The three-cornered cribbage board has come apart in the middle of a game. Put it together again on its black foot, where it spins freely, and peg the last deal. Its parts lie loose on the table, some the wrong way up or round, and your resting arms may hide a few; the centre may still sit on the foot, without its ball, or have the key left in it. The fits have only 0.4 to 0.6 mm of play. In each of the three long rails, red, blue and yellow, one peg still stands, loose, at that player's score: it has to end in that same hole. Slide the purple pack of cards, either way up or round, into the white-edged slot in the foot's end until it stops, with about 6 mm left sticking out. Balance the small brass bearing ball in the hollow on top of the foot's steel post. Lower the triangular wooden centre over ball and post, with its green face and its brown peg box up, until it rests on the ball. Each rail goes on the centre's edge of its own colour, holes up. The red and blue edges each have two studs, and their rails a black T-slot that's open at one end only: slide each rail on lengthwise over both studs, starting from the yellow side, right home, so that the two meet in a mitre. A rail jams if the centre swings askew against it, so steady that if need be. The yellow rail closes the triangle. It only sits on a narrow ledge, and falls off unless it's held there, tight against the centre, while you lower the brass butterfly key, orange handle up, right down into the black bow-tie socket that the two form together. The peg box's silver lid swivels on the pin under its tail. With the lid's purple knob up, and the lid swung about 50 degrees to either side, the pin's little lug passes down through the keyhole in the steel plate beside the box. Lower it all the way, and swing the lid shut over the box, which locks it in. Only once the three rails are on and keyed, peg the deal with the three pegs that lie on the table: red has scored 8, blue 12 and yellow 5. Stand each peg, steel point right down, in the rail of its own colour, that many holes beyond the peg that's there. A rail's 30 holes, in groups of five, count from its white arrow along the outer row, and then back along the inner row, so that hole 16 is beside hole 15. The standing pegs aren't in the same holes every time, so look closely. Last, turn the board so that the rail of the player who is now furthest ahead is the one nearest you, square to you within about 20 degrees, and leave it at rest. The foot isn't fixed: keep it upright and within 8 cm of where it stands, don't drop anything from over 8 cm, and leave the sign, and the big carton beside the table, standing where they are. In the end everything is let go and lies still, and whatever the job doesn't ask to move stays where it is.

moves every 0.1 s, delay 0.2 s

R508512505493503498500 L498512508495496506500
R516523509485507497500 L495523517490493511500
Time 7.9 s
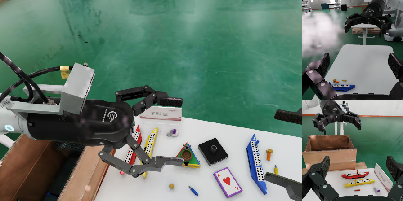C549 R531565283412515546546494589098e610561187 L506563287599511489489506401097e390562251

R521529512483509495500 L493529522490491514500
R521529512484509495500 L494528522490491514500
R521528512484508495500 L494528522490491513500
R521528512483508495500e508479506 L493528522490491513500
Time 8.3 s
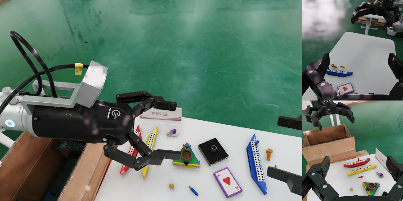C549 R536573287418527550554510584098e613556186 L505572293597524496498490400097e387558251

R521528512483509494500e507479508 L493529521490491514500e500483510
R522528512484510494500 L494528522490491514500
R520527511485509494500 L494528522491491514500
R520527511485509494500 L494527521491492514500
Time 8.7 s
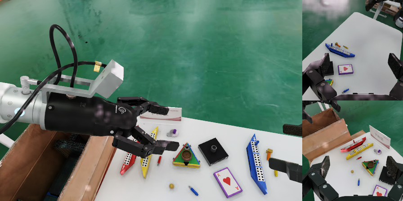C549 R544585291426545550565526572098e615549189 L502584302591542503515475404097e387552255

R518528511485510494500 L495528520491491513500
R518529510485511493500 L495529519491490513500
R517530509486511493500 L495531518492490514500
R517530510487511492500 L496530518493490514500
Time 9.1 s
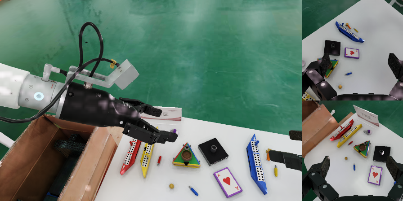C549 R553596296438562548577535554098e615545196 L500595310580559507534465413097e391548262

R516532509487511492500 L496531517494490514500
R515531509488511492500 L495532517494490514500
R515532508488511491500e493489524 L495532516495489514500
R515532508489512491500e492488526 L496532516495488514500
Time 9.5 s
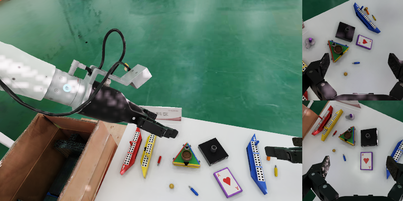C549 R560609300453576545588536532098e614542204 L497608318565575511554464424097e398544269

R516530511490513490500 L496531516497488514500
R516530510491513490500 L496531516498487514500e529490518
R515529509492513490500 L496530516499487514500e531490517
R515530507492513489500 L497528517500488514500
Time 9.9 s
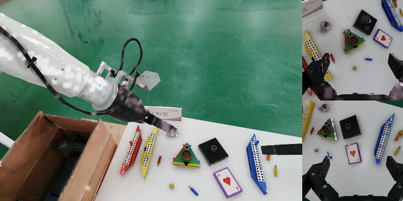C549 R566622303471588539596528508098e610538214 L495622324547587516574471440097e409542276

R508518505495507493500 L499516510500493508500
R507515505496506494500 L498515507500494507500
R512517505496509493500e486494519 L495518511500491508500
R509518504496508493500e484494520 L498518509500492508500
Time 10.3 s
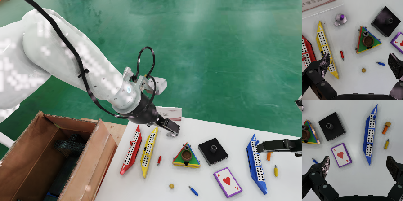C549 R571631306487593534598517490098e604538225 L494631329531593521586482453097e420540281

R505509504498504496500 L500509505501496505500
R505507504498504497500 L499508505501497504500e513493504
R505508503498505496500 L498509505500496505500e515492504
R504509502498504496500 L500508505500496504500
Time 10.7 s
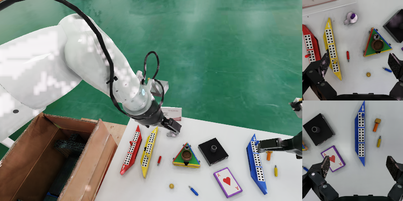C549 R574637307497595530597510480098e599537231 L492637332520595523592490462097e428541283

R504508502498503497500 L502506504500497503500
R506507501498504497500e492494509 L498506504500497503500
R504507500498504497500e492493509 L498507503500497503500
R503506503498503498500 L498507503500496503500
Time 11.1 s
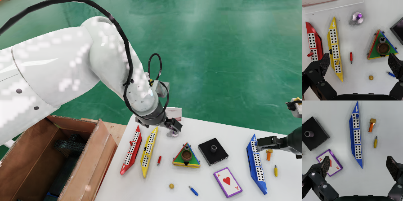C549 R576640308503596527596505474098e595537235 L492640334514596524594495467097e434539285

R502505503499502498500 L499506502500497503500e512495502
R501502501 L499504500e507494501
hold
hold
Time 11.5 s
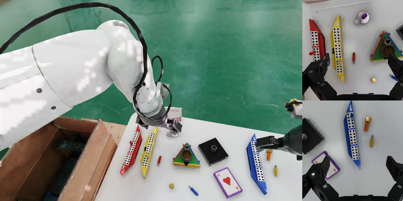C549 R577642309507597525595501470098e592536237 L491643335509596525596498471097e438539285

hold
hold
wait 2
R496498505503495502477 L514506499503506498460
R491496509507490505477 L528513497505511496460
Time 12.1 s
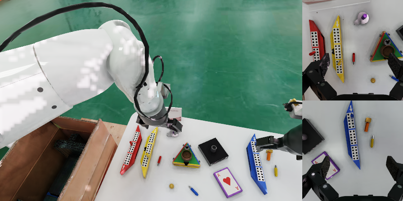C549 R577642309507596525595501470098e592536237 L491643335509596525596499471097e438539285

R493496508506492505482 L524514495504510497460
R493495507506492505495 L523514497504510497465
R489493511508490505500 L529515498506513496477
R493495508507493505500 L524514495504511497488
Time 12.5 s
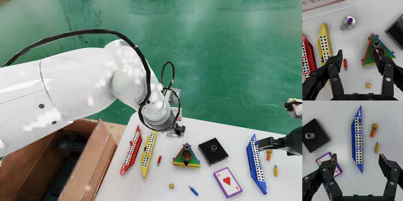C549 R574641312499595533598507482075e598538232 L501646335517594529591496459052e437542284

R492497507507492505500 L523514496504510497500
R489496508508490505500 L529514498506512496500
R492497506506492505500 L525514494504511496500
R492501503506492506500 L525514495504511496500
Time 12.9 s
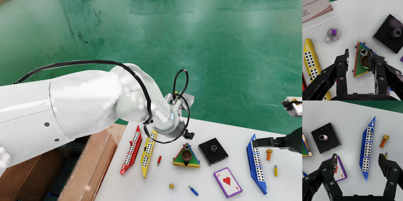C549 R570639315488590541599514497075e603540224 L512651334526591532583495445034e436548283

R490504502508491507500 L529514498506512496500
R493505499506494505500 L523515496504510497500
R492511494507495506500 L525514495504510497500
R487517490510492507500 L530514496505512496500
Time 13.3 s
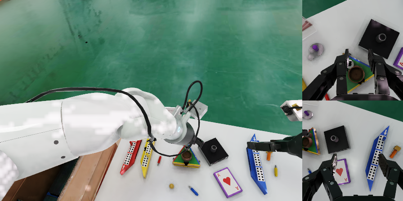C549 R566640316476585547597521512075e607545216 L522657332537587533572495431034e436554281

R492520485506495506500 L526514493504511496500
R492519487508497505500 L526514494504510496500
R488519489513495505500 L530515495505512496500
R491523483509497504500 L526514493503510496500
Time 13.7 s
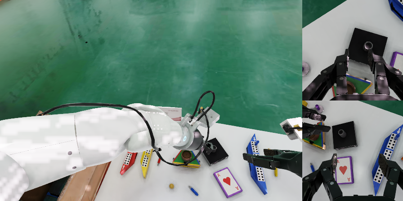C549 R562646312465577553593525525075e610553204 L533661331546583532561497421034e437560279

R492521486509500503500 L514506495501504497500
R489519489514499501500 L504502498
R489524483510500502500
R489524484509503501500
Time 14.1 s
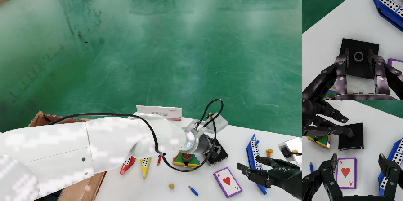C549 R557654307459566563591522536075e608564191 L540665330553579530552498415034e440563277

R490519489511504498500
R487523484509504498500
R493512492505503499500
R497510495504504500500
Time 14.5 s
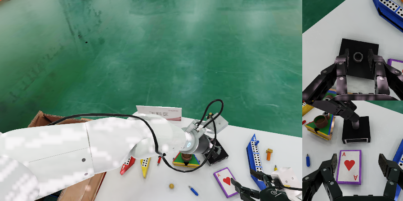C549 R552664300461557573591513539075e599577176 L541665330553579530552498415034e440563277

R499508497505503497500
R492513491503503499500
R495508495504502499500
R498506497503502500500
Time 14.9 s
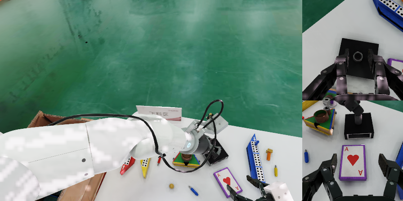C549 R550668297465553578593508536075e589586168 L541665330553579530552498415034e440564277

R496507495502502500500
R497506496502502499500
R497507496502502499500
R497506496
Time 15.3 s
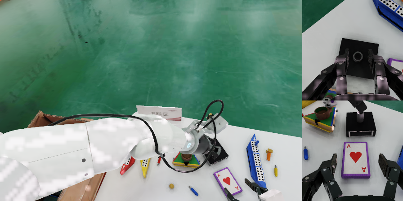C549 R549671296468550581594504535075e580590164 L541665329553579530552498415034e440564277

R498503498
hold
hold
hold
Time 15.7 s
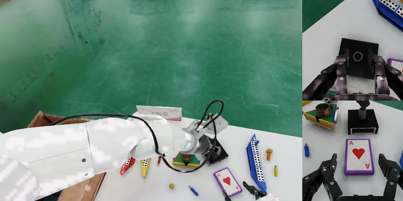C549 R547673294469549582594503534075e575592162 L541665329553579530552498415034e440564277

R502506500
R503511500
R501512501501500500500
R500508502
R499505502
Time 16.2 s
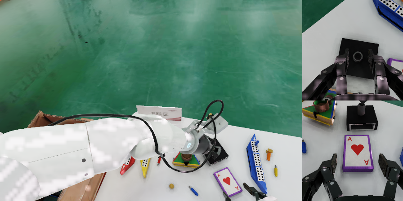C549 R548676294469549582594502534075e574594163 L541665329553579530552498415034e440564277

R500505502
R500506501
R500507501
R499505501e501501505
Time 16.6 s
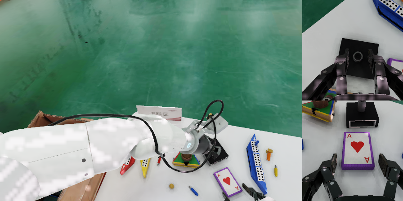C549 R548678294469548582594502534075e571595165 L541665329553579530552498415034e440564277

R500502502e503499503
hold
R503501500500500500460
R501500500500500500460
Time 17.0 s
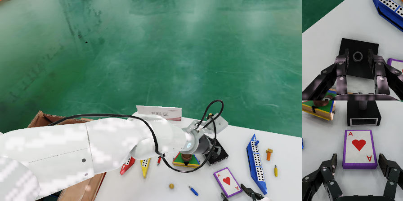C549 R548680295469548582594502534075e570596167 L541665329553579530552498415034e440564277

R501500500500500500460
R501499500500500500460
R500500500500500500460
R500500500500500500460
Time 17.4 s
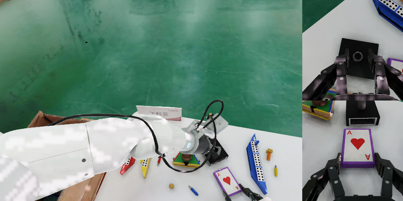C549 R548681295469548582594502534060e570596167 L541665329553579530552498415034e440564277

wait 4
R499489500 L500509500
R500479500 L500517500
R501484499 L499515498
R506499505500498498490 L500510498500499501500
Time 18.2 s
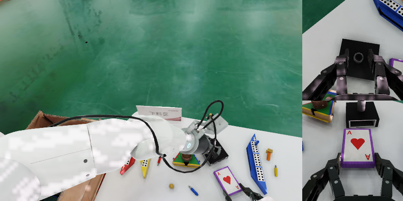C549 R548677295469548582594503534060e572595166 L541667330553579531552499414034e440564277

R505506510500498500490 L500507500
R506503514502498501490 L499508499
R503501512 L498507500
R502500510 L499505500
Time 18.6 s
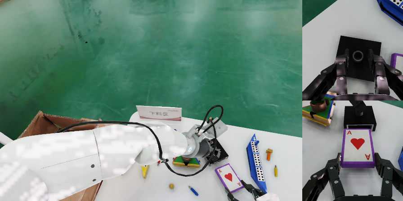C549 R550677297468548582593502536060e575594168 L541671330552579531552499415034e442567276

R500501508 L500503499
R500504505 L499502499
R499505505
R499502505
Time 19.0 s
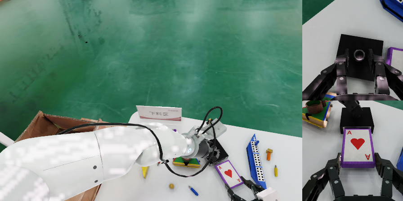C549 R551678300467547582593502536060e574595173 L541673330552580531552499415034e442567275

R499499503 L499501499499500500466
R500498501e504498503 L499501500499500500466
Re504498503 L500500501500500500477
L500499501500500500481
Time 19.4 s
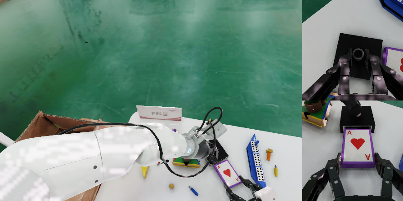C549 R550679301467547582593503536060e573596174 L541673329552580531552499415022e442567275

R502499502 L500499500500500500481
L500500500500500500481
hold
hold
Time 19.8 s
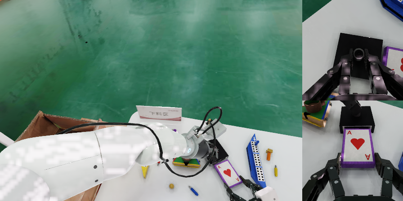C549 R550679301467547582593503536060e574595174 L541673329552580531553499415020e442567275

hold
hold
L500501500
L500503500
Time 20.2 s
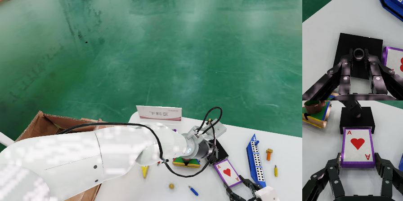C549 R550679301467547582593503536060e574595175 L541673329552580531552499415020e442567275

L500502500
L500502500
L499502499
L499502499
L499502499
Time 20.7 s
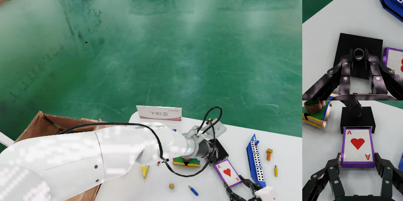C549 R550679301467547582593503536060e574595175 L541673330552580531552499415020e443567275

L499502499
L499502499
L499502499
L499502499
L499502499
L499502499
L499502499
L499502499
R502502501500498500490 L499502499
R504503502499498500490 L499502499
R503501502 L499502499
R498501501 L499502499
R497501501 L499502499
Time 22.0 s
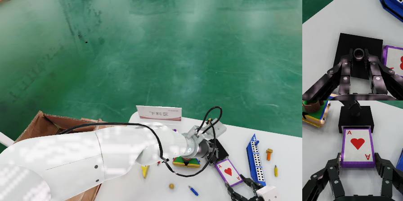C549 R551679302466547581593503538060e575595177 L541673330552579531552499415020e443567275

R498501503 L499502499
R498500502 L499502499
R498501500 L499502499
R498502499 L499502499
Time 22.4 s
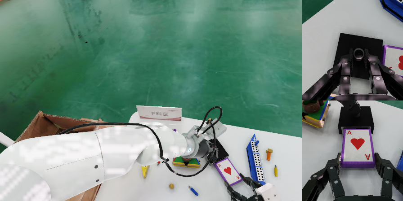C549 R551679303466547581593503538060e575595178 L541673330552579531552499415020e443567275

R498501499 L499502499
R499501499 L499502499
L499502499
L499502499
L499502499
L499502499
L499502499
L499502499
L499502499
L499502499
L499502499
L499502499
R499500503 L498502498
R498500505 L498502498
R497499507 L499502498
R498500507 L499502498
R499500505 L499501498
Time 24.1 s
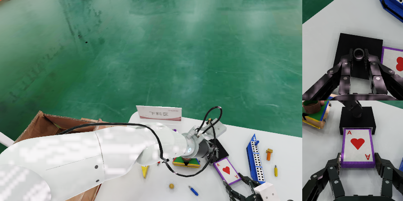C549 R550680304465547581592503538060e575595179 L541673330552579531553499415020e443568275

R499499504 L499501499
R499499503 L500501498
R499499503 L499501498
R499499502 L499501498
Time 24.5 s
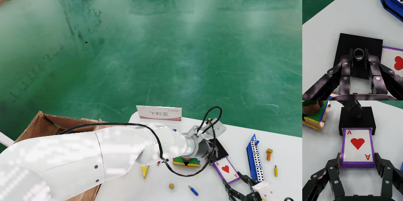C549 R550680305465547581593503538060e575595179 L541673330552579531553499415020e443568275

R500499502 L500501498
R500499502 L500501498
R500499502 L500501498
R500499502 L500501498
R500499502 L500501498
R500499502 L500501498
R500499502 L500501498
R500499502 L500501498
R500499501500499499490 L500501498
R501499500 L500501498
R500499504 L500501498
R498499507 L500501498
R497498510 L500501498
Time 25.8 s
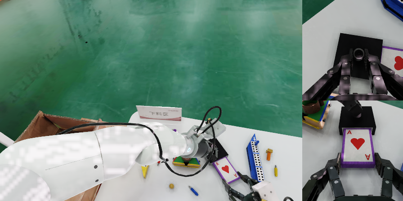C549 R550680305465548581592503539060e575595180 L540673330552579531553499415020e442568275

R495496511 L501501498
R496497510 L501501498
R495497511 L501501498
R495497511 L501501498
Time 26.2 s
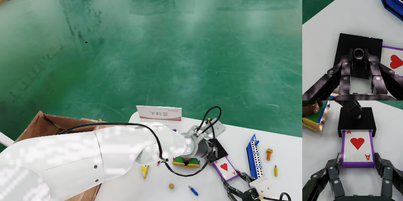C549 R549680307465548580592502539060e575595182 L540673330552579531553499415020e442567275

R495497511 L501501497
R494496512 L502501496
R494496513 L503502494
R495496513 L504502493
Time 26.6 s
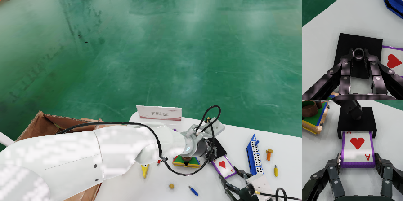C549 R548681310465549580592502539060e574595185 L540673332551579532553500415020e442567275

R500500500500500500490 L505502492
L505502492
R503500492 L505501492
R502500494 L504501494
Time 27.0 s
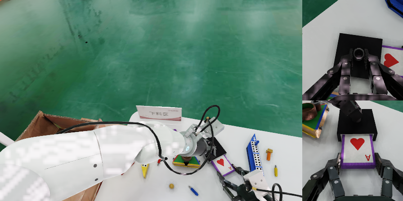C549 R547681312465549580592502539060e573595186 L539673332551580532553500415020e442567275

R501500496 L503501496
L502501497
L502501497
R500500498499499500490 L502501497
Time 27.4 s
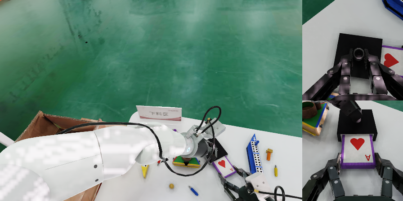C549 R548681311465549580592502539060e574595185 L540673331552580531553499415020e442567275

R500499499498499499490 L501501498
R498499502 L501501498
R497500505
R497500505
R497500505
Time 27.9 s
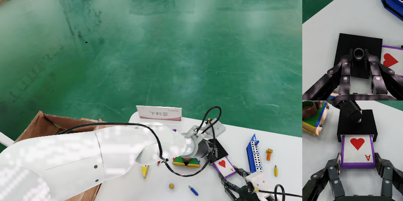C549 R548680311465550579592502539060e575595185 L540673330552580531553499415020e442568275

R496500506
R497500505
R497500503
R498500502
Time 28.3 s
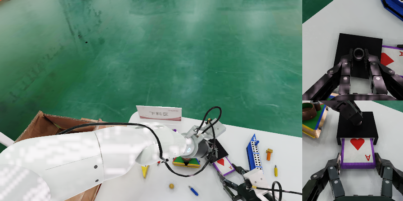C549 R547680312465550579592502539060e575595186 L540673330552580531553499415020e442568275

R498500502e505498503
R498500501
hold
hold
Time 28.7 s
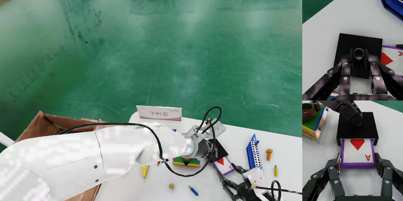C549 R547680313465550579592502539060e575594187 L540673330552580531553499415020e442568275

hold
R500500498
R501500496498500500490
R500500499
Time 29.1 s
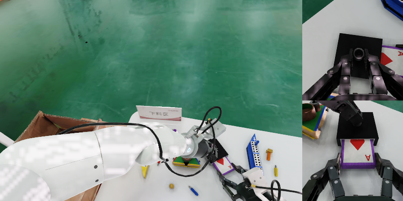C549 R547680313465550579592502539060e576594187 L540673330552580531553499415020e442568275

R498500503
R498500504
R497500505
R497500506
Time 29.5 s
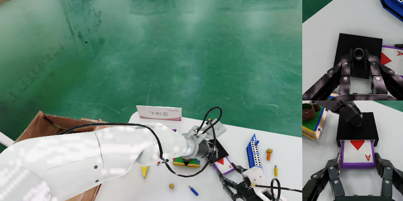C549 R547680313465551579592502539060e577594187 L541673330552580531552499415020e442568275

R497500504
R498500502
hold
hold
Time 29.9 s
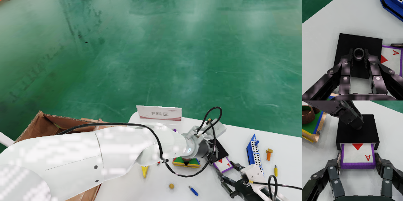C549 R546680315465551579592502539060e577594189 L541673330552580531552499415020e442568275

hold
R500500498
R501500496
R500500499
R498500503
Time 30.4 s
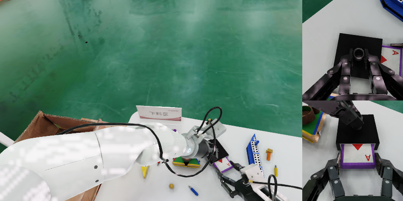C549 R546680315465551579592502539060e577594189 L541673330552580531552499415020e442568275

R498500503
R497500504
R497500506
R497500505
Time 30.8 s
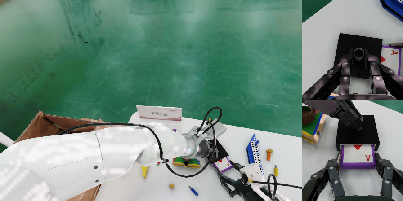C549 R546680316465551579592502539060e577594189 L541673330552580531552499415020e442568275

R498500502
hold
hold
hold
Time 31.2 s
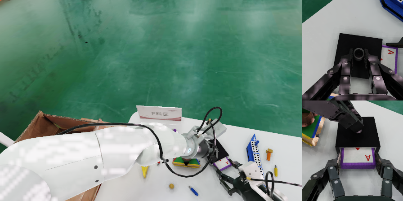C549 R545680317465551579592502539060e576594191 L541673330552580531552499415020e442568275

R500500500500500499514
R500500500500500499513
R500500499500500500512
R503501499
R503501500
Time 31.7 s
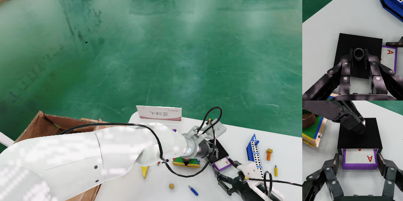C549 R544680317465551578592502540070e576594190 L541673330552580531552499415020e442568275

R502500500
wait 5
R505499492501500500500
R508499483503499501500
R509500476503499502500
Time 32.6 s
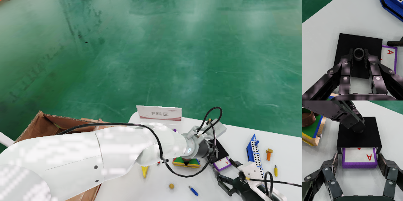C549 R545680317465551579592502539072e576594190 L541673330552580531552499415020e442568275

R508500476503500504500
R504499486
R501500495500500501460
R497497501500499500460
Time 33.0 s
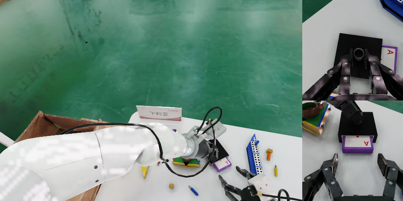C549 R548680309464547580591501541072e575595185 L541673330552580531552499415020e442568275

R499500500500499500460
R500502499500500500479
R499500500500500500491
R497499501
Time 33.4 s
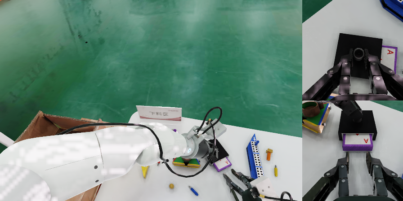C549 R549680308463547580591502540028e576595185 L541673330552580531552499415020e442568275

R499501499
hold
hold
R498501504
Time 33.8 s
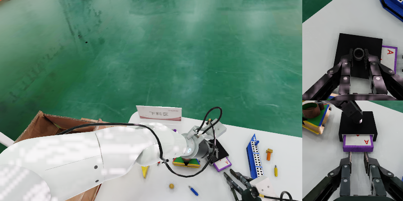C549 R549679308463547580591503540023e576595185 L541673330552580531552499415020e442568275

R496500509
R494499513
R494499512
R495500510
R496500509
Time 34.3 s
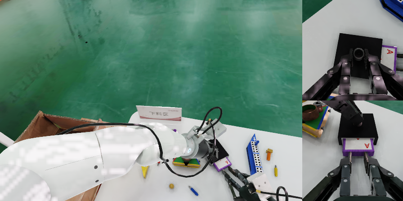C549 R547680311463547580591502540023e575595187 L541673330552580531552499415020e442568275

R496499508
R496499507
R496500507
R496500507
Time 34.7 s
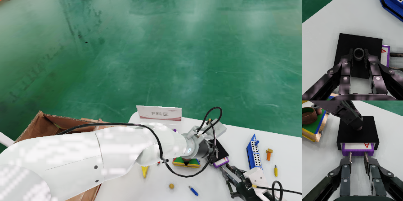C549 R546680314463547580591502540023e574595190 L541673330552580531552499415020e442568275

R497499505
R498499503
R499500501
hold
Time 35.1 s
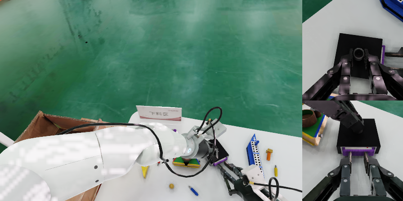C549 R545680316463547580591502540023e573595192 L541673330552580531552499415020e442568275

R498499501
R499499501
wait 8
R503497493 L499501501500500500515
R506495487 L499501501500500500515
R508487486 L499500502500500500513
R507478489 L502494508
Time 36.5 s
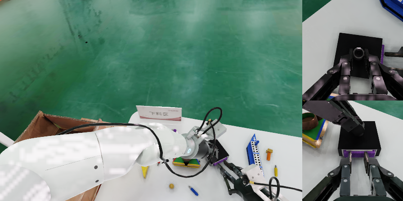C549 R545678316463546581591503541023e574594190 L540674329552580530552498415025e442568275

R504482495 L502487507
R505498496 L502481504
R503504497 L500478504
R502502498 L498479505
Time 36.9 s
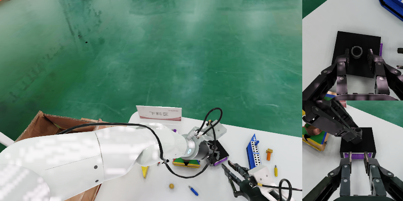C549 R547671313463546581591503541023e580593183 L541673328552580530552498415034e442567275

R501501498 L498486505
R501501498 L499494505
L486497495501504499500
L475495485501508499500
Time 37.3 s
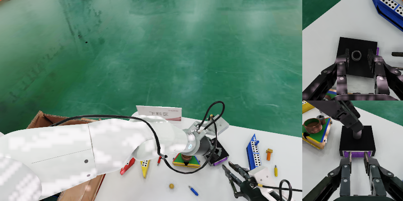C549 R547672313463547580591502540023e580592183 L541666329552580530552498415034e439564277

L465498483500508499500
L466498482500508498500
L467497482499508497500
L467498481499508498500
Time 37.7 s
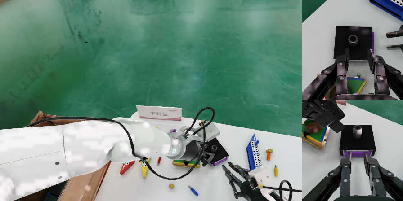C549 R547672312463547580591502540023e580592182 L532665322557579525541499409034e428562276

L468500482499507498500
L469502482500508498500
L468504482499507497500e471507481
L469506483499506497500e474510479
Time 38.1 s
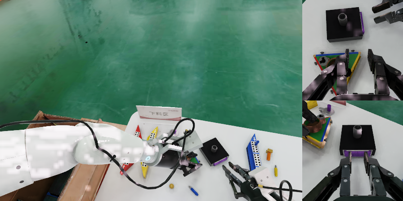C549 R547672312463547580591502540023e580592182 L520665313561577516527499404034e414560272

L469510482498506498500
L472510483499506499500
L482505491
L485505492500502499500
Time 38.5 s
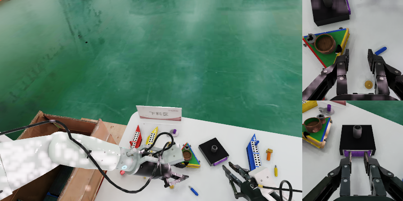C549 R547672312463547580591502540023e580592182 L509668306565576509516499401034e405563266

L486504493501504499500
L485505493499503499500
L489503495
L492502497500501499500
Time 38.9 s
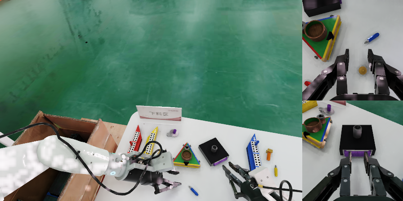C549 R547672312463547580591502540023e580592182 L502671301566575505509498400034e401565262

L493502497
L493501499500501499500
L493501499
L494501499500501500500
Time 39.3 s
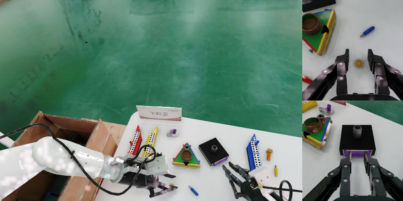C549 R547672312463547580591502540023e580592182 L499672298567574503507498400034e400566260

L494501498501502500500
L496500501
L498500503
L499499503
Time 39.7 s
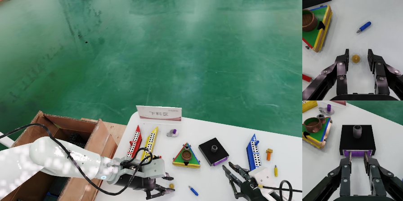C549 R547672312463547580591502540023e580592182 L497673297567574501504498400034e400566259

L500499503
L500498502
L500498503
L500499503
L500500502
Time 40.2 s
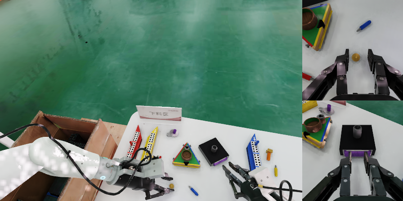C549 R547672312463547580591502540023e580592182 L496673297567574501504498400034e399566259

hold
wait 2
L501505501
L501510501
L501512499
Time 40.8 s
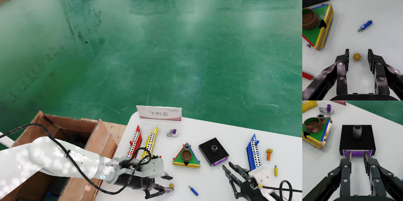C549 R547672312463547580591502540023e580592182 L496673298567574502505499400034e400567259

L501510498
L501506499
L501506499
L500507499
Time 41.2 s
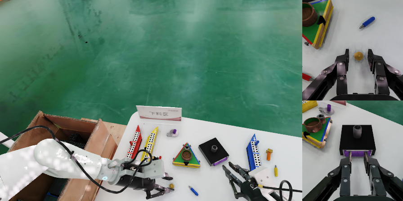C549 R547672312463547580591502540023e580592182 L496677298567574502505499400034e402569259

L500508499
L500506499
L501503498
L501501498
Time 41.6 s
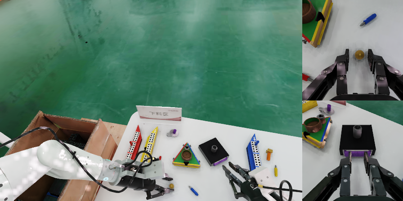C549 R547672312463547580591502540023e580592182 L496680298567574502505499400034e403571259

L500501499499500499466
L500501499500500499466
L500501499500500500478
L500501499500500500484
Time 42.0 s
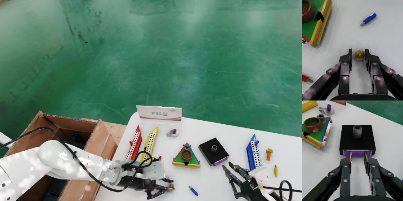C549 R547672312463547580591502540023e580592182 L497680298567574502505498400020e404571259

L498501502500500500484
L499500501500500500484
hold
hold
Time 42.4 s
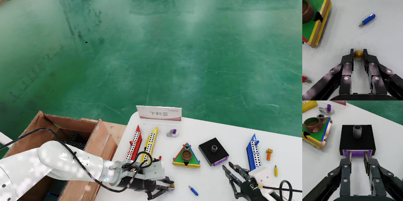C549 R547672312463547580591502540023e580592182 L497680298568574502505498400017e404572258

hold
hold
L499488500
L499475500
L511477512501497500490
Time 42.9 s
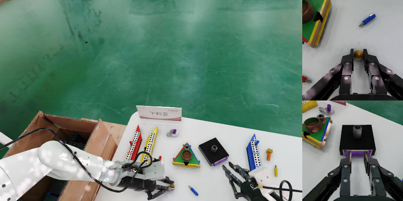C549 R547672312463547580591502540023e580592182 L497680297568574501505498400017e404571259

L523487520501495500490
L528492519501495500490
L530491518501495500490
L530491520501495500490
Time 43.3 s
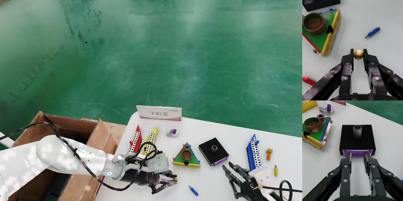C549 R547672312463547580591502540023e580592182 L502673302567574505510497401017e403567261

L530491519501496499490
L530491519501496499490
L530492520501494500490
L530491519502495500490
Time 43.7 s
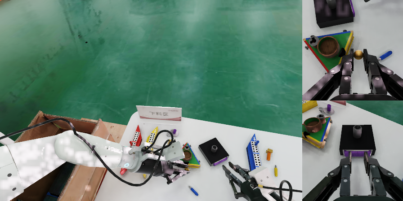C549 R547672312463547580591502540023e580592182 L512670309566574510518497402017e409566266

L531490518502496500490
L531491519501495500490
L530490519501496500490
L527491517501496500490
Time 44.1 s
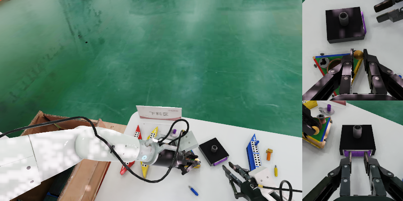C549 R547672312463547580591502540023e580592182 L523667317565574516528497404017e417564272

L524492515501496500490
L522493513501498500490e518501505
L518495510501498499490e515502503
L515496507
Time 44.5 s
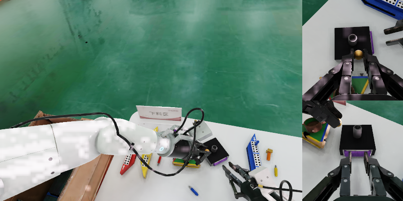C549 R547672312463547580591502540023e580592182 L532665323563574521534497406017e425562276

L508499502
L507498504500498500490
L507501503
L510501503
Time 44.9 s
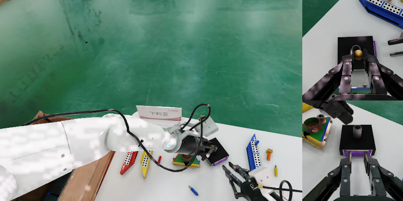C549 R547672312463547580591502540023e580592182 L537664327563574523536498407017e430562277

L509501504500499499490
L509501503
L508502502499498500490
L507500501
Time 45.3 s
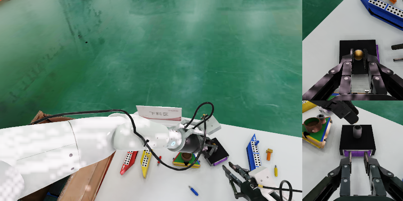C549 R547672312463547580591502540023e580592182 L539665329563574524537499407017e433562277

L504499499
hold
hold
hold
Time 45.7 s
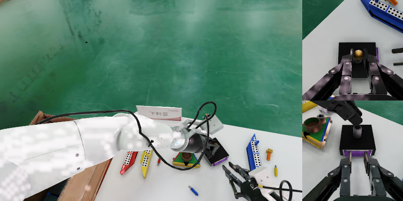C549 R547672312463547580591502540023e580592182 L541665329562574525539498408017e435563277

hold
L501500501
L500501502
L500503501
L501506498
L501505497
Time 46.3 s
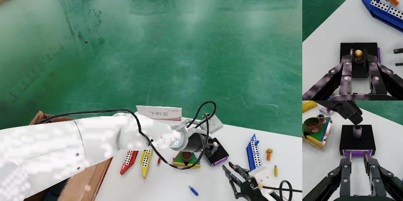C549 R547672312463547580591502540023e580592182 L541665330562574525539499408017e435563277

L502501499
L502500500
hold
hold
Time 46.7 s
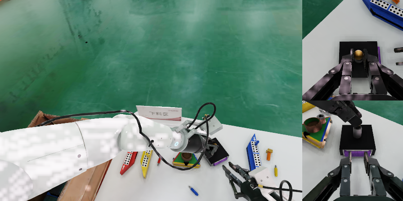C549 R547672312463547580591502540023e580592182 L541666330562574525539498408017e436564277

L501501498
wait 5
L500500499
L500501498
L500502498
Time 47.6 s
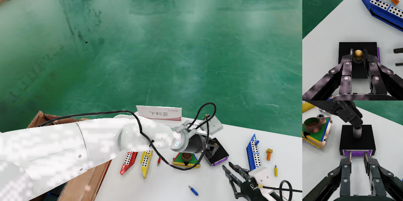C549 R547672312463547580591502540023e580592182 L541666330562574525539498408017e436564277

L499503499
L499503500
L499504501
hold
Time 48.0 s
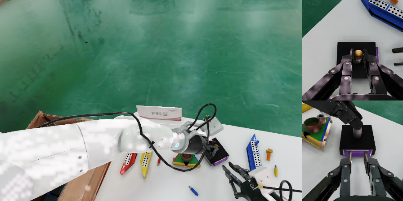C549 R547672312463547580591502540023e580592182 L541667329562574525539498408017e436564277

hold
hold
hold
L500499500500500499516
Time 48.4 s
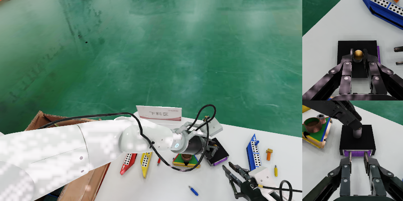C549 R547672312463547580591502540023e580592182 L541668329562574525539498408017e436565276

L500499500500500499516
L499500500500500500514
hold
hold
hold
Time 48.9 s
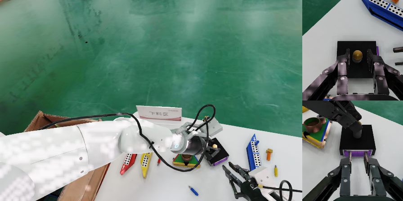C549 R547672312463547580591502540023e580592182 L541668329563574525539498408031e436565276

hold
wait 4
L500486500
L500473500
L500478503
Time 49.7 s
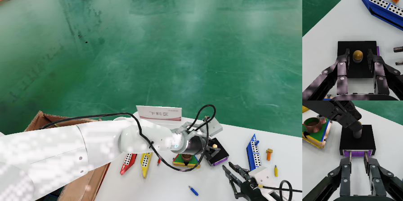C549 R547672312463547580591502540023e580592182 L541667329563574524539498408032e436564276

L497494502
L482506497499504502500
L469508495499507503500
L470508498497502502500
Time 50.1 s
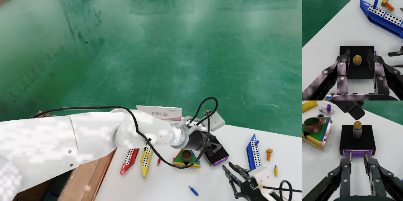C549 R547672312463547580591502540023e580592182 L541660329563574524536499407032e433560278

L473507495497503502500
L473506495498506502500
L472507497497504502500
L484505496
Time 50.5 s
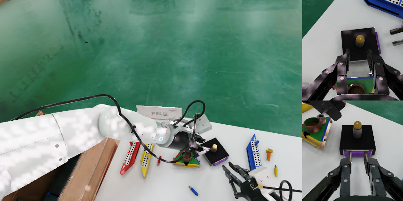C549 R547672312463547580591502540023e580592182 L531662328562576519529500404032e428560277

L489503496498502500537
L488503496499503501537
L486504497498501501527
L490502497499502501509
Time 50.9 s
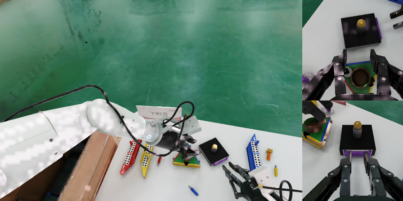C549 R547672312463547580591502540023e580592182 L522664327561578513523499403051e425561276

L491502499
L492502498499501500500
L492502499499501500500
L493502498499501501500
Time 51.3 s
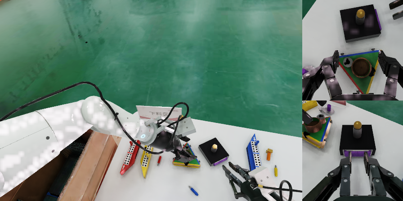C549 R547672312463547580591502540023e580592182 L518665326560579511521498402069e424561276

L494502498
L496501499
L497501500
hold
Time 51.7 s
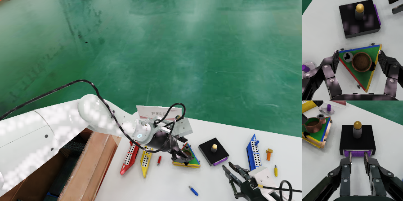C549 R547672312463547580591502540023e580592182 L515666326560579510519498402069e424561276

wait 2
L501506499
L500511499
L501512498500501500500
L502509498
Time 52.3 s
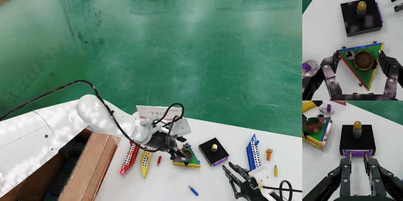C549 R547672312463547580591502540023e580592182 L514667326560580510519498402069e424561276

L502507498
L502507498
L501507499
L502507499
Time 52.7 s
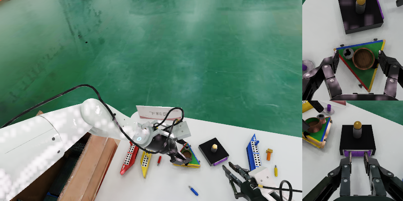C549 R547672312463547580591502540023e580592182 L514671326560580510518499402069e426564275

L501507499
L502503498
L502501498
L501500499500500500460
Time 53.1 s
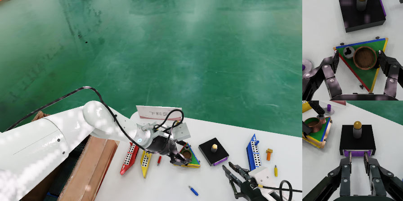C549 R547672312463547580591502540023e580592182 L514673326560580510518499402069e428565275

L500501500500500500460
L500501500500500500460
L499501500500500500460
L500501500500500500460
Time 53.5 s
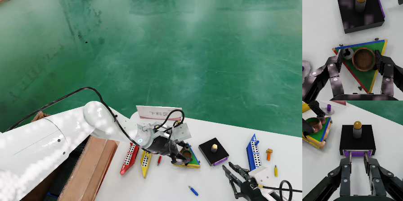C549 R547672312463547580591502540023e580592182 L515673326560579510518499402057e428565275

L500501500500500500460
hold
hold
hold
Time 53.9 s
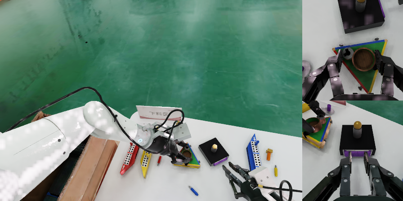C549 R547672312463547580591502540023e580592182 L515673326560579510518498402057e428565275

hold
L499491500
L499481500
L513470506501497500490
L525465511501494500490
L535463511502495500490
L535465512502494500490
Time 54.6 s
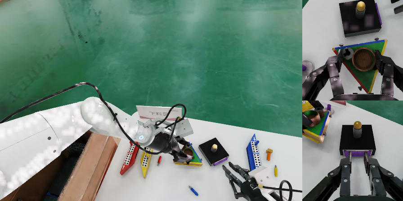C549 R547672312463547580591502540023e580592182 L518666326559580511523496403057e425560276

L535475510502495500490
L529486508502497500490
L523492505501497500490
L519493504501497500490
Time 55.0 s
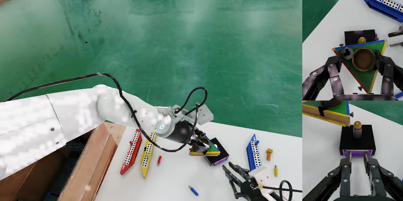C549 R547672312463547580591502540023e580592182 L531655329558580517532497405057e430553281

L515493505
L513497504501499500490
L510500503
L509501502501499500490
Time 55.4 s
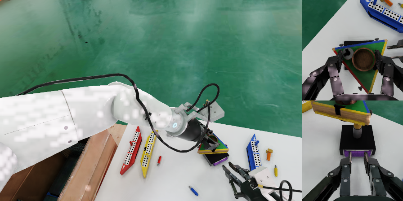C549 R547672312463547580591502540023e580592182 L537654331557580519536497407057e436551282

L508501503
L508501503501499500490
L509501502
L506501501
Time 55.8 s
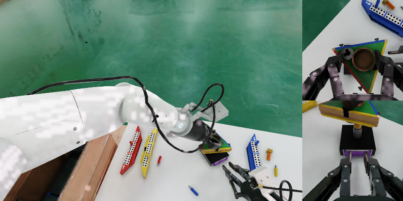C549 R547672312463547580591502540023e580592182 L540654331557580521538497407057e439551282

L503500501
hold
L501498501
L501498500
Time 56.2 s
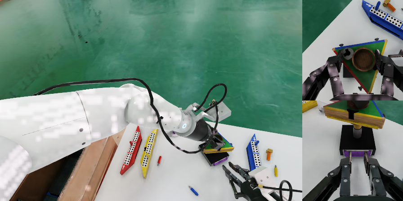C549 R547672312463547580591502540023e580592182 L542655332556580522539497408057e441552282

L501499500
L501499500
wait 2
L500500501
L500501502500499500490
L500504502
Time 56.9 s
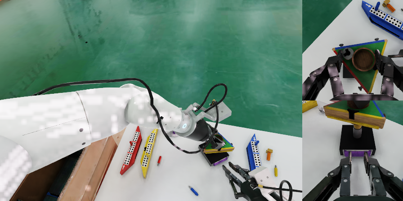C549 R547672312463547580591502540023e580592182 L542655332557580521538498408057e441552282

L501506500
L500505499
L500502499
hold
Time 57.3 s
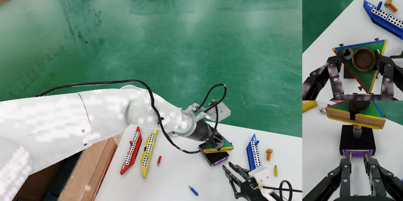C549 R547672312463547580591502540023e580592182 L542656332556580522539498408057e441552282

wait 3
L500500500
L500503500
L500507500
L500509499
L501508498
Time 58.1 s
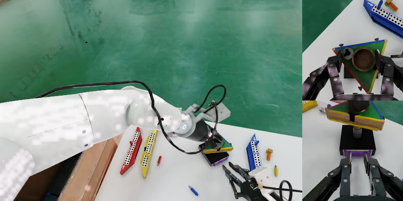C549 R547672312463547580591502540023e580592182 L542657333556580522539498408057e441553282

L501505499
L501504500
L501504500
L500505499
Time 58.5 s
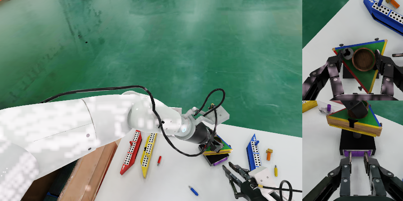C549 R547672312463547580591502540023e580592182 L542660332556580522539498408057e442555281

L500506499
L500504500
hold
hold
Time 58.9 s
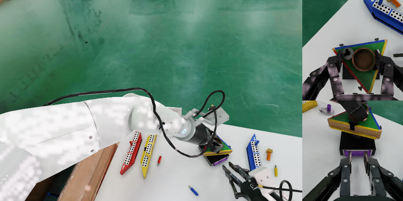C549 R547672312463547580591502540023e580592182 L542661332557579522539498408057e443556281

hold
L500503500
L500506500
L500506500
L500506500
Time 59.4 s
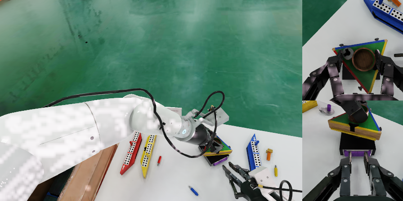C549 R547672312463547580591502540023e580592182 L542663332556580522539498408057e443557280

L501506500
L501506500
L501505500
L501503500
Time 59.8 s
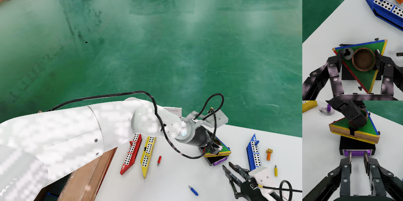C549 R547672312463547580591502540023e580592182 L542665332556580522539498408057e444559280

hold
hold
hold
R509500501494503501512
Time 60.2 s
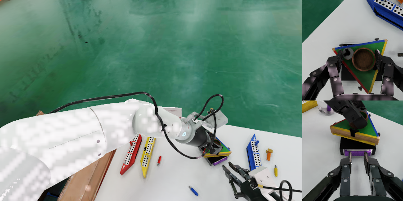C549 R547672312463547580591502540023e581592183 L542666333556580522539498408057e445559279

R518499501487507501512
R527496503486507498508
R530496502485507497500e562428554
R533497501484507497500e550417572
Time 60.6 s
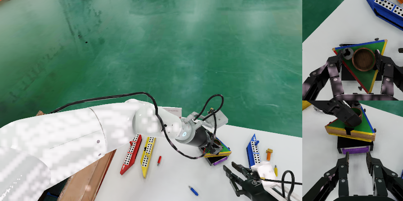C549 R549672312466555576594511534033e589585186 L542666333557579522539498408057e445560279

R538500499481511499500e533412579
R547502497479513497500e517410581
R554500498478514496500e502410579
R554498500479516495500e485415577
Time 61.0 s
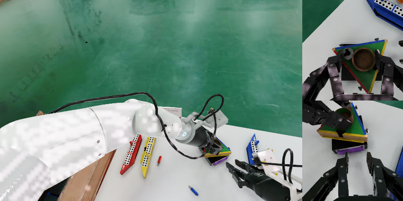C549 R553671313469567568595517526033e603563206 L542666333557579522539498408057e445560279

R548494502482516493500e470425569
R528493505491508494500e476456541
R513495504494506496500
R510502497493506495500
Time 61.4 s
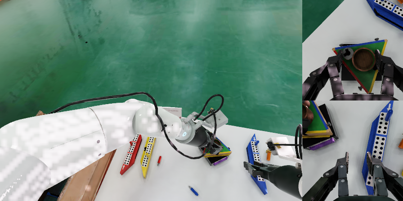C549 R568671313484583554599516504033e598537231 L542666333557579522539498408057e445560279

R507497503495507495500
R503498503497504497500
R504499501497504497500
R507499501497505496500
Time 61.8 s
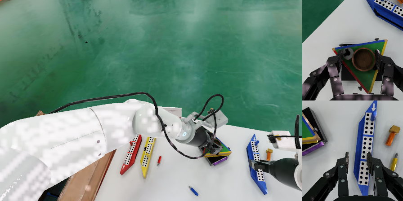C549 R573670313494587548599510494033e587528242 L542666333557579522539498408057e445560279

R506498502498505496500e477491514
R507498502497505496500e477493512
R506499501497505497500
R501498503499504499500
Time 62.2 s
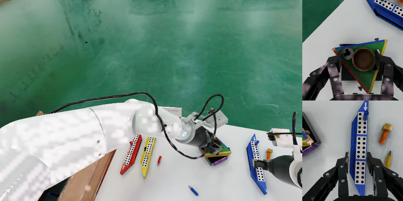C549 R576670313502589545599505487033e579525247 L542666333557579522539498408057e445560279

hold
hold
hold
hold
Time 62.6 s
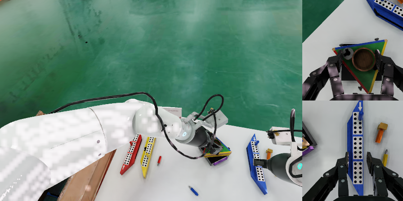C549 R576670313505590543598503483033e574524249 L542666333557579522539498408057e445560279

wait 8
R500505500
R501510500
R500512500
R499510500
R499507500e506508497
R498507500e507508497
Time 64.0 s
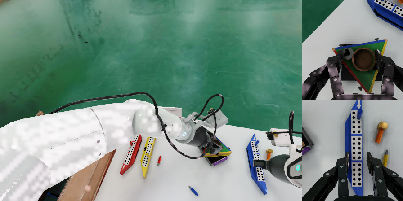C549 R577673314506590543598502482033e574526249 L542666333557579522539498408057e445560279

R501507500
R501508500
R500506500
R500503500
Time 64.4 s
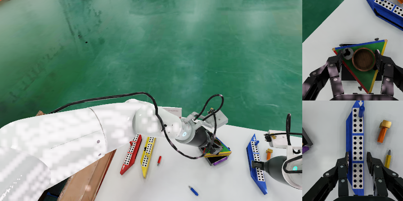C549 R577676314505590543598503483033e575529249 L542666333557579522539498408057e445560279

hold
R499500500500499500467
R499500500500499500467
R499500500500499500477
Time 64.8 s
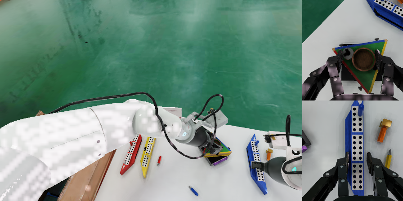C549 R577677313505590543598503482033e575530249 L542666333557579522539498408057e445560279

R499501500500500500478
R499501500500500500478
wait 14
R500489500 L500501498500505500490
R500478500 L500501498500510500490
R499477500501493500490 L500501498498505499490
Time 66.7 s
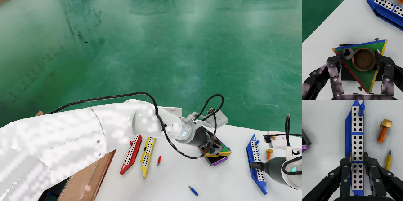C549 R576676313505590543599502483023e576530248 L542666333557579522537498407057e445560279

R498484498501486500490 L500501498
R496490493500484500490 L499501498
R494489495500483500490 L499501498
R493488496501483500490 L499501498
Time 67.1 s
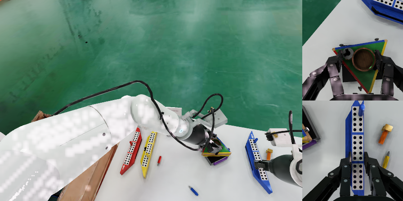C549 R575670312500590544600502496023e581524246 L543666333559579518532498405057e448561278

R495488496501483500490 L499501498
R495488496501483500490 L499501498
R494488496500483500490 L500501498
R494489496500484500490
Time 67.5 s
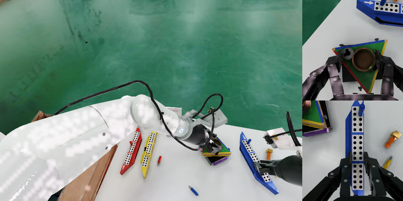C549 R572666310490590543598502518023e588522241 L543666333559579518532497405057e448561278

R494490497501485500490
R497493498501490500490
R499499499500496500490
R498505499500498500490
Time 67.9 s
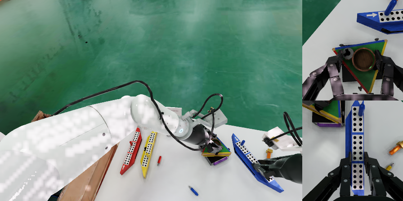C549 R569662308480590540591502542023e593521237 L543666333559579517532497405057e448561278

R497507499
R497507499500498500490
R499506501500498499490
R499504501
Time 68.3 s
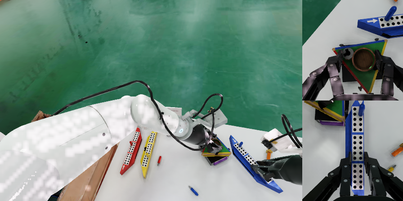C549 R568664308479590539589502545023e594523237 L543666333559579518532497405057e448561278

hold
hold
hold
hold
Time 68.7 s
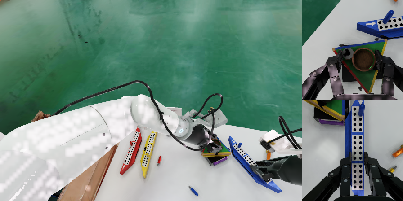C549 R568665308479590539589501546023e593525238 L543666333559579517532497405057e448561278

R498499502500498500490
R496500504499498499490
R496500504
R496500504
R497499505
R496500505
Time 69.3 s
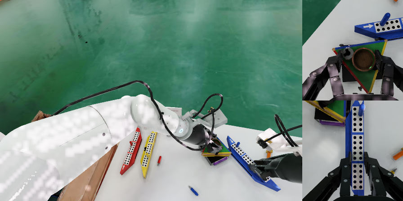C549 R567666309479590538588501547023e591525239 L543666333559579518532497405057e448561278

R496501504
R497501502
hold
hold
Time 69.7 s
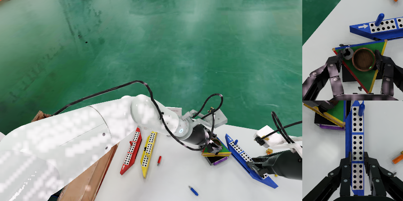C549 R566665311479590538588501547023e589525240 L543666333559579518532497405057e448561278

hold
R498501502
R496501504
R495500506
R495500507
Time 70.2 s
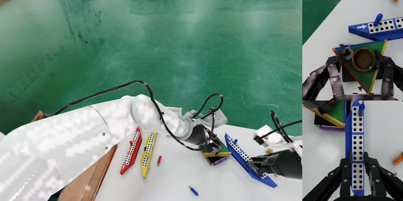C549 R566666312479590538588501547023e589525241 L543666333559579518532497405057e448561278

R494500508
R494500508
R495500507
R495500507
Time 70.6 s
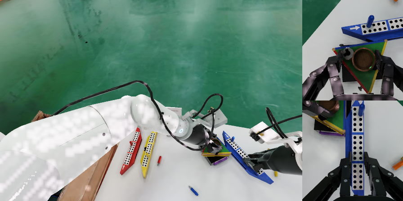C549 R564666315479590538588501547023e586526243 L543666333559579518532497405057e448561278

R494500508
R494500508
R494500508e498506501
R495500507e498506501
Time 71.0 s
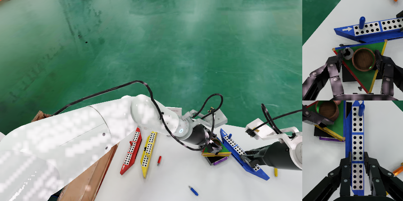C549 R562666318479590538588501547023e584527244 L543666333559579518532497405057e448561278

R497500504
R496500504
R496500505
R496500504
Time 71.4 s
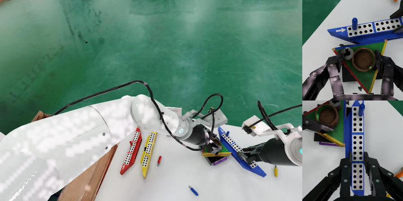C549 R561666321479590538588501547023e582529245 L543666333559579518532497405057e448561278

R496500505
R495500506
R495500506
R496499504
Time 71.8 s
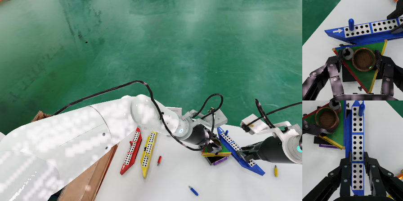C549 R560666322479590537588501547023e581530246 L543666333559579518532497405057e448561278

R496499503
R496499503
R497499503
R497499503
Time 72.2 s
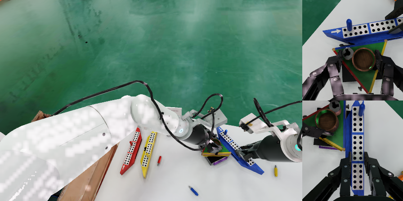C549 R560666323479590537588501547023e580530246 L543666333559579518532497405057e448561278

R497499502
R497499502
R497499502
R498500501
Re503502498
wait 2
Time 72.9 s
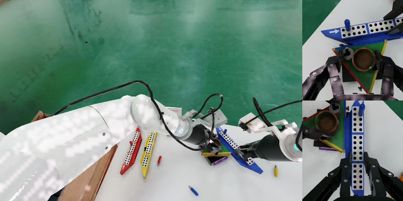C549 R560666323479590537588501547023e580531246 L543666333559579518532497405057e448561278

hold
hold
hold
hold
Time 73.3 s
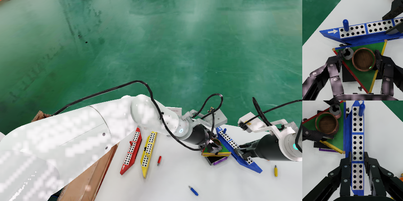C549 R559666324479590538588500547023e580531246 L543666333559579518532497405057e448561278

R498500501
R496500504500499501490
R495500507
R493500509
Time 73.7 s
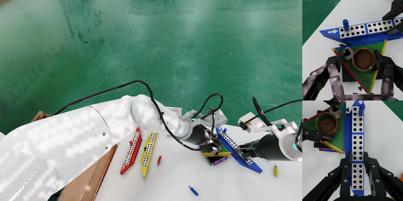C549 R559666324479590538588501547023e580531246 L543666333559579518532497405057e448561278

R492499511
R491499512
R492499512 L501500498
R492499511 L501500498
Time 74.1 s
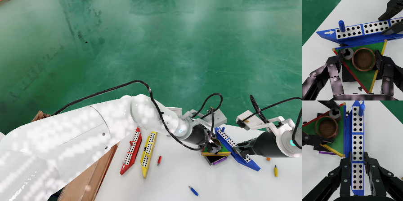C549 R558666326478590537588501548023e578534247 L542666333559579518532497405057e447561278

R493499511 L501500498
R493499510 L501500498
R494499508 L501500498
R494499509e498507500 L501500498
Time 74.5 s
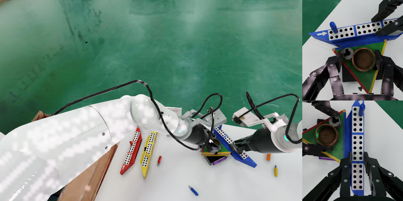C549 R556666329478590537588502548023e575537248 L542666333559579518532497405057e447561278

R496499508500501500490e498508500 L501500498
R497499507 L501500498
R497500506 L501500498
R497499506 L501500498
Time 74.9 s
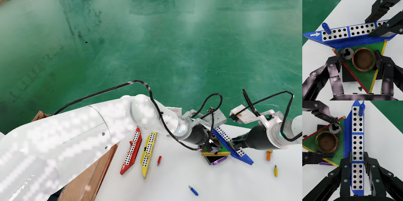C549 R555666332478590537588502547023e573540248 L542666333559579518532498405057e447561278

R498499505 L501500498
R499499504 L501500498
R499499503 L501500498
R499499503 L501500498
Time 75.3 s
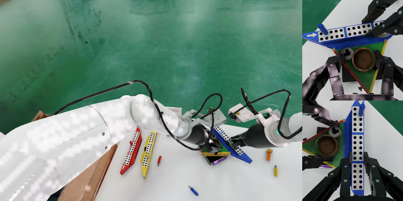C549 R554666333478590537588502547023e572541249 L542666333559579518532498405057e447561278

R499499503
R500499503
R500500502
hold
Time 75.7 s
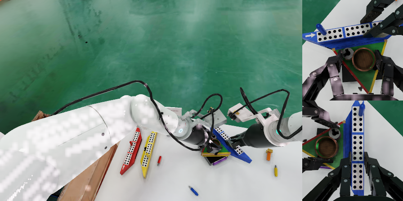C549 R554666333478590537588502547023e572542248 L542666333559579517532497405057e447561279

hold
hold
R500499501501500500514 L501500500500500500515
R500499501501500500509 L501500500500500500515
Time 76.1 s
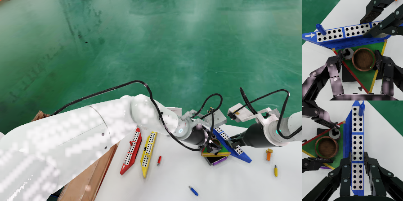C549 R554666333478590537588502548023e572542248 L542666333559579517532497405057e447561279

R500500501500500500507 L501500500500500500513
R505501499 L501498504
R503502497 L501497505
R502502498 L501497505
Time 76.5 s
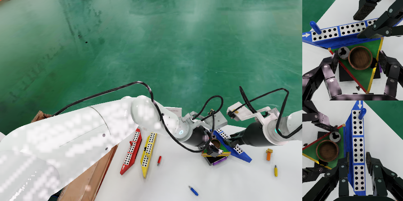C549 R553665334478590538588502547031e572542248 L542667331558580516531497405070e447561278

R503501500 L501497504
R503488500 L500484503
R500476499 L500471503
R503480503 L485473507501498501500
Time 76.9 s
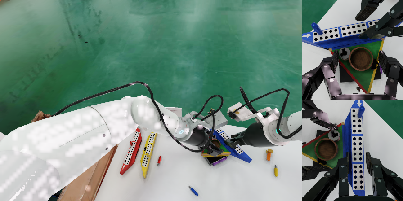C549 R553665333478590537588502548031e572541248 L543666331559579517532496405070e447560279

R504492503 L469484508500496502500
R503501499 L459491510500495503500
R503500500 L461488511499494502500
R503500501 L463487510499495502500
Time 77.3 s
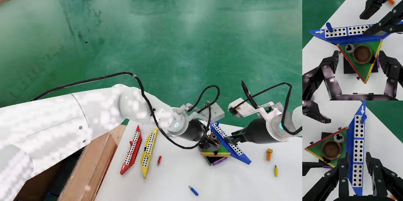C549 R553660334478590537588502548031e574535249 L536657332557580518535496407070e438554281

L463488509499495502500
L463488508499494502464
L462489507499493503464
Re505502497 L462489508499494503474
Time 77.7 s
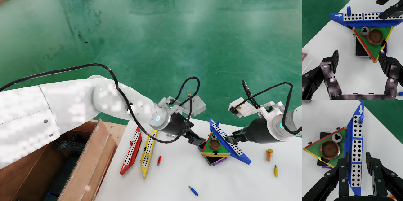C549 R554660334478590538588501547031e574536249 L523652335554581521543495410066e427548281

Re505502497 L462490508499494502492
L461491507498492502500
L462492505498492503500
L462494506499491503500
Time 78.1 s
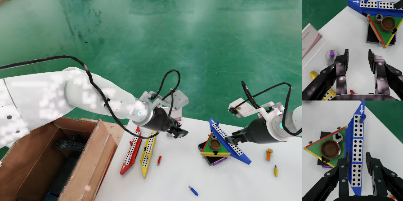C549 R554660334478590537588502548031e575536248 L509647338550583524551494414035e418543280

L461496505498491503500
L460497505498491503500
L461496505498489503500
L460499503498489504500
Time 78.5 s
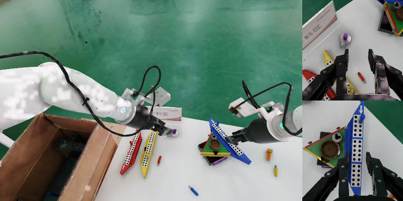C549 R554660334478590538588501548031e575536248 L494645339544586527562493422035e411539278

L461500503497489504500e487498493
L461500503497489504500e488500493
L462501503497489503500
L463502502497489503500
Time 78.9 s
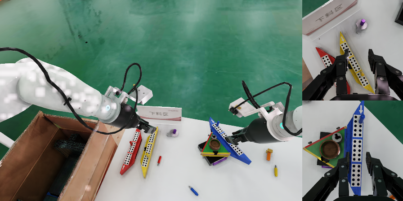C549 R554660334478590538588501548031e575536248 L479645341535589530574493433035e406536275

L465507502497487504500
Re505502497 L465515500497486505500
Re505502497 L474514497498491504500
L484521495498492503500
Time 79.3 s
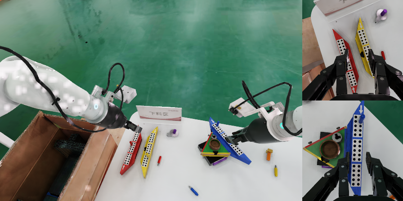C549 R554660334478590538588502547031e575537248 L465647342526591531585493448035e403535274

L488530494497490503500
L491534492497491503500
L496519497499495502500
L498515498499497502500
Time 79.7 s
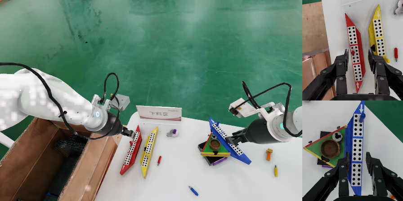C549 R554660334478590537588502548031e576537248 L458656340518594531592495461035e404538274

L498516498499496501500
L498518495499496501500
L498515497499497502500
L499511499499498501500
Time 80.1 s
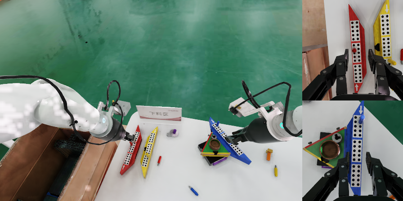C549 R554660334478590538588501548031e576537248 L458663338514594530595496468035e407541276

L500509498500498501500
L499509498
L500508498499499501500
L499508498
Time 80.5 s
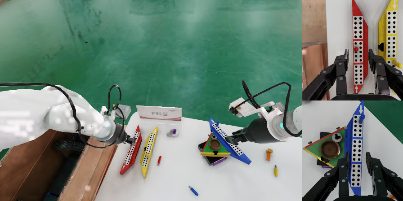C549 R554660334478590538588501548031e576537248 L457667338511595530596498471035e410544276

Re505502497 L499507498499498500500e502508499
Re505502497 L499505498
hold
hold
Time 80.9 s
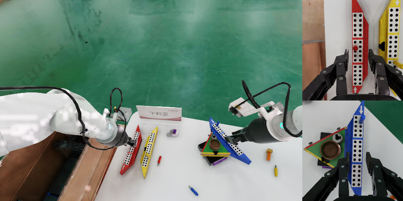C549 R554660334478590538588502547031e576538247 L457670337511595529596498473035e411546276

hold
hold
hold
hold
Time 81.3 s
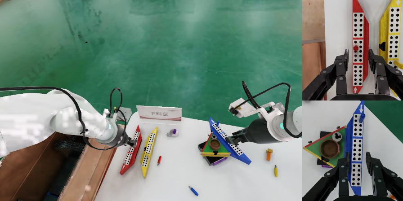C549 R554660334478590537588501548031e576538247 L457670337510595529596498473035e411546276

hold
hold
L500506500
L501511501501500501500
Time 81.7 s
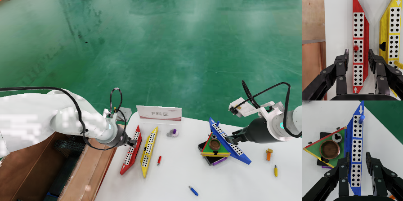C549 R554660334478590538588501548031e576538247 L457670337510595529596498473035e411547276

L502512501
L502509500
L500507500
L500507500
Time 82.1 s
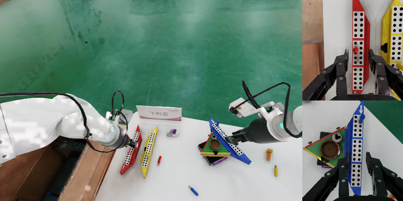C549 R554660334478590538588501548031e576538247 L457674337509595530596499474035e412549276

L500507500
L500508500
L500506500
L501503500
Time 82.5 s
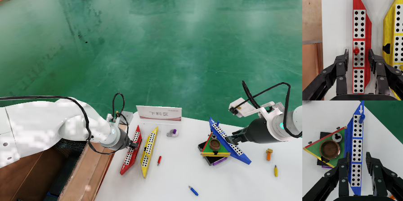C549 R554660334478590538588501548031e576538247 L457676337509595530596499474035e413550276

hold
L500501500500501501465
L500501500500501501465
L500500500500500500477
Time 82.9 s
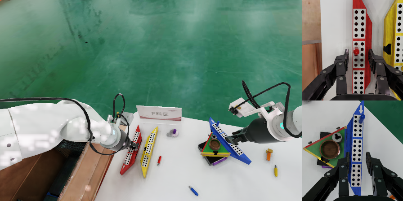C549 R554660334478590538588501548031e576538247 L457677337509595530596499474035e413551276

L499500500500500500478
L499500500500500500478
L500500500500500500478
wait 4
L500489500
L500478500
L510461500500504500490
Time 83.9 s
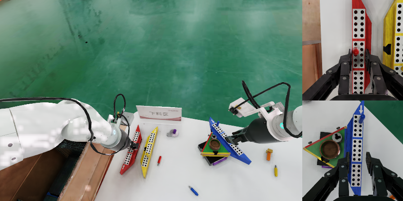C549 R554660334478590538588501548031e576538247 L457677337509595530596499473023e414551276

L520451498499508500490
L530458498500511499490
L533472497500512499490
L532482493499512499490
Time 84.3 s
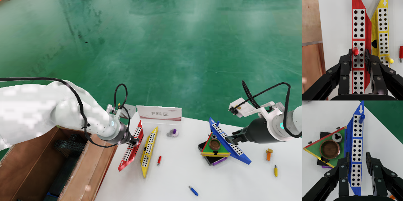C549 R554660334478590538588501548031e576538247 L462663336511595528594499466023e413543278

L536488495500512498490
L537494496500513499490
L534498494500512499490
L536498494500512499490e516507504
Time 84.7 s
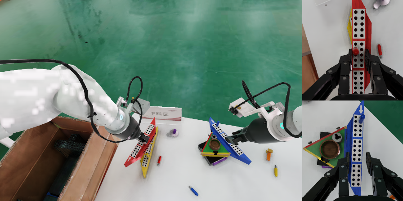C549 R554660334478590538588501548031e576538247 L474657334516595525586499449023e416539280

L538498495500514499490e518508504
L535499493500513499490
L533506492500511499490
L534513493500512499490
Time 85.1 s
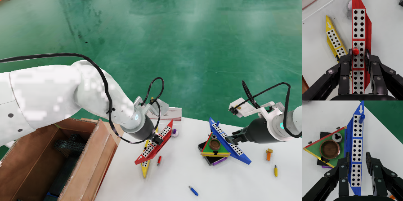C549 R554660334478590538588501548031e576538247 L487656332521595522575499434023e424541282

L535514493499512498490
L529519494499509498490
L522523496500506499490
L517524494499505499490
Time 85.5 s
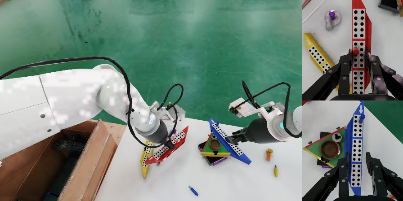C549 R554660334478590538588501548031e576538247 L498662330525595518563498422023e431545283

L514519496500504499490
L511514498500502499490
L508511499
L504510499
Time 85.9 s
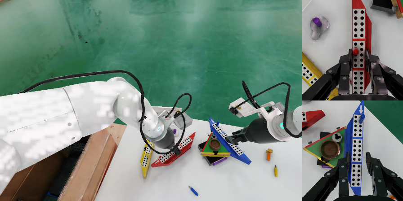C549 R554660334478590538588501548031e576538247 L504670328527595516558498418023e437551282

L503508499
L503507500
L503507500
L504504499
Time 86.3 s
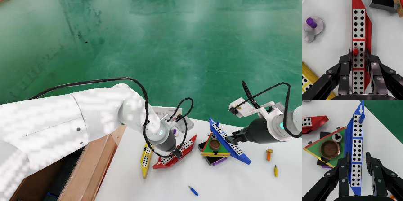C549 R554660334478590538588501548031e576538247 L504674328527595516557498418023e439554282

L504504499
L504505500
L504503499
L504500499
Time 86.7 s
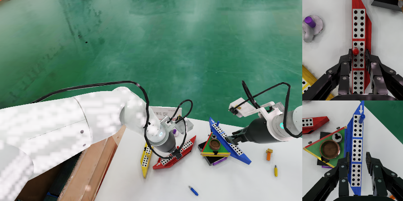C549 R554660334478590538588501548031e576538247 L504677328527595516557498418023e440555281

L503500499499500499514
L503500499499500499511
L503500498500500500509
L503500498
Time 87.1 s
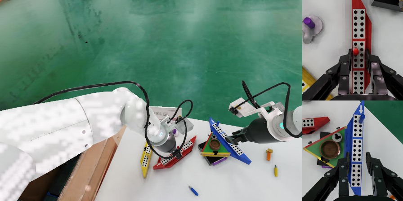C549 R554660334478590538588501548031e576538247 L504677329527595516557498418027e440556281

hold
hold
hold
hold
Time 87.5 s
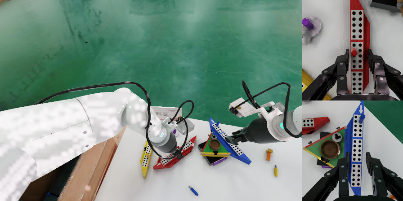C549 R554660334478590538588501548031e576538247 L505677328527595516556498417032e441556281

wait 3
L500486500
L500473500
L497478503505500493500
L493492501510500487500
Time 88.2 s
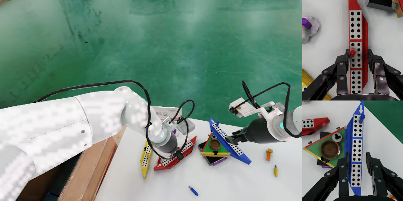C549 R554660334478590538588501548031e576538247 L506674327527595515557497418032e438555281

L485503498511499486500
L487502500512500486500
L491499501512500485500
L491499499512500484500
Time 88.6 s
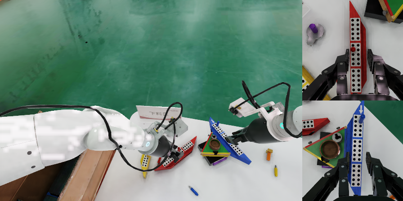C549 R554660334478590538588501548031e576538247 L506670327543586526556497418032e418557275

L492499498512500484500
L492500497511500485500
L495500499507500491500
L498499500502500497500
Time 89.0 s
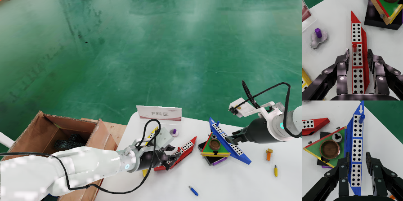C549 R554660334478590538588501548031e576538247 L503670326561569539556498417032e402566262

L502496502
L500498501
hold
hold
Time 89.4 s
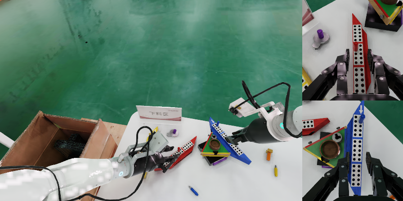C549 R554660334478590538588501548031e576538247 L503669326564564542556498417032e400569258

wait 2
L500506499500499500500
L499510499
L499512498500499500500
L500509499e502511492
L501506499501499500500
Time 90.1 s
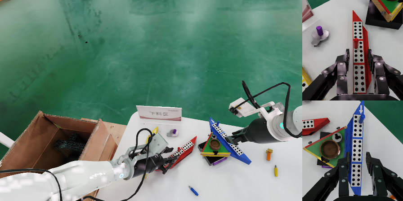C549 R554660334478590538588501548031e576538247 L502672326564564543557498418032e400571256

L500505501e502508495
L500507499
L500508500
L501505500
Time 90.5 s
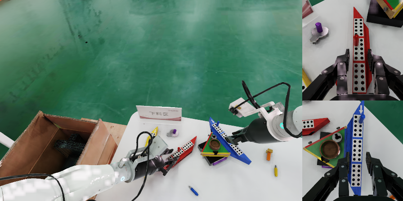C549 R554660334478590538588501548031e576538247 L502675326563564544558499418032e401574254

L501502500
hold
L501500501500500500468
L501500501500500500468
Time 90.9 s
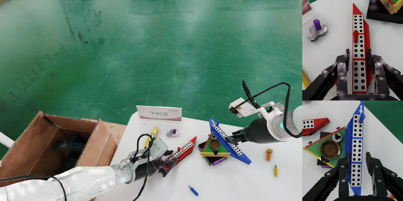C549 R554660334478590538588501548031e576538247 L502676325563564544557499418032e402574254

L500501501500500500478
L500501501499500500478
L500501500499500500478
Le500502498
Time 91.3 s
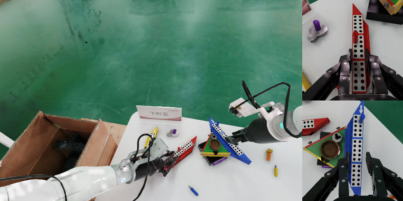C549 R554660334478590538588501548031e576538247 L502676326564564544557499418023e402574255

hold
hold
hold
hold
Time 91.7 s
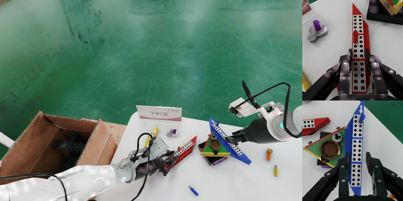C549 R554660334478590538588501548031e577538247 L502676326564564543557499418023e402573255

R485498497505501503523 L500489500
R472497494510502506523 L499479500
R479497494508501504517 L499481503e491498493
R485495498508501503505 L500484506501502500490e497484511
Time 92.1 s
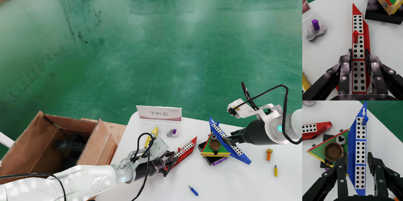C549 R549660333476588541589503546043e580536246 L502674325563565543557498418023e402572256

R483493502509501503500 L503485504498503498490
R481497495507500503500 L505479510503508500490
R487497498505500502500 L504481512502504499490
R494497502503500501500 L504485507501504499490
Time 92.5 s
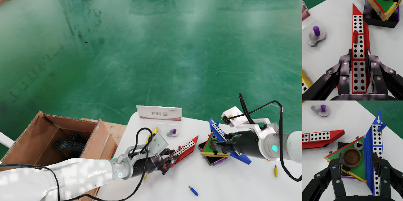C549 R541659331472582551589503545053e586533243 L502669325565565539553498416023e400565260

R497499501 L505487504500504499490
L505485506501504499490
L507486505502504499490
L505489503501504499490
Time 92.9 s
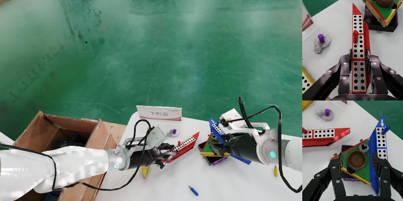C549 R540658331471579554589502545053e586532243 L502665327567565536549498413023e403556268

L505489503500503499490
L506488504501504499490
L506491502
L504495501
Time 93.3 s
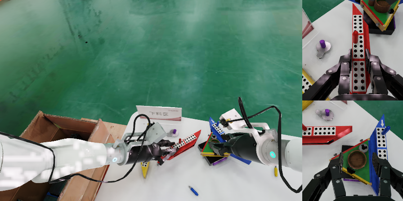C549 R539658331471579554589502545053e585532243 L503662328569565534546497411023e406551272

L504497499
L503497500
L503496500
L503496500
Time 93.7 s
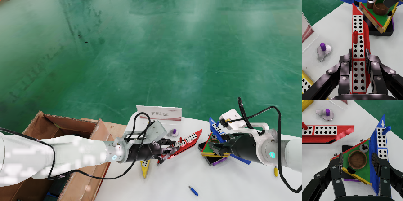C549 R539658331471579554589502545053e585532243 L503661329569564533544498410023e407550273

L503497500
L502498501
hold
hold
hold
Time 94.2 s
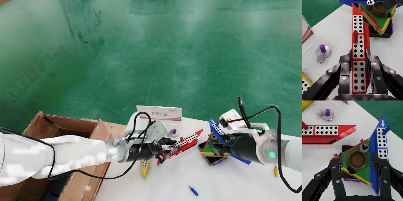C549 R539658331471579554589502545053e585532243 L504661329570564533544498410023e407550273

hold
R500505500
R499509499
R499510499
R499507500
R500504501
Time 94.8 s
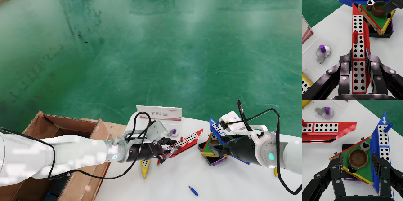C549 R539660330471580553590503544053e585533243 L504660329570564533544498410023e407550273

R500505501
R500506502
R500508500
R500506499
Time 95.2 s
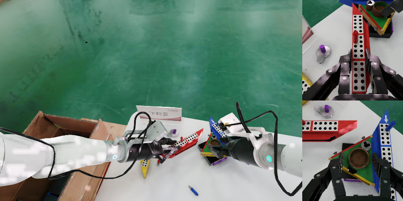C549 R539662330471579554590502545053e585536243 L504660329570564533544498410023e407550273

hold
hold
R500500501500499499460
R500500500500499499460
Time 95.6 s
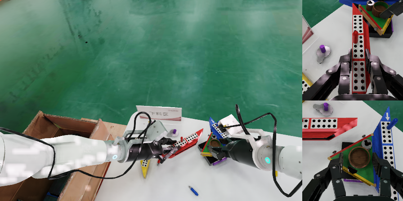C549 R539664330471579554590503544053e585538242 L504660329570564533544498410023e407550273

R500500500500500500460
R500500499500500500461
R500500500500500500461
R500500499500500500461
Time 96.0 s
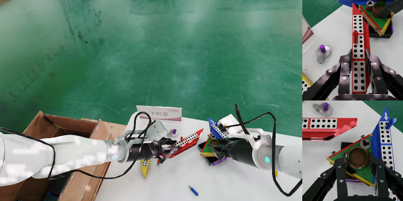C549 R539664330471579554589502545040e585538242 L504660329570564533544498410023e407550273

hold
hold
hold
hold
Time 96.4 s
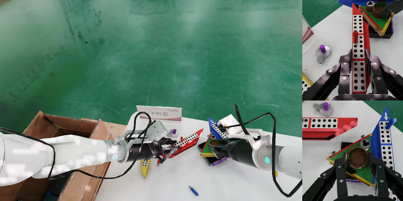C549 R539664330471579554589502545040e584537243 L504660329570564533544498410023e407550273

R500500501500508500490
R501500501500515500490
R500500501500515498490
R500500501500517499490
R502500501499523502490
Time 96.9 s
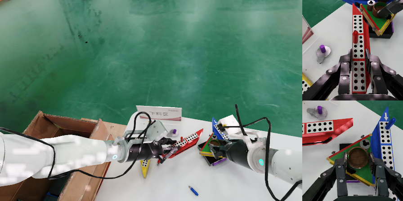C549 R539664330478579557594502534040e575532249 L504660329570564533544498410023e407550273

R503501500499526502490
R505502498499527501490e500531495
R506503495498526501490e500541492
R505502496498515501490 L501502499500499502490
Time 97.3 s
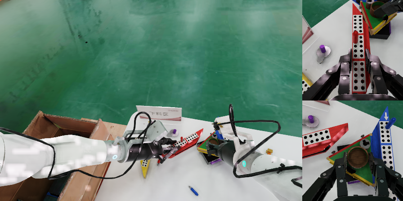C549 R538664331492579561599501512040e572535250 L504660329570564533544498410023e407550273

R505502497499506501490 L502505498499499503490
R505501500 L502506498
R504500501e506511494 L500508500
R504500501e507513493 L500509500
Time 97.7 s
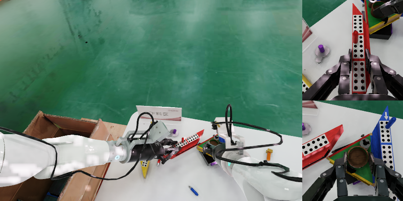C549 R538664330501580560600503495040e572544248 L505661328568565533544499410023e407550273

R505500501 L501507499
R504500501 L501503499
R504500501
R503500501
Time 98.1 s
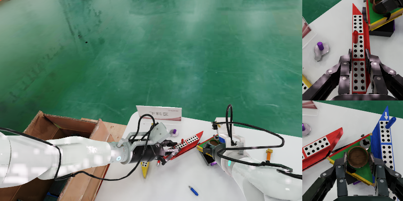C549 R538664330501580560600503494040e573547246 L505664328568566533545499410023e408551273

R503500501
R502500501
R502500501
hold
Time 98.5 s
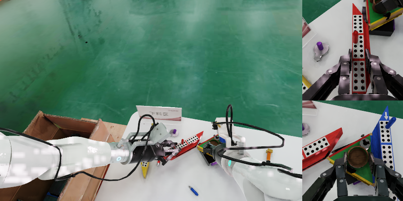C549 R539664330501580560600503494040e573547246 L505664328568566533545498411023e409551273

hold
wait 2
L503502500500501499490
L505503501499501498490
L506504500
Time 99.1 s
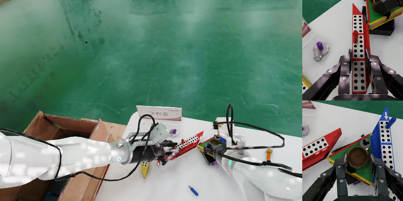C549 R539664330502580560600502494040e574548246 L505664329568566533545498411023e409552274

L507502500
L506500501
L505501502
L503501501
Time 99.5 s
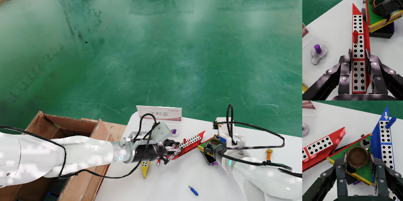C549 R540664330502580560600502494040e574548246 L507665329569565532544497410023e412552275

hold
hold
hold
L503501501
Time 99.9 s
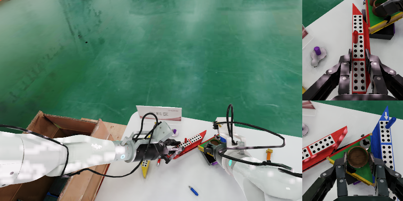C549 R540664330502580560600502494040e574548246 L508665330569565532544497410023e413553275

L506501502
L508501503
L508500503
L509500503
L509500504
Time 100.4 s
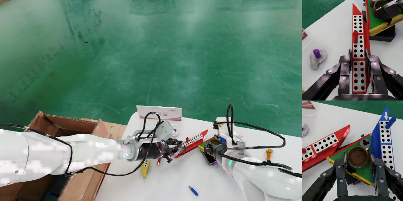C549 R540664330502580560600502494040e574548246 L510665331569565532544497410023e415553276

L509500504
L509500504
L509500504
L509500503
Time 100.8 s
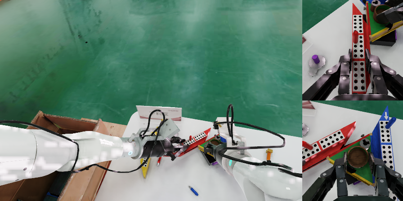C549 R540664330502580560600502494040e574548246 L513666332569565532544497410023e418553277

L509500503
L509500504
L506500502
L505500502
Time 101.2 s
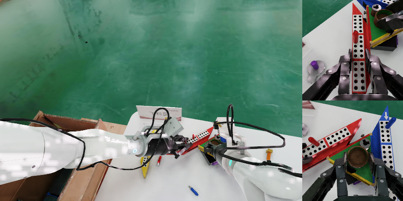C549 R540664330502580560600502494040e574548246 L517666334569565532544497410023e421554278

L506500502
L506500502
L506500502
L507500502
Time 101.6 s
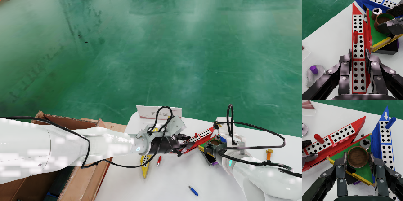C549 R540664330502580560600502494040e574548246 L519666335569565532544497410023e423554279

L505500502
L503500500
hold
hold
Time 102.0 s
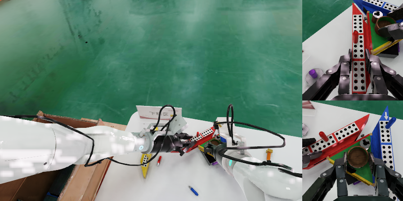C549 R540664330502580560600502494040e574548246 L521666336569565532544497410023e425554279

hold
L503500501
L506500502
L508500502
L509500503
L509500503
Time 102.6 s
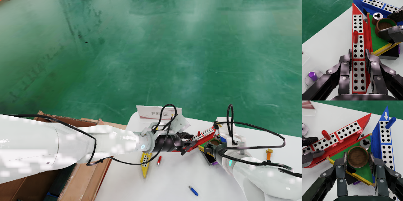C549 R540664330502580560600502494040e574548246 L522666337569565532544497410023e427554280

L509500503
L509500503
L509500503
L509500503
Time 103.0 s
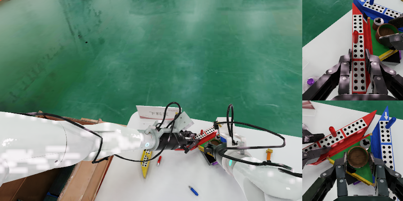C549 R540664330502580560600502494040e574548246 L525666338569565532544497410023e430554280

L508500503
L505500501
L505500501
L506500503
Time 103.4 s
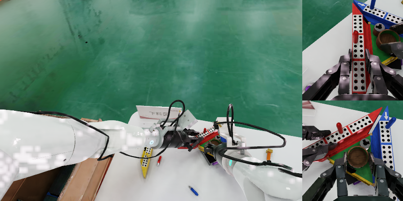C549 R540664330502580560600502494040e574548246 L528666340569565532544496411023e434555281

L506500503
L505500502500500501490
L504500502
L503500502
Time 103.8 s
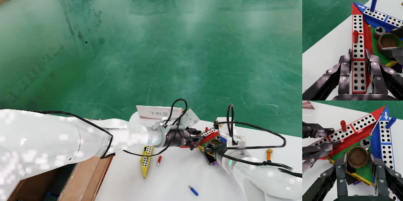C549 R540664330502580560600502494040e574548246 L530666340569565532544496410023e437555281

hold
hold
hold
hold
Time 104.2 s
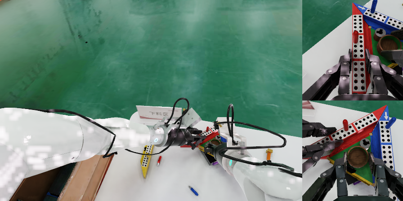C549 R540664330502580560600502494040e574548246 L531666341569566532545496411023e438554281

L501500501501500500514
L501500501501500500509
L500500501500499500507
L498502500
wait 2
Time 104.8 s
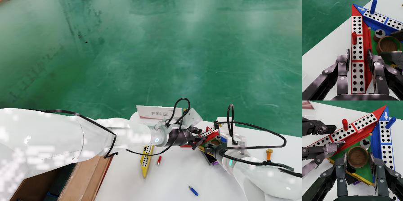C549 R540664330502580560600502494040e574548246 L532666341569565532545497411031e438555281

L499495501
L499491500
L500488502
Re504508495 L499490502
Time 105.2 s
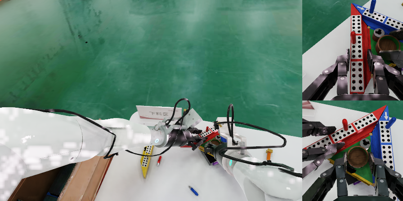C549 R540664330502580560600502494040e574548246 L531665340568566532545497411031e437554281

Re505510494 L499491501
L499491502
R504499500 L500492502
R503500500500493499490 L500495502
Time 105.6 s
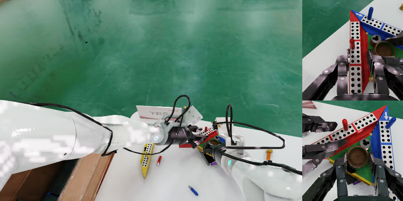C549 R539664330501580560600503494040e574550245 L531662340568566532545497411031e435551282

R503500500500486499490
R503499501500484500490e529497484
R503499501501484500490e526496485
R504499501501485501490
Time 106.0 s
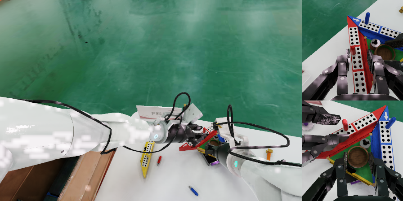C549 R539664330496580560600502504040e578548244 L531659341568565532545497411031e435549283

R503499501500483500490
R503499501500484501490
R502499502500485501490e497480507
R502500502501484500490
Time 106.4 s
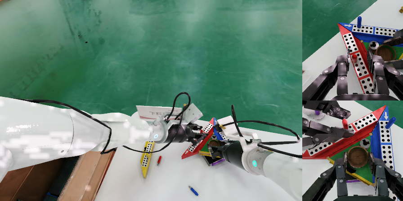C549 R539664330481580557596501529040e586543240 L531659341568565532545497411031e435549283

R502500502501484500490
R502500502501490500490
R501500502501496499490
R501500502
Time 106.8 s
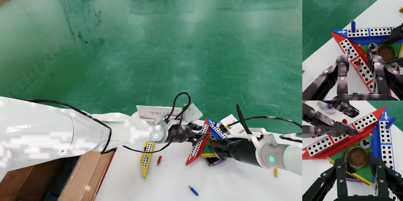C549 R539664330467579551586503551040e581535245 L531659341568565532545497411031e435549283

R501500502
R501500502
R501500502
R501500502
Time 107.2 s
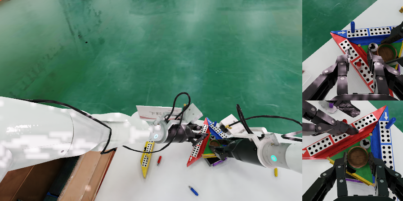C549 R539664330466579551585502553040e580535246 L531659341568565532545497411031e435549283

R501500502
hold
hold
hold
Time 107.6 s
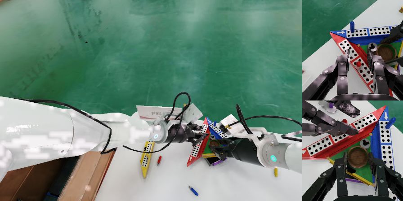C549 R539664330467579551585502553040e580535246 L531659341568565532545497411031e434548283

hold
L485488499497494502500
L470476499494488505500
L462476505492484506500
L461487506492484507500
L463497501491485508500
L465498501490486508500
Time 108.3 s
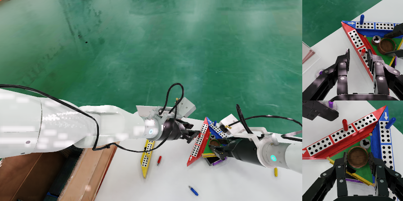C549 R539664330467579551585502553040e580535246 L520653340558573536559493419031e426538283

L465498501490486507500
L467498499490486507500e508476502
L467500498491486507500
L467500498492484507500
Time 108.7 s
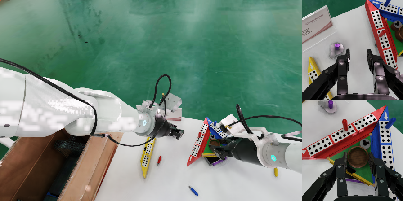C549 R539664330467579551585502553040e580535246 L505653340542583535574490434031e427527284

L466500499494485507500
L465501498495485507500
L468513498496486506500
L474521498498489505500
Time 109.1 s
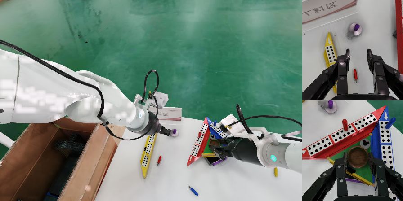C549 R539664330467579551585502553040e580535246 L491653340526590534588492453031e430522284

L478523498499492505500e504517502
L484521499500495504500e500520501
L492518500501496501500
L493516500501497501500
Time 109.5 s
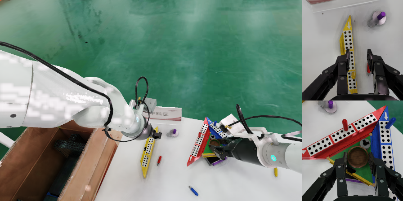C549 R539664330467579551585502553040e580535246 L481660339515593534595497468031e432524285

L495513499
L497511500500499501500
L497509500500498500500e494516498
L498508500e492517498
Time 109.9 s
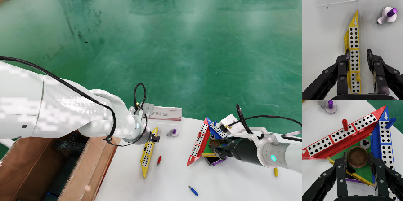C549 R539664330467579551585502553040e580535246 L478666339512593535596499472031e432530285

L496508499501498500500
L496507500
L499506500500500501500
L500504500e497511498
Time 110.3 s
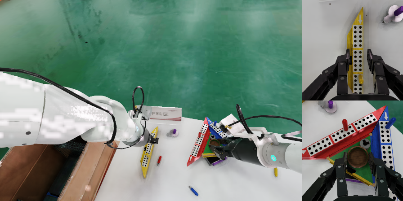C549 R539664330467579551585502553040e580535246 L476669339511593536597499475031e430534285

L502502500e496509498
L500502499
hold
hold
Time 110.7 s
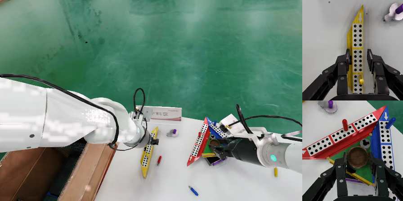C549 R539664330467579551585502553040e580535246 L476670339510593536597500475031e430537284

hold
L501506501
L501510501
L503511499
L504509500e498515497
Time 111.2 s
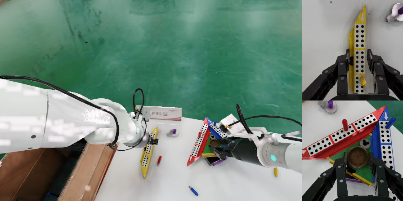C549 R539664330467579551585502553040e580535246 L475671339509593536597500475031e430538284

L503507500e496515497
L500507499
L498507500
L500507501
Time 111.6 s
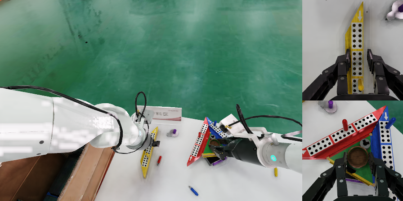C549 R539664330467579551585502553040e580535246 L477675339510593536597499475031e430543283

L503505500
L504503500e498508498
L503501500e498507498
L500500500500499500469
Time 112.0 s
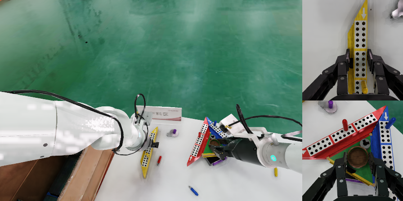C549 R539664330467579551585502553040e580535246 L476677339510593536597500475031e430545283

L499500500500499500469
L501500500500500500478
L501500500500500500478
L501500500500500500478
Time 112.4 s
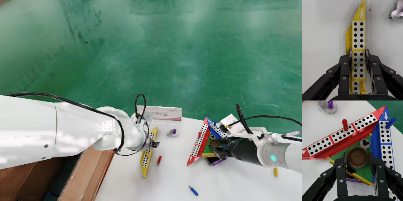C549 R539664330467579551585502553040e580535246 L476677339510593536597499476023e429546282

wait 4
L500489500
L500478500
L495475490497504499490
L489480477494508498490
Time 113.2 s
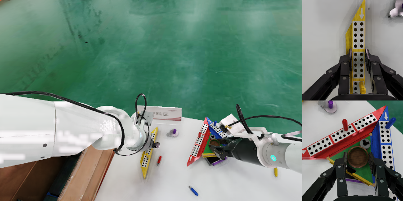C549 R539664330467579551585502553040e580535246 L476675338509593536597500475023e428545282

L485485472492508497490e465487492
L486485472492508497490e467489490
L487483470492507497490
L488484471492507497490
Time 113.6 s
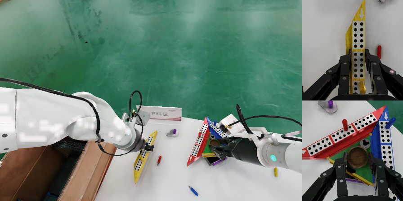C549 R539664330467579551585502553040e580535246 L473668329515595526593495463023e419538281

L489484471492509497490
L490484470491510497490
L491486474493507497490
L498487475494510496490
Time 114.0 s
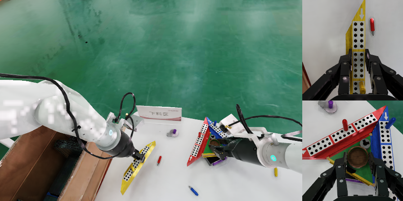C549 R539664330467579551585502553040e580535246 L468662317521597512586488451023e409534278

L504488471495516496490
L511491473497516495490
L515494476498517495490
L519497478499517494490
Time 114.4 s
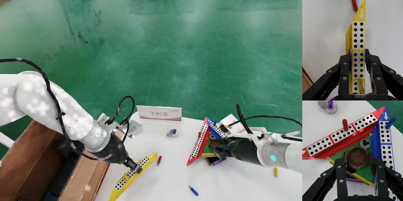C549 R539664330467579551585502553040e580535246 L468657306527596501574480436023e405533275

L522498480500517494490
L525500483502518495490
L527501485502518495490
L533504489503518495490
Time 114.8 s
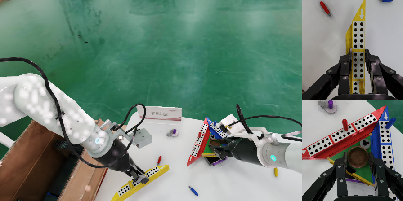C549 R539664330467579551585502553040e580535246 L475656298533594493554475419023e405535275

L536507493504517495490
L525505496503511497490
L523507505504506499490
L527511512506506499490e520513506
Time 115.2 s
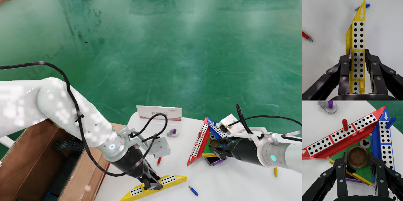C549 R539664330467579551585502553040e580535246 L487658293537592488531476408023e411539278

L535513512506508498490e526516507
L522508506504505499490
L523507508504504499490
L526511513506505499490
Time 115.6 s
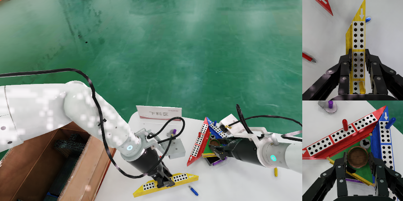C549 R539664330467579551585502553040e580535246 L497662297537593492523482404023e419543280

L533514515507506499490
L522510508504504500490
L521509509504504500490
L522510511505505500490
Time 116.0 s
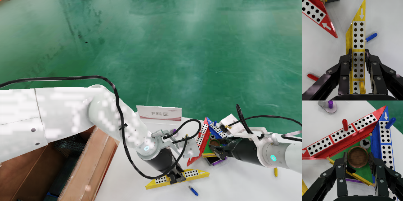C549 R539664330467579551585502553040e580535246 L506666302538593496517489402023e426546282

L525510510505505499490
L521508508504503499490
L514507506503502500490
L508508503
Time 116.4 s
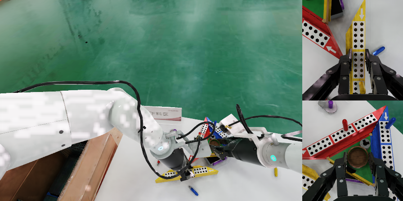C549 R539664330467579551585502553040e580535246 L515669306538593499511495401023e434549283

R498500499 L504510501
R496500498 L501511500
R495500498 L501511499
R495500498 L500511498
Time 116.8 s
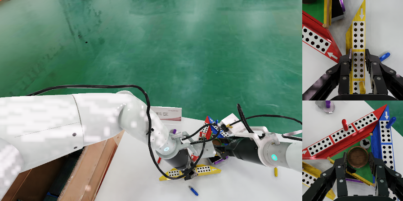C549 R541664331468579552585501552040e580535246 L518672308538593501510497401023e438551282

R496501497 L500509497
R497502497 L501509497
R498502497 L501510497
R498502497 L501508497e500510496
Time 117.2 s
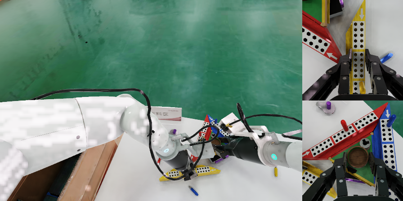C549 R540664331467579552585501552041e580535246 L518675308538593501510497401023e439553282

R499502497 L501505498e499508497
R500503497 L501503498500501500514
R500503497 L501503498500501500511
R500503497 L501502498500500499509
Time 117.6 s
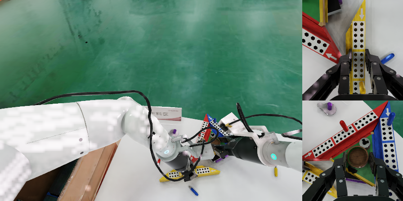C549 R539663331467579552585501553042e580535246 L518676308538593501510497401023e439555281

R499503497
R499503497 L500502501
R499503497 L500502501
R499503497 L500502501
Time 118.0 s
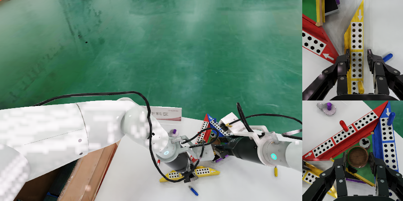C549 R540663331467579552585501552042e580535246 L518676307538592501509497400032e439555281

R499503497 L500502501
R499503497 L500502501
R499503497 L500502501
R499503497 L500502501
R499503497 L500502501
R499503497 L500502501
R499503497 L500502501
R499503497 L500502501
R499503497 L500502501
R499503497 L500502501
R499503497 L500502501
R499503497 L500502501
R499503497 L500502501
R499503497499500500514 L500502501
R499503497499500500514 L500502501
R499503497499500500512
R503502499
R504502499
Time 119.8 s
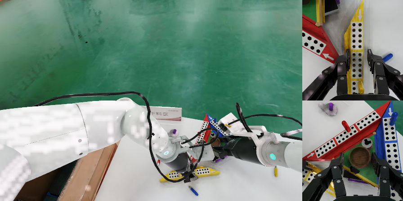C549 R538664331466579551585503552052e580535246 L518677307538592501509497400032e438555281

R504502499
R505502499
R505490499 L500488501
R505479499 L500474501
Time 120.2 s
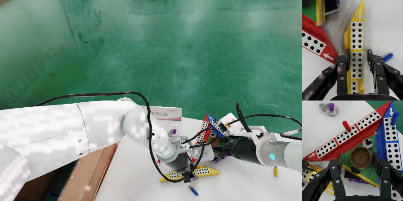C549 R538664331466579551585503552054e580534246 L518677307538592501509497400032e438555281

R517477500500498493500 L498465507
R531482501500496487500 L494466512501499500500
R533489503501497488500 L495475509
R530489502501497489500e496480501 L493484517501496498500
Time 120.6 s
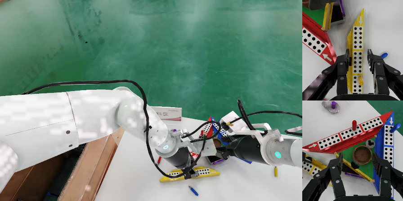C549 R539659328468581549585502553054e580528246 L518669307538592501509497400032e436550282

R535489498500496487500 L489489524501494497500
R532488503500496488500 L489492523501494497500
R530488503500497488468 L490495525501494497468
R532487500500496486468e488481502 L489498530501494496468
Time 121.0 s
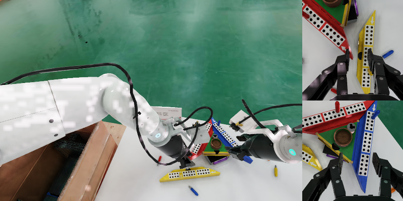C549 R553657326480586547581488557054e577519248 L515661314540592504514498401032e432546283

R529488502501497489477e492485501 L489500525501494497479
R515491505503479485493 L497510509500497499500
R505495505504465481500 L505519499
R501495506505458478500 L508520495
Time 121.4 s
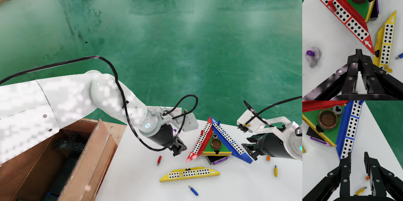C549 R564654324492589545571474565024e572512249 L510661325543590509522499402000e429548282

R503494508505458478500 L509516494
R503495506504458478500 L509508495
R502495507505458478500 L507503493
R501495507505458478500e509501496 L506500491
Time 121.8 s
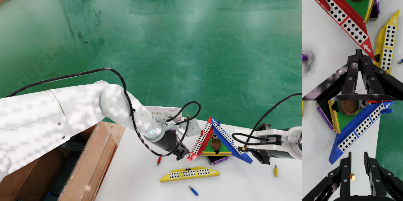C549 R564654324493589544513457589023e573512249 L513667323543590509522498403000e432552281

R503496506505459479500 L505500490
R503495506505454476500 L503499493
R503495506505457478500 L503499494
R513505505502474483500 L503499496
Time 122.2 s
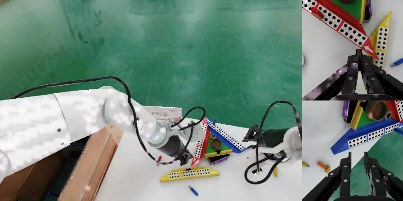C549 R564654324493589544448459575023e574513248 L516668319543590508522498403000e432552281

R525515502500491487500 L502499496
R529520500500496488500 L502499497e497503498
R528518502501496488500 L502499497e498504498
R530518502500497488500 L502500496
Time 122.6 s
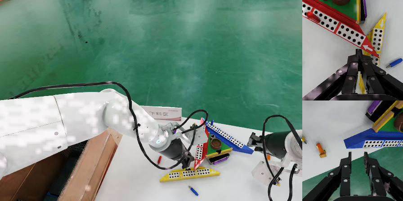C549 R570659323499590543419474553023e573516249 L517667317543590508522498403000e431551281

R527517502500496487500 L501500496
R517509504501496489500 L501500498
R514507504502496489500 L500501498
R516507506502495490500 L500501498
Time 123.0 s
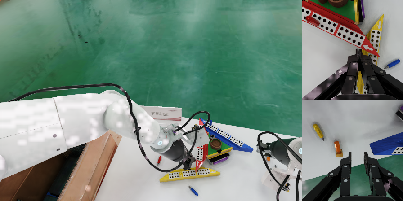C549 R580667321508591541416484552023e572523250 L518667316543590509522499402000e431552281

R517508506502495490500e507517497 L501501497
R513506505502495492500e509515496 L501501498
R511502505501497495500
R510501504501498496500
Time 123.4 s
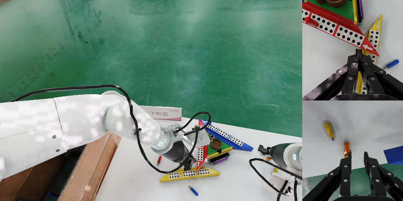C549 R585671320516590542413493549023e573529250 L518667315543590509522499403000e431552281

R508501505e509509495 L500500498
R506501504500498497500e512511494 L500500498
R509501503 L500500499
R509500505501501498500
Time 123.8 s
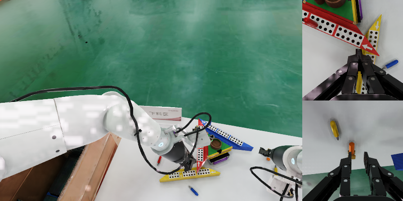C549 R587674320519589542411497545023e575532249 L518667314543590508522499402000e431552281

R507499504
R503497505e504502498
R502495506e504501498
R503496505
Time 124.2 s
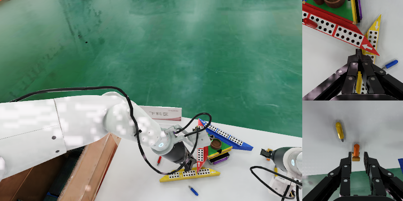C549 R589675320521589542411499546023e576535248 L518667314543590508522499402000e431552281

R503496505
R503496505
R502497504
R501497503
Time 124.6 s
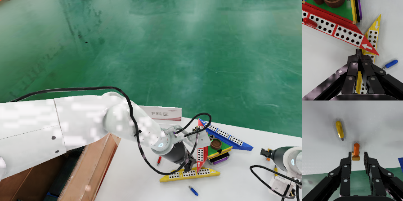C549 R589675320521588542411499546023e577536247 L518667314543590508522499402000e431552281

R500498503
R500499502
hold
hold
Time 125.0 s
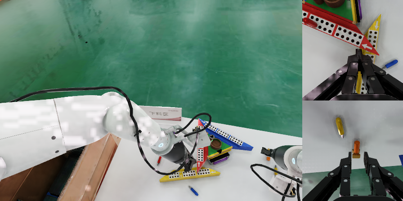C549 R590674321521588542411499546023e577536247 L518667314543590508522499402000e431552281

hold
R500506501499501500500
R501511502498501501500
R499513501498502501500
R500510500498503502500
R499508500e504515495
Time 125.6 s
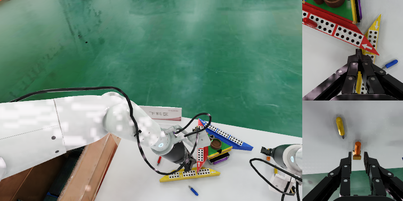C549 R591676322521589541411500546023e576538247 L518667314543590508522499402000e431552281

R501507499e505515494
R503509497
R502509498
R501507498
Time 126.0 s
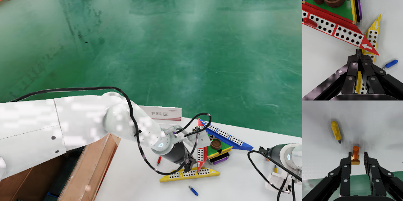C549 R590679322520590540412499547023e577543246 L518667314543590508522499402000e431552281

R498504499
R498502500
R498501500500500500477
R498501499499500500477
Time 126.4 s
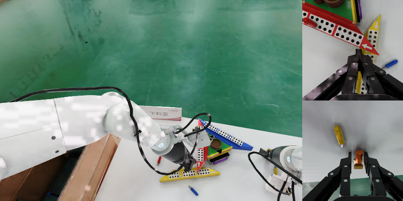C549 R591681322521590539412500548023e576545246 L518667314543590508522499402000e431552281

R499501499499500500487
R499501499500501500490e502504498
R500501499500500500490
R501501498499499499490
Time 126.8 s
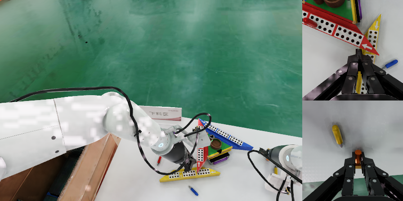C549 R591681322521590539412499548011e576546246 L518667314543590508522499402000e431552281

R501501498
R501501498
hold
hold
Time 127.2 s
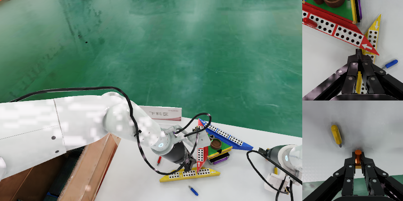C549 R591681322521590539412500548011e576546245 L518667314543590508522499402000e431552281

hold
R500489499 L497495500
R500478499 L494490501499499500500
R496467508505500505490 L494485502
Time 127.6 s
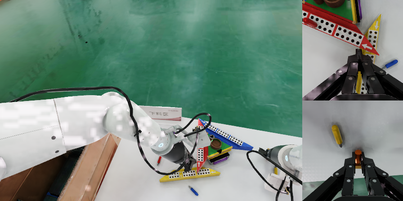C549 R590681322521590538412500548011e577545245 L518667314543590508522499402000e430552281

R491463515509500509490e535476484 L498482501
R491468513508499509490e534484480 L501482500
R489469514508499509490 L487490493500504497500
R488468515508499510490 L475497484500507496500
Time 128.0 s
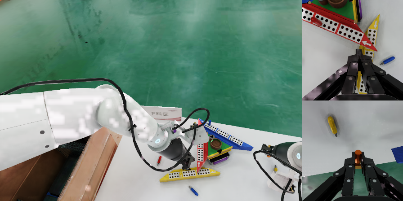C549 R587671322514589543413490548011e586537242 L516662314543590508523498403000e427549281

R487466515509499510490 L464503481499506496500
R493477512506501507490 L480501488500503497500
R491477511506500507490 L487513494500500498534
R487470513508500510490 L491525492501503498534
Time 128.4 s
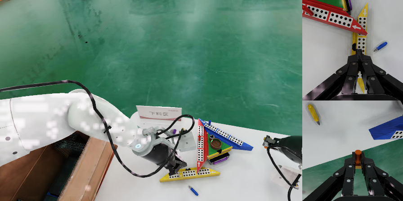C549 R583660326502586551415475546011e596532235 L507660309548588504513498401000e416550278

R488465515509500510490 L485533489499503498527
R487464515509500511490 L492519494499501498509
R484462515510500512490e517497479 L499505499
R488466513509501511490e515499480 L503498502
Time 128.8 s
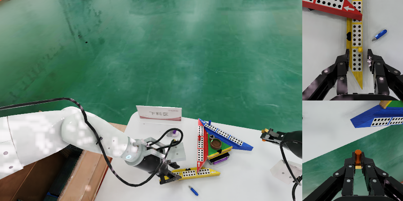C549 R578651329492581559418461543011e602530228 L502670305550587503509498400033e412555274

R494481508501518521490 L502498501
R497492505494534532490 L502498501
R500496504492540536490 L502499501
R502497503492539534490
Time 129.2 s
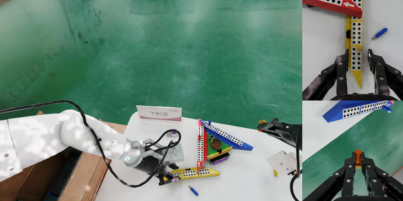C549 R574641332483574565440440553011e606529222 L502670305550586503509498400034e412556273

R502497503492539534490e504511493
R501495504493538534490e504513491
R502497503492538534490
R501498502492538534490
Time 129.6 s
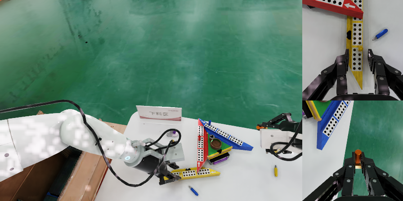C549 R574641333482574565515437576011e607532221 L503670306551586503510498400034e412556273

R500496504492539535490
R500496503492539535490
R489498494499521526490e509521477
R478500484508502516490e514530463
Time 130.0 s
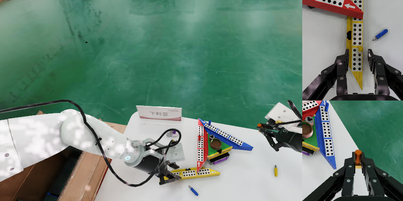C549 R574641332482574565580472554011e608535218 L503670306551586503510498400034e412556273

R486504484506499510490
R487500488507501511490
R477493490511500515490
R484502485506501512490
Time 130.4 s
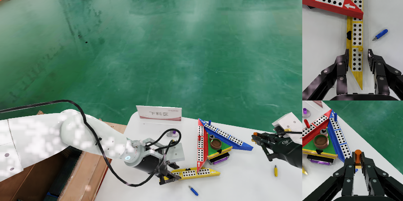C549 R567643326472565571588487546011e611545207 L503670306551586503510498400034e412556273

R484499483507503514490e484556450
R482501480508504514490
R478506480506503512490
R481502486505504510490
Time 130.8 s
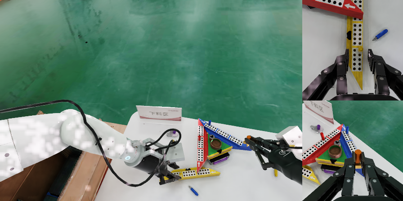C549 R560642321464552577589494546011e607565190 L503670306551586503510498400034e412556273

R487500491505504508490
R488500493504503506490
R491500494503502505490
R494499496503501503490
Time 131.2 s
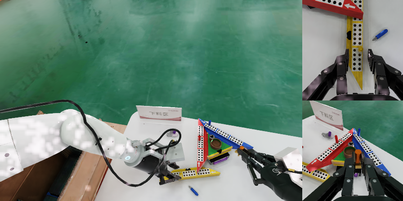C549 R553644315461542582590500543011e599578178 L503670306551586503510498400034e412556273

R495499497502502503490
R495500498502502503490
R495499498502502502490
R496500498502502503490
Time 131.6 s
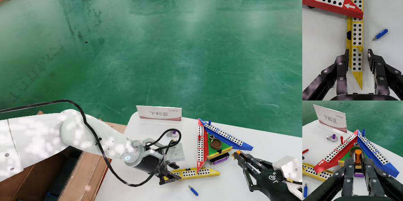C549 R549644311460537584591504541011e592584172 L503670306551586503510498400034e412556273

R497499499
hold
R502498502
R502498503
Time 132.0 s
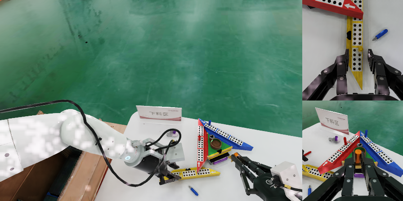C549 R547645310460535585591505540011e588587170 L503670306551586503510498400034e412556273

R501498502
R501499502
R501499501
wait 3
L499505500
L499510500500501501500
L499511500
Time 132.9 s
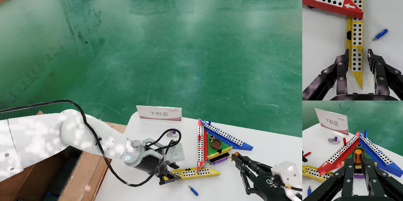C549 R548644310461534585592506540011e588587170 L503670306551586503510498400034e412556273

L501508500
L500506500
L501505501501500500500
L502506502
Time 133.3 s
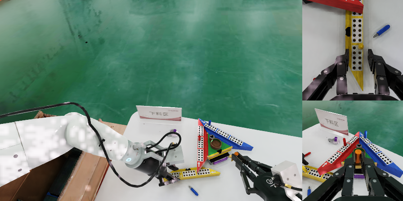C549 R548644310461534585592506540011e588587170 L502674305550587502509498400034e413558273

L501508501
L500506500
hold
hold
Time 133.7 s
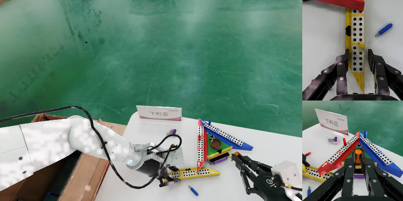C549 R548644310461534585592506540011e588587170 L502677306550587503508499400034e414559273

L500500501500500499466
L500500501500500499466
L500500500500500500478
L499500500500500500478
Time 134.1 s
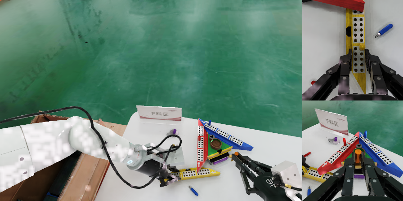C549 R548644310461534585592506540011e588587170 L503677306550586503508499400023e414560273

L499500500500501500478
hold
hold
hold
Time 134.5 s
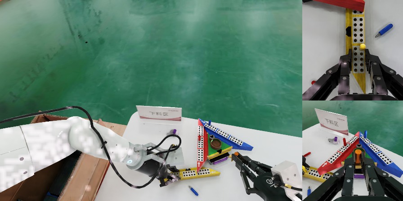C549 R548644310461534585592506540011e588587170 L502677306550586503508499400023e414560273

hold
L492497498
L485494497
L476495496
L473497495
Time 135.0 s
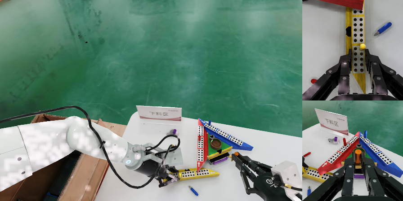C549 R548644310461534585592506540011e588587170 L500676305550586503508498400023e412559272

L470500494
L470500494
L471499494
L471499493
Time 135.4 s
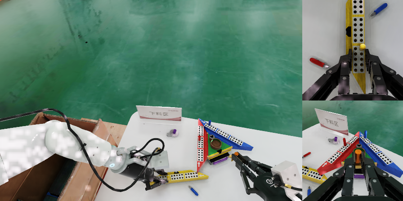C549 R548644310461534585592506540011e588587170 L490676303550587503507499400023e404558268

L477491495
L483483497
L496471499500501499490
L504464499499502499490
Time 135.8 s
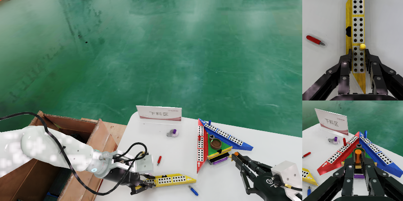C549 R548644310461534585592506540011e588587170 L479674300550587502508498400023e397555264

L508462499499504499490
L508462499499504499490
L508462498498504499490
L509462498498504499490
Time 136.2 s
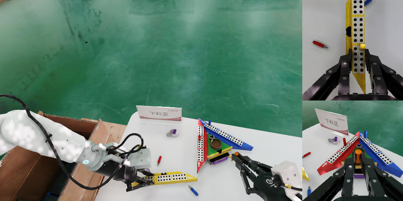C549 R548644310461534585592506540011e588587170 L480661299550586499504496400023e395549264

L514464499498502499490
L519465499497500499490
L521467498497501499490
L528478500496496499490
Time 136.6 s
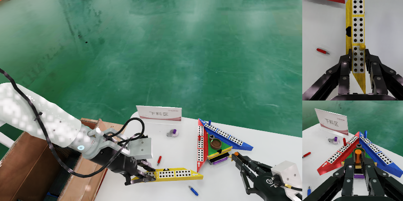C549 R548644310461534585592506540011e588587170 L483647298551586494501492400023e396543267

L536490502495491499490e518504512
L535496501495492499490e518506511
R513493500 L535500501495492498490
R526486500 L537504503495490499490
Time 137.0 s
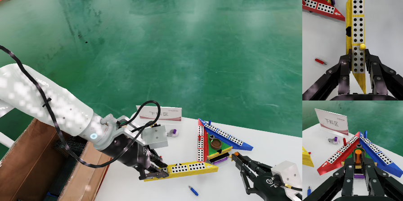C549 R548644310461534585592506540011e588587170 L493640298552585492509486401023e401541272

R532483501 L535506503496491499490
R530484500 L535505498497494499490
R528484499 L536504495497495498490
R531483500 L538503492497497498490
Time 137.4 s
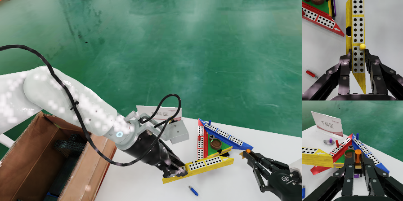C549 R555640310461534586592506539011e592583170 L506641298554584493522478405023e408543276

R532482501 L537507496499498499490
R532482500 L537511501502498500490
R530482500 L534512502503499500490
R506495498501500500490 L527516510506500501490
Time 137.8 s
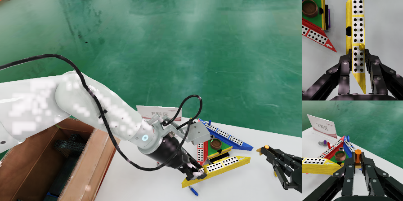C549 R568633310461534585592506540011e598578170 L522644297556583494529474408023e418545279

R483506497502500501490 L521521519509499503490
R469514494 L518523522510499504490
R470514495502500502490 L518523521510500504490
R474512497 L516522521510499504490
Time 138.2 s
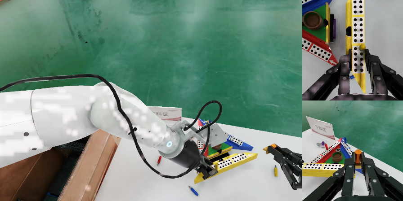C549 R568632309461533586592505540011e598578170 L531651303553585503532483407023e428548282

R475512496501500502490 L513520517509500503490e521515498
R485507498 L510512510506501501490e513513497
R487507498 L505508505
R489506498501500500490 L503506503
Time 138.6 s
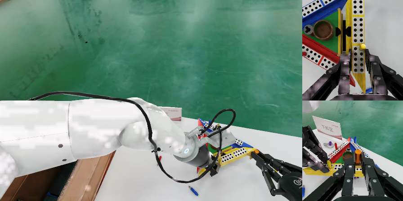C549 R558636308460530587591505540011e592583167 L536660310548587514534496406023e437552282

R487506498 L502506502
R489505498 L502505501
R492505498501500501490 L502503501
R492504499e490507499 L503503500
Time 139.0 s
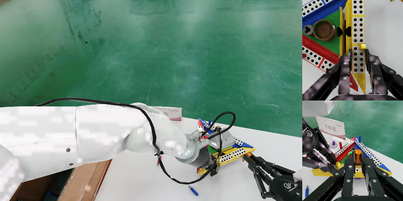C549 R554638307460529587591505541011e589586167 L536663311548586515534498406023e438554281

R492504499 L503503500
R492503499 L502503500
R492503498 L502503500
R496502499 L502502500
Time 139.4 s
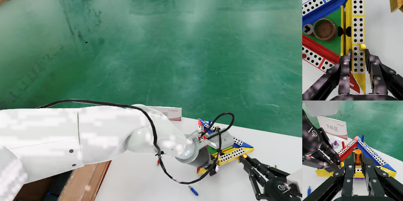C549 R551640307460528587591505540011e585588166 L536664312548586515534498406023e438555281

L502500499
L503499499
L503499499
L502499499
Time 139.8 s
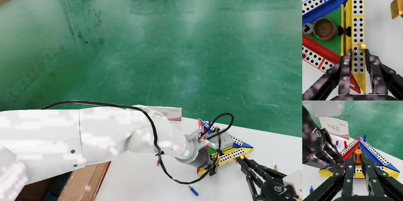C549 R549641306460528587591505541011e584588166 L536665312548586515534498406023e438556281

hold
hold
hold
hold
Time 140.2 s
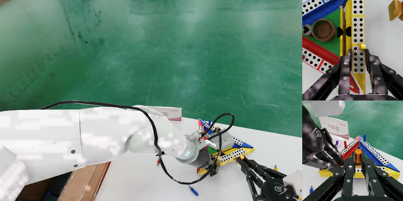C549 R550641306460528587591505540011e584589166 L536665312548586515534498406023e439556281

R495508512498501498490 L500500502
R491517523495502497490 L499499504499500500490
R489514524496502497490 L499499505
R492514522496502496490 L501497504
R492515521496502497490 L501498503
R493511520497502496490 L500499503
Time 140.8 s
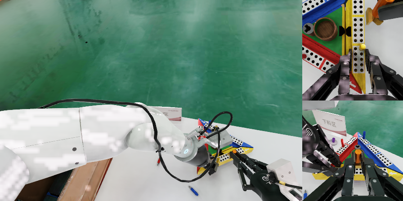C549 R547647314463535586593505537011e585589172 L536665313548586514534497406023e439556281

R495510516497502497490 L500499503
R496505508 L501499502
R500506506499500499490 L501500502
R499509505498501499490 L501501501
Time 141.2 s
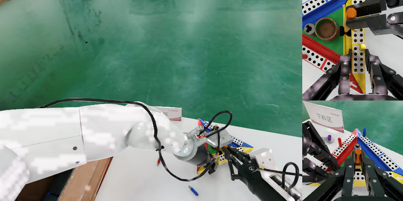C549 R544651321467540585594503535011e587588180 L536665313548586514534497406023e439556281

R496508505
R496505504 L501501501
R499505504499500499490 L501501502
R498505502e498501504
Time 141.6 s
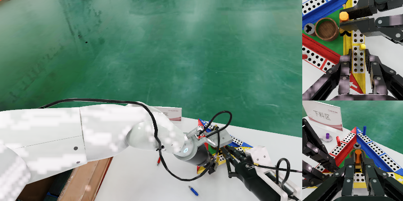C549 R543654323468542585594503534011e587588184 L536666313548586514534497406023e439556281

R500506501
R501508499
R497505498
R498502499
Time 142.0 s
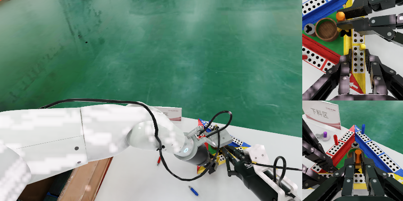C549 R544656324468542585594501534011e585589185 L536666314548586514534496406023e439556281

hold
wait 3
R500501498498500500490
R501502498497500500490
R503501500
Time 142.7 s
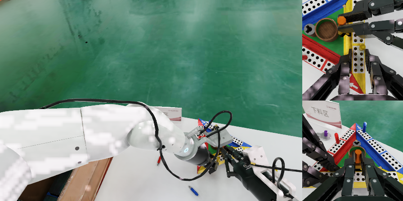C549 R543657324468543584594503534011e585590185 L536666314548586514534496406023e439556281

R503503501
R500505500
R499506499
R498504498
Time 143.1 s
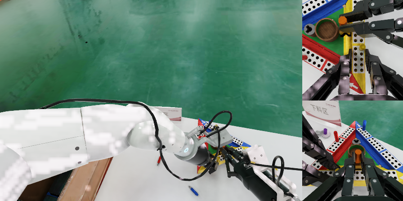C549 R544658324468544584594502534011e587588186 L536666314548586514534496406023e439556281

R499502499
hold
hold
hold
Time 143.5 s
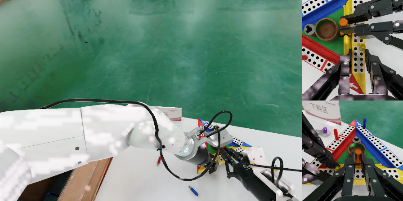C549 R544659324468545584594502534011e585589186 L536666314548586514534497406023e439556281

hold
R499502500
R500503500
R500504500
R499505499
R499506499
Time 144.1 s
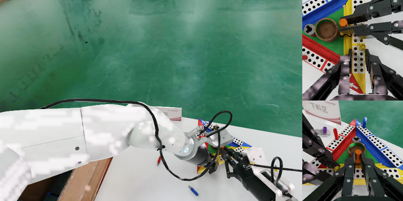C549 R544660324468545584594502534011e585589186 L536666314548586514534497406023e439556281

R499507499
R499508499
R499508499
R499505499
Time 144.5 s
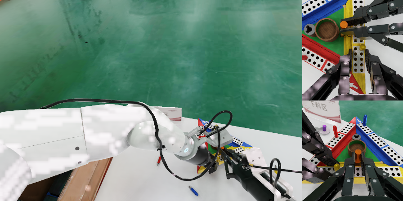C549 R544662324468545584594502534011e582591186 L536666314548586514534497406023e439556281

R499502499
R499502498
R499502498
R499502498
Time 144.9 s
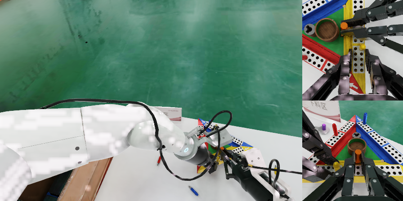C549 R544663324468544584594503534011e580592186 L536666314548586514534497406023e439556281

R499502498
R499502498
R499502499
R499502499
R499502499
R499502499
R500502499
R500502499
R499502499500499500514 L500500499499500500514
R499502499500499500508 L500500499499500500509
R500501499500500501506 L500500500500500499507
R501498501
R501498501
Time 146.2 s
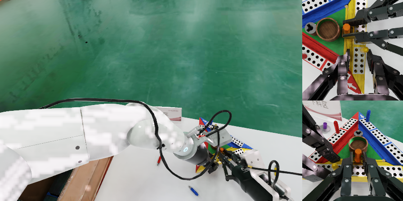C549 R543664323468545583594503535018e580592186 L536666314548586514534496406031e439556281

R501498501
R501491501
R501483501
R503478502 L500487499
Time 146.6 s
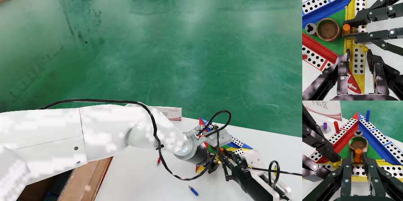C549 R543664323467545583594504535018e580592186 L536666314549586514533496406031e439556281

R504477503 L500474500
R504486502 L500479503
R503494502 L499492503
R505495487500496499500 L498501499
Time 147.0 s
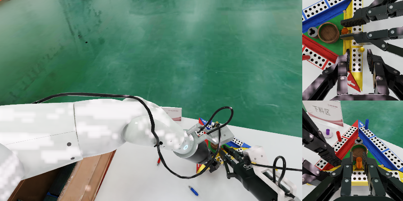C549 R543657323467544583594504535018e588587185 L537660314549586514533496406031e438554281

R507492473500493499500
R512491466499492499500
R506494477499494500500
R499496478500493500500
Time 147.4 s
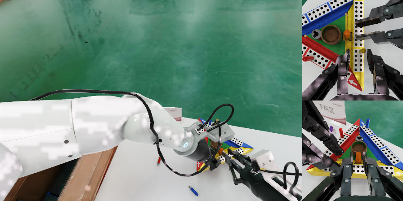C549 R545655316463545581591503541018e592585181 L536659314549586514533496406031e437553282

R493499470500491500500
R493503465499491500500
R485508476499493499500
R475514486499495499500
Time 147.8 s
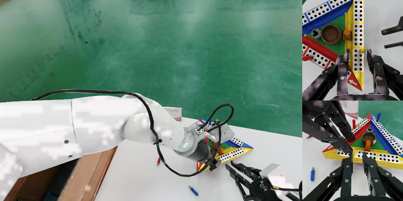C549 R544654306455546577587502550018e594582176 L536659314549586514533496406031e437553282

R468517489499494500500
R479510493500496500500
R480511495500497500500
R474514495500496500500
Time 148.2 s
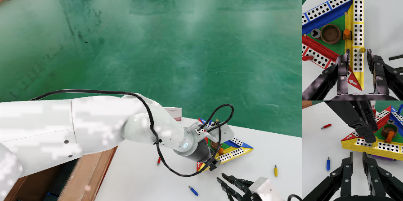C549 R535660298449548571582503557018e592584175 L536659314549586514533496406031e437552282

R469517493500496500500
R478511495500497500500
R482509496500498500500
R485509497500498499500
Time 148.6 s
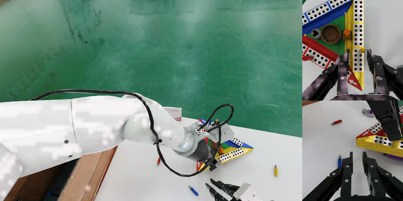C549 R526666295445548568579502561018e588587176 L536659314549586514533496406031e437552282

R484509497500498500500
R488508498500498500500
R490505499
R492502500
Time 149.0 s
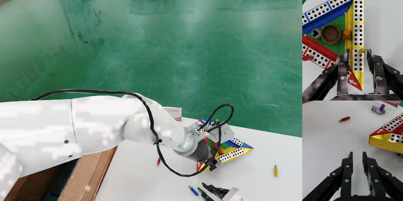C549 R520670294444549567577502564018e585590177 L536659314549586514533496406031e437552282

R493502499500499500500
R494504499
R494503500500499500500
R494502501
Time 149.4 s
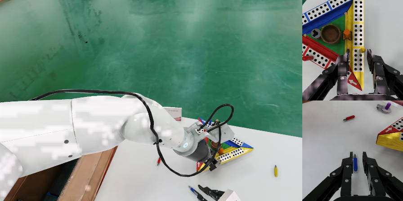C549 R517672292443549566576503565018e583591177 L536659314549586514533496406031e437552282

R496501501
R497499501
R499498501
R500498501
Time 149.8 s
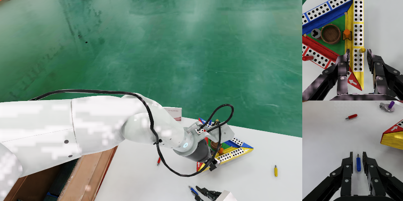C549 R515673292442549565576503565018e582591178 L536659314549586514533496406031e437552282

R500498501
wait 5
R502505501500499499500
R502510500500498499500
R502511501
R500507501500499501500
R499505501
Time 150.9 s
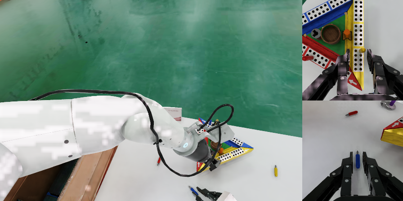C549 R516676292442550564575501567018e581592179 L536659314549586514533496406031e437552282

R499504502
R498505502
R499506502
R499505501
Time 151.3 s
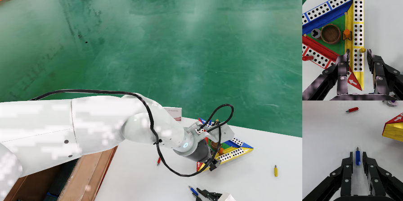C549 R516678292441550564574502567018e579593181 L536659314549586514533496406031e437552282

R499502501
R498499502
R499498502501500500482
R499499501501500500482
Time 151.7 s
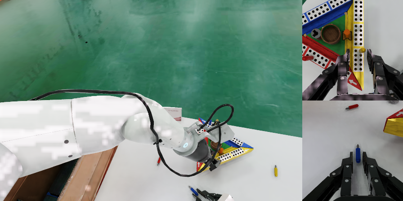C549 R516680292441550564574502567018e577594183 L536659314549586514533496406031e437552282

R499499501500500501490
R498500499499500501493
R499500501500500500493
R500500500501499499493
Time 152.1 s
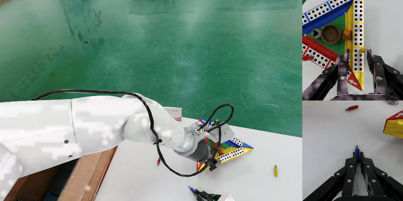C549 R516680292441549564574502567008e577594183 L536659314549586514533496406031e437552282

hold
hold
hold
hold
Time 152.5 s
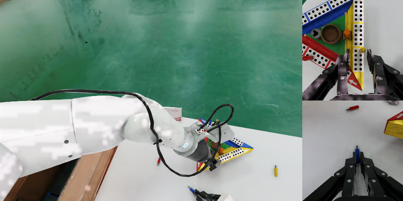C549 R516680292441549564574501567008e577594183 L536659314549586514533496406031e437552282

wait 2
R500489500 L502482505
R500478500 L505464511501499498500
R509472501499496496493 L512463520503498494500
R518474499497493493493 L511478523503498494500
R525470505498491491493 L510486523502498494500
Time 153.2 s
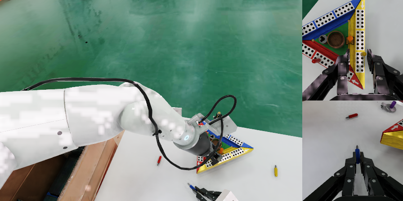C549 R515673293440549563573503568008e582591182 L538651317551585515534497406031e437549283

R516483502499494493493 L509491514501499495500
R514483501499493494493 L509497516501498495500
R514479497497492494493 L511501522502498494500
R523467506498491492493 L515500528503497492500
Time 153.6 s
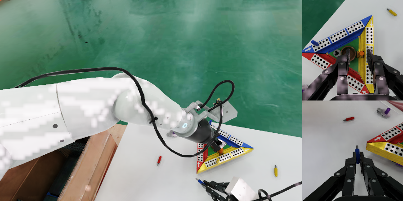C549 R522664294439556556567500574008e596580187 L541646325556581519535498406031e436549283

R514481501499494494493 L512500515501498494500
R513482500498494494493 L509510511501498496500
R514479497496492494493 L510518513501498495500
R521467506498491493493 L510525515501498495500
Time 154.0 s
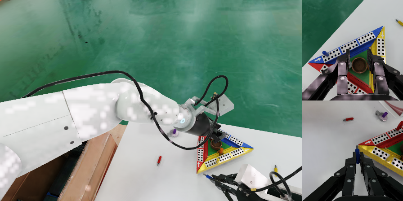C549 R528654295439563548560498580008e604569195 L545647334561575523537499407031e437554281

R513482501498495495493 L508515508500498496500
R504496498512483489493 L506503501
R499503495524470482493 L503498500
R499502498528467481493 L502498501
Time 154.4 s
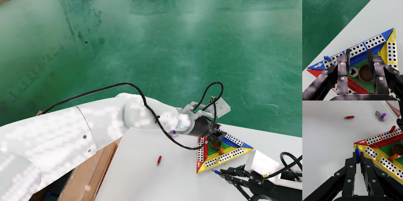C549 R534645296440568541549491587008e607561202 L547654338564572526538499408031e440561279

R499501499528467481493 L501499501
R499502498528467481493
R499501499529467480493
R499502498528467480493
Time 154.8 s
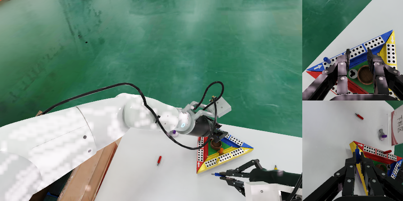C549 R534645295440569540496447585008e606562202 L548653338565572526538499408031e440561279

R498501498528467480493
R498500499529467481493
R498501499529467481493
R499502499528467481493
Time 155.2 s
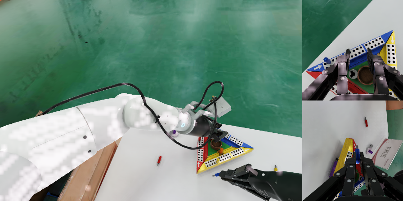C549 R534645295441569541443428540008e606564201 L548653338565572526538498408031e440561279

R499501499528467480493
R508503511515482484493
R517505522504496487493
R521503530502500487493
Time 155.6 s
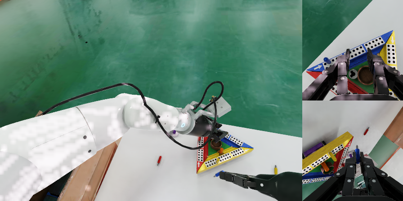C549 R534646296442570541420443482008e605564202 L548653338565572526538498408031e440561279

R522505529502500487493
R522506528501500487493
R522506528501501487493
R520504529501500487493e487496526
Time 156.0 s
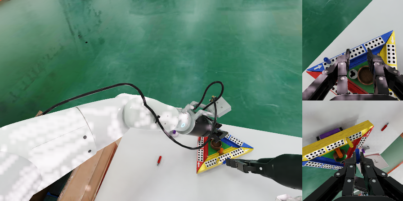C549 R543648307455578543411459480008e603561211 L548653338565572526538498408031e440561279

R521505529501500487493
R521504529501501487493
R520504527501500488493
R516505523501500490493
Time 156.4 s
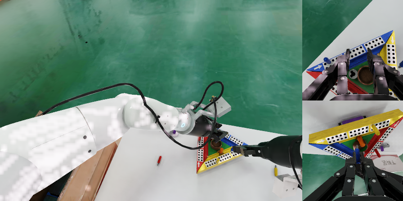C549 R552649319470584545405476482008e598558221 L548653338565572526539498408031e440561279

R513504519501500492493
R510503515501500493493
R509501513501500494493
R505501509501500496493 Le501495502
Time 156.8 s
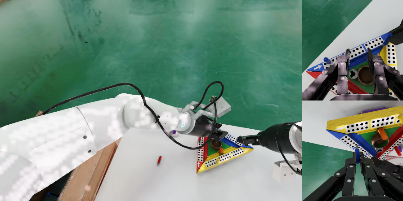C549 R559651327481587546402488482008e593556229 L548653338565572526539498408031e440561279

R502504506 Le501495502
R501507503500500498493
R501508502
R500509502
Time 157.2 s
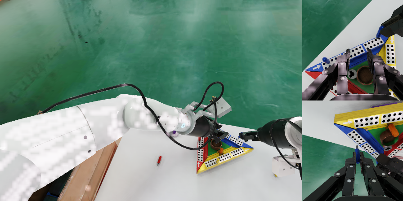C549 R562652331486587547402494483008e591556232 L548653338565572526539498408031e440560279

R501509502
R500508501500500499493
R498505501
R498503500
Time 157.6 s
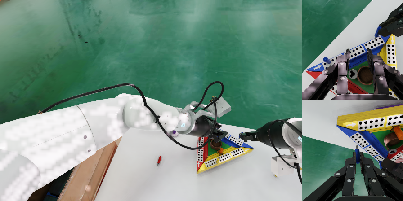C549 R563655332488588547402495483008e589556232 L548653338565572526539498408031e440560279

R499502500
R500502499
hold
hold
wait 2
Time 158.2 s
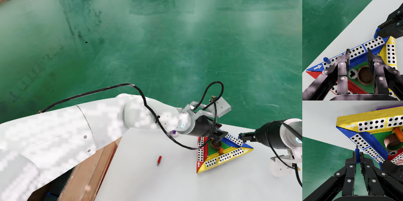C549 R562655332488588547402496483008e589557232 L548653338565572526539498408031e440560279

hold
R501500498502500499493
R503500495503500498493
R504502494502499498493
R503502498
hold
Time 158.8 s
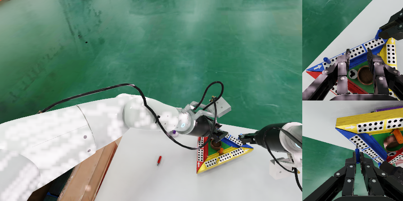C549 R562656331489587549402497482008e590558230 L548653338565572526539498408031e440560279

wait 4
R500501500
R500501499
R500502499
R500503500
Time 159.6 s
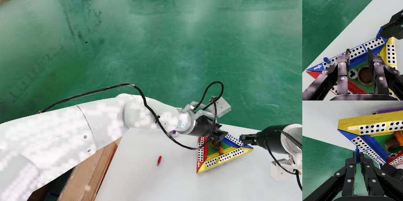C549 R563656330489586549402498482008e591559229 L548653338565572526539498408031e440560279

R501504500
R500504500
R500504500
R500504500
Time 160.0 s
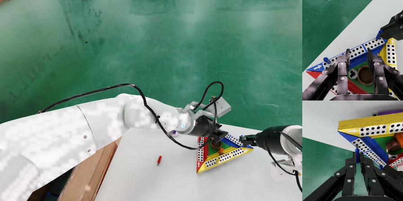C549 R563657330489586549402498482008e591559229 L548653338565572526539498408031e440560279

R500503500
hold
hold
hold
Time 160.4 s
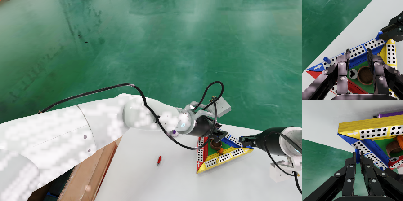C549 R563659330489586549402498482008e590560229 L548653338565572526539498408031e440560279

hold
R500502500
R500505500
R499505500
R499502500
R500500500500500500514
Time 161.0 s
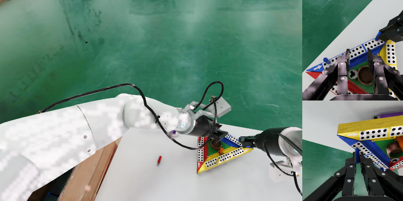C549 R563660330489586549402498482008e590560229 L548653338565572526539498408031e440560279

R500500500500500500510
R500500500500500500507
hold
hold
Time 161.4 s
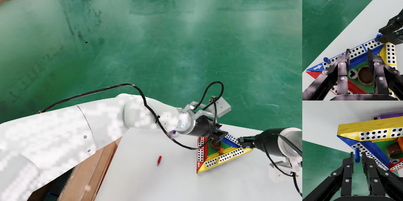C549 R563660330489586549402498482017e590561229 L548653338565572526539498408031e440560279

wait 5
R500492500
R500484500
R501479501
R502479500
R502487500
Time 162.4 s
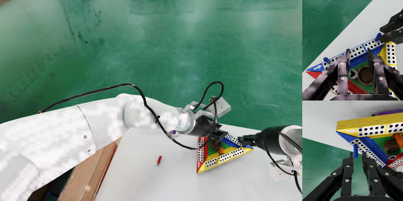C549 R562656330489587549402498482017e591559229 L548653338565572526539498408031e440560279

R502495500
R511508491499506500500
R521516483498511500500
R526520478497512499500
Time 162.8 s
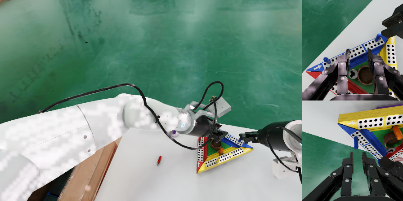C549 R563652330489586549402498482017e592557230 L548653338565572526539498408031e440560279

R527519478497512499500
R526519479497512499500
R526520479497512499500
R525519480497512499500
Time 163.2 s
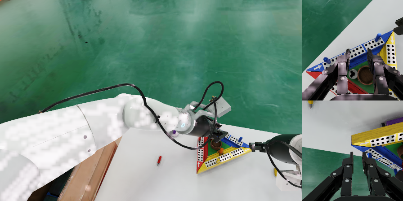C549 R572660323498588547400497501017e594561225 L548653338565572526539498408031e440560279

R524518480497512500500
R523516482497511500500
R516510488498507500500
R514508490499506499500
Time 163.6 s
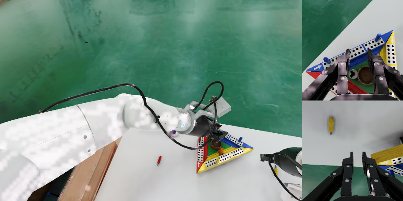C549 R580666316505590544401498516017e594564222 L548653338565572526539498408031e440560279

R513508490499507500500
R513509489498506500500
R511507492499505500500
R510506494499504499500
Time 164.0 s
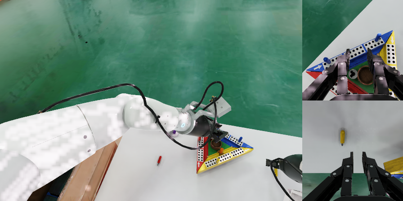C549 R586671311510591541404498527017e594566220 L548653338565572526539498408031e440560279

R508505494499504500500
R507504495499503500500
R506504495499503500500
R507504495499503500500
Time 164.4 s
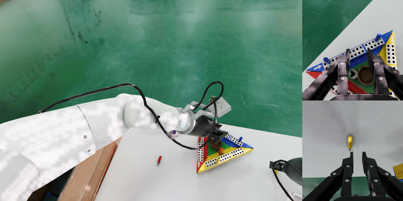C549 R589673309512591539405499532017e594567219 L548653338565572526539498408031e440560279

R506503496499503500500
R503502497
hold
hold
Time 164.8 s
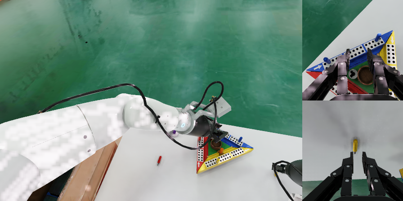C549 R591674307513592538406499535017e594567219 L548653338565572526539498408031e440560279

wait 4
R501505501
R501510501
R502511501501501500500
R501509501
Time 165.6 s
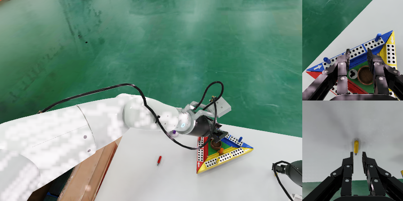C549 R591675307513592537407499536017e593567219 L548653338565572526539498408031e440560279

R501507501
R501506501
R500507501
R500508500
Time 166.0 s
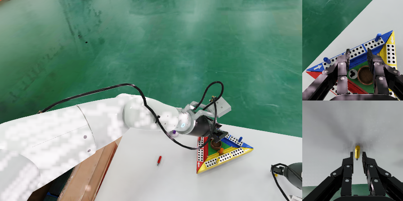C549 R592679307514591538407499537017e592569219 L548653338565572526539498408031e440560279

R500506500
R501503500
hold
R500500500500500499483
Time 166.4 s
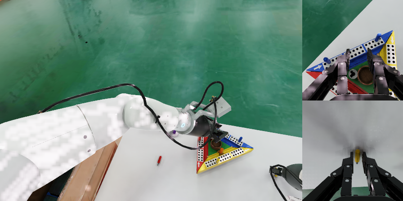C549 R592681307514591538407499537017e591570219 L548653338565572526539498408031e440560279

R500500500500500499483
R499501500499500500491
R500501499499500500493
R500501499500500500493
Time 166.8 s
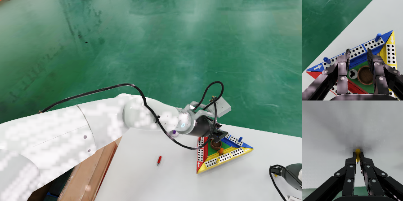C549 R592681308514591538407499537008e591570219 L548653338565572526539498408031e440560279

R500500499500500500493
hold
hold
hold
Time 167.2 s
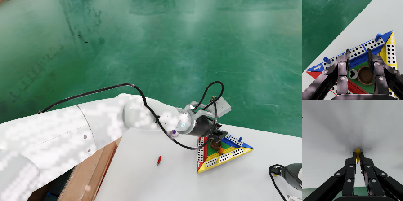C549 R591681308514591538407499537008e591570219 L548653338565572526539498408031e439560279

hold
R501492499 L488503492500504500500
R501484500 L475506485500508500500
R501480503 L469509483498506500500
R492480501502499505493 L469509483498506500500
R483482497503498510493 L470508481499508500500
R484483496503498511493 L471508483498506500500
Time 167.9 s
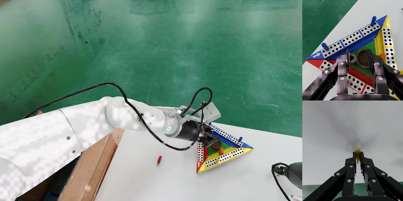C549 R591677306513592537407498536008e593568218 L539655333567572520529500404031e432562277

R482484496503498512493 L470508483498506500500
R480482496503498512493 L470508482499508500500
R482483496503499511493 L470509483498507500500
R481482496504499511493 L472507482498507500500
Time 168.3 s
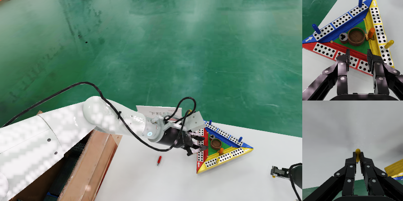C549 R584672304499592539407485533008e599565213 L529657327568572513519500402031e425563275

R479481496504498512493 L471507481498507499500
R481482496504498512493 L472507482498507499500
R479480496504499513493 L484505489498503500500
R476478493505499514493 L498500495
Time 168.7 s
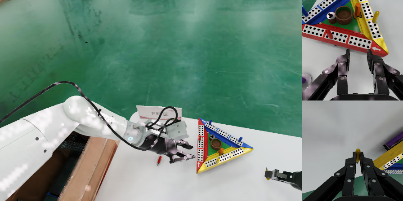C549 R575665300481589543410467528008e605563204 L515661320569572504506499400031e421565273

R483482496504500510493 L502499498
R483482496504500510493
R476477496505499513493
R482482495504500511493
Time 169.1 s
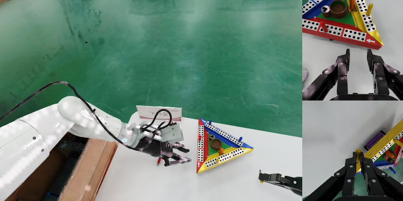C549 R566658297466582546416452525008e608563197 L513661318570572502504498400031e420565272

R483482495504500511493
R478478495505500513493
R482482496504501510493
R493492498491516516493
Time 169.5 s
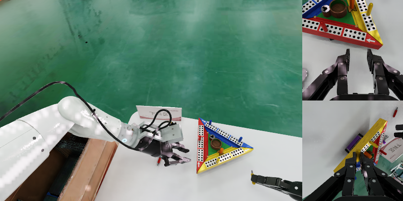C549 R557651294452573549425437520008e609564190 L513661318570572502505498400031e420565272

R500496502478530523493
R503497504474535526493
R502497504475535525493
R503498504474535526493
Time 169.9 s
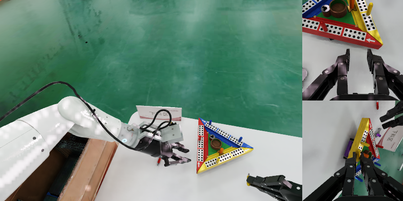C549 R553648292447569550455427552008e609564187 L513662318570572502505498400031e420565272

R502497504475534526493
R502497504474535526493
R501498503474535526493
R502497504475535525493
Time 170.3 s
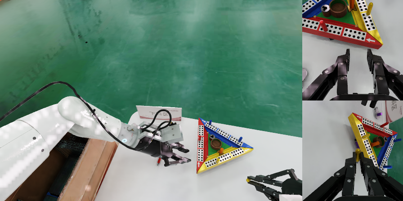C549 R554648292447568550518451585008e610562188 L513662318570572502505498400031e420565272

R502497504475535525493
R490499512490522518493
R478501522506511511493
R479502515506505507493
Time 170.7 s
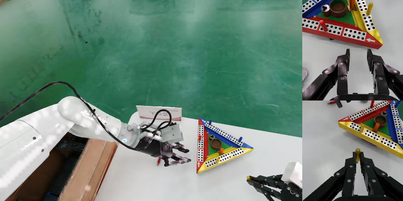C549 R554648292447568551566496575008e611560187 L513662318570572502505498400031e420565272

R479501516506506507493
R478499525510508507493
R479503515506506506493
R479501516506507506493
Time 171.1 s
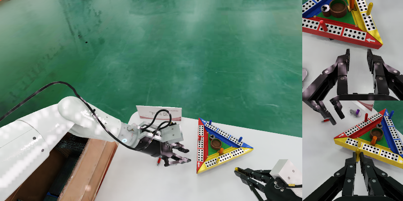C549 R545649300446556563575499566008e605569183 L513662318570572502505498400031e420565272

R482499524508510506493
R478501516506507506493
R483501514505506505493
R490500516505507504493
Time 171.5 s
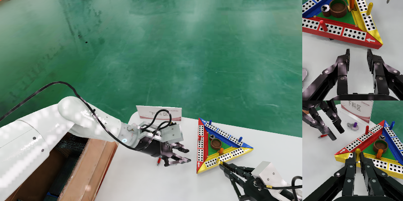C549 R536651305448546572581500559008e596581180 L513662318570572502505498400031e420565272

R486502513504507504493
R489500511504505503493
R494500510503504502493
R497502506502503502493
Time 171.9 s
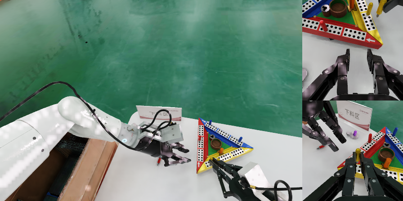C549 R530651310451539578585500553008e587588177 L513662318570572502505498400031e420565272

R499504504
R501507503
R500505504
R500505504
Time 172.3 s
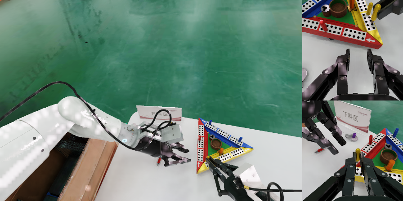C549 R528654312453536581586501550008e580592177 L513662318570572502505498400031e420565272

R501501504
R502499503
R502497503
R502498503
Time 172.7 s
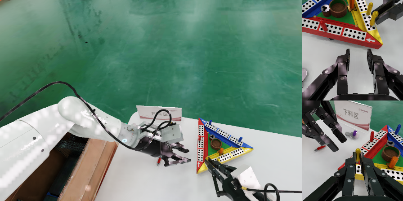C549 R528656312453536580587501550008e578594178 L513662318570572502505498400031e420565272

R502498503
R502498503
R502498502
hold
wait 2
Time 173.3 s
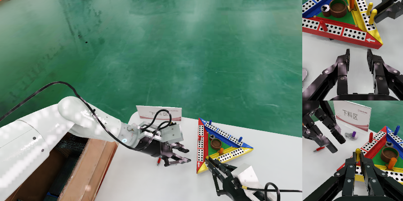C549 R528655312453536581587501550008e577594178 L513662318570572502505498400031e420565272

R501501499502501499493
R503502498503501499493
R500505496
R499504497
R498504499
R499505498
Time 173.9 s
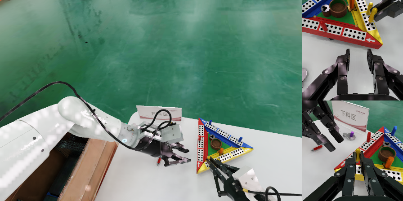C549 R529656312454534582587498549008e575595177 L513662318570572502505498400031e420565272

R499505499
R499504500
R499503500
hold
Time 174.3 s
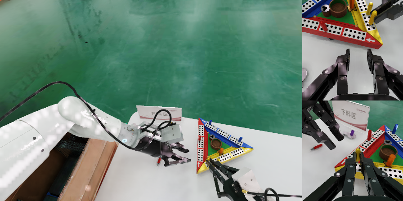C549 R529658312454534582587498549008e574595177 L513662318570572502505498400031e420565272

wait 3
R499500499
hold
R499502499
R499503499
R499505499
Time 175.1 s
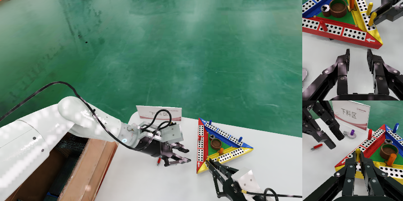C549 R529658312454534582587499549008e573596178 L513662318570572502505498400031e420565272

R500505499
R500504500
R500503500
hold
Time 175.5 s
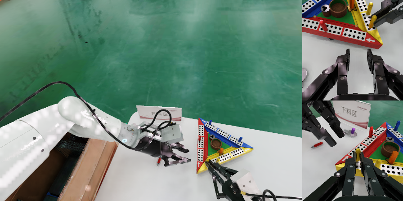C549 R529660312454534582587499549008e572596178 L513662318570572502505498400031e420565272

Re504498500
Re505498500
hold
R501502499
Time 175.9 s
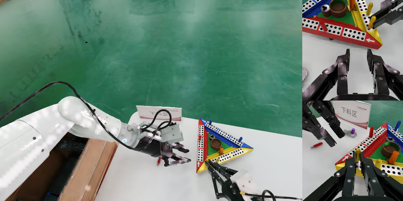C549 R528660312454534582587499549008e572596179 L513662318570572502505498400031e420565272

hold
hold
hold
hold
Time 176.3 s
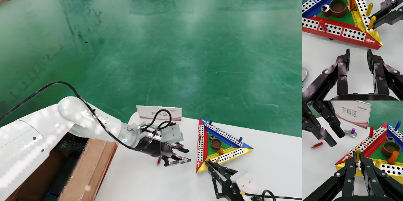C549 R528660312454534582587499549008e573596179 L513662318570572502505498400031e420565272

hold
hold
R500502501
R499503501
R499504501
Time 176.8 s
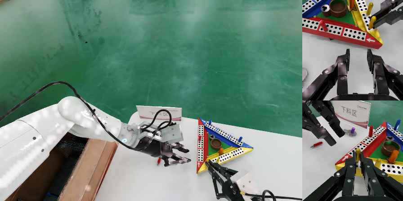C549 R529661312454534582587499549008e573596179 L513662318570572502505498400031e420565272

R498503501
R499501501
hold
R500500501500500500514
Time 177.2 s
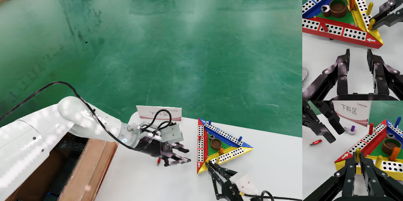C549 R529662312454534582587498549008e572596180 L513662318570572502505498400031e420565272

R500500501500500500510
R500500500500500500507
R499499500
hold
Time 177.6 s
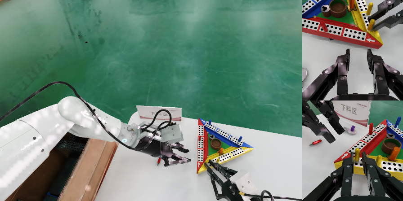C549 R529662312454534582587499549017e572596180 L513662318570572502505498400031e420565272

hold
hold
hold
hold
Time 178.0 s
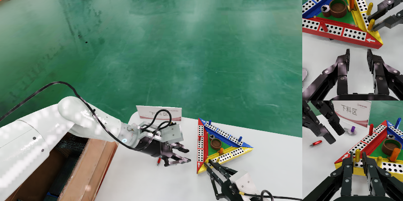C549 R528662312454534582587499549017e572596180 L513662318570572502505498400031e419565272

hold
R500493500 L493503501498493503494
R500485500 L486507502496486507494
R502481500 L479510504497485509500
R503483499 L478509507498485509500
R502490499 L481507509498484509500
R502498499 L481507507498485509500
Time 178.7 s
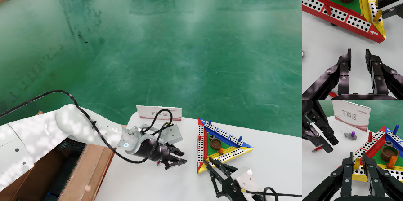C549 R528656312454534582587499549017e575595178 L508665317562578509525491403026e413561271

R501502499 L482506507498486509500
L482506506498486508500
L483506506498486508500
L483508504497486509500
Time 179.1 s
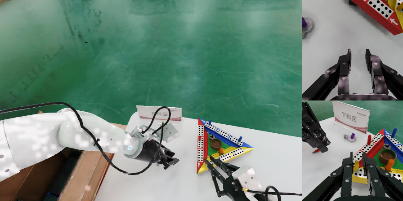C549 R528654312454534582587499549017e577594177 L501668319550585516546490412025e410556273

L484507504497486509500
L485507503496486509500
L485507502496487508500
L488505502497489507500
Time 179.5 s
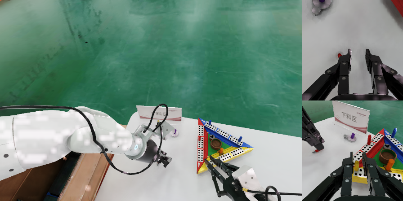C549 R528654312454534582587499549017e577594177 L494671321535591522567491426025e415553276

L490505501498491506500
L495502501499496503500
L496502501499497502500
L493502502498494503500
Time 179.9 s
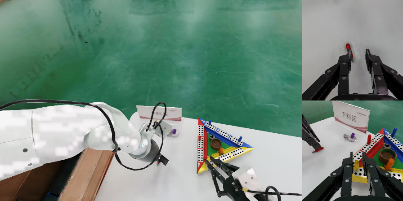C549 R528654312454534582587499549017e577594177 L489673322522595522579495439025e422553279

L494503501498493504500
L495502500498494503500e512504502
L495503500498495503500e510504501
L496502500499496502500
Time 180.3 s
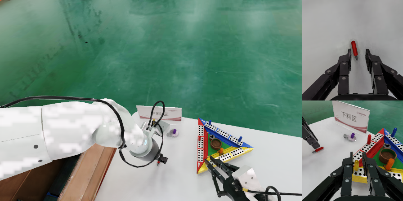C549 R528654312454534582587499549017e577594177 L486674322516596521584497446025e426553280

hold
hold
hold
hold
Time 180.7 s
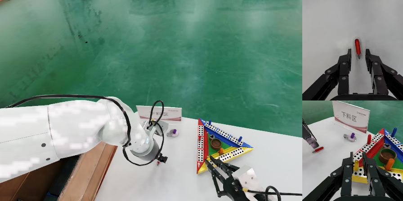C549 R528654312454534582587499549017e577594177 L485675323513597521587499450025e428554280

L501506500500502500500
L501510500500504500500
L501512500500503500500
L502510500500502500500
L502507500
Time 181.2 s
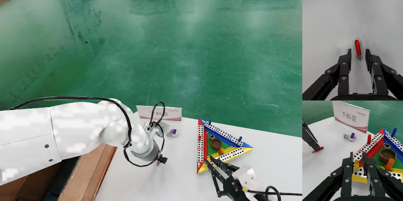C549 R528654312454534582587499549017e577594177 L485677323514597520585499447025e428555279

L501506500
L500507500
L500508500
L500506500500501500500
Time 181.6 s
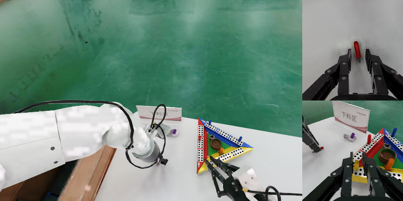C549 R528654312454534582587499549017e577594177 L485680323514597520584499446025e429557279

L500503500
hold
L501501499499500499475
L500501499499500499475
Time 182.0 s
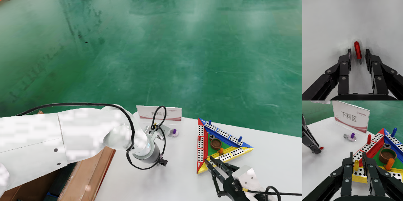C549 R528654312454534582587499549017e577594177 L485682323514597520584499445025e429558279

L501500500500499500485
L500500501500499500493
L500500500500501500493
L499500500500500500493
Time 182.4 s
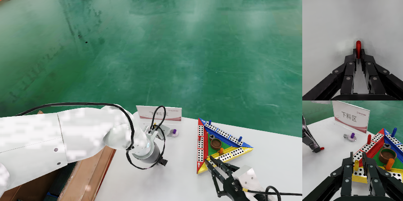C549 R528654312454534582587499549017e577594177 L485682323514597520584499446008e429558279

hold
hold
hold
hold
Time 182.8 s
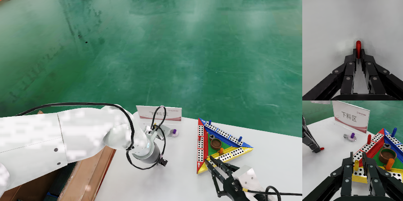C549 R528654312454534582587499549017e577594177 L485682323514597520584499446008e429558279

R503484496506497497500 L500489500
R505469493512493493500 L500478500
R507460493515492492500 L509469499500504494493
R506458493515492492500 L518467496500508488493
R506460492514492492500 L520466495499508485493
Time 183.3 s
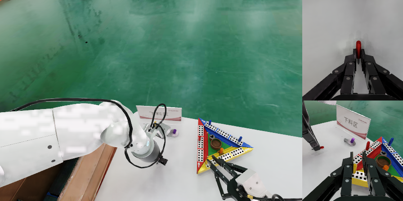C549 R530647310451529582583486554017e578593174 L486677322516597519583498444008e427555279

R506460492514491492500 L520465495499507485493
R506461493515491492500 L522464495500507484493
R507463494515492492500 L523465494500508484493
R506466493514492492500 L522465493500507485493
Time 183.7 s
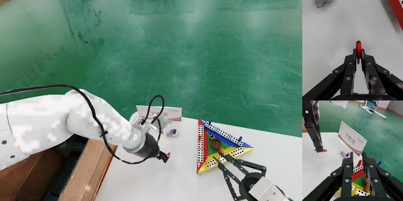C549 R531632306444518581573465559017e582591173 L495663319537592515572482433008e415551276

R506468493515491492500 L523465492501506485493
R507470493515491492500 L524464493502507484493
R507471493515491492500 L523464492502507484493
R506472493515491492500 L513478497514520493493
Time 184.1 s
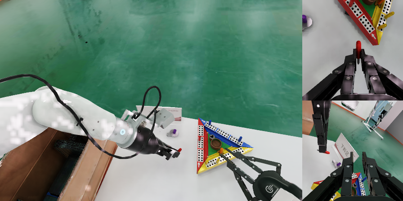C549 R533621303437511577561446558017e586589177 L503651316554583511560471425008e406550272

R506473493515492492500 L504493499527533501493
R505474492514491492500 L500500499531537504493
R505475492514491491500 L500500499532537504493
R503482496509495495500 L500500500532537505493
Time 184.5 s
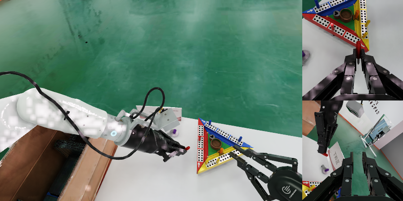C549 R536610300428503569545426550017e590585187 L508642314566575509523491403008e403553269

R500493498502498499500 L500500499532537505493
L501499500532538505493
L501500499532538504493
R500498500 L509487497519524497493e500509496
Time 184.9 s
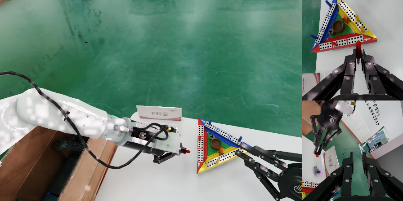C549 R537605298424501565537419545017e593582194 L508642314565576508467538414008e403554269

R500498501 L517476493505511490493
L516478494500505490493
Re505496500 L515478493499505490493
Re505495500 L518473492500507488493
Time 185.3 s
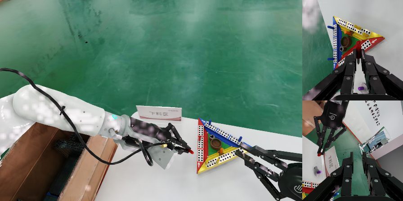C549 R537605298423501564537419545017e593581194 L512637313571570505446559440008e403557268

R502500501 L516477494499505491493
L516478492499505491493
L520471492500507488493
L517476494499505490493
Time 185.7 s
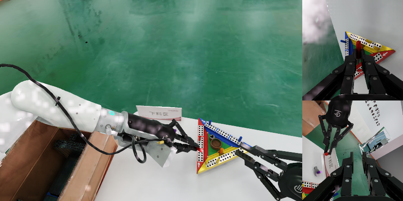C549 R537605298423501564537419545017e594581194 L517629311579561500449565443008e405559268

L516478492499505491493
L516477493500506490493
L516475494500506490493
L511484496500504494493
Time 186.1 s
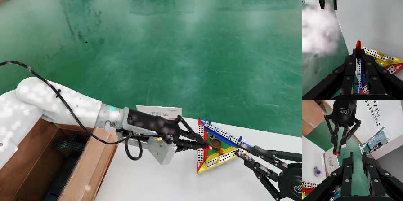C549 R537605298423501564537419545017e594581194 L523620309587549493455573449008e410561270

L509486497500503495493
Re504495501 L508486497500503495493
Re505495501 L509485497500503495493
R501499501 L508487497500502495493
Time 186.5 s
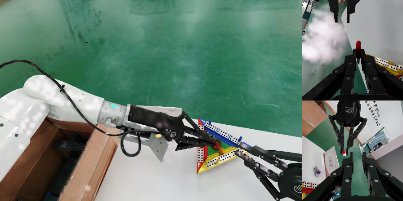C549 R537605298423501564537419545017e595580193 L527614307590542488458577452008e415562272

R501498501 L507489498500502496493
L506490498500502497493
L506490498500502497493
L506490498500502496493
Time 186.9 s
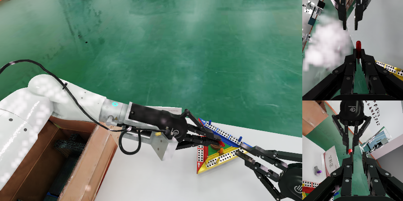C549 R537605298424501564537419545017e596580193 L529611306592537486461579453008e418562273

L505492499500501497493
L504493499
L502495500
L500498502
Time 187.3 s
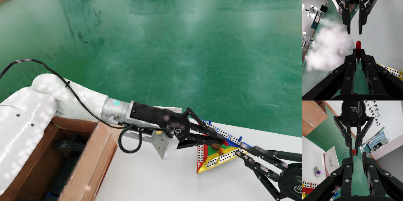C549 R537605298423501564537419545017e596579193 L531609305593534483462580454008e422561275

L500498502
L500498501
L501498500
hold
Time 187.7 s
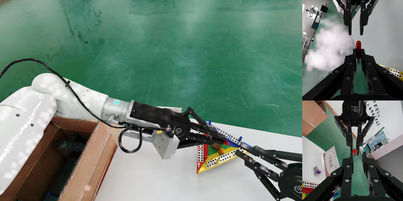C549 R537605298423501564537419545017e596579193 L531608306593534484462581454008e422561275

hold
hold
R496502504501499501500
R493503507
R489502506e494501515
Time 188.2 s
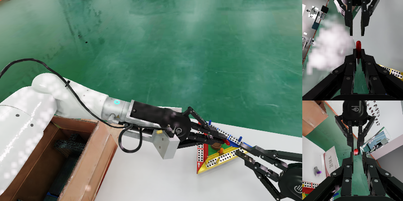C549 R538605298423501564537418545017e596579194 L531608306593533484463581454008e421561275

R491502504
R496502504500499501500
R496500503e497499511
R493499503
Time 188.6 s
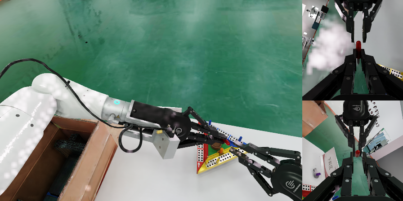C549 R535606300423500564537419545017e594580198 L531608306593533484463581454008e421561275

R492500503
R494500504
R496500501
R498501500
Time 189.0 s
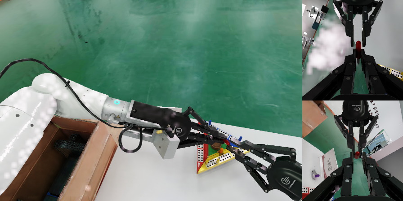C549 R533606302422499563537418545017e593579201 L531608306593533484463581454008e421561275

R499501499500500500483
R500501500500500500483
R499501499500500501491
R500501500499500501493
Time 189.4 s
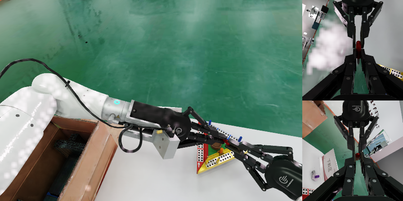C549 R532606302422499563537418545009e593580201 L531608306593533484463581454008e421561275

R500501500499500500493e502500496
R500500500500500500493e502500496
hold
hold
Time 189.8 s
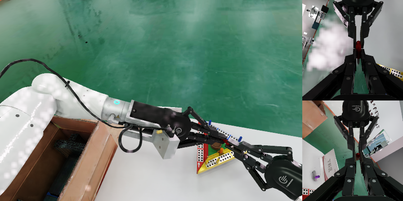C549 R532606303422499563537419545008e593580201 L531608306593533484463581454008e421562275

hold
hold
L500500500500500500515
L500500500500500500515
L500500500500500500512
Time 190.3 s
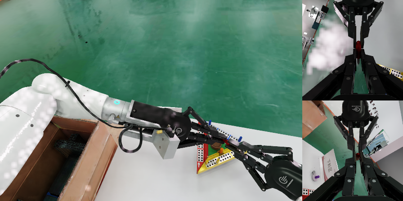C549 R532606302422499563537419545008e593580202 L531608306593533484463581454009e421562275

hold
hold
hold
hold
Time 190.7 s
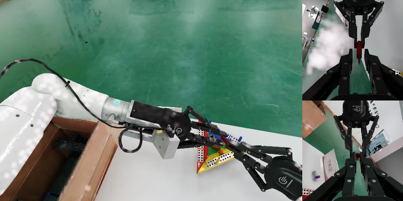C549 R532606302422499563537419545008e593579202 L531608306593533484463581454021e421561275

L491497501
L483494503
L476491505
L475489505
L483502509494494501500
L491515512489489502500
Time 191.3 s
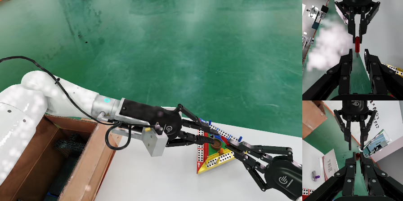C549 R532606302422499563537419545008e593579201 L524606307593533484463581454021e419560275

R502499515494504500493 L493524512487487502500
R503497530487508501493 L493522514487487502500
R505497524491507500493 L496514510492491501500
R506498524491507500493 L496514510493491501500e486505490
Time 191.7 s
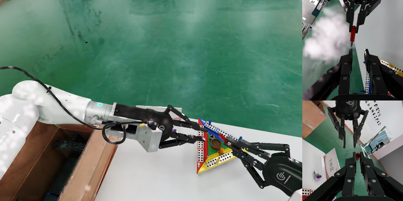C549 R532606306424502565540423549008e594579198 L521611311594534492469571437021e414562271

R505501530486508501493 L495517512490489502500
R504497524491506500493 L494516508492492502500
R505498525491506499493 L495516508492491502500
R504500530486508501493 L496520511489489502500
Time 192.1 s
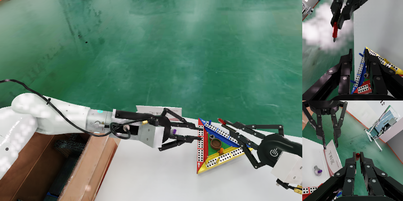C549 R533604316430511571546432557008e599577192 L519616315594535499476563426021e409565267

R503494524492506499493 L495518508492492502500
R505499523492506499493 L495518508492491502500
R503506528486509501493 L495522511489488502500
R503504533485510500493 L492531513487487503500
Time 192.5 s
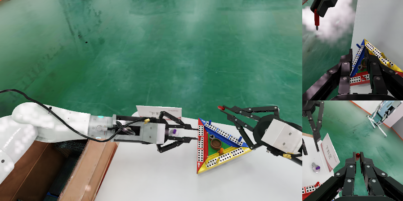C549 R535603326436521574552440561008e603571195 L518622318593537507485553416021e406567264

R503508530486509499493 L493531513486487502500
R502517525486509499493 L495532513486486502500
R498520522486509499493 L496534511487486502500
R494527515486508499493e491450546 L495535511488487503500
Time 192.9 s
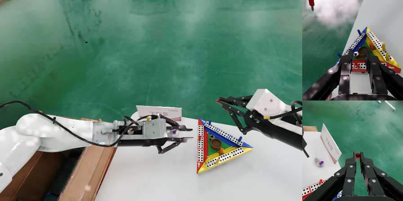C549 R537608338447539575564460565008e607555208 L515633324589542517502534406021e404569260

R494529513487508499493 L494535510488488503500
R495522508491506500493 L497522506492493502500
R494521506492504499493 L498522506492493502500
R495530505489507500493 L497525509491491502500
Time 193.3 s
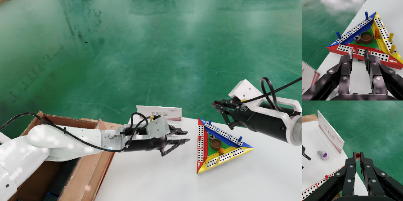C549 R536619343456553572573474564008e605538223 L513645329584548525518519403021e405571259

R492527504491506500493 L497523508493492502500
R491526505491505500493 L497523508492492502500
R494532506488507501493 L496527509490490502500
R491528503490506501493 L497522508492492502500
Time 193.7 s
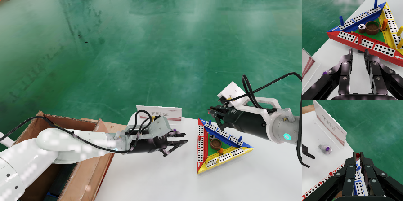C549 R534631346463563568579483559008e594530236 L512655332580553528530506405021e407573260

R489526501491505501493 L500511504497497501500
R493525502491504501493 L501502502
R493523502492504501493
R492520499493504501493
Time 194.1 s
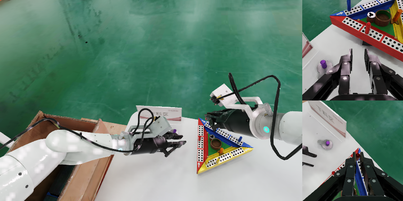C549 R533641348468572562584492553008e584530244 L511662335576557530538498408021e410574261

R493514498495502500493
R496512499
R497512498e498513499
R496511497498500501493
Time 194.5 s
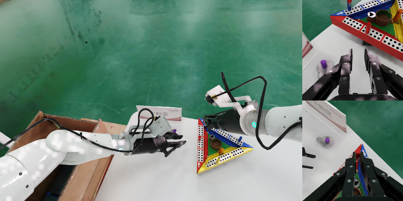C549 R532648349470576557587497550008e577533248 L511662335576557530538498407021e410574261

R497509498
R499508500
R495509498
R496508498499500500493
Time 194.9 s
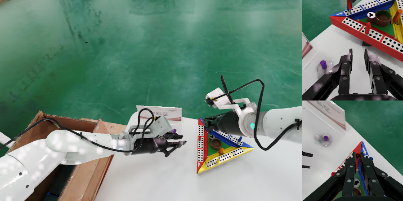C549 R532651349470577556587498549008e577537247 L511662335576557530538498407021e410574261

R496504499
R497502499
R498501499
R498501499
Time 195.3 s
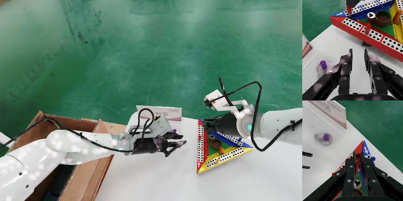C549 R532653348470578556587498549008e576539247 L511661335576557530538498407021e411574261

R497501499
R497501499
R498501499
hold
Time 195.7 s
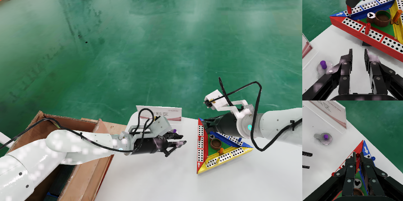C549 R532653348470578556587498549008e575539248 L511661335576557530538498407021e411574261

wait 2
R498501499502500500493
R497501498504500499493
R499503498503500499493
R502501502
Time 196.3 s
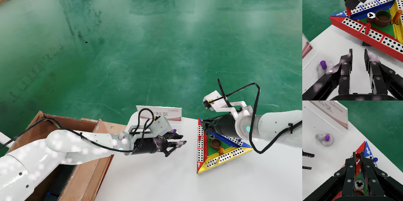C549 R530654348470577557587498549008e576539247 L511661335576557530538498407021e411574261

R502500503
R502500501
R502499501
hold
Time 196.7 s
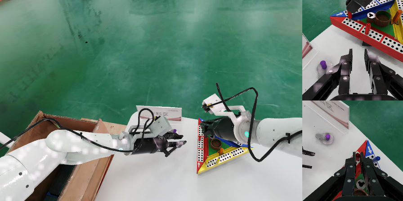C549 R530655348471576558587496549008e576539247 L511661335576557530538498407021e411574261

hold
hold
hold
hold
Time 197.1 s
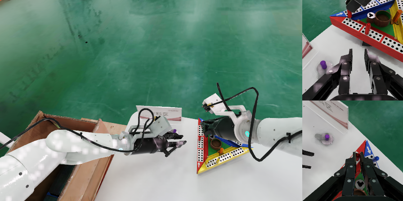C549 R530655348471576558587496549008e576539247 L511661335576557530538498407021e411574261

R501500500502500500493
R502500500504500500493
R503503499
R502505499
R500504500
R500503501
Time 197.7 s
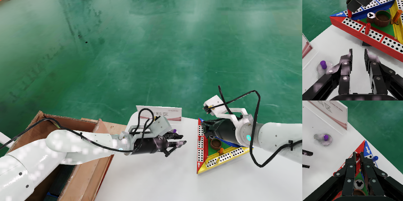C549 R531655348471574561587494549008e577539247 L511661335576557530538498407021e411574261

R500504500
R500505499
R499503499
hold
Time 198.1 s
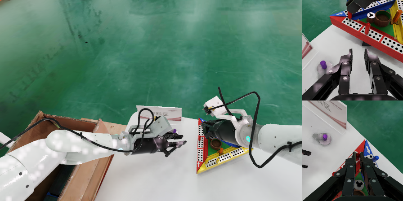C549 R531656348471574561587494549008e577541246 L511661335576557530538498407021e411574261

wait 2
R500502500
R500504500
R500505500
R499504500
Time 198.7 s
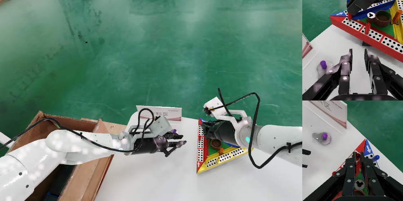C549 R531657348471574561587494549008e577542246 L511661335576557530538498407021e411574261

R499502500
hold
R499501499500500500514
R499501499500500500510
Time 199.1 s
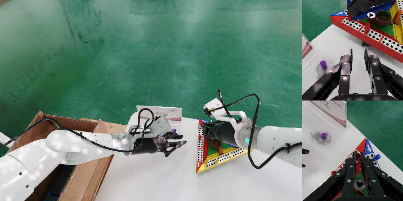C549 R531658348471574561587494549008e577543246 L511661335576557530538498407021e411574261

R499500499500500500507
hold
hold
hold
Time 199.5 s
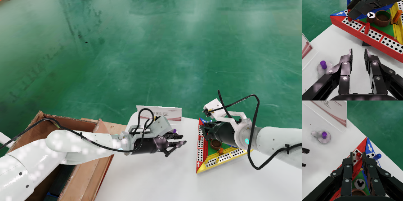C549 R531659347471574561587494549017e577543246 L511661335576557530538498407021e410573261

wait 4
R500494500 L500485500
R500489500 L500470500
R501487502 L496468504
R501485501 L493486504
R501483500 L495498502
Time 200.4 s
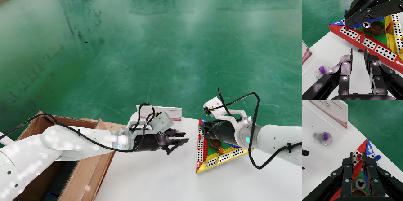C549 R531656347471574561587494549017e577540247 L513653334577557529538497407021e407570262

R502488501 L497503500
R502496501 L497502501
R493500486497496500500 L498502501
R484498474494493499500 L498501500
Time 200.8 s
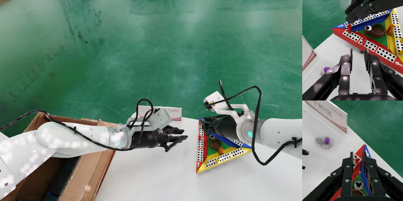C549 R530651348471574561587494549017e577534247 L512651334577557530538498407021e405567263

R482495472494493499500
R482501474494493498500
R481511471493492498500
R480513471494492499500
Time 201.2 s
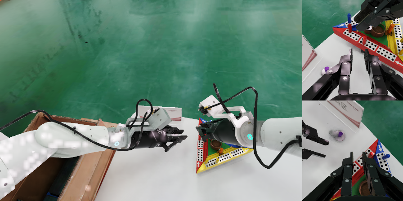C549 R525650339467578554583497556017e578530248 L511651334576557530538498407021e404567263

R482516475494493499483
R482521474494494499483
R483521475495494499491
R492523485497496500500e500522497
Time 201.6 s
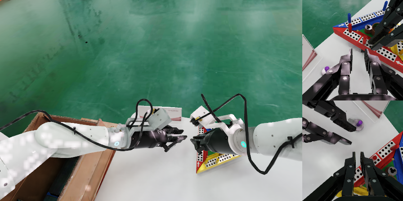C549 R518655329464582543577500564005e576531248 L511651335576557530538498407021e404567263

R502525495e503529494
R510522497
R511517496
R510508495
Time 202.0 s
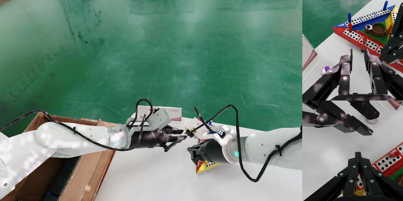C549 R514663324462584539573502568000e575537248 L511651335576557530538498407021e404567263

R510503492
R510501490
R510500490
R511501490
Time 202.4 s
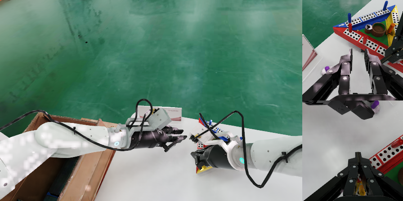C549 R517667322462584538573503568000e578541246 L511651335576557530538498407021e404567263

R511501491
R510500493
R510500494
R508500495
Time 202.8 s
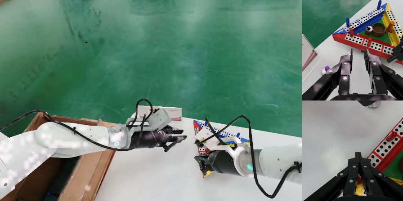C549 R521667317462584538573503568000e582539244 L511651335576557530538498407021e404567263

R508500495
R508500495
R508500496
R507500497e508503494
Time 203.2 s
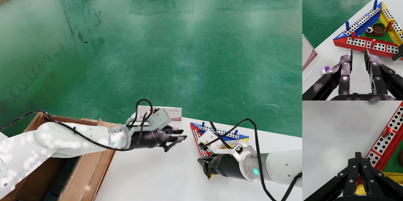C549 R523667315462584538574503568000e584538243 L511651335576557530538498407021e404567263

R507500497e508504494
R505501497
R503502497
R501502498
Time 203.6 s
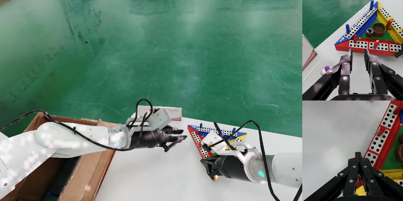C549 R525666314462584539574502568000e586538241 L511651335576557530538498407021e404567263

R501502499
R502501499
hold
hold
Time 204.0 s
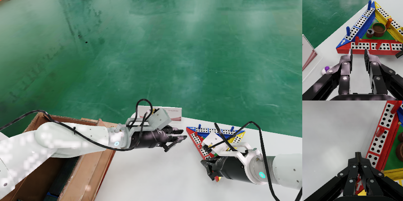C549 R525667313462584539574502568000e587538241 L511651335576557530538498407021e404567263

hold
hold
R497495498 L497508508498495505500
R493490497 L494516516496489510500
R494482500 L494515524499489513500
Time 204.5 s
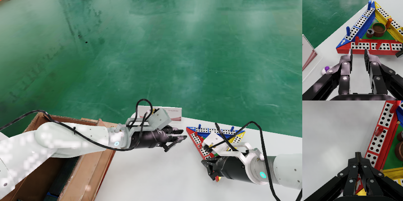C549 R526667313462584539574502567000e587538241 L511652335575559530540497408021e405565264

R497477502 L494514526500490513500
R500484502 L496514525499491513500
R500494501 L496514525499490514500e588434543
L495512527499490514500e594446531
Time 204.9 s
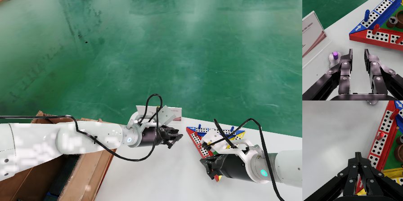C549 R524660313462584538573502568000e586531242 L507661341559571537556497417021e414551275

L492510530499489513500e585462517
L496503529501492511500e564479506
L504501512501497506500
L502505503499497504500
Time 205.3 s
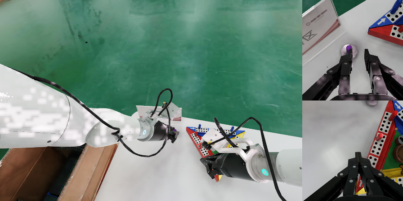C549 R524660312462584538574502568000e586530243 L504667349542581541567504426021e441535286

L499506505498497504500e516501499
L501504507499497504500e515502498
L500505505499497504500
L500506503498497503500
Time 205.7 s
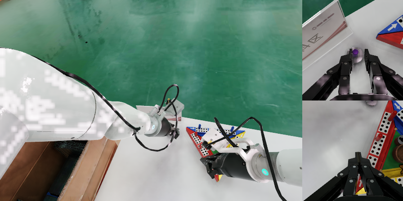C549 R524659313462584539574502568000e586530243 L504668352534584542570507429021e452534285

L499505505499497503500
L499506503499497503500
L501503500
L502501499
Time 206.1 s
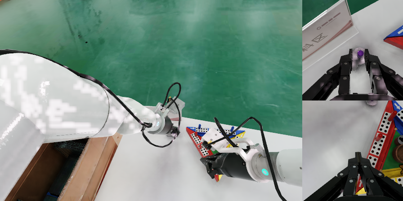C549 R524659313462584539574502568000e586530243 L503671355529586542573509433021e456535285

hold
L502500499
L501500498
L501500499
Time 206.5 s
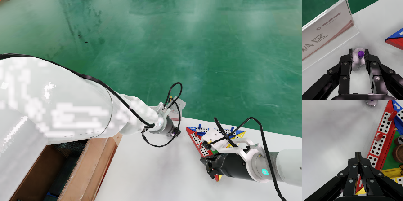C549 R524659313462584539574502568000e586530243 L503671355527586543574510433021e456536285

L501500500
hold
hold
hold
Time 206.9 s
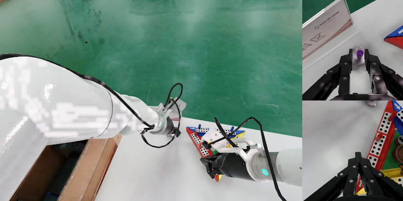C549 R524659313462584539574502568000e586530243 L504671355527586542573510433021e456536285

hold
L501506500
L501511501499499499500
L500513499e492518499
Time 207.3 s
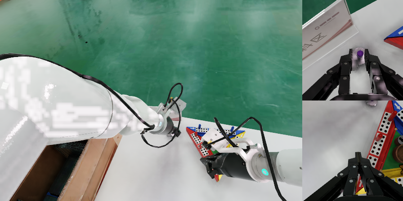C549 R524659313462584539574502568000e586530243 L504671355527586542573510433021e456536285

L497511500
L498508500
L499507500
L498507500
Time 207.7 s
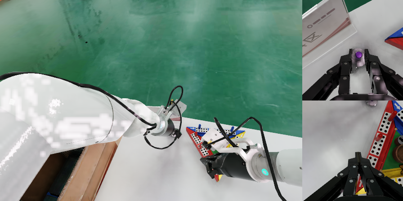C549 R524659313462584539574502568000e586530243 L505675355528586542574509433021e454542284

L498508500
L498507500
L498504500
L499502500e495504500
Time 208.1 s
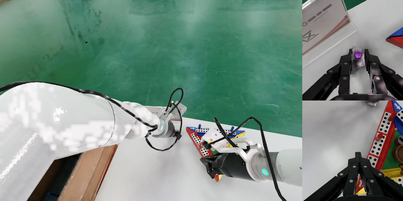C549 R524659313462584539574502568000e586530243 L505678355528586542574509433021e454545283

L499501501500500500479e495503500
L497501501500500500479
L497500501500499500488
L498500500500499500489
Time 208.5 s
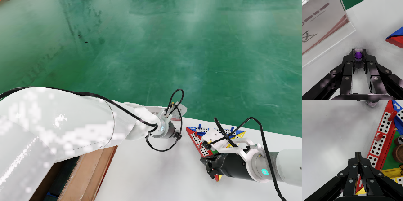C549 R524659313462584539574502568000e586530243 L505679355528586542573509433013e453547283

L499500499500501501489
hold
hold
hold
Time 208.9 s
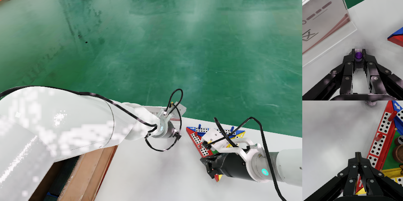C549 R524659313462584539574502568000e586530243 L504679355528587542573509433012e453547283

hold
hold
R516485503503501503500 L499489501
R531471506506503507500 L499478501
R544480507507507508500 L503466503502501497490
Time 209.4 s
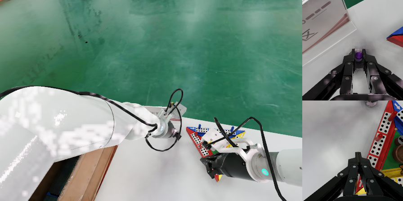C549 R524658313461583539573502568000e588531240 L504678354527587541574509433012e453545283

R541495503508507508500 L504461502503502495490
R536503500507507507500 L502462500503503495490
R539504503508508507500 L505461500503503495490
R538503505509508506500 L508461498502503494490
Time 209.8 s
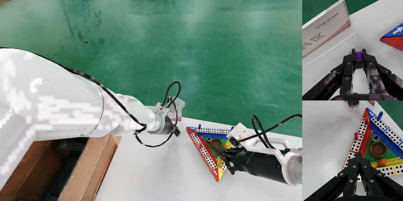C549 R537651316456574551576502564000e604541223 L504667353531585542573507432013e453532285

R538506502507508507500 L509462498502503494490e487471499
R531515502506506506500 L515469496502502494490
R525525501505506506500 L524475492502502493490
R519531499504505507500 L529479490502503494490e499490498
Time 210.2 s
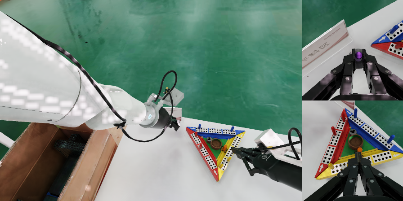C549 R552652319455563564581499558000e607558206 L506653352539582543571504429013e452520285

R508518499501503505500 L532487490501503495490e500498500
R500505499499502503500 L535495489499500494490
R496498500 L535501487500502495490
L537504485500502496490
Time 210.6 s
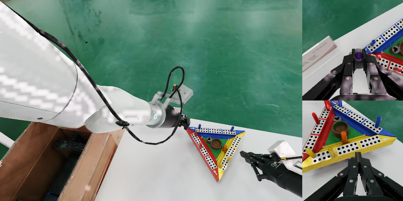C549 R559661319455557569584502553000e601571201 L517646348546578543568500427013e453516284

L536504485500501496490
L536504485499499495490
L531505487501498495490
L527503489501497495490
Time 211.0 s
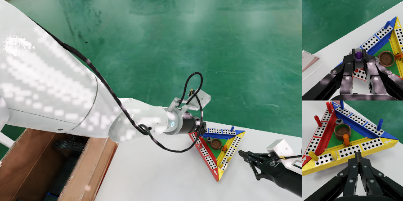C549 R558661319455557569584502554000e601571201 L531647343551575542564499423013e456521285

L521503491501497496490
L518501495501498496490
L515502495501498497490
L511501496
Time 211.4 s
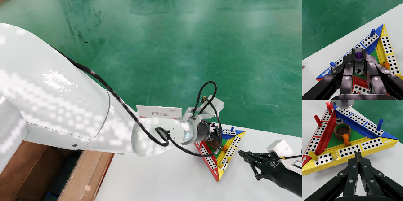C549 R558661319455557569584502554000e601571201 L541649339554571545565498424013e456528285

L506503498
L503506499
L503507500
L504506499e493515500
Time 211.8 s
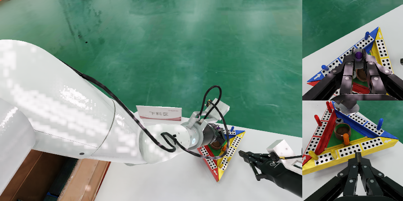C549 R558661319455557569584502554000e601571201 L544650338555570546566498425013e456532285

L503506499501499499490e492516500
L501507500499498498490
L500503501
L502499501
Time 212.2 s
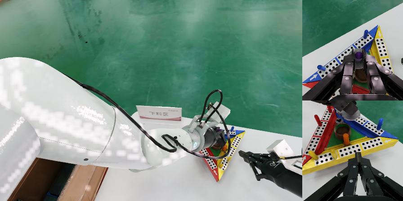C549 R558661319455557569584502554000e601571201 L545653337555569547566498425013e455537285

L502498500
L502498500
L502499500
L502499500
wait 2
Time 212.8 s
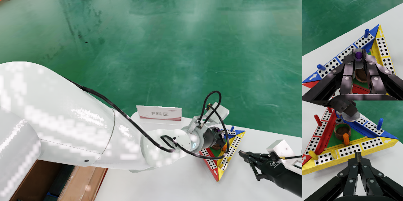C549 R558661319455557569584502554000e601571201 L545654338555569547566498425013e454538285

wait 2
L498501499503499500490
L496502497505497501490
L497504496503498501490
L499503499e495510499
L498503502e490511499
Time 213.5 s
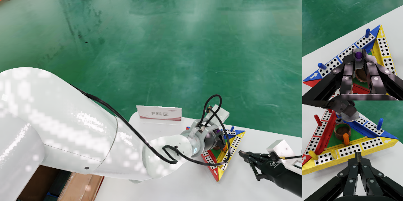C549 R558661319455557569584502554000e601571201 L544654337554567550568500426013e454541284

L497505502
L498503501
L498501500
hold
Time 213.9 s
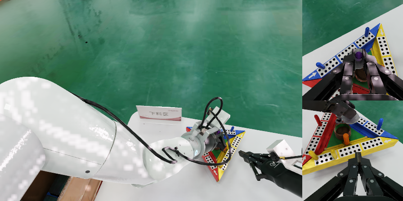C549 R558661319455557569584502554000e601571201 L544655337554567551568501426013e453544284

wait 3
L499501501
L499501501499501500490
L499503501
L499503501
L500505500e493512498
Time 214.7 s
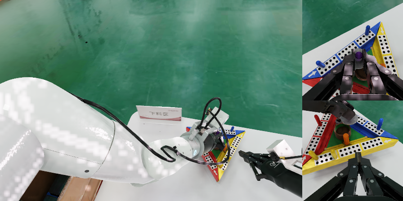C549 R558661319455557569584502554000e601571201 L544656337554567550567501426013e452544284

L500506498e492514498
L499508499
L499508499
L499510497
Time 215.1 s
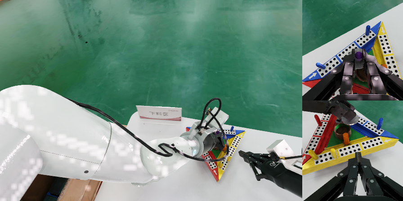C549 R558661319455557569584502554000e601571201 L544656338555567550567501426013e450547283

L500512496
L499511495e496512497
L498509493e496510497
L497508493
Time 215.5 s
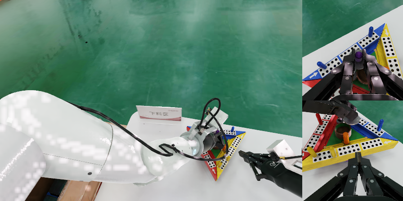C549 R558661319455557569584502554000e601571201 L545657339555566551567502426013e450549283

L498508493
L498508493
L498508493
L498508493
L498508493
L498508493
L498508493
L498508493
L497508493
L497508493
L498504493
L498500494
L498497494
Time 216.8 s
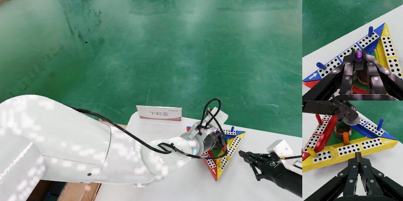C549 R558661319455557569584502554000e601571201 L544658339555566551567502426012e449550283

L499493498
L499493501e496500500
L500495504e496502500
L499498504
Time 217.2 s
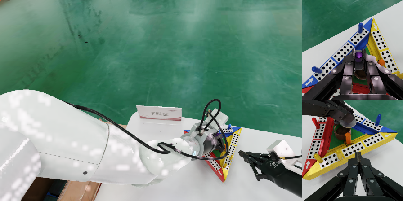C549 R558661319455557569584502554000e601571201 L544657336555568549567500425012e449548283

L500499502
L501498502
L501498502
L501498502
L501498501
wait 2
L500499501501499497490
L500498501502499495490
L496502499502499495490
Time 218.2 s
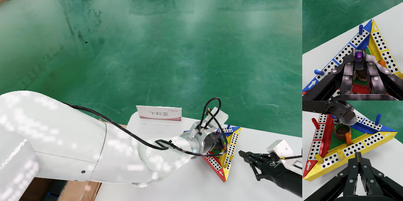C549 R558661319455557569584502554000e601571201 L544656337555567550567500426012e447550283

L497500500502498494490
L497500500502498494490e479528487
L497501500502499494490
L497502500501499496490
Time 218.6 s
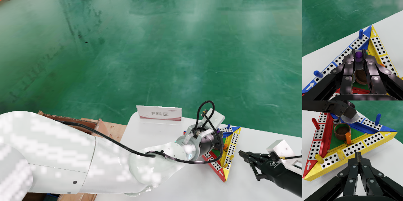C549 R558661319455557569584502554000e601571201 L544655337559561553568497427012e440557280

L498502499
hold
hold
hold
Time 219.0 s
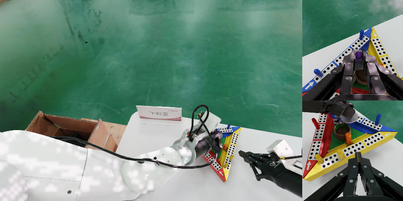C549 R558661319455557569584502554000e601571201 L544655338561557554569495428012e436564277

L499500499499499501490
L498501498
hold
L499501499
hold
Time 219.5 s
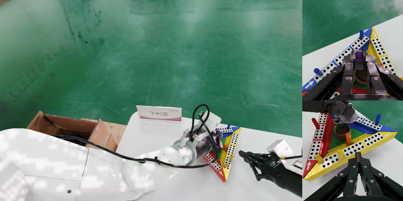C549 R558661319455557569584502554000e601571201 L544655337561558554570494428012e436563277

L499502499
hold
hold
hold
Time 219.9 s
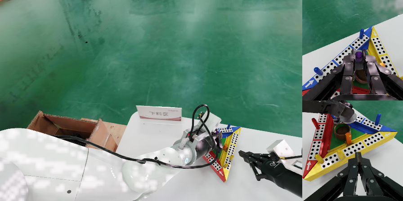C549 R558661319455557569584502554000e601571201 L543655337561558554570494428012e436563277

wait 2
L499500499501499501490
hold
L501503498
L499505500
L500505499
L501504499
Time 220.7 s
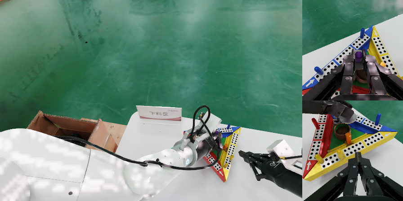C549 R558661319455557569584502554000e601571201 L543656337560558555570496429012e437563277

L501503498e500508496
L501503497e500507496
L500502497
hold
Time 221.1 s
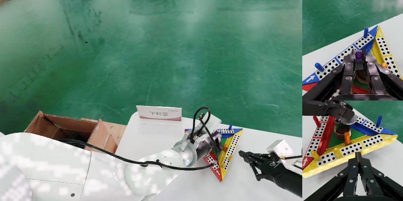C549 R558661319455557569584502554000e601571201 L543657337560558556570496429012e437565276

hold
hold
hold
hold
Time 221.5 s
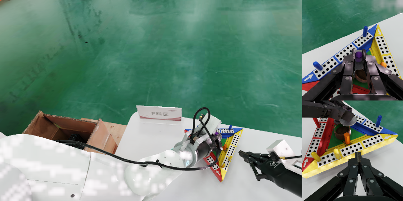C549 R558661319455557569584502554000e601571201 L543657337560558555570496429012e437565276

hold
L500503500501499501490
L501506501502498501490
L501508501
L501507502502499501490
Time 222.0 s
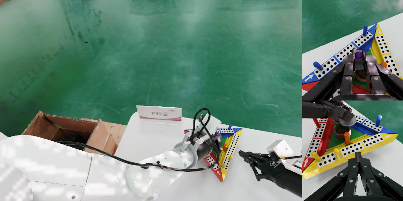C549 R558661319455557569584502554000e601571201 L543658337559558556571497430012e437566276

L501503502
hold
hold
hold
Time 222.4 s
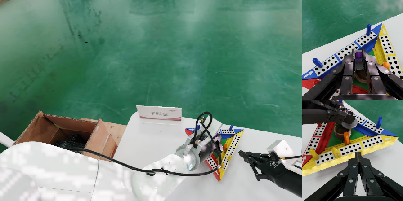C549 R558661319455557569584502554000e601571201 L543659338557557558572499431012e439569274

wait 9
L501500497499506500490
L502499496499513501490
L501499492499517501490
L500499491500517501490
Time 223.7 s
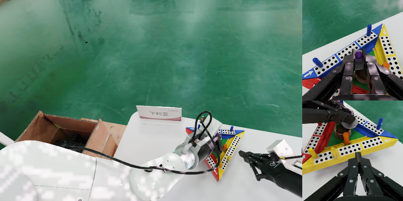C549 R558661319455557569584502554000e601571201 L544659337560558555568499427013e438568275

L499499490500515500490
L499499490500514500490
L500499492500510500490
L500499492500511500490
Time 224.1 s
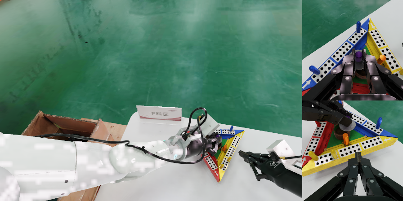C549 R558661319455557569584502554000e601571201 L544659335569558543553499415013e431564276

L500499491501513500490
L501499491500510500490
L501499494499505500490
L502498497
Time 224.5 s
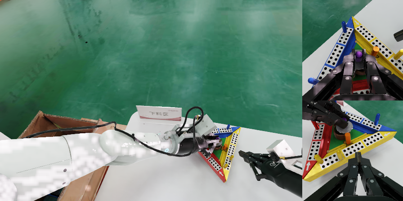C549 R558661319455557569584502554000e601571201 L543659332575558530537501407013e428566274

L502498498
L502498498
L502498498
L502499498
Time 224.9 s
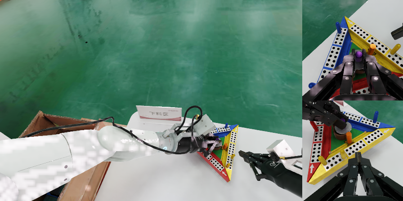C549 R558661319455557569584502554000e601571201 L543659331576559528535500406013e428566274

L502499499
L502499499
L501499499
hold
hold
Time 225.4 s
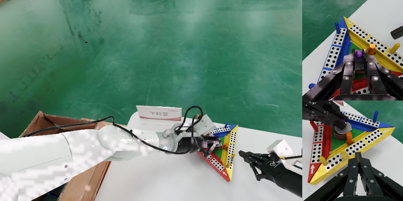C549 R558661319455557569584502554000e601571201 L543659331576559528534500406013e428566274

hold
hold
hold
hold
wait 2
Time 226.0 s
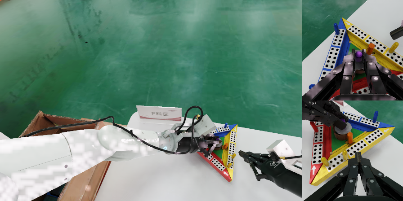C549 R558661319455557569584502554000e601571201 L543659331576559528534500406013e428566274

L499500498
L498500496
L498501498
L497501502
L497501504
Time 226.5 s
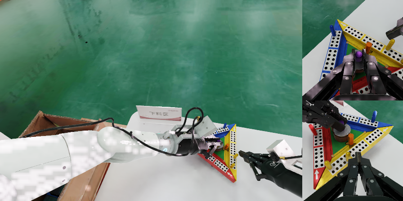C549 R558661319455557569584502554000e601571201 L544659329577558527534500406013e428566274

L497501504
L497501504
L497501504
L497501504
L498501503
L498500503
L499500502
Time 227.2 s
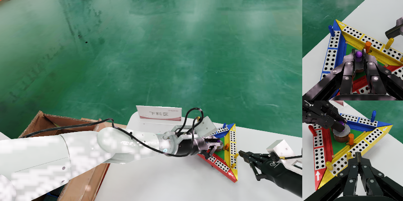C549 R558661319455557569584502554000e601571201 L543659329576559527534500406013e427566274

hold
hold
hold
hold
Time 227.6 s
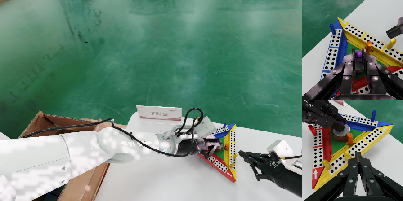C549 R558661319455557569584502554000e601571201 L543659329576559527534500406013e427566274

L500499501500499500514
L500499501500499500513
L500500501500500500510
L500501498
L501500498
L501500497
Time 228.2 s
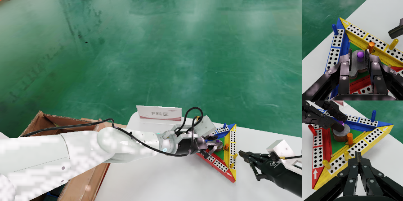C549 R558661319455557569584502554000e601571201 L543659330576559528535500406024e427566274

hold
R492492510499497499500 L499495500
R484485520497494498500 L499488500
R479479526497493497500 L500485502
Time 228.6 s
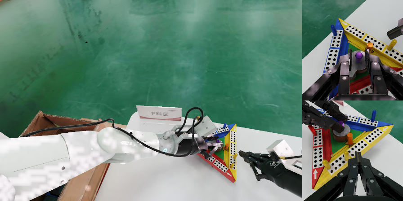C549 R558661319455558568584502554000e601570202 L543659329576559528534500406024e427565274

R473487507497493496500 L499484503
R468495489496493496500 L499483502
R474499486497494497500 L499485503
R482501484499496497500 L499492503
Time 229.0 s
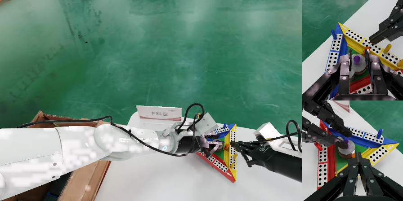C549 R551655325453562563581502559000e601563212 L543655329576559527534499406024e426561276

R482505476499497498500
R480507472498496498500
R482506475498497498500
R480504475499497498500
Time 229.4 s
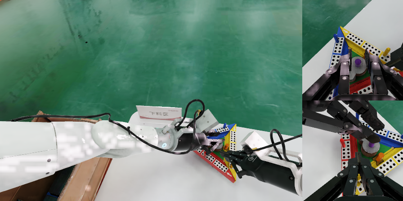C549 R540656315450566556576502565000e605558211 L543651329576559528534500406024e425557278

R480504475499497498500
R491512488
R501519501
R505520505
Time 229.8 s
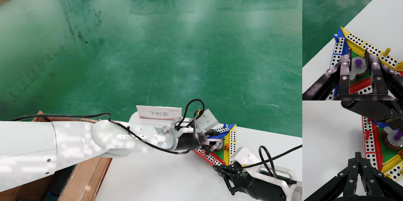C549 R533659306450569553574502567000e606555210 L543651330576559528535500406024e425557278

R501516503
R504507504
R506502502
R508500500
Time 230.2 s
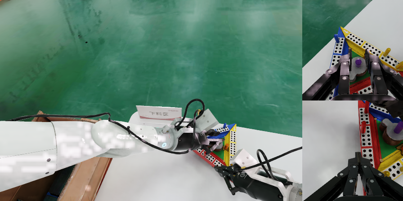C549 R535665308451569553574501568000e604561210 L543651330576559528535500406024e425557278

R510500499
R510500499
R510500499
R508500500
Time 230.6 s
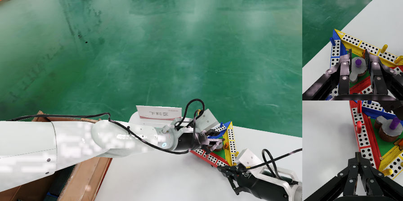C549 R539666308450569553573502568000e603563208 L543651330576559528535500406024e425557278

R508500499
R507500499
R506500500
R505501500
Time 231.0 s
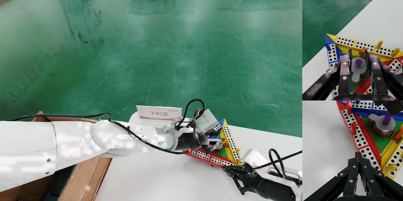C549 R542666308450569553574501568000e604563207 L543651330576559528535500406024e425557278

R504500500
R504500500
R504500500
hold
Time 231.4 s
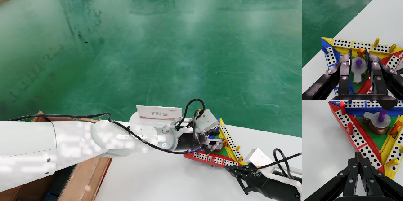C549 R545666308450569553574501568000e604563207 L543651330576559528535500406024e425557278

hold
R497499499
R497500500
R498500500
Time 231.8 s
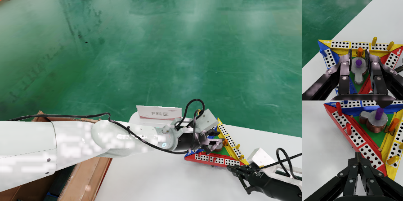C549 R546666308450569553574502567000e604563207 L543651330576559528535500406024e425557278

hold
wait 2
R499496498 L491489499
R498493495 L482477498
R500491494 L475470502
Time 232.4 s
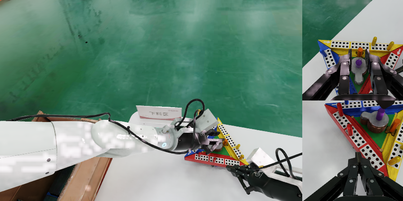C549 R545666308450569553574502567000e604563207 L543650329576559527534499406024e424556278

R503495497 L483482503
R503488500 L493494502
R502480500 L500501499
R507477499
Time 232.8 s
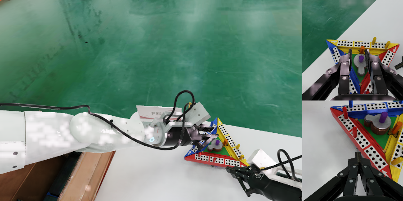C549 R544663306449569552574503567000e606561205 L536642329576559528535500406024e417548278

R512482496
R512487494
R508489495
R507492496
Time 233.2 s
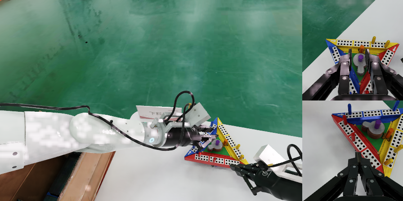C549 R546655305450568553574502567000e610555203 L536642329576559528535500406024e417548278

R506493496
R505493497
R504493497
R505494497
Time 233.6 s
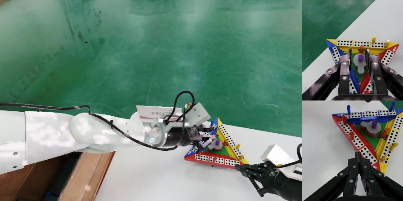C549 R549652303450568553574502567000e611552201 L536642329576559528535500406024e417548278

R505495497
R503497498
R501498499
hold
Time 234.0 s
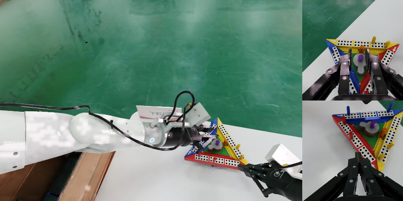C549 R550650302450569553574502567000e612550200 L536642329576559528535500406024e417548278

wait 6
R500500500500499500540
R500500500500499500540
R500500501500500500540
R498500501500500500523
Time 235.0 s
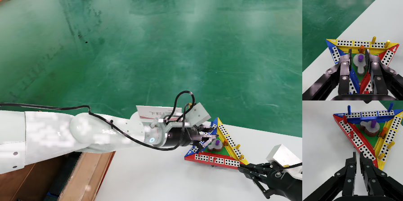C549 R551649302450569552573502568017e613550200 L536642329576559528535500406024e417548279

R499500500500500500511
hold
hold
hold
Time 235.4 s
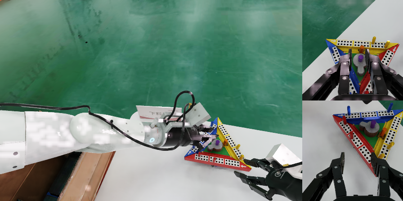C549 R550649302450569552573502568049e613550200 L536642329576559528535500406024e417548279

hold
hold
hold
hold
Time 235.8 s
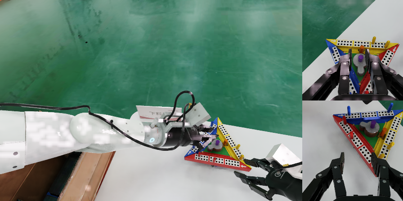C549 R550649302450569552573502568049e613550200 L536642329576559528535500406024e417548279

hold
hold
hold
hold
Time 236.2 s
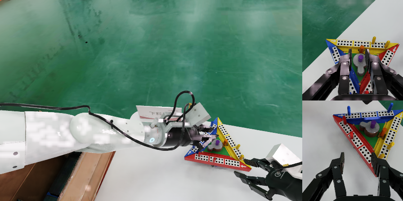C549 R550649302450569552573502568049e613550200 L536642329576559528535500406024e417548279

hold
hold
hold
hold
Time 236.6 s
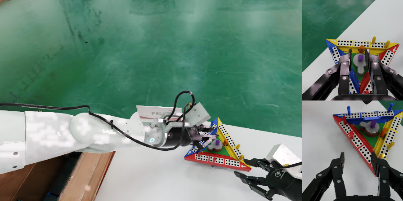C549 R550649302450569552573502568049e613550200 L536642329576559528535500406024e417548279

done
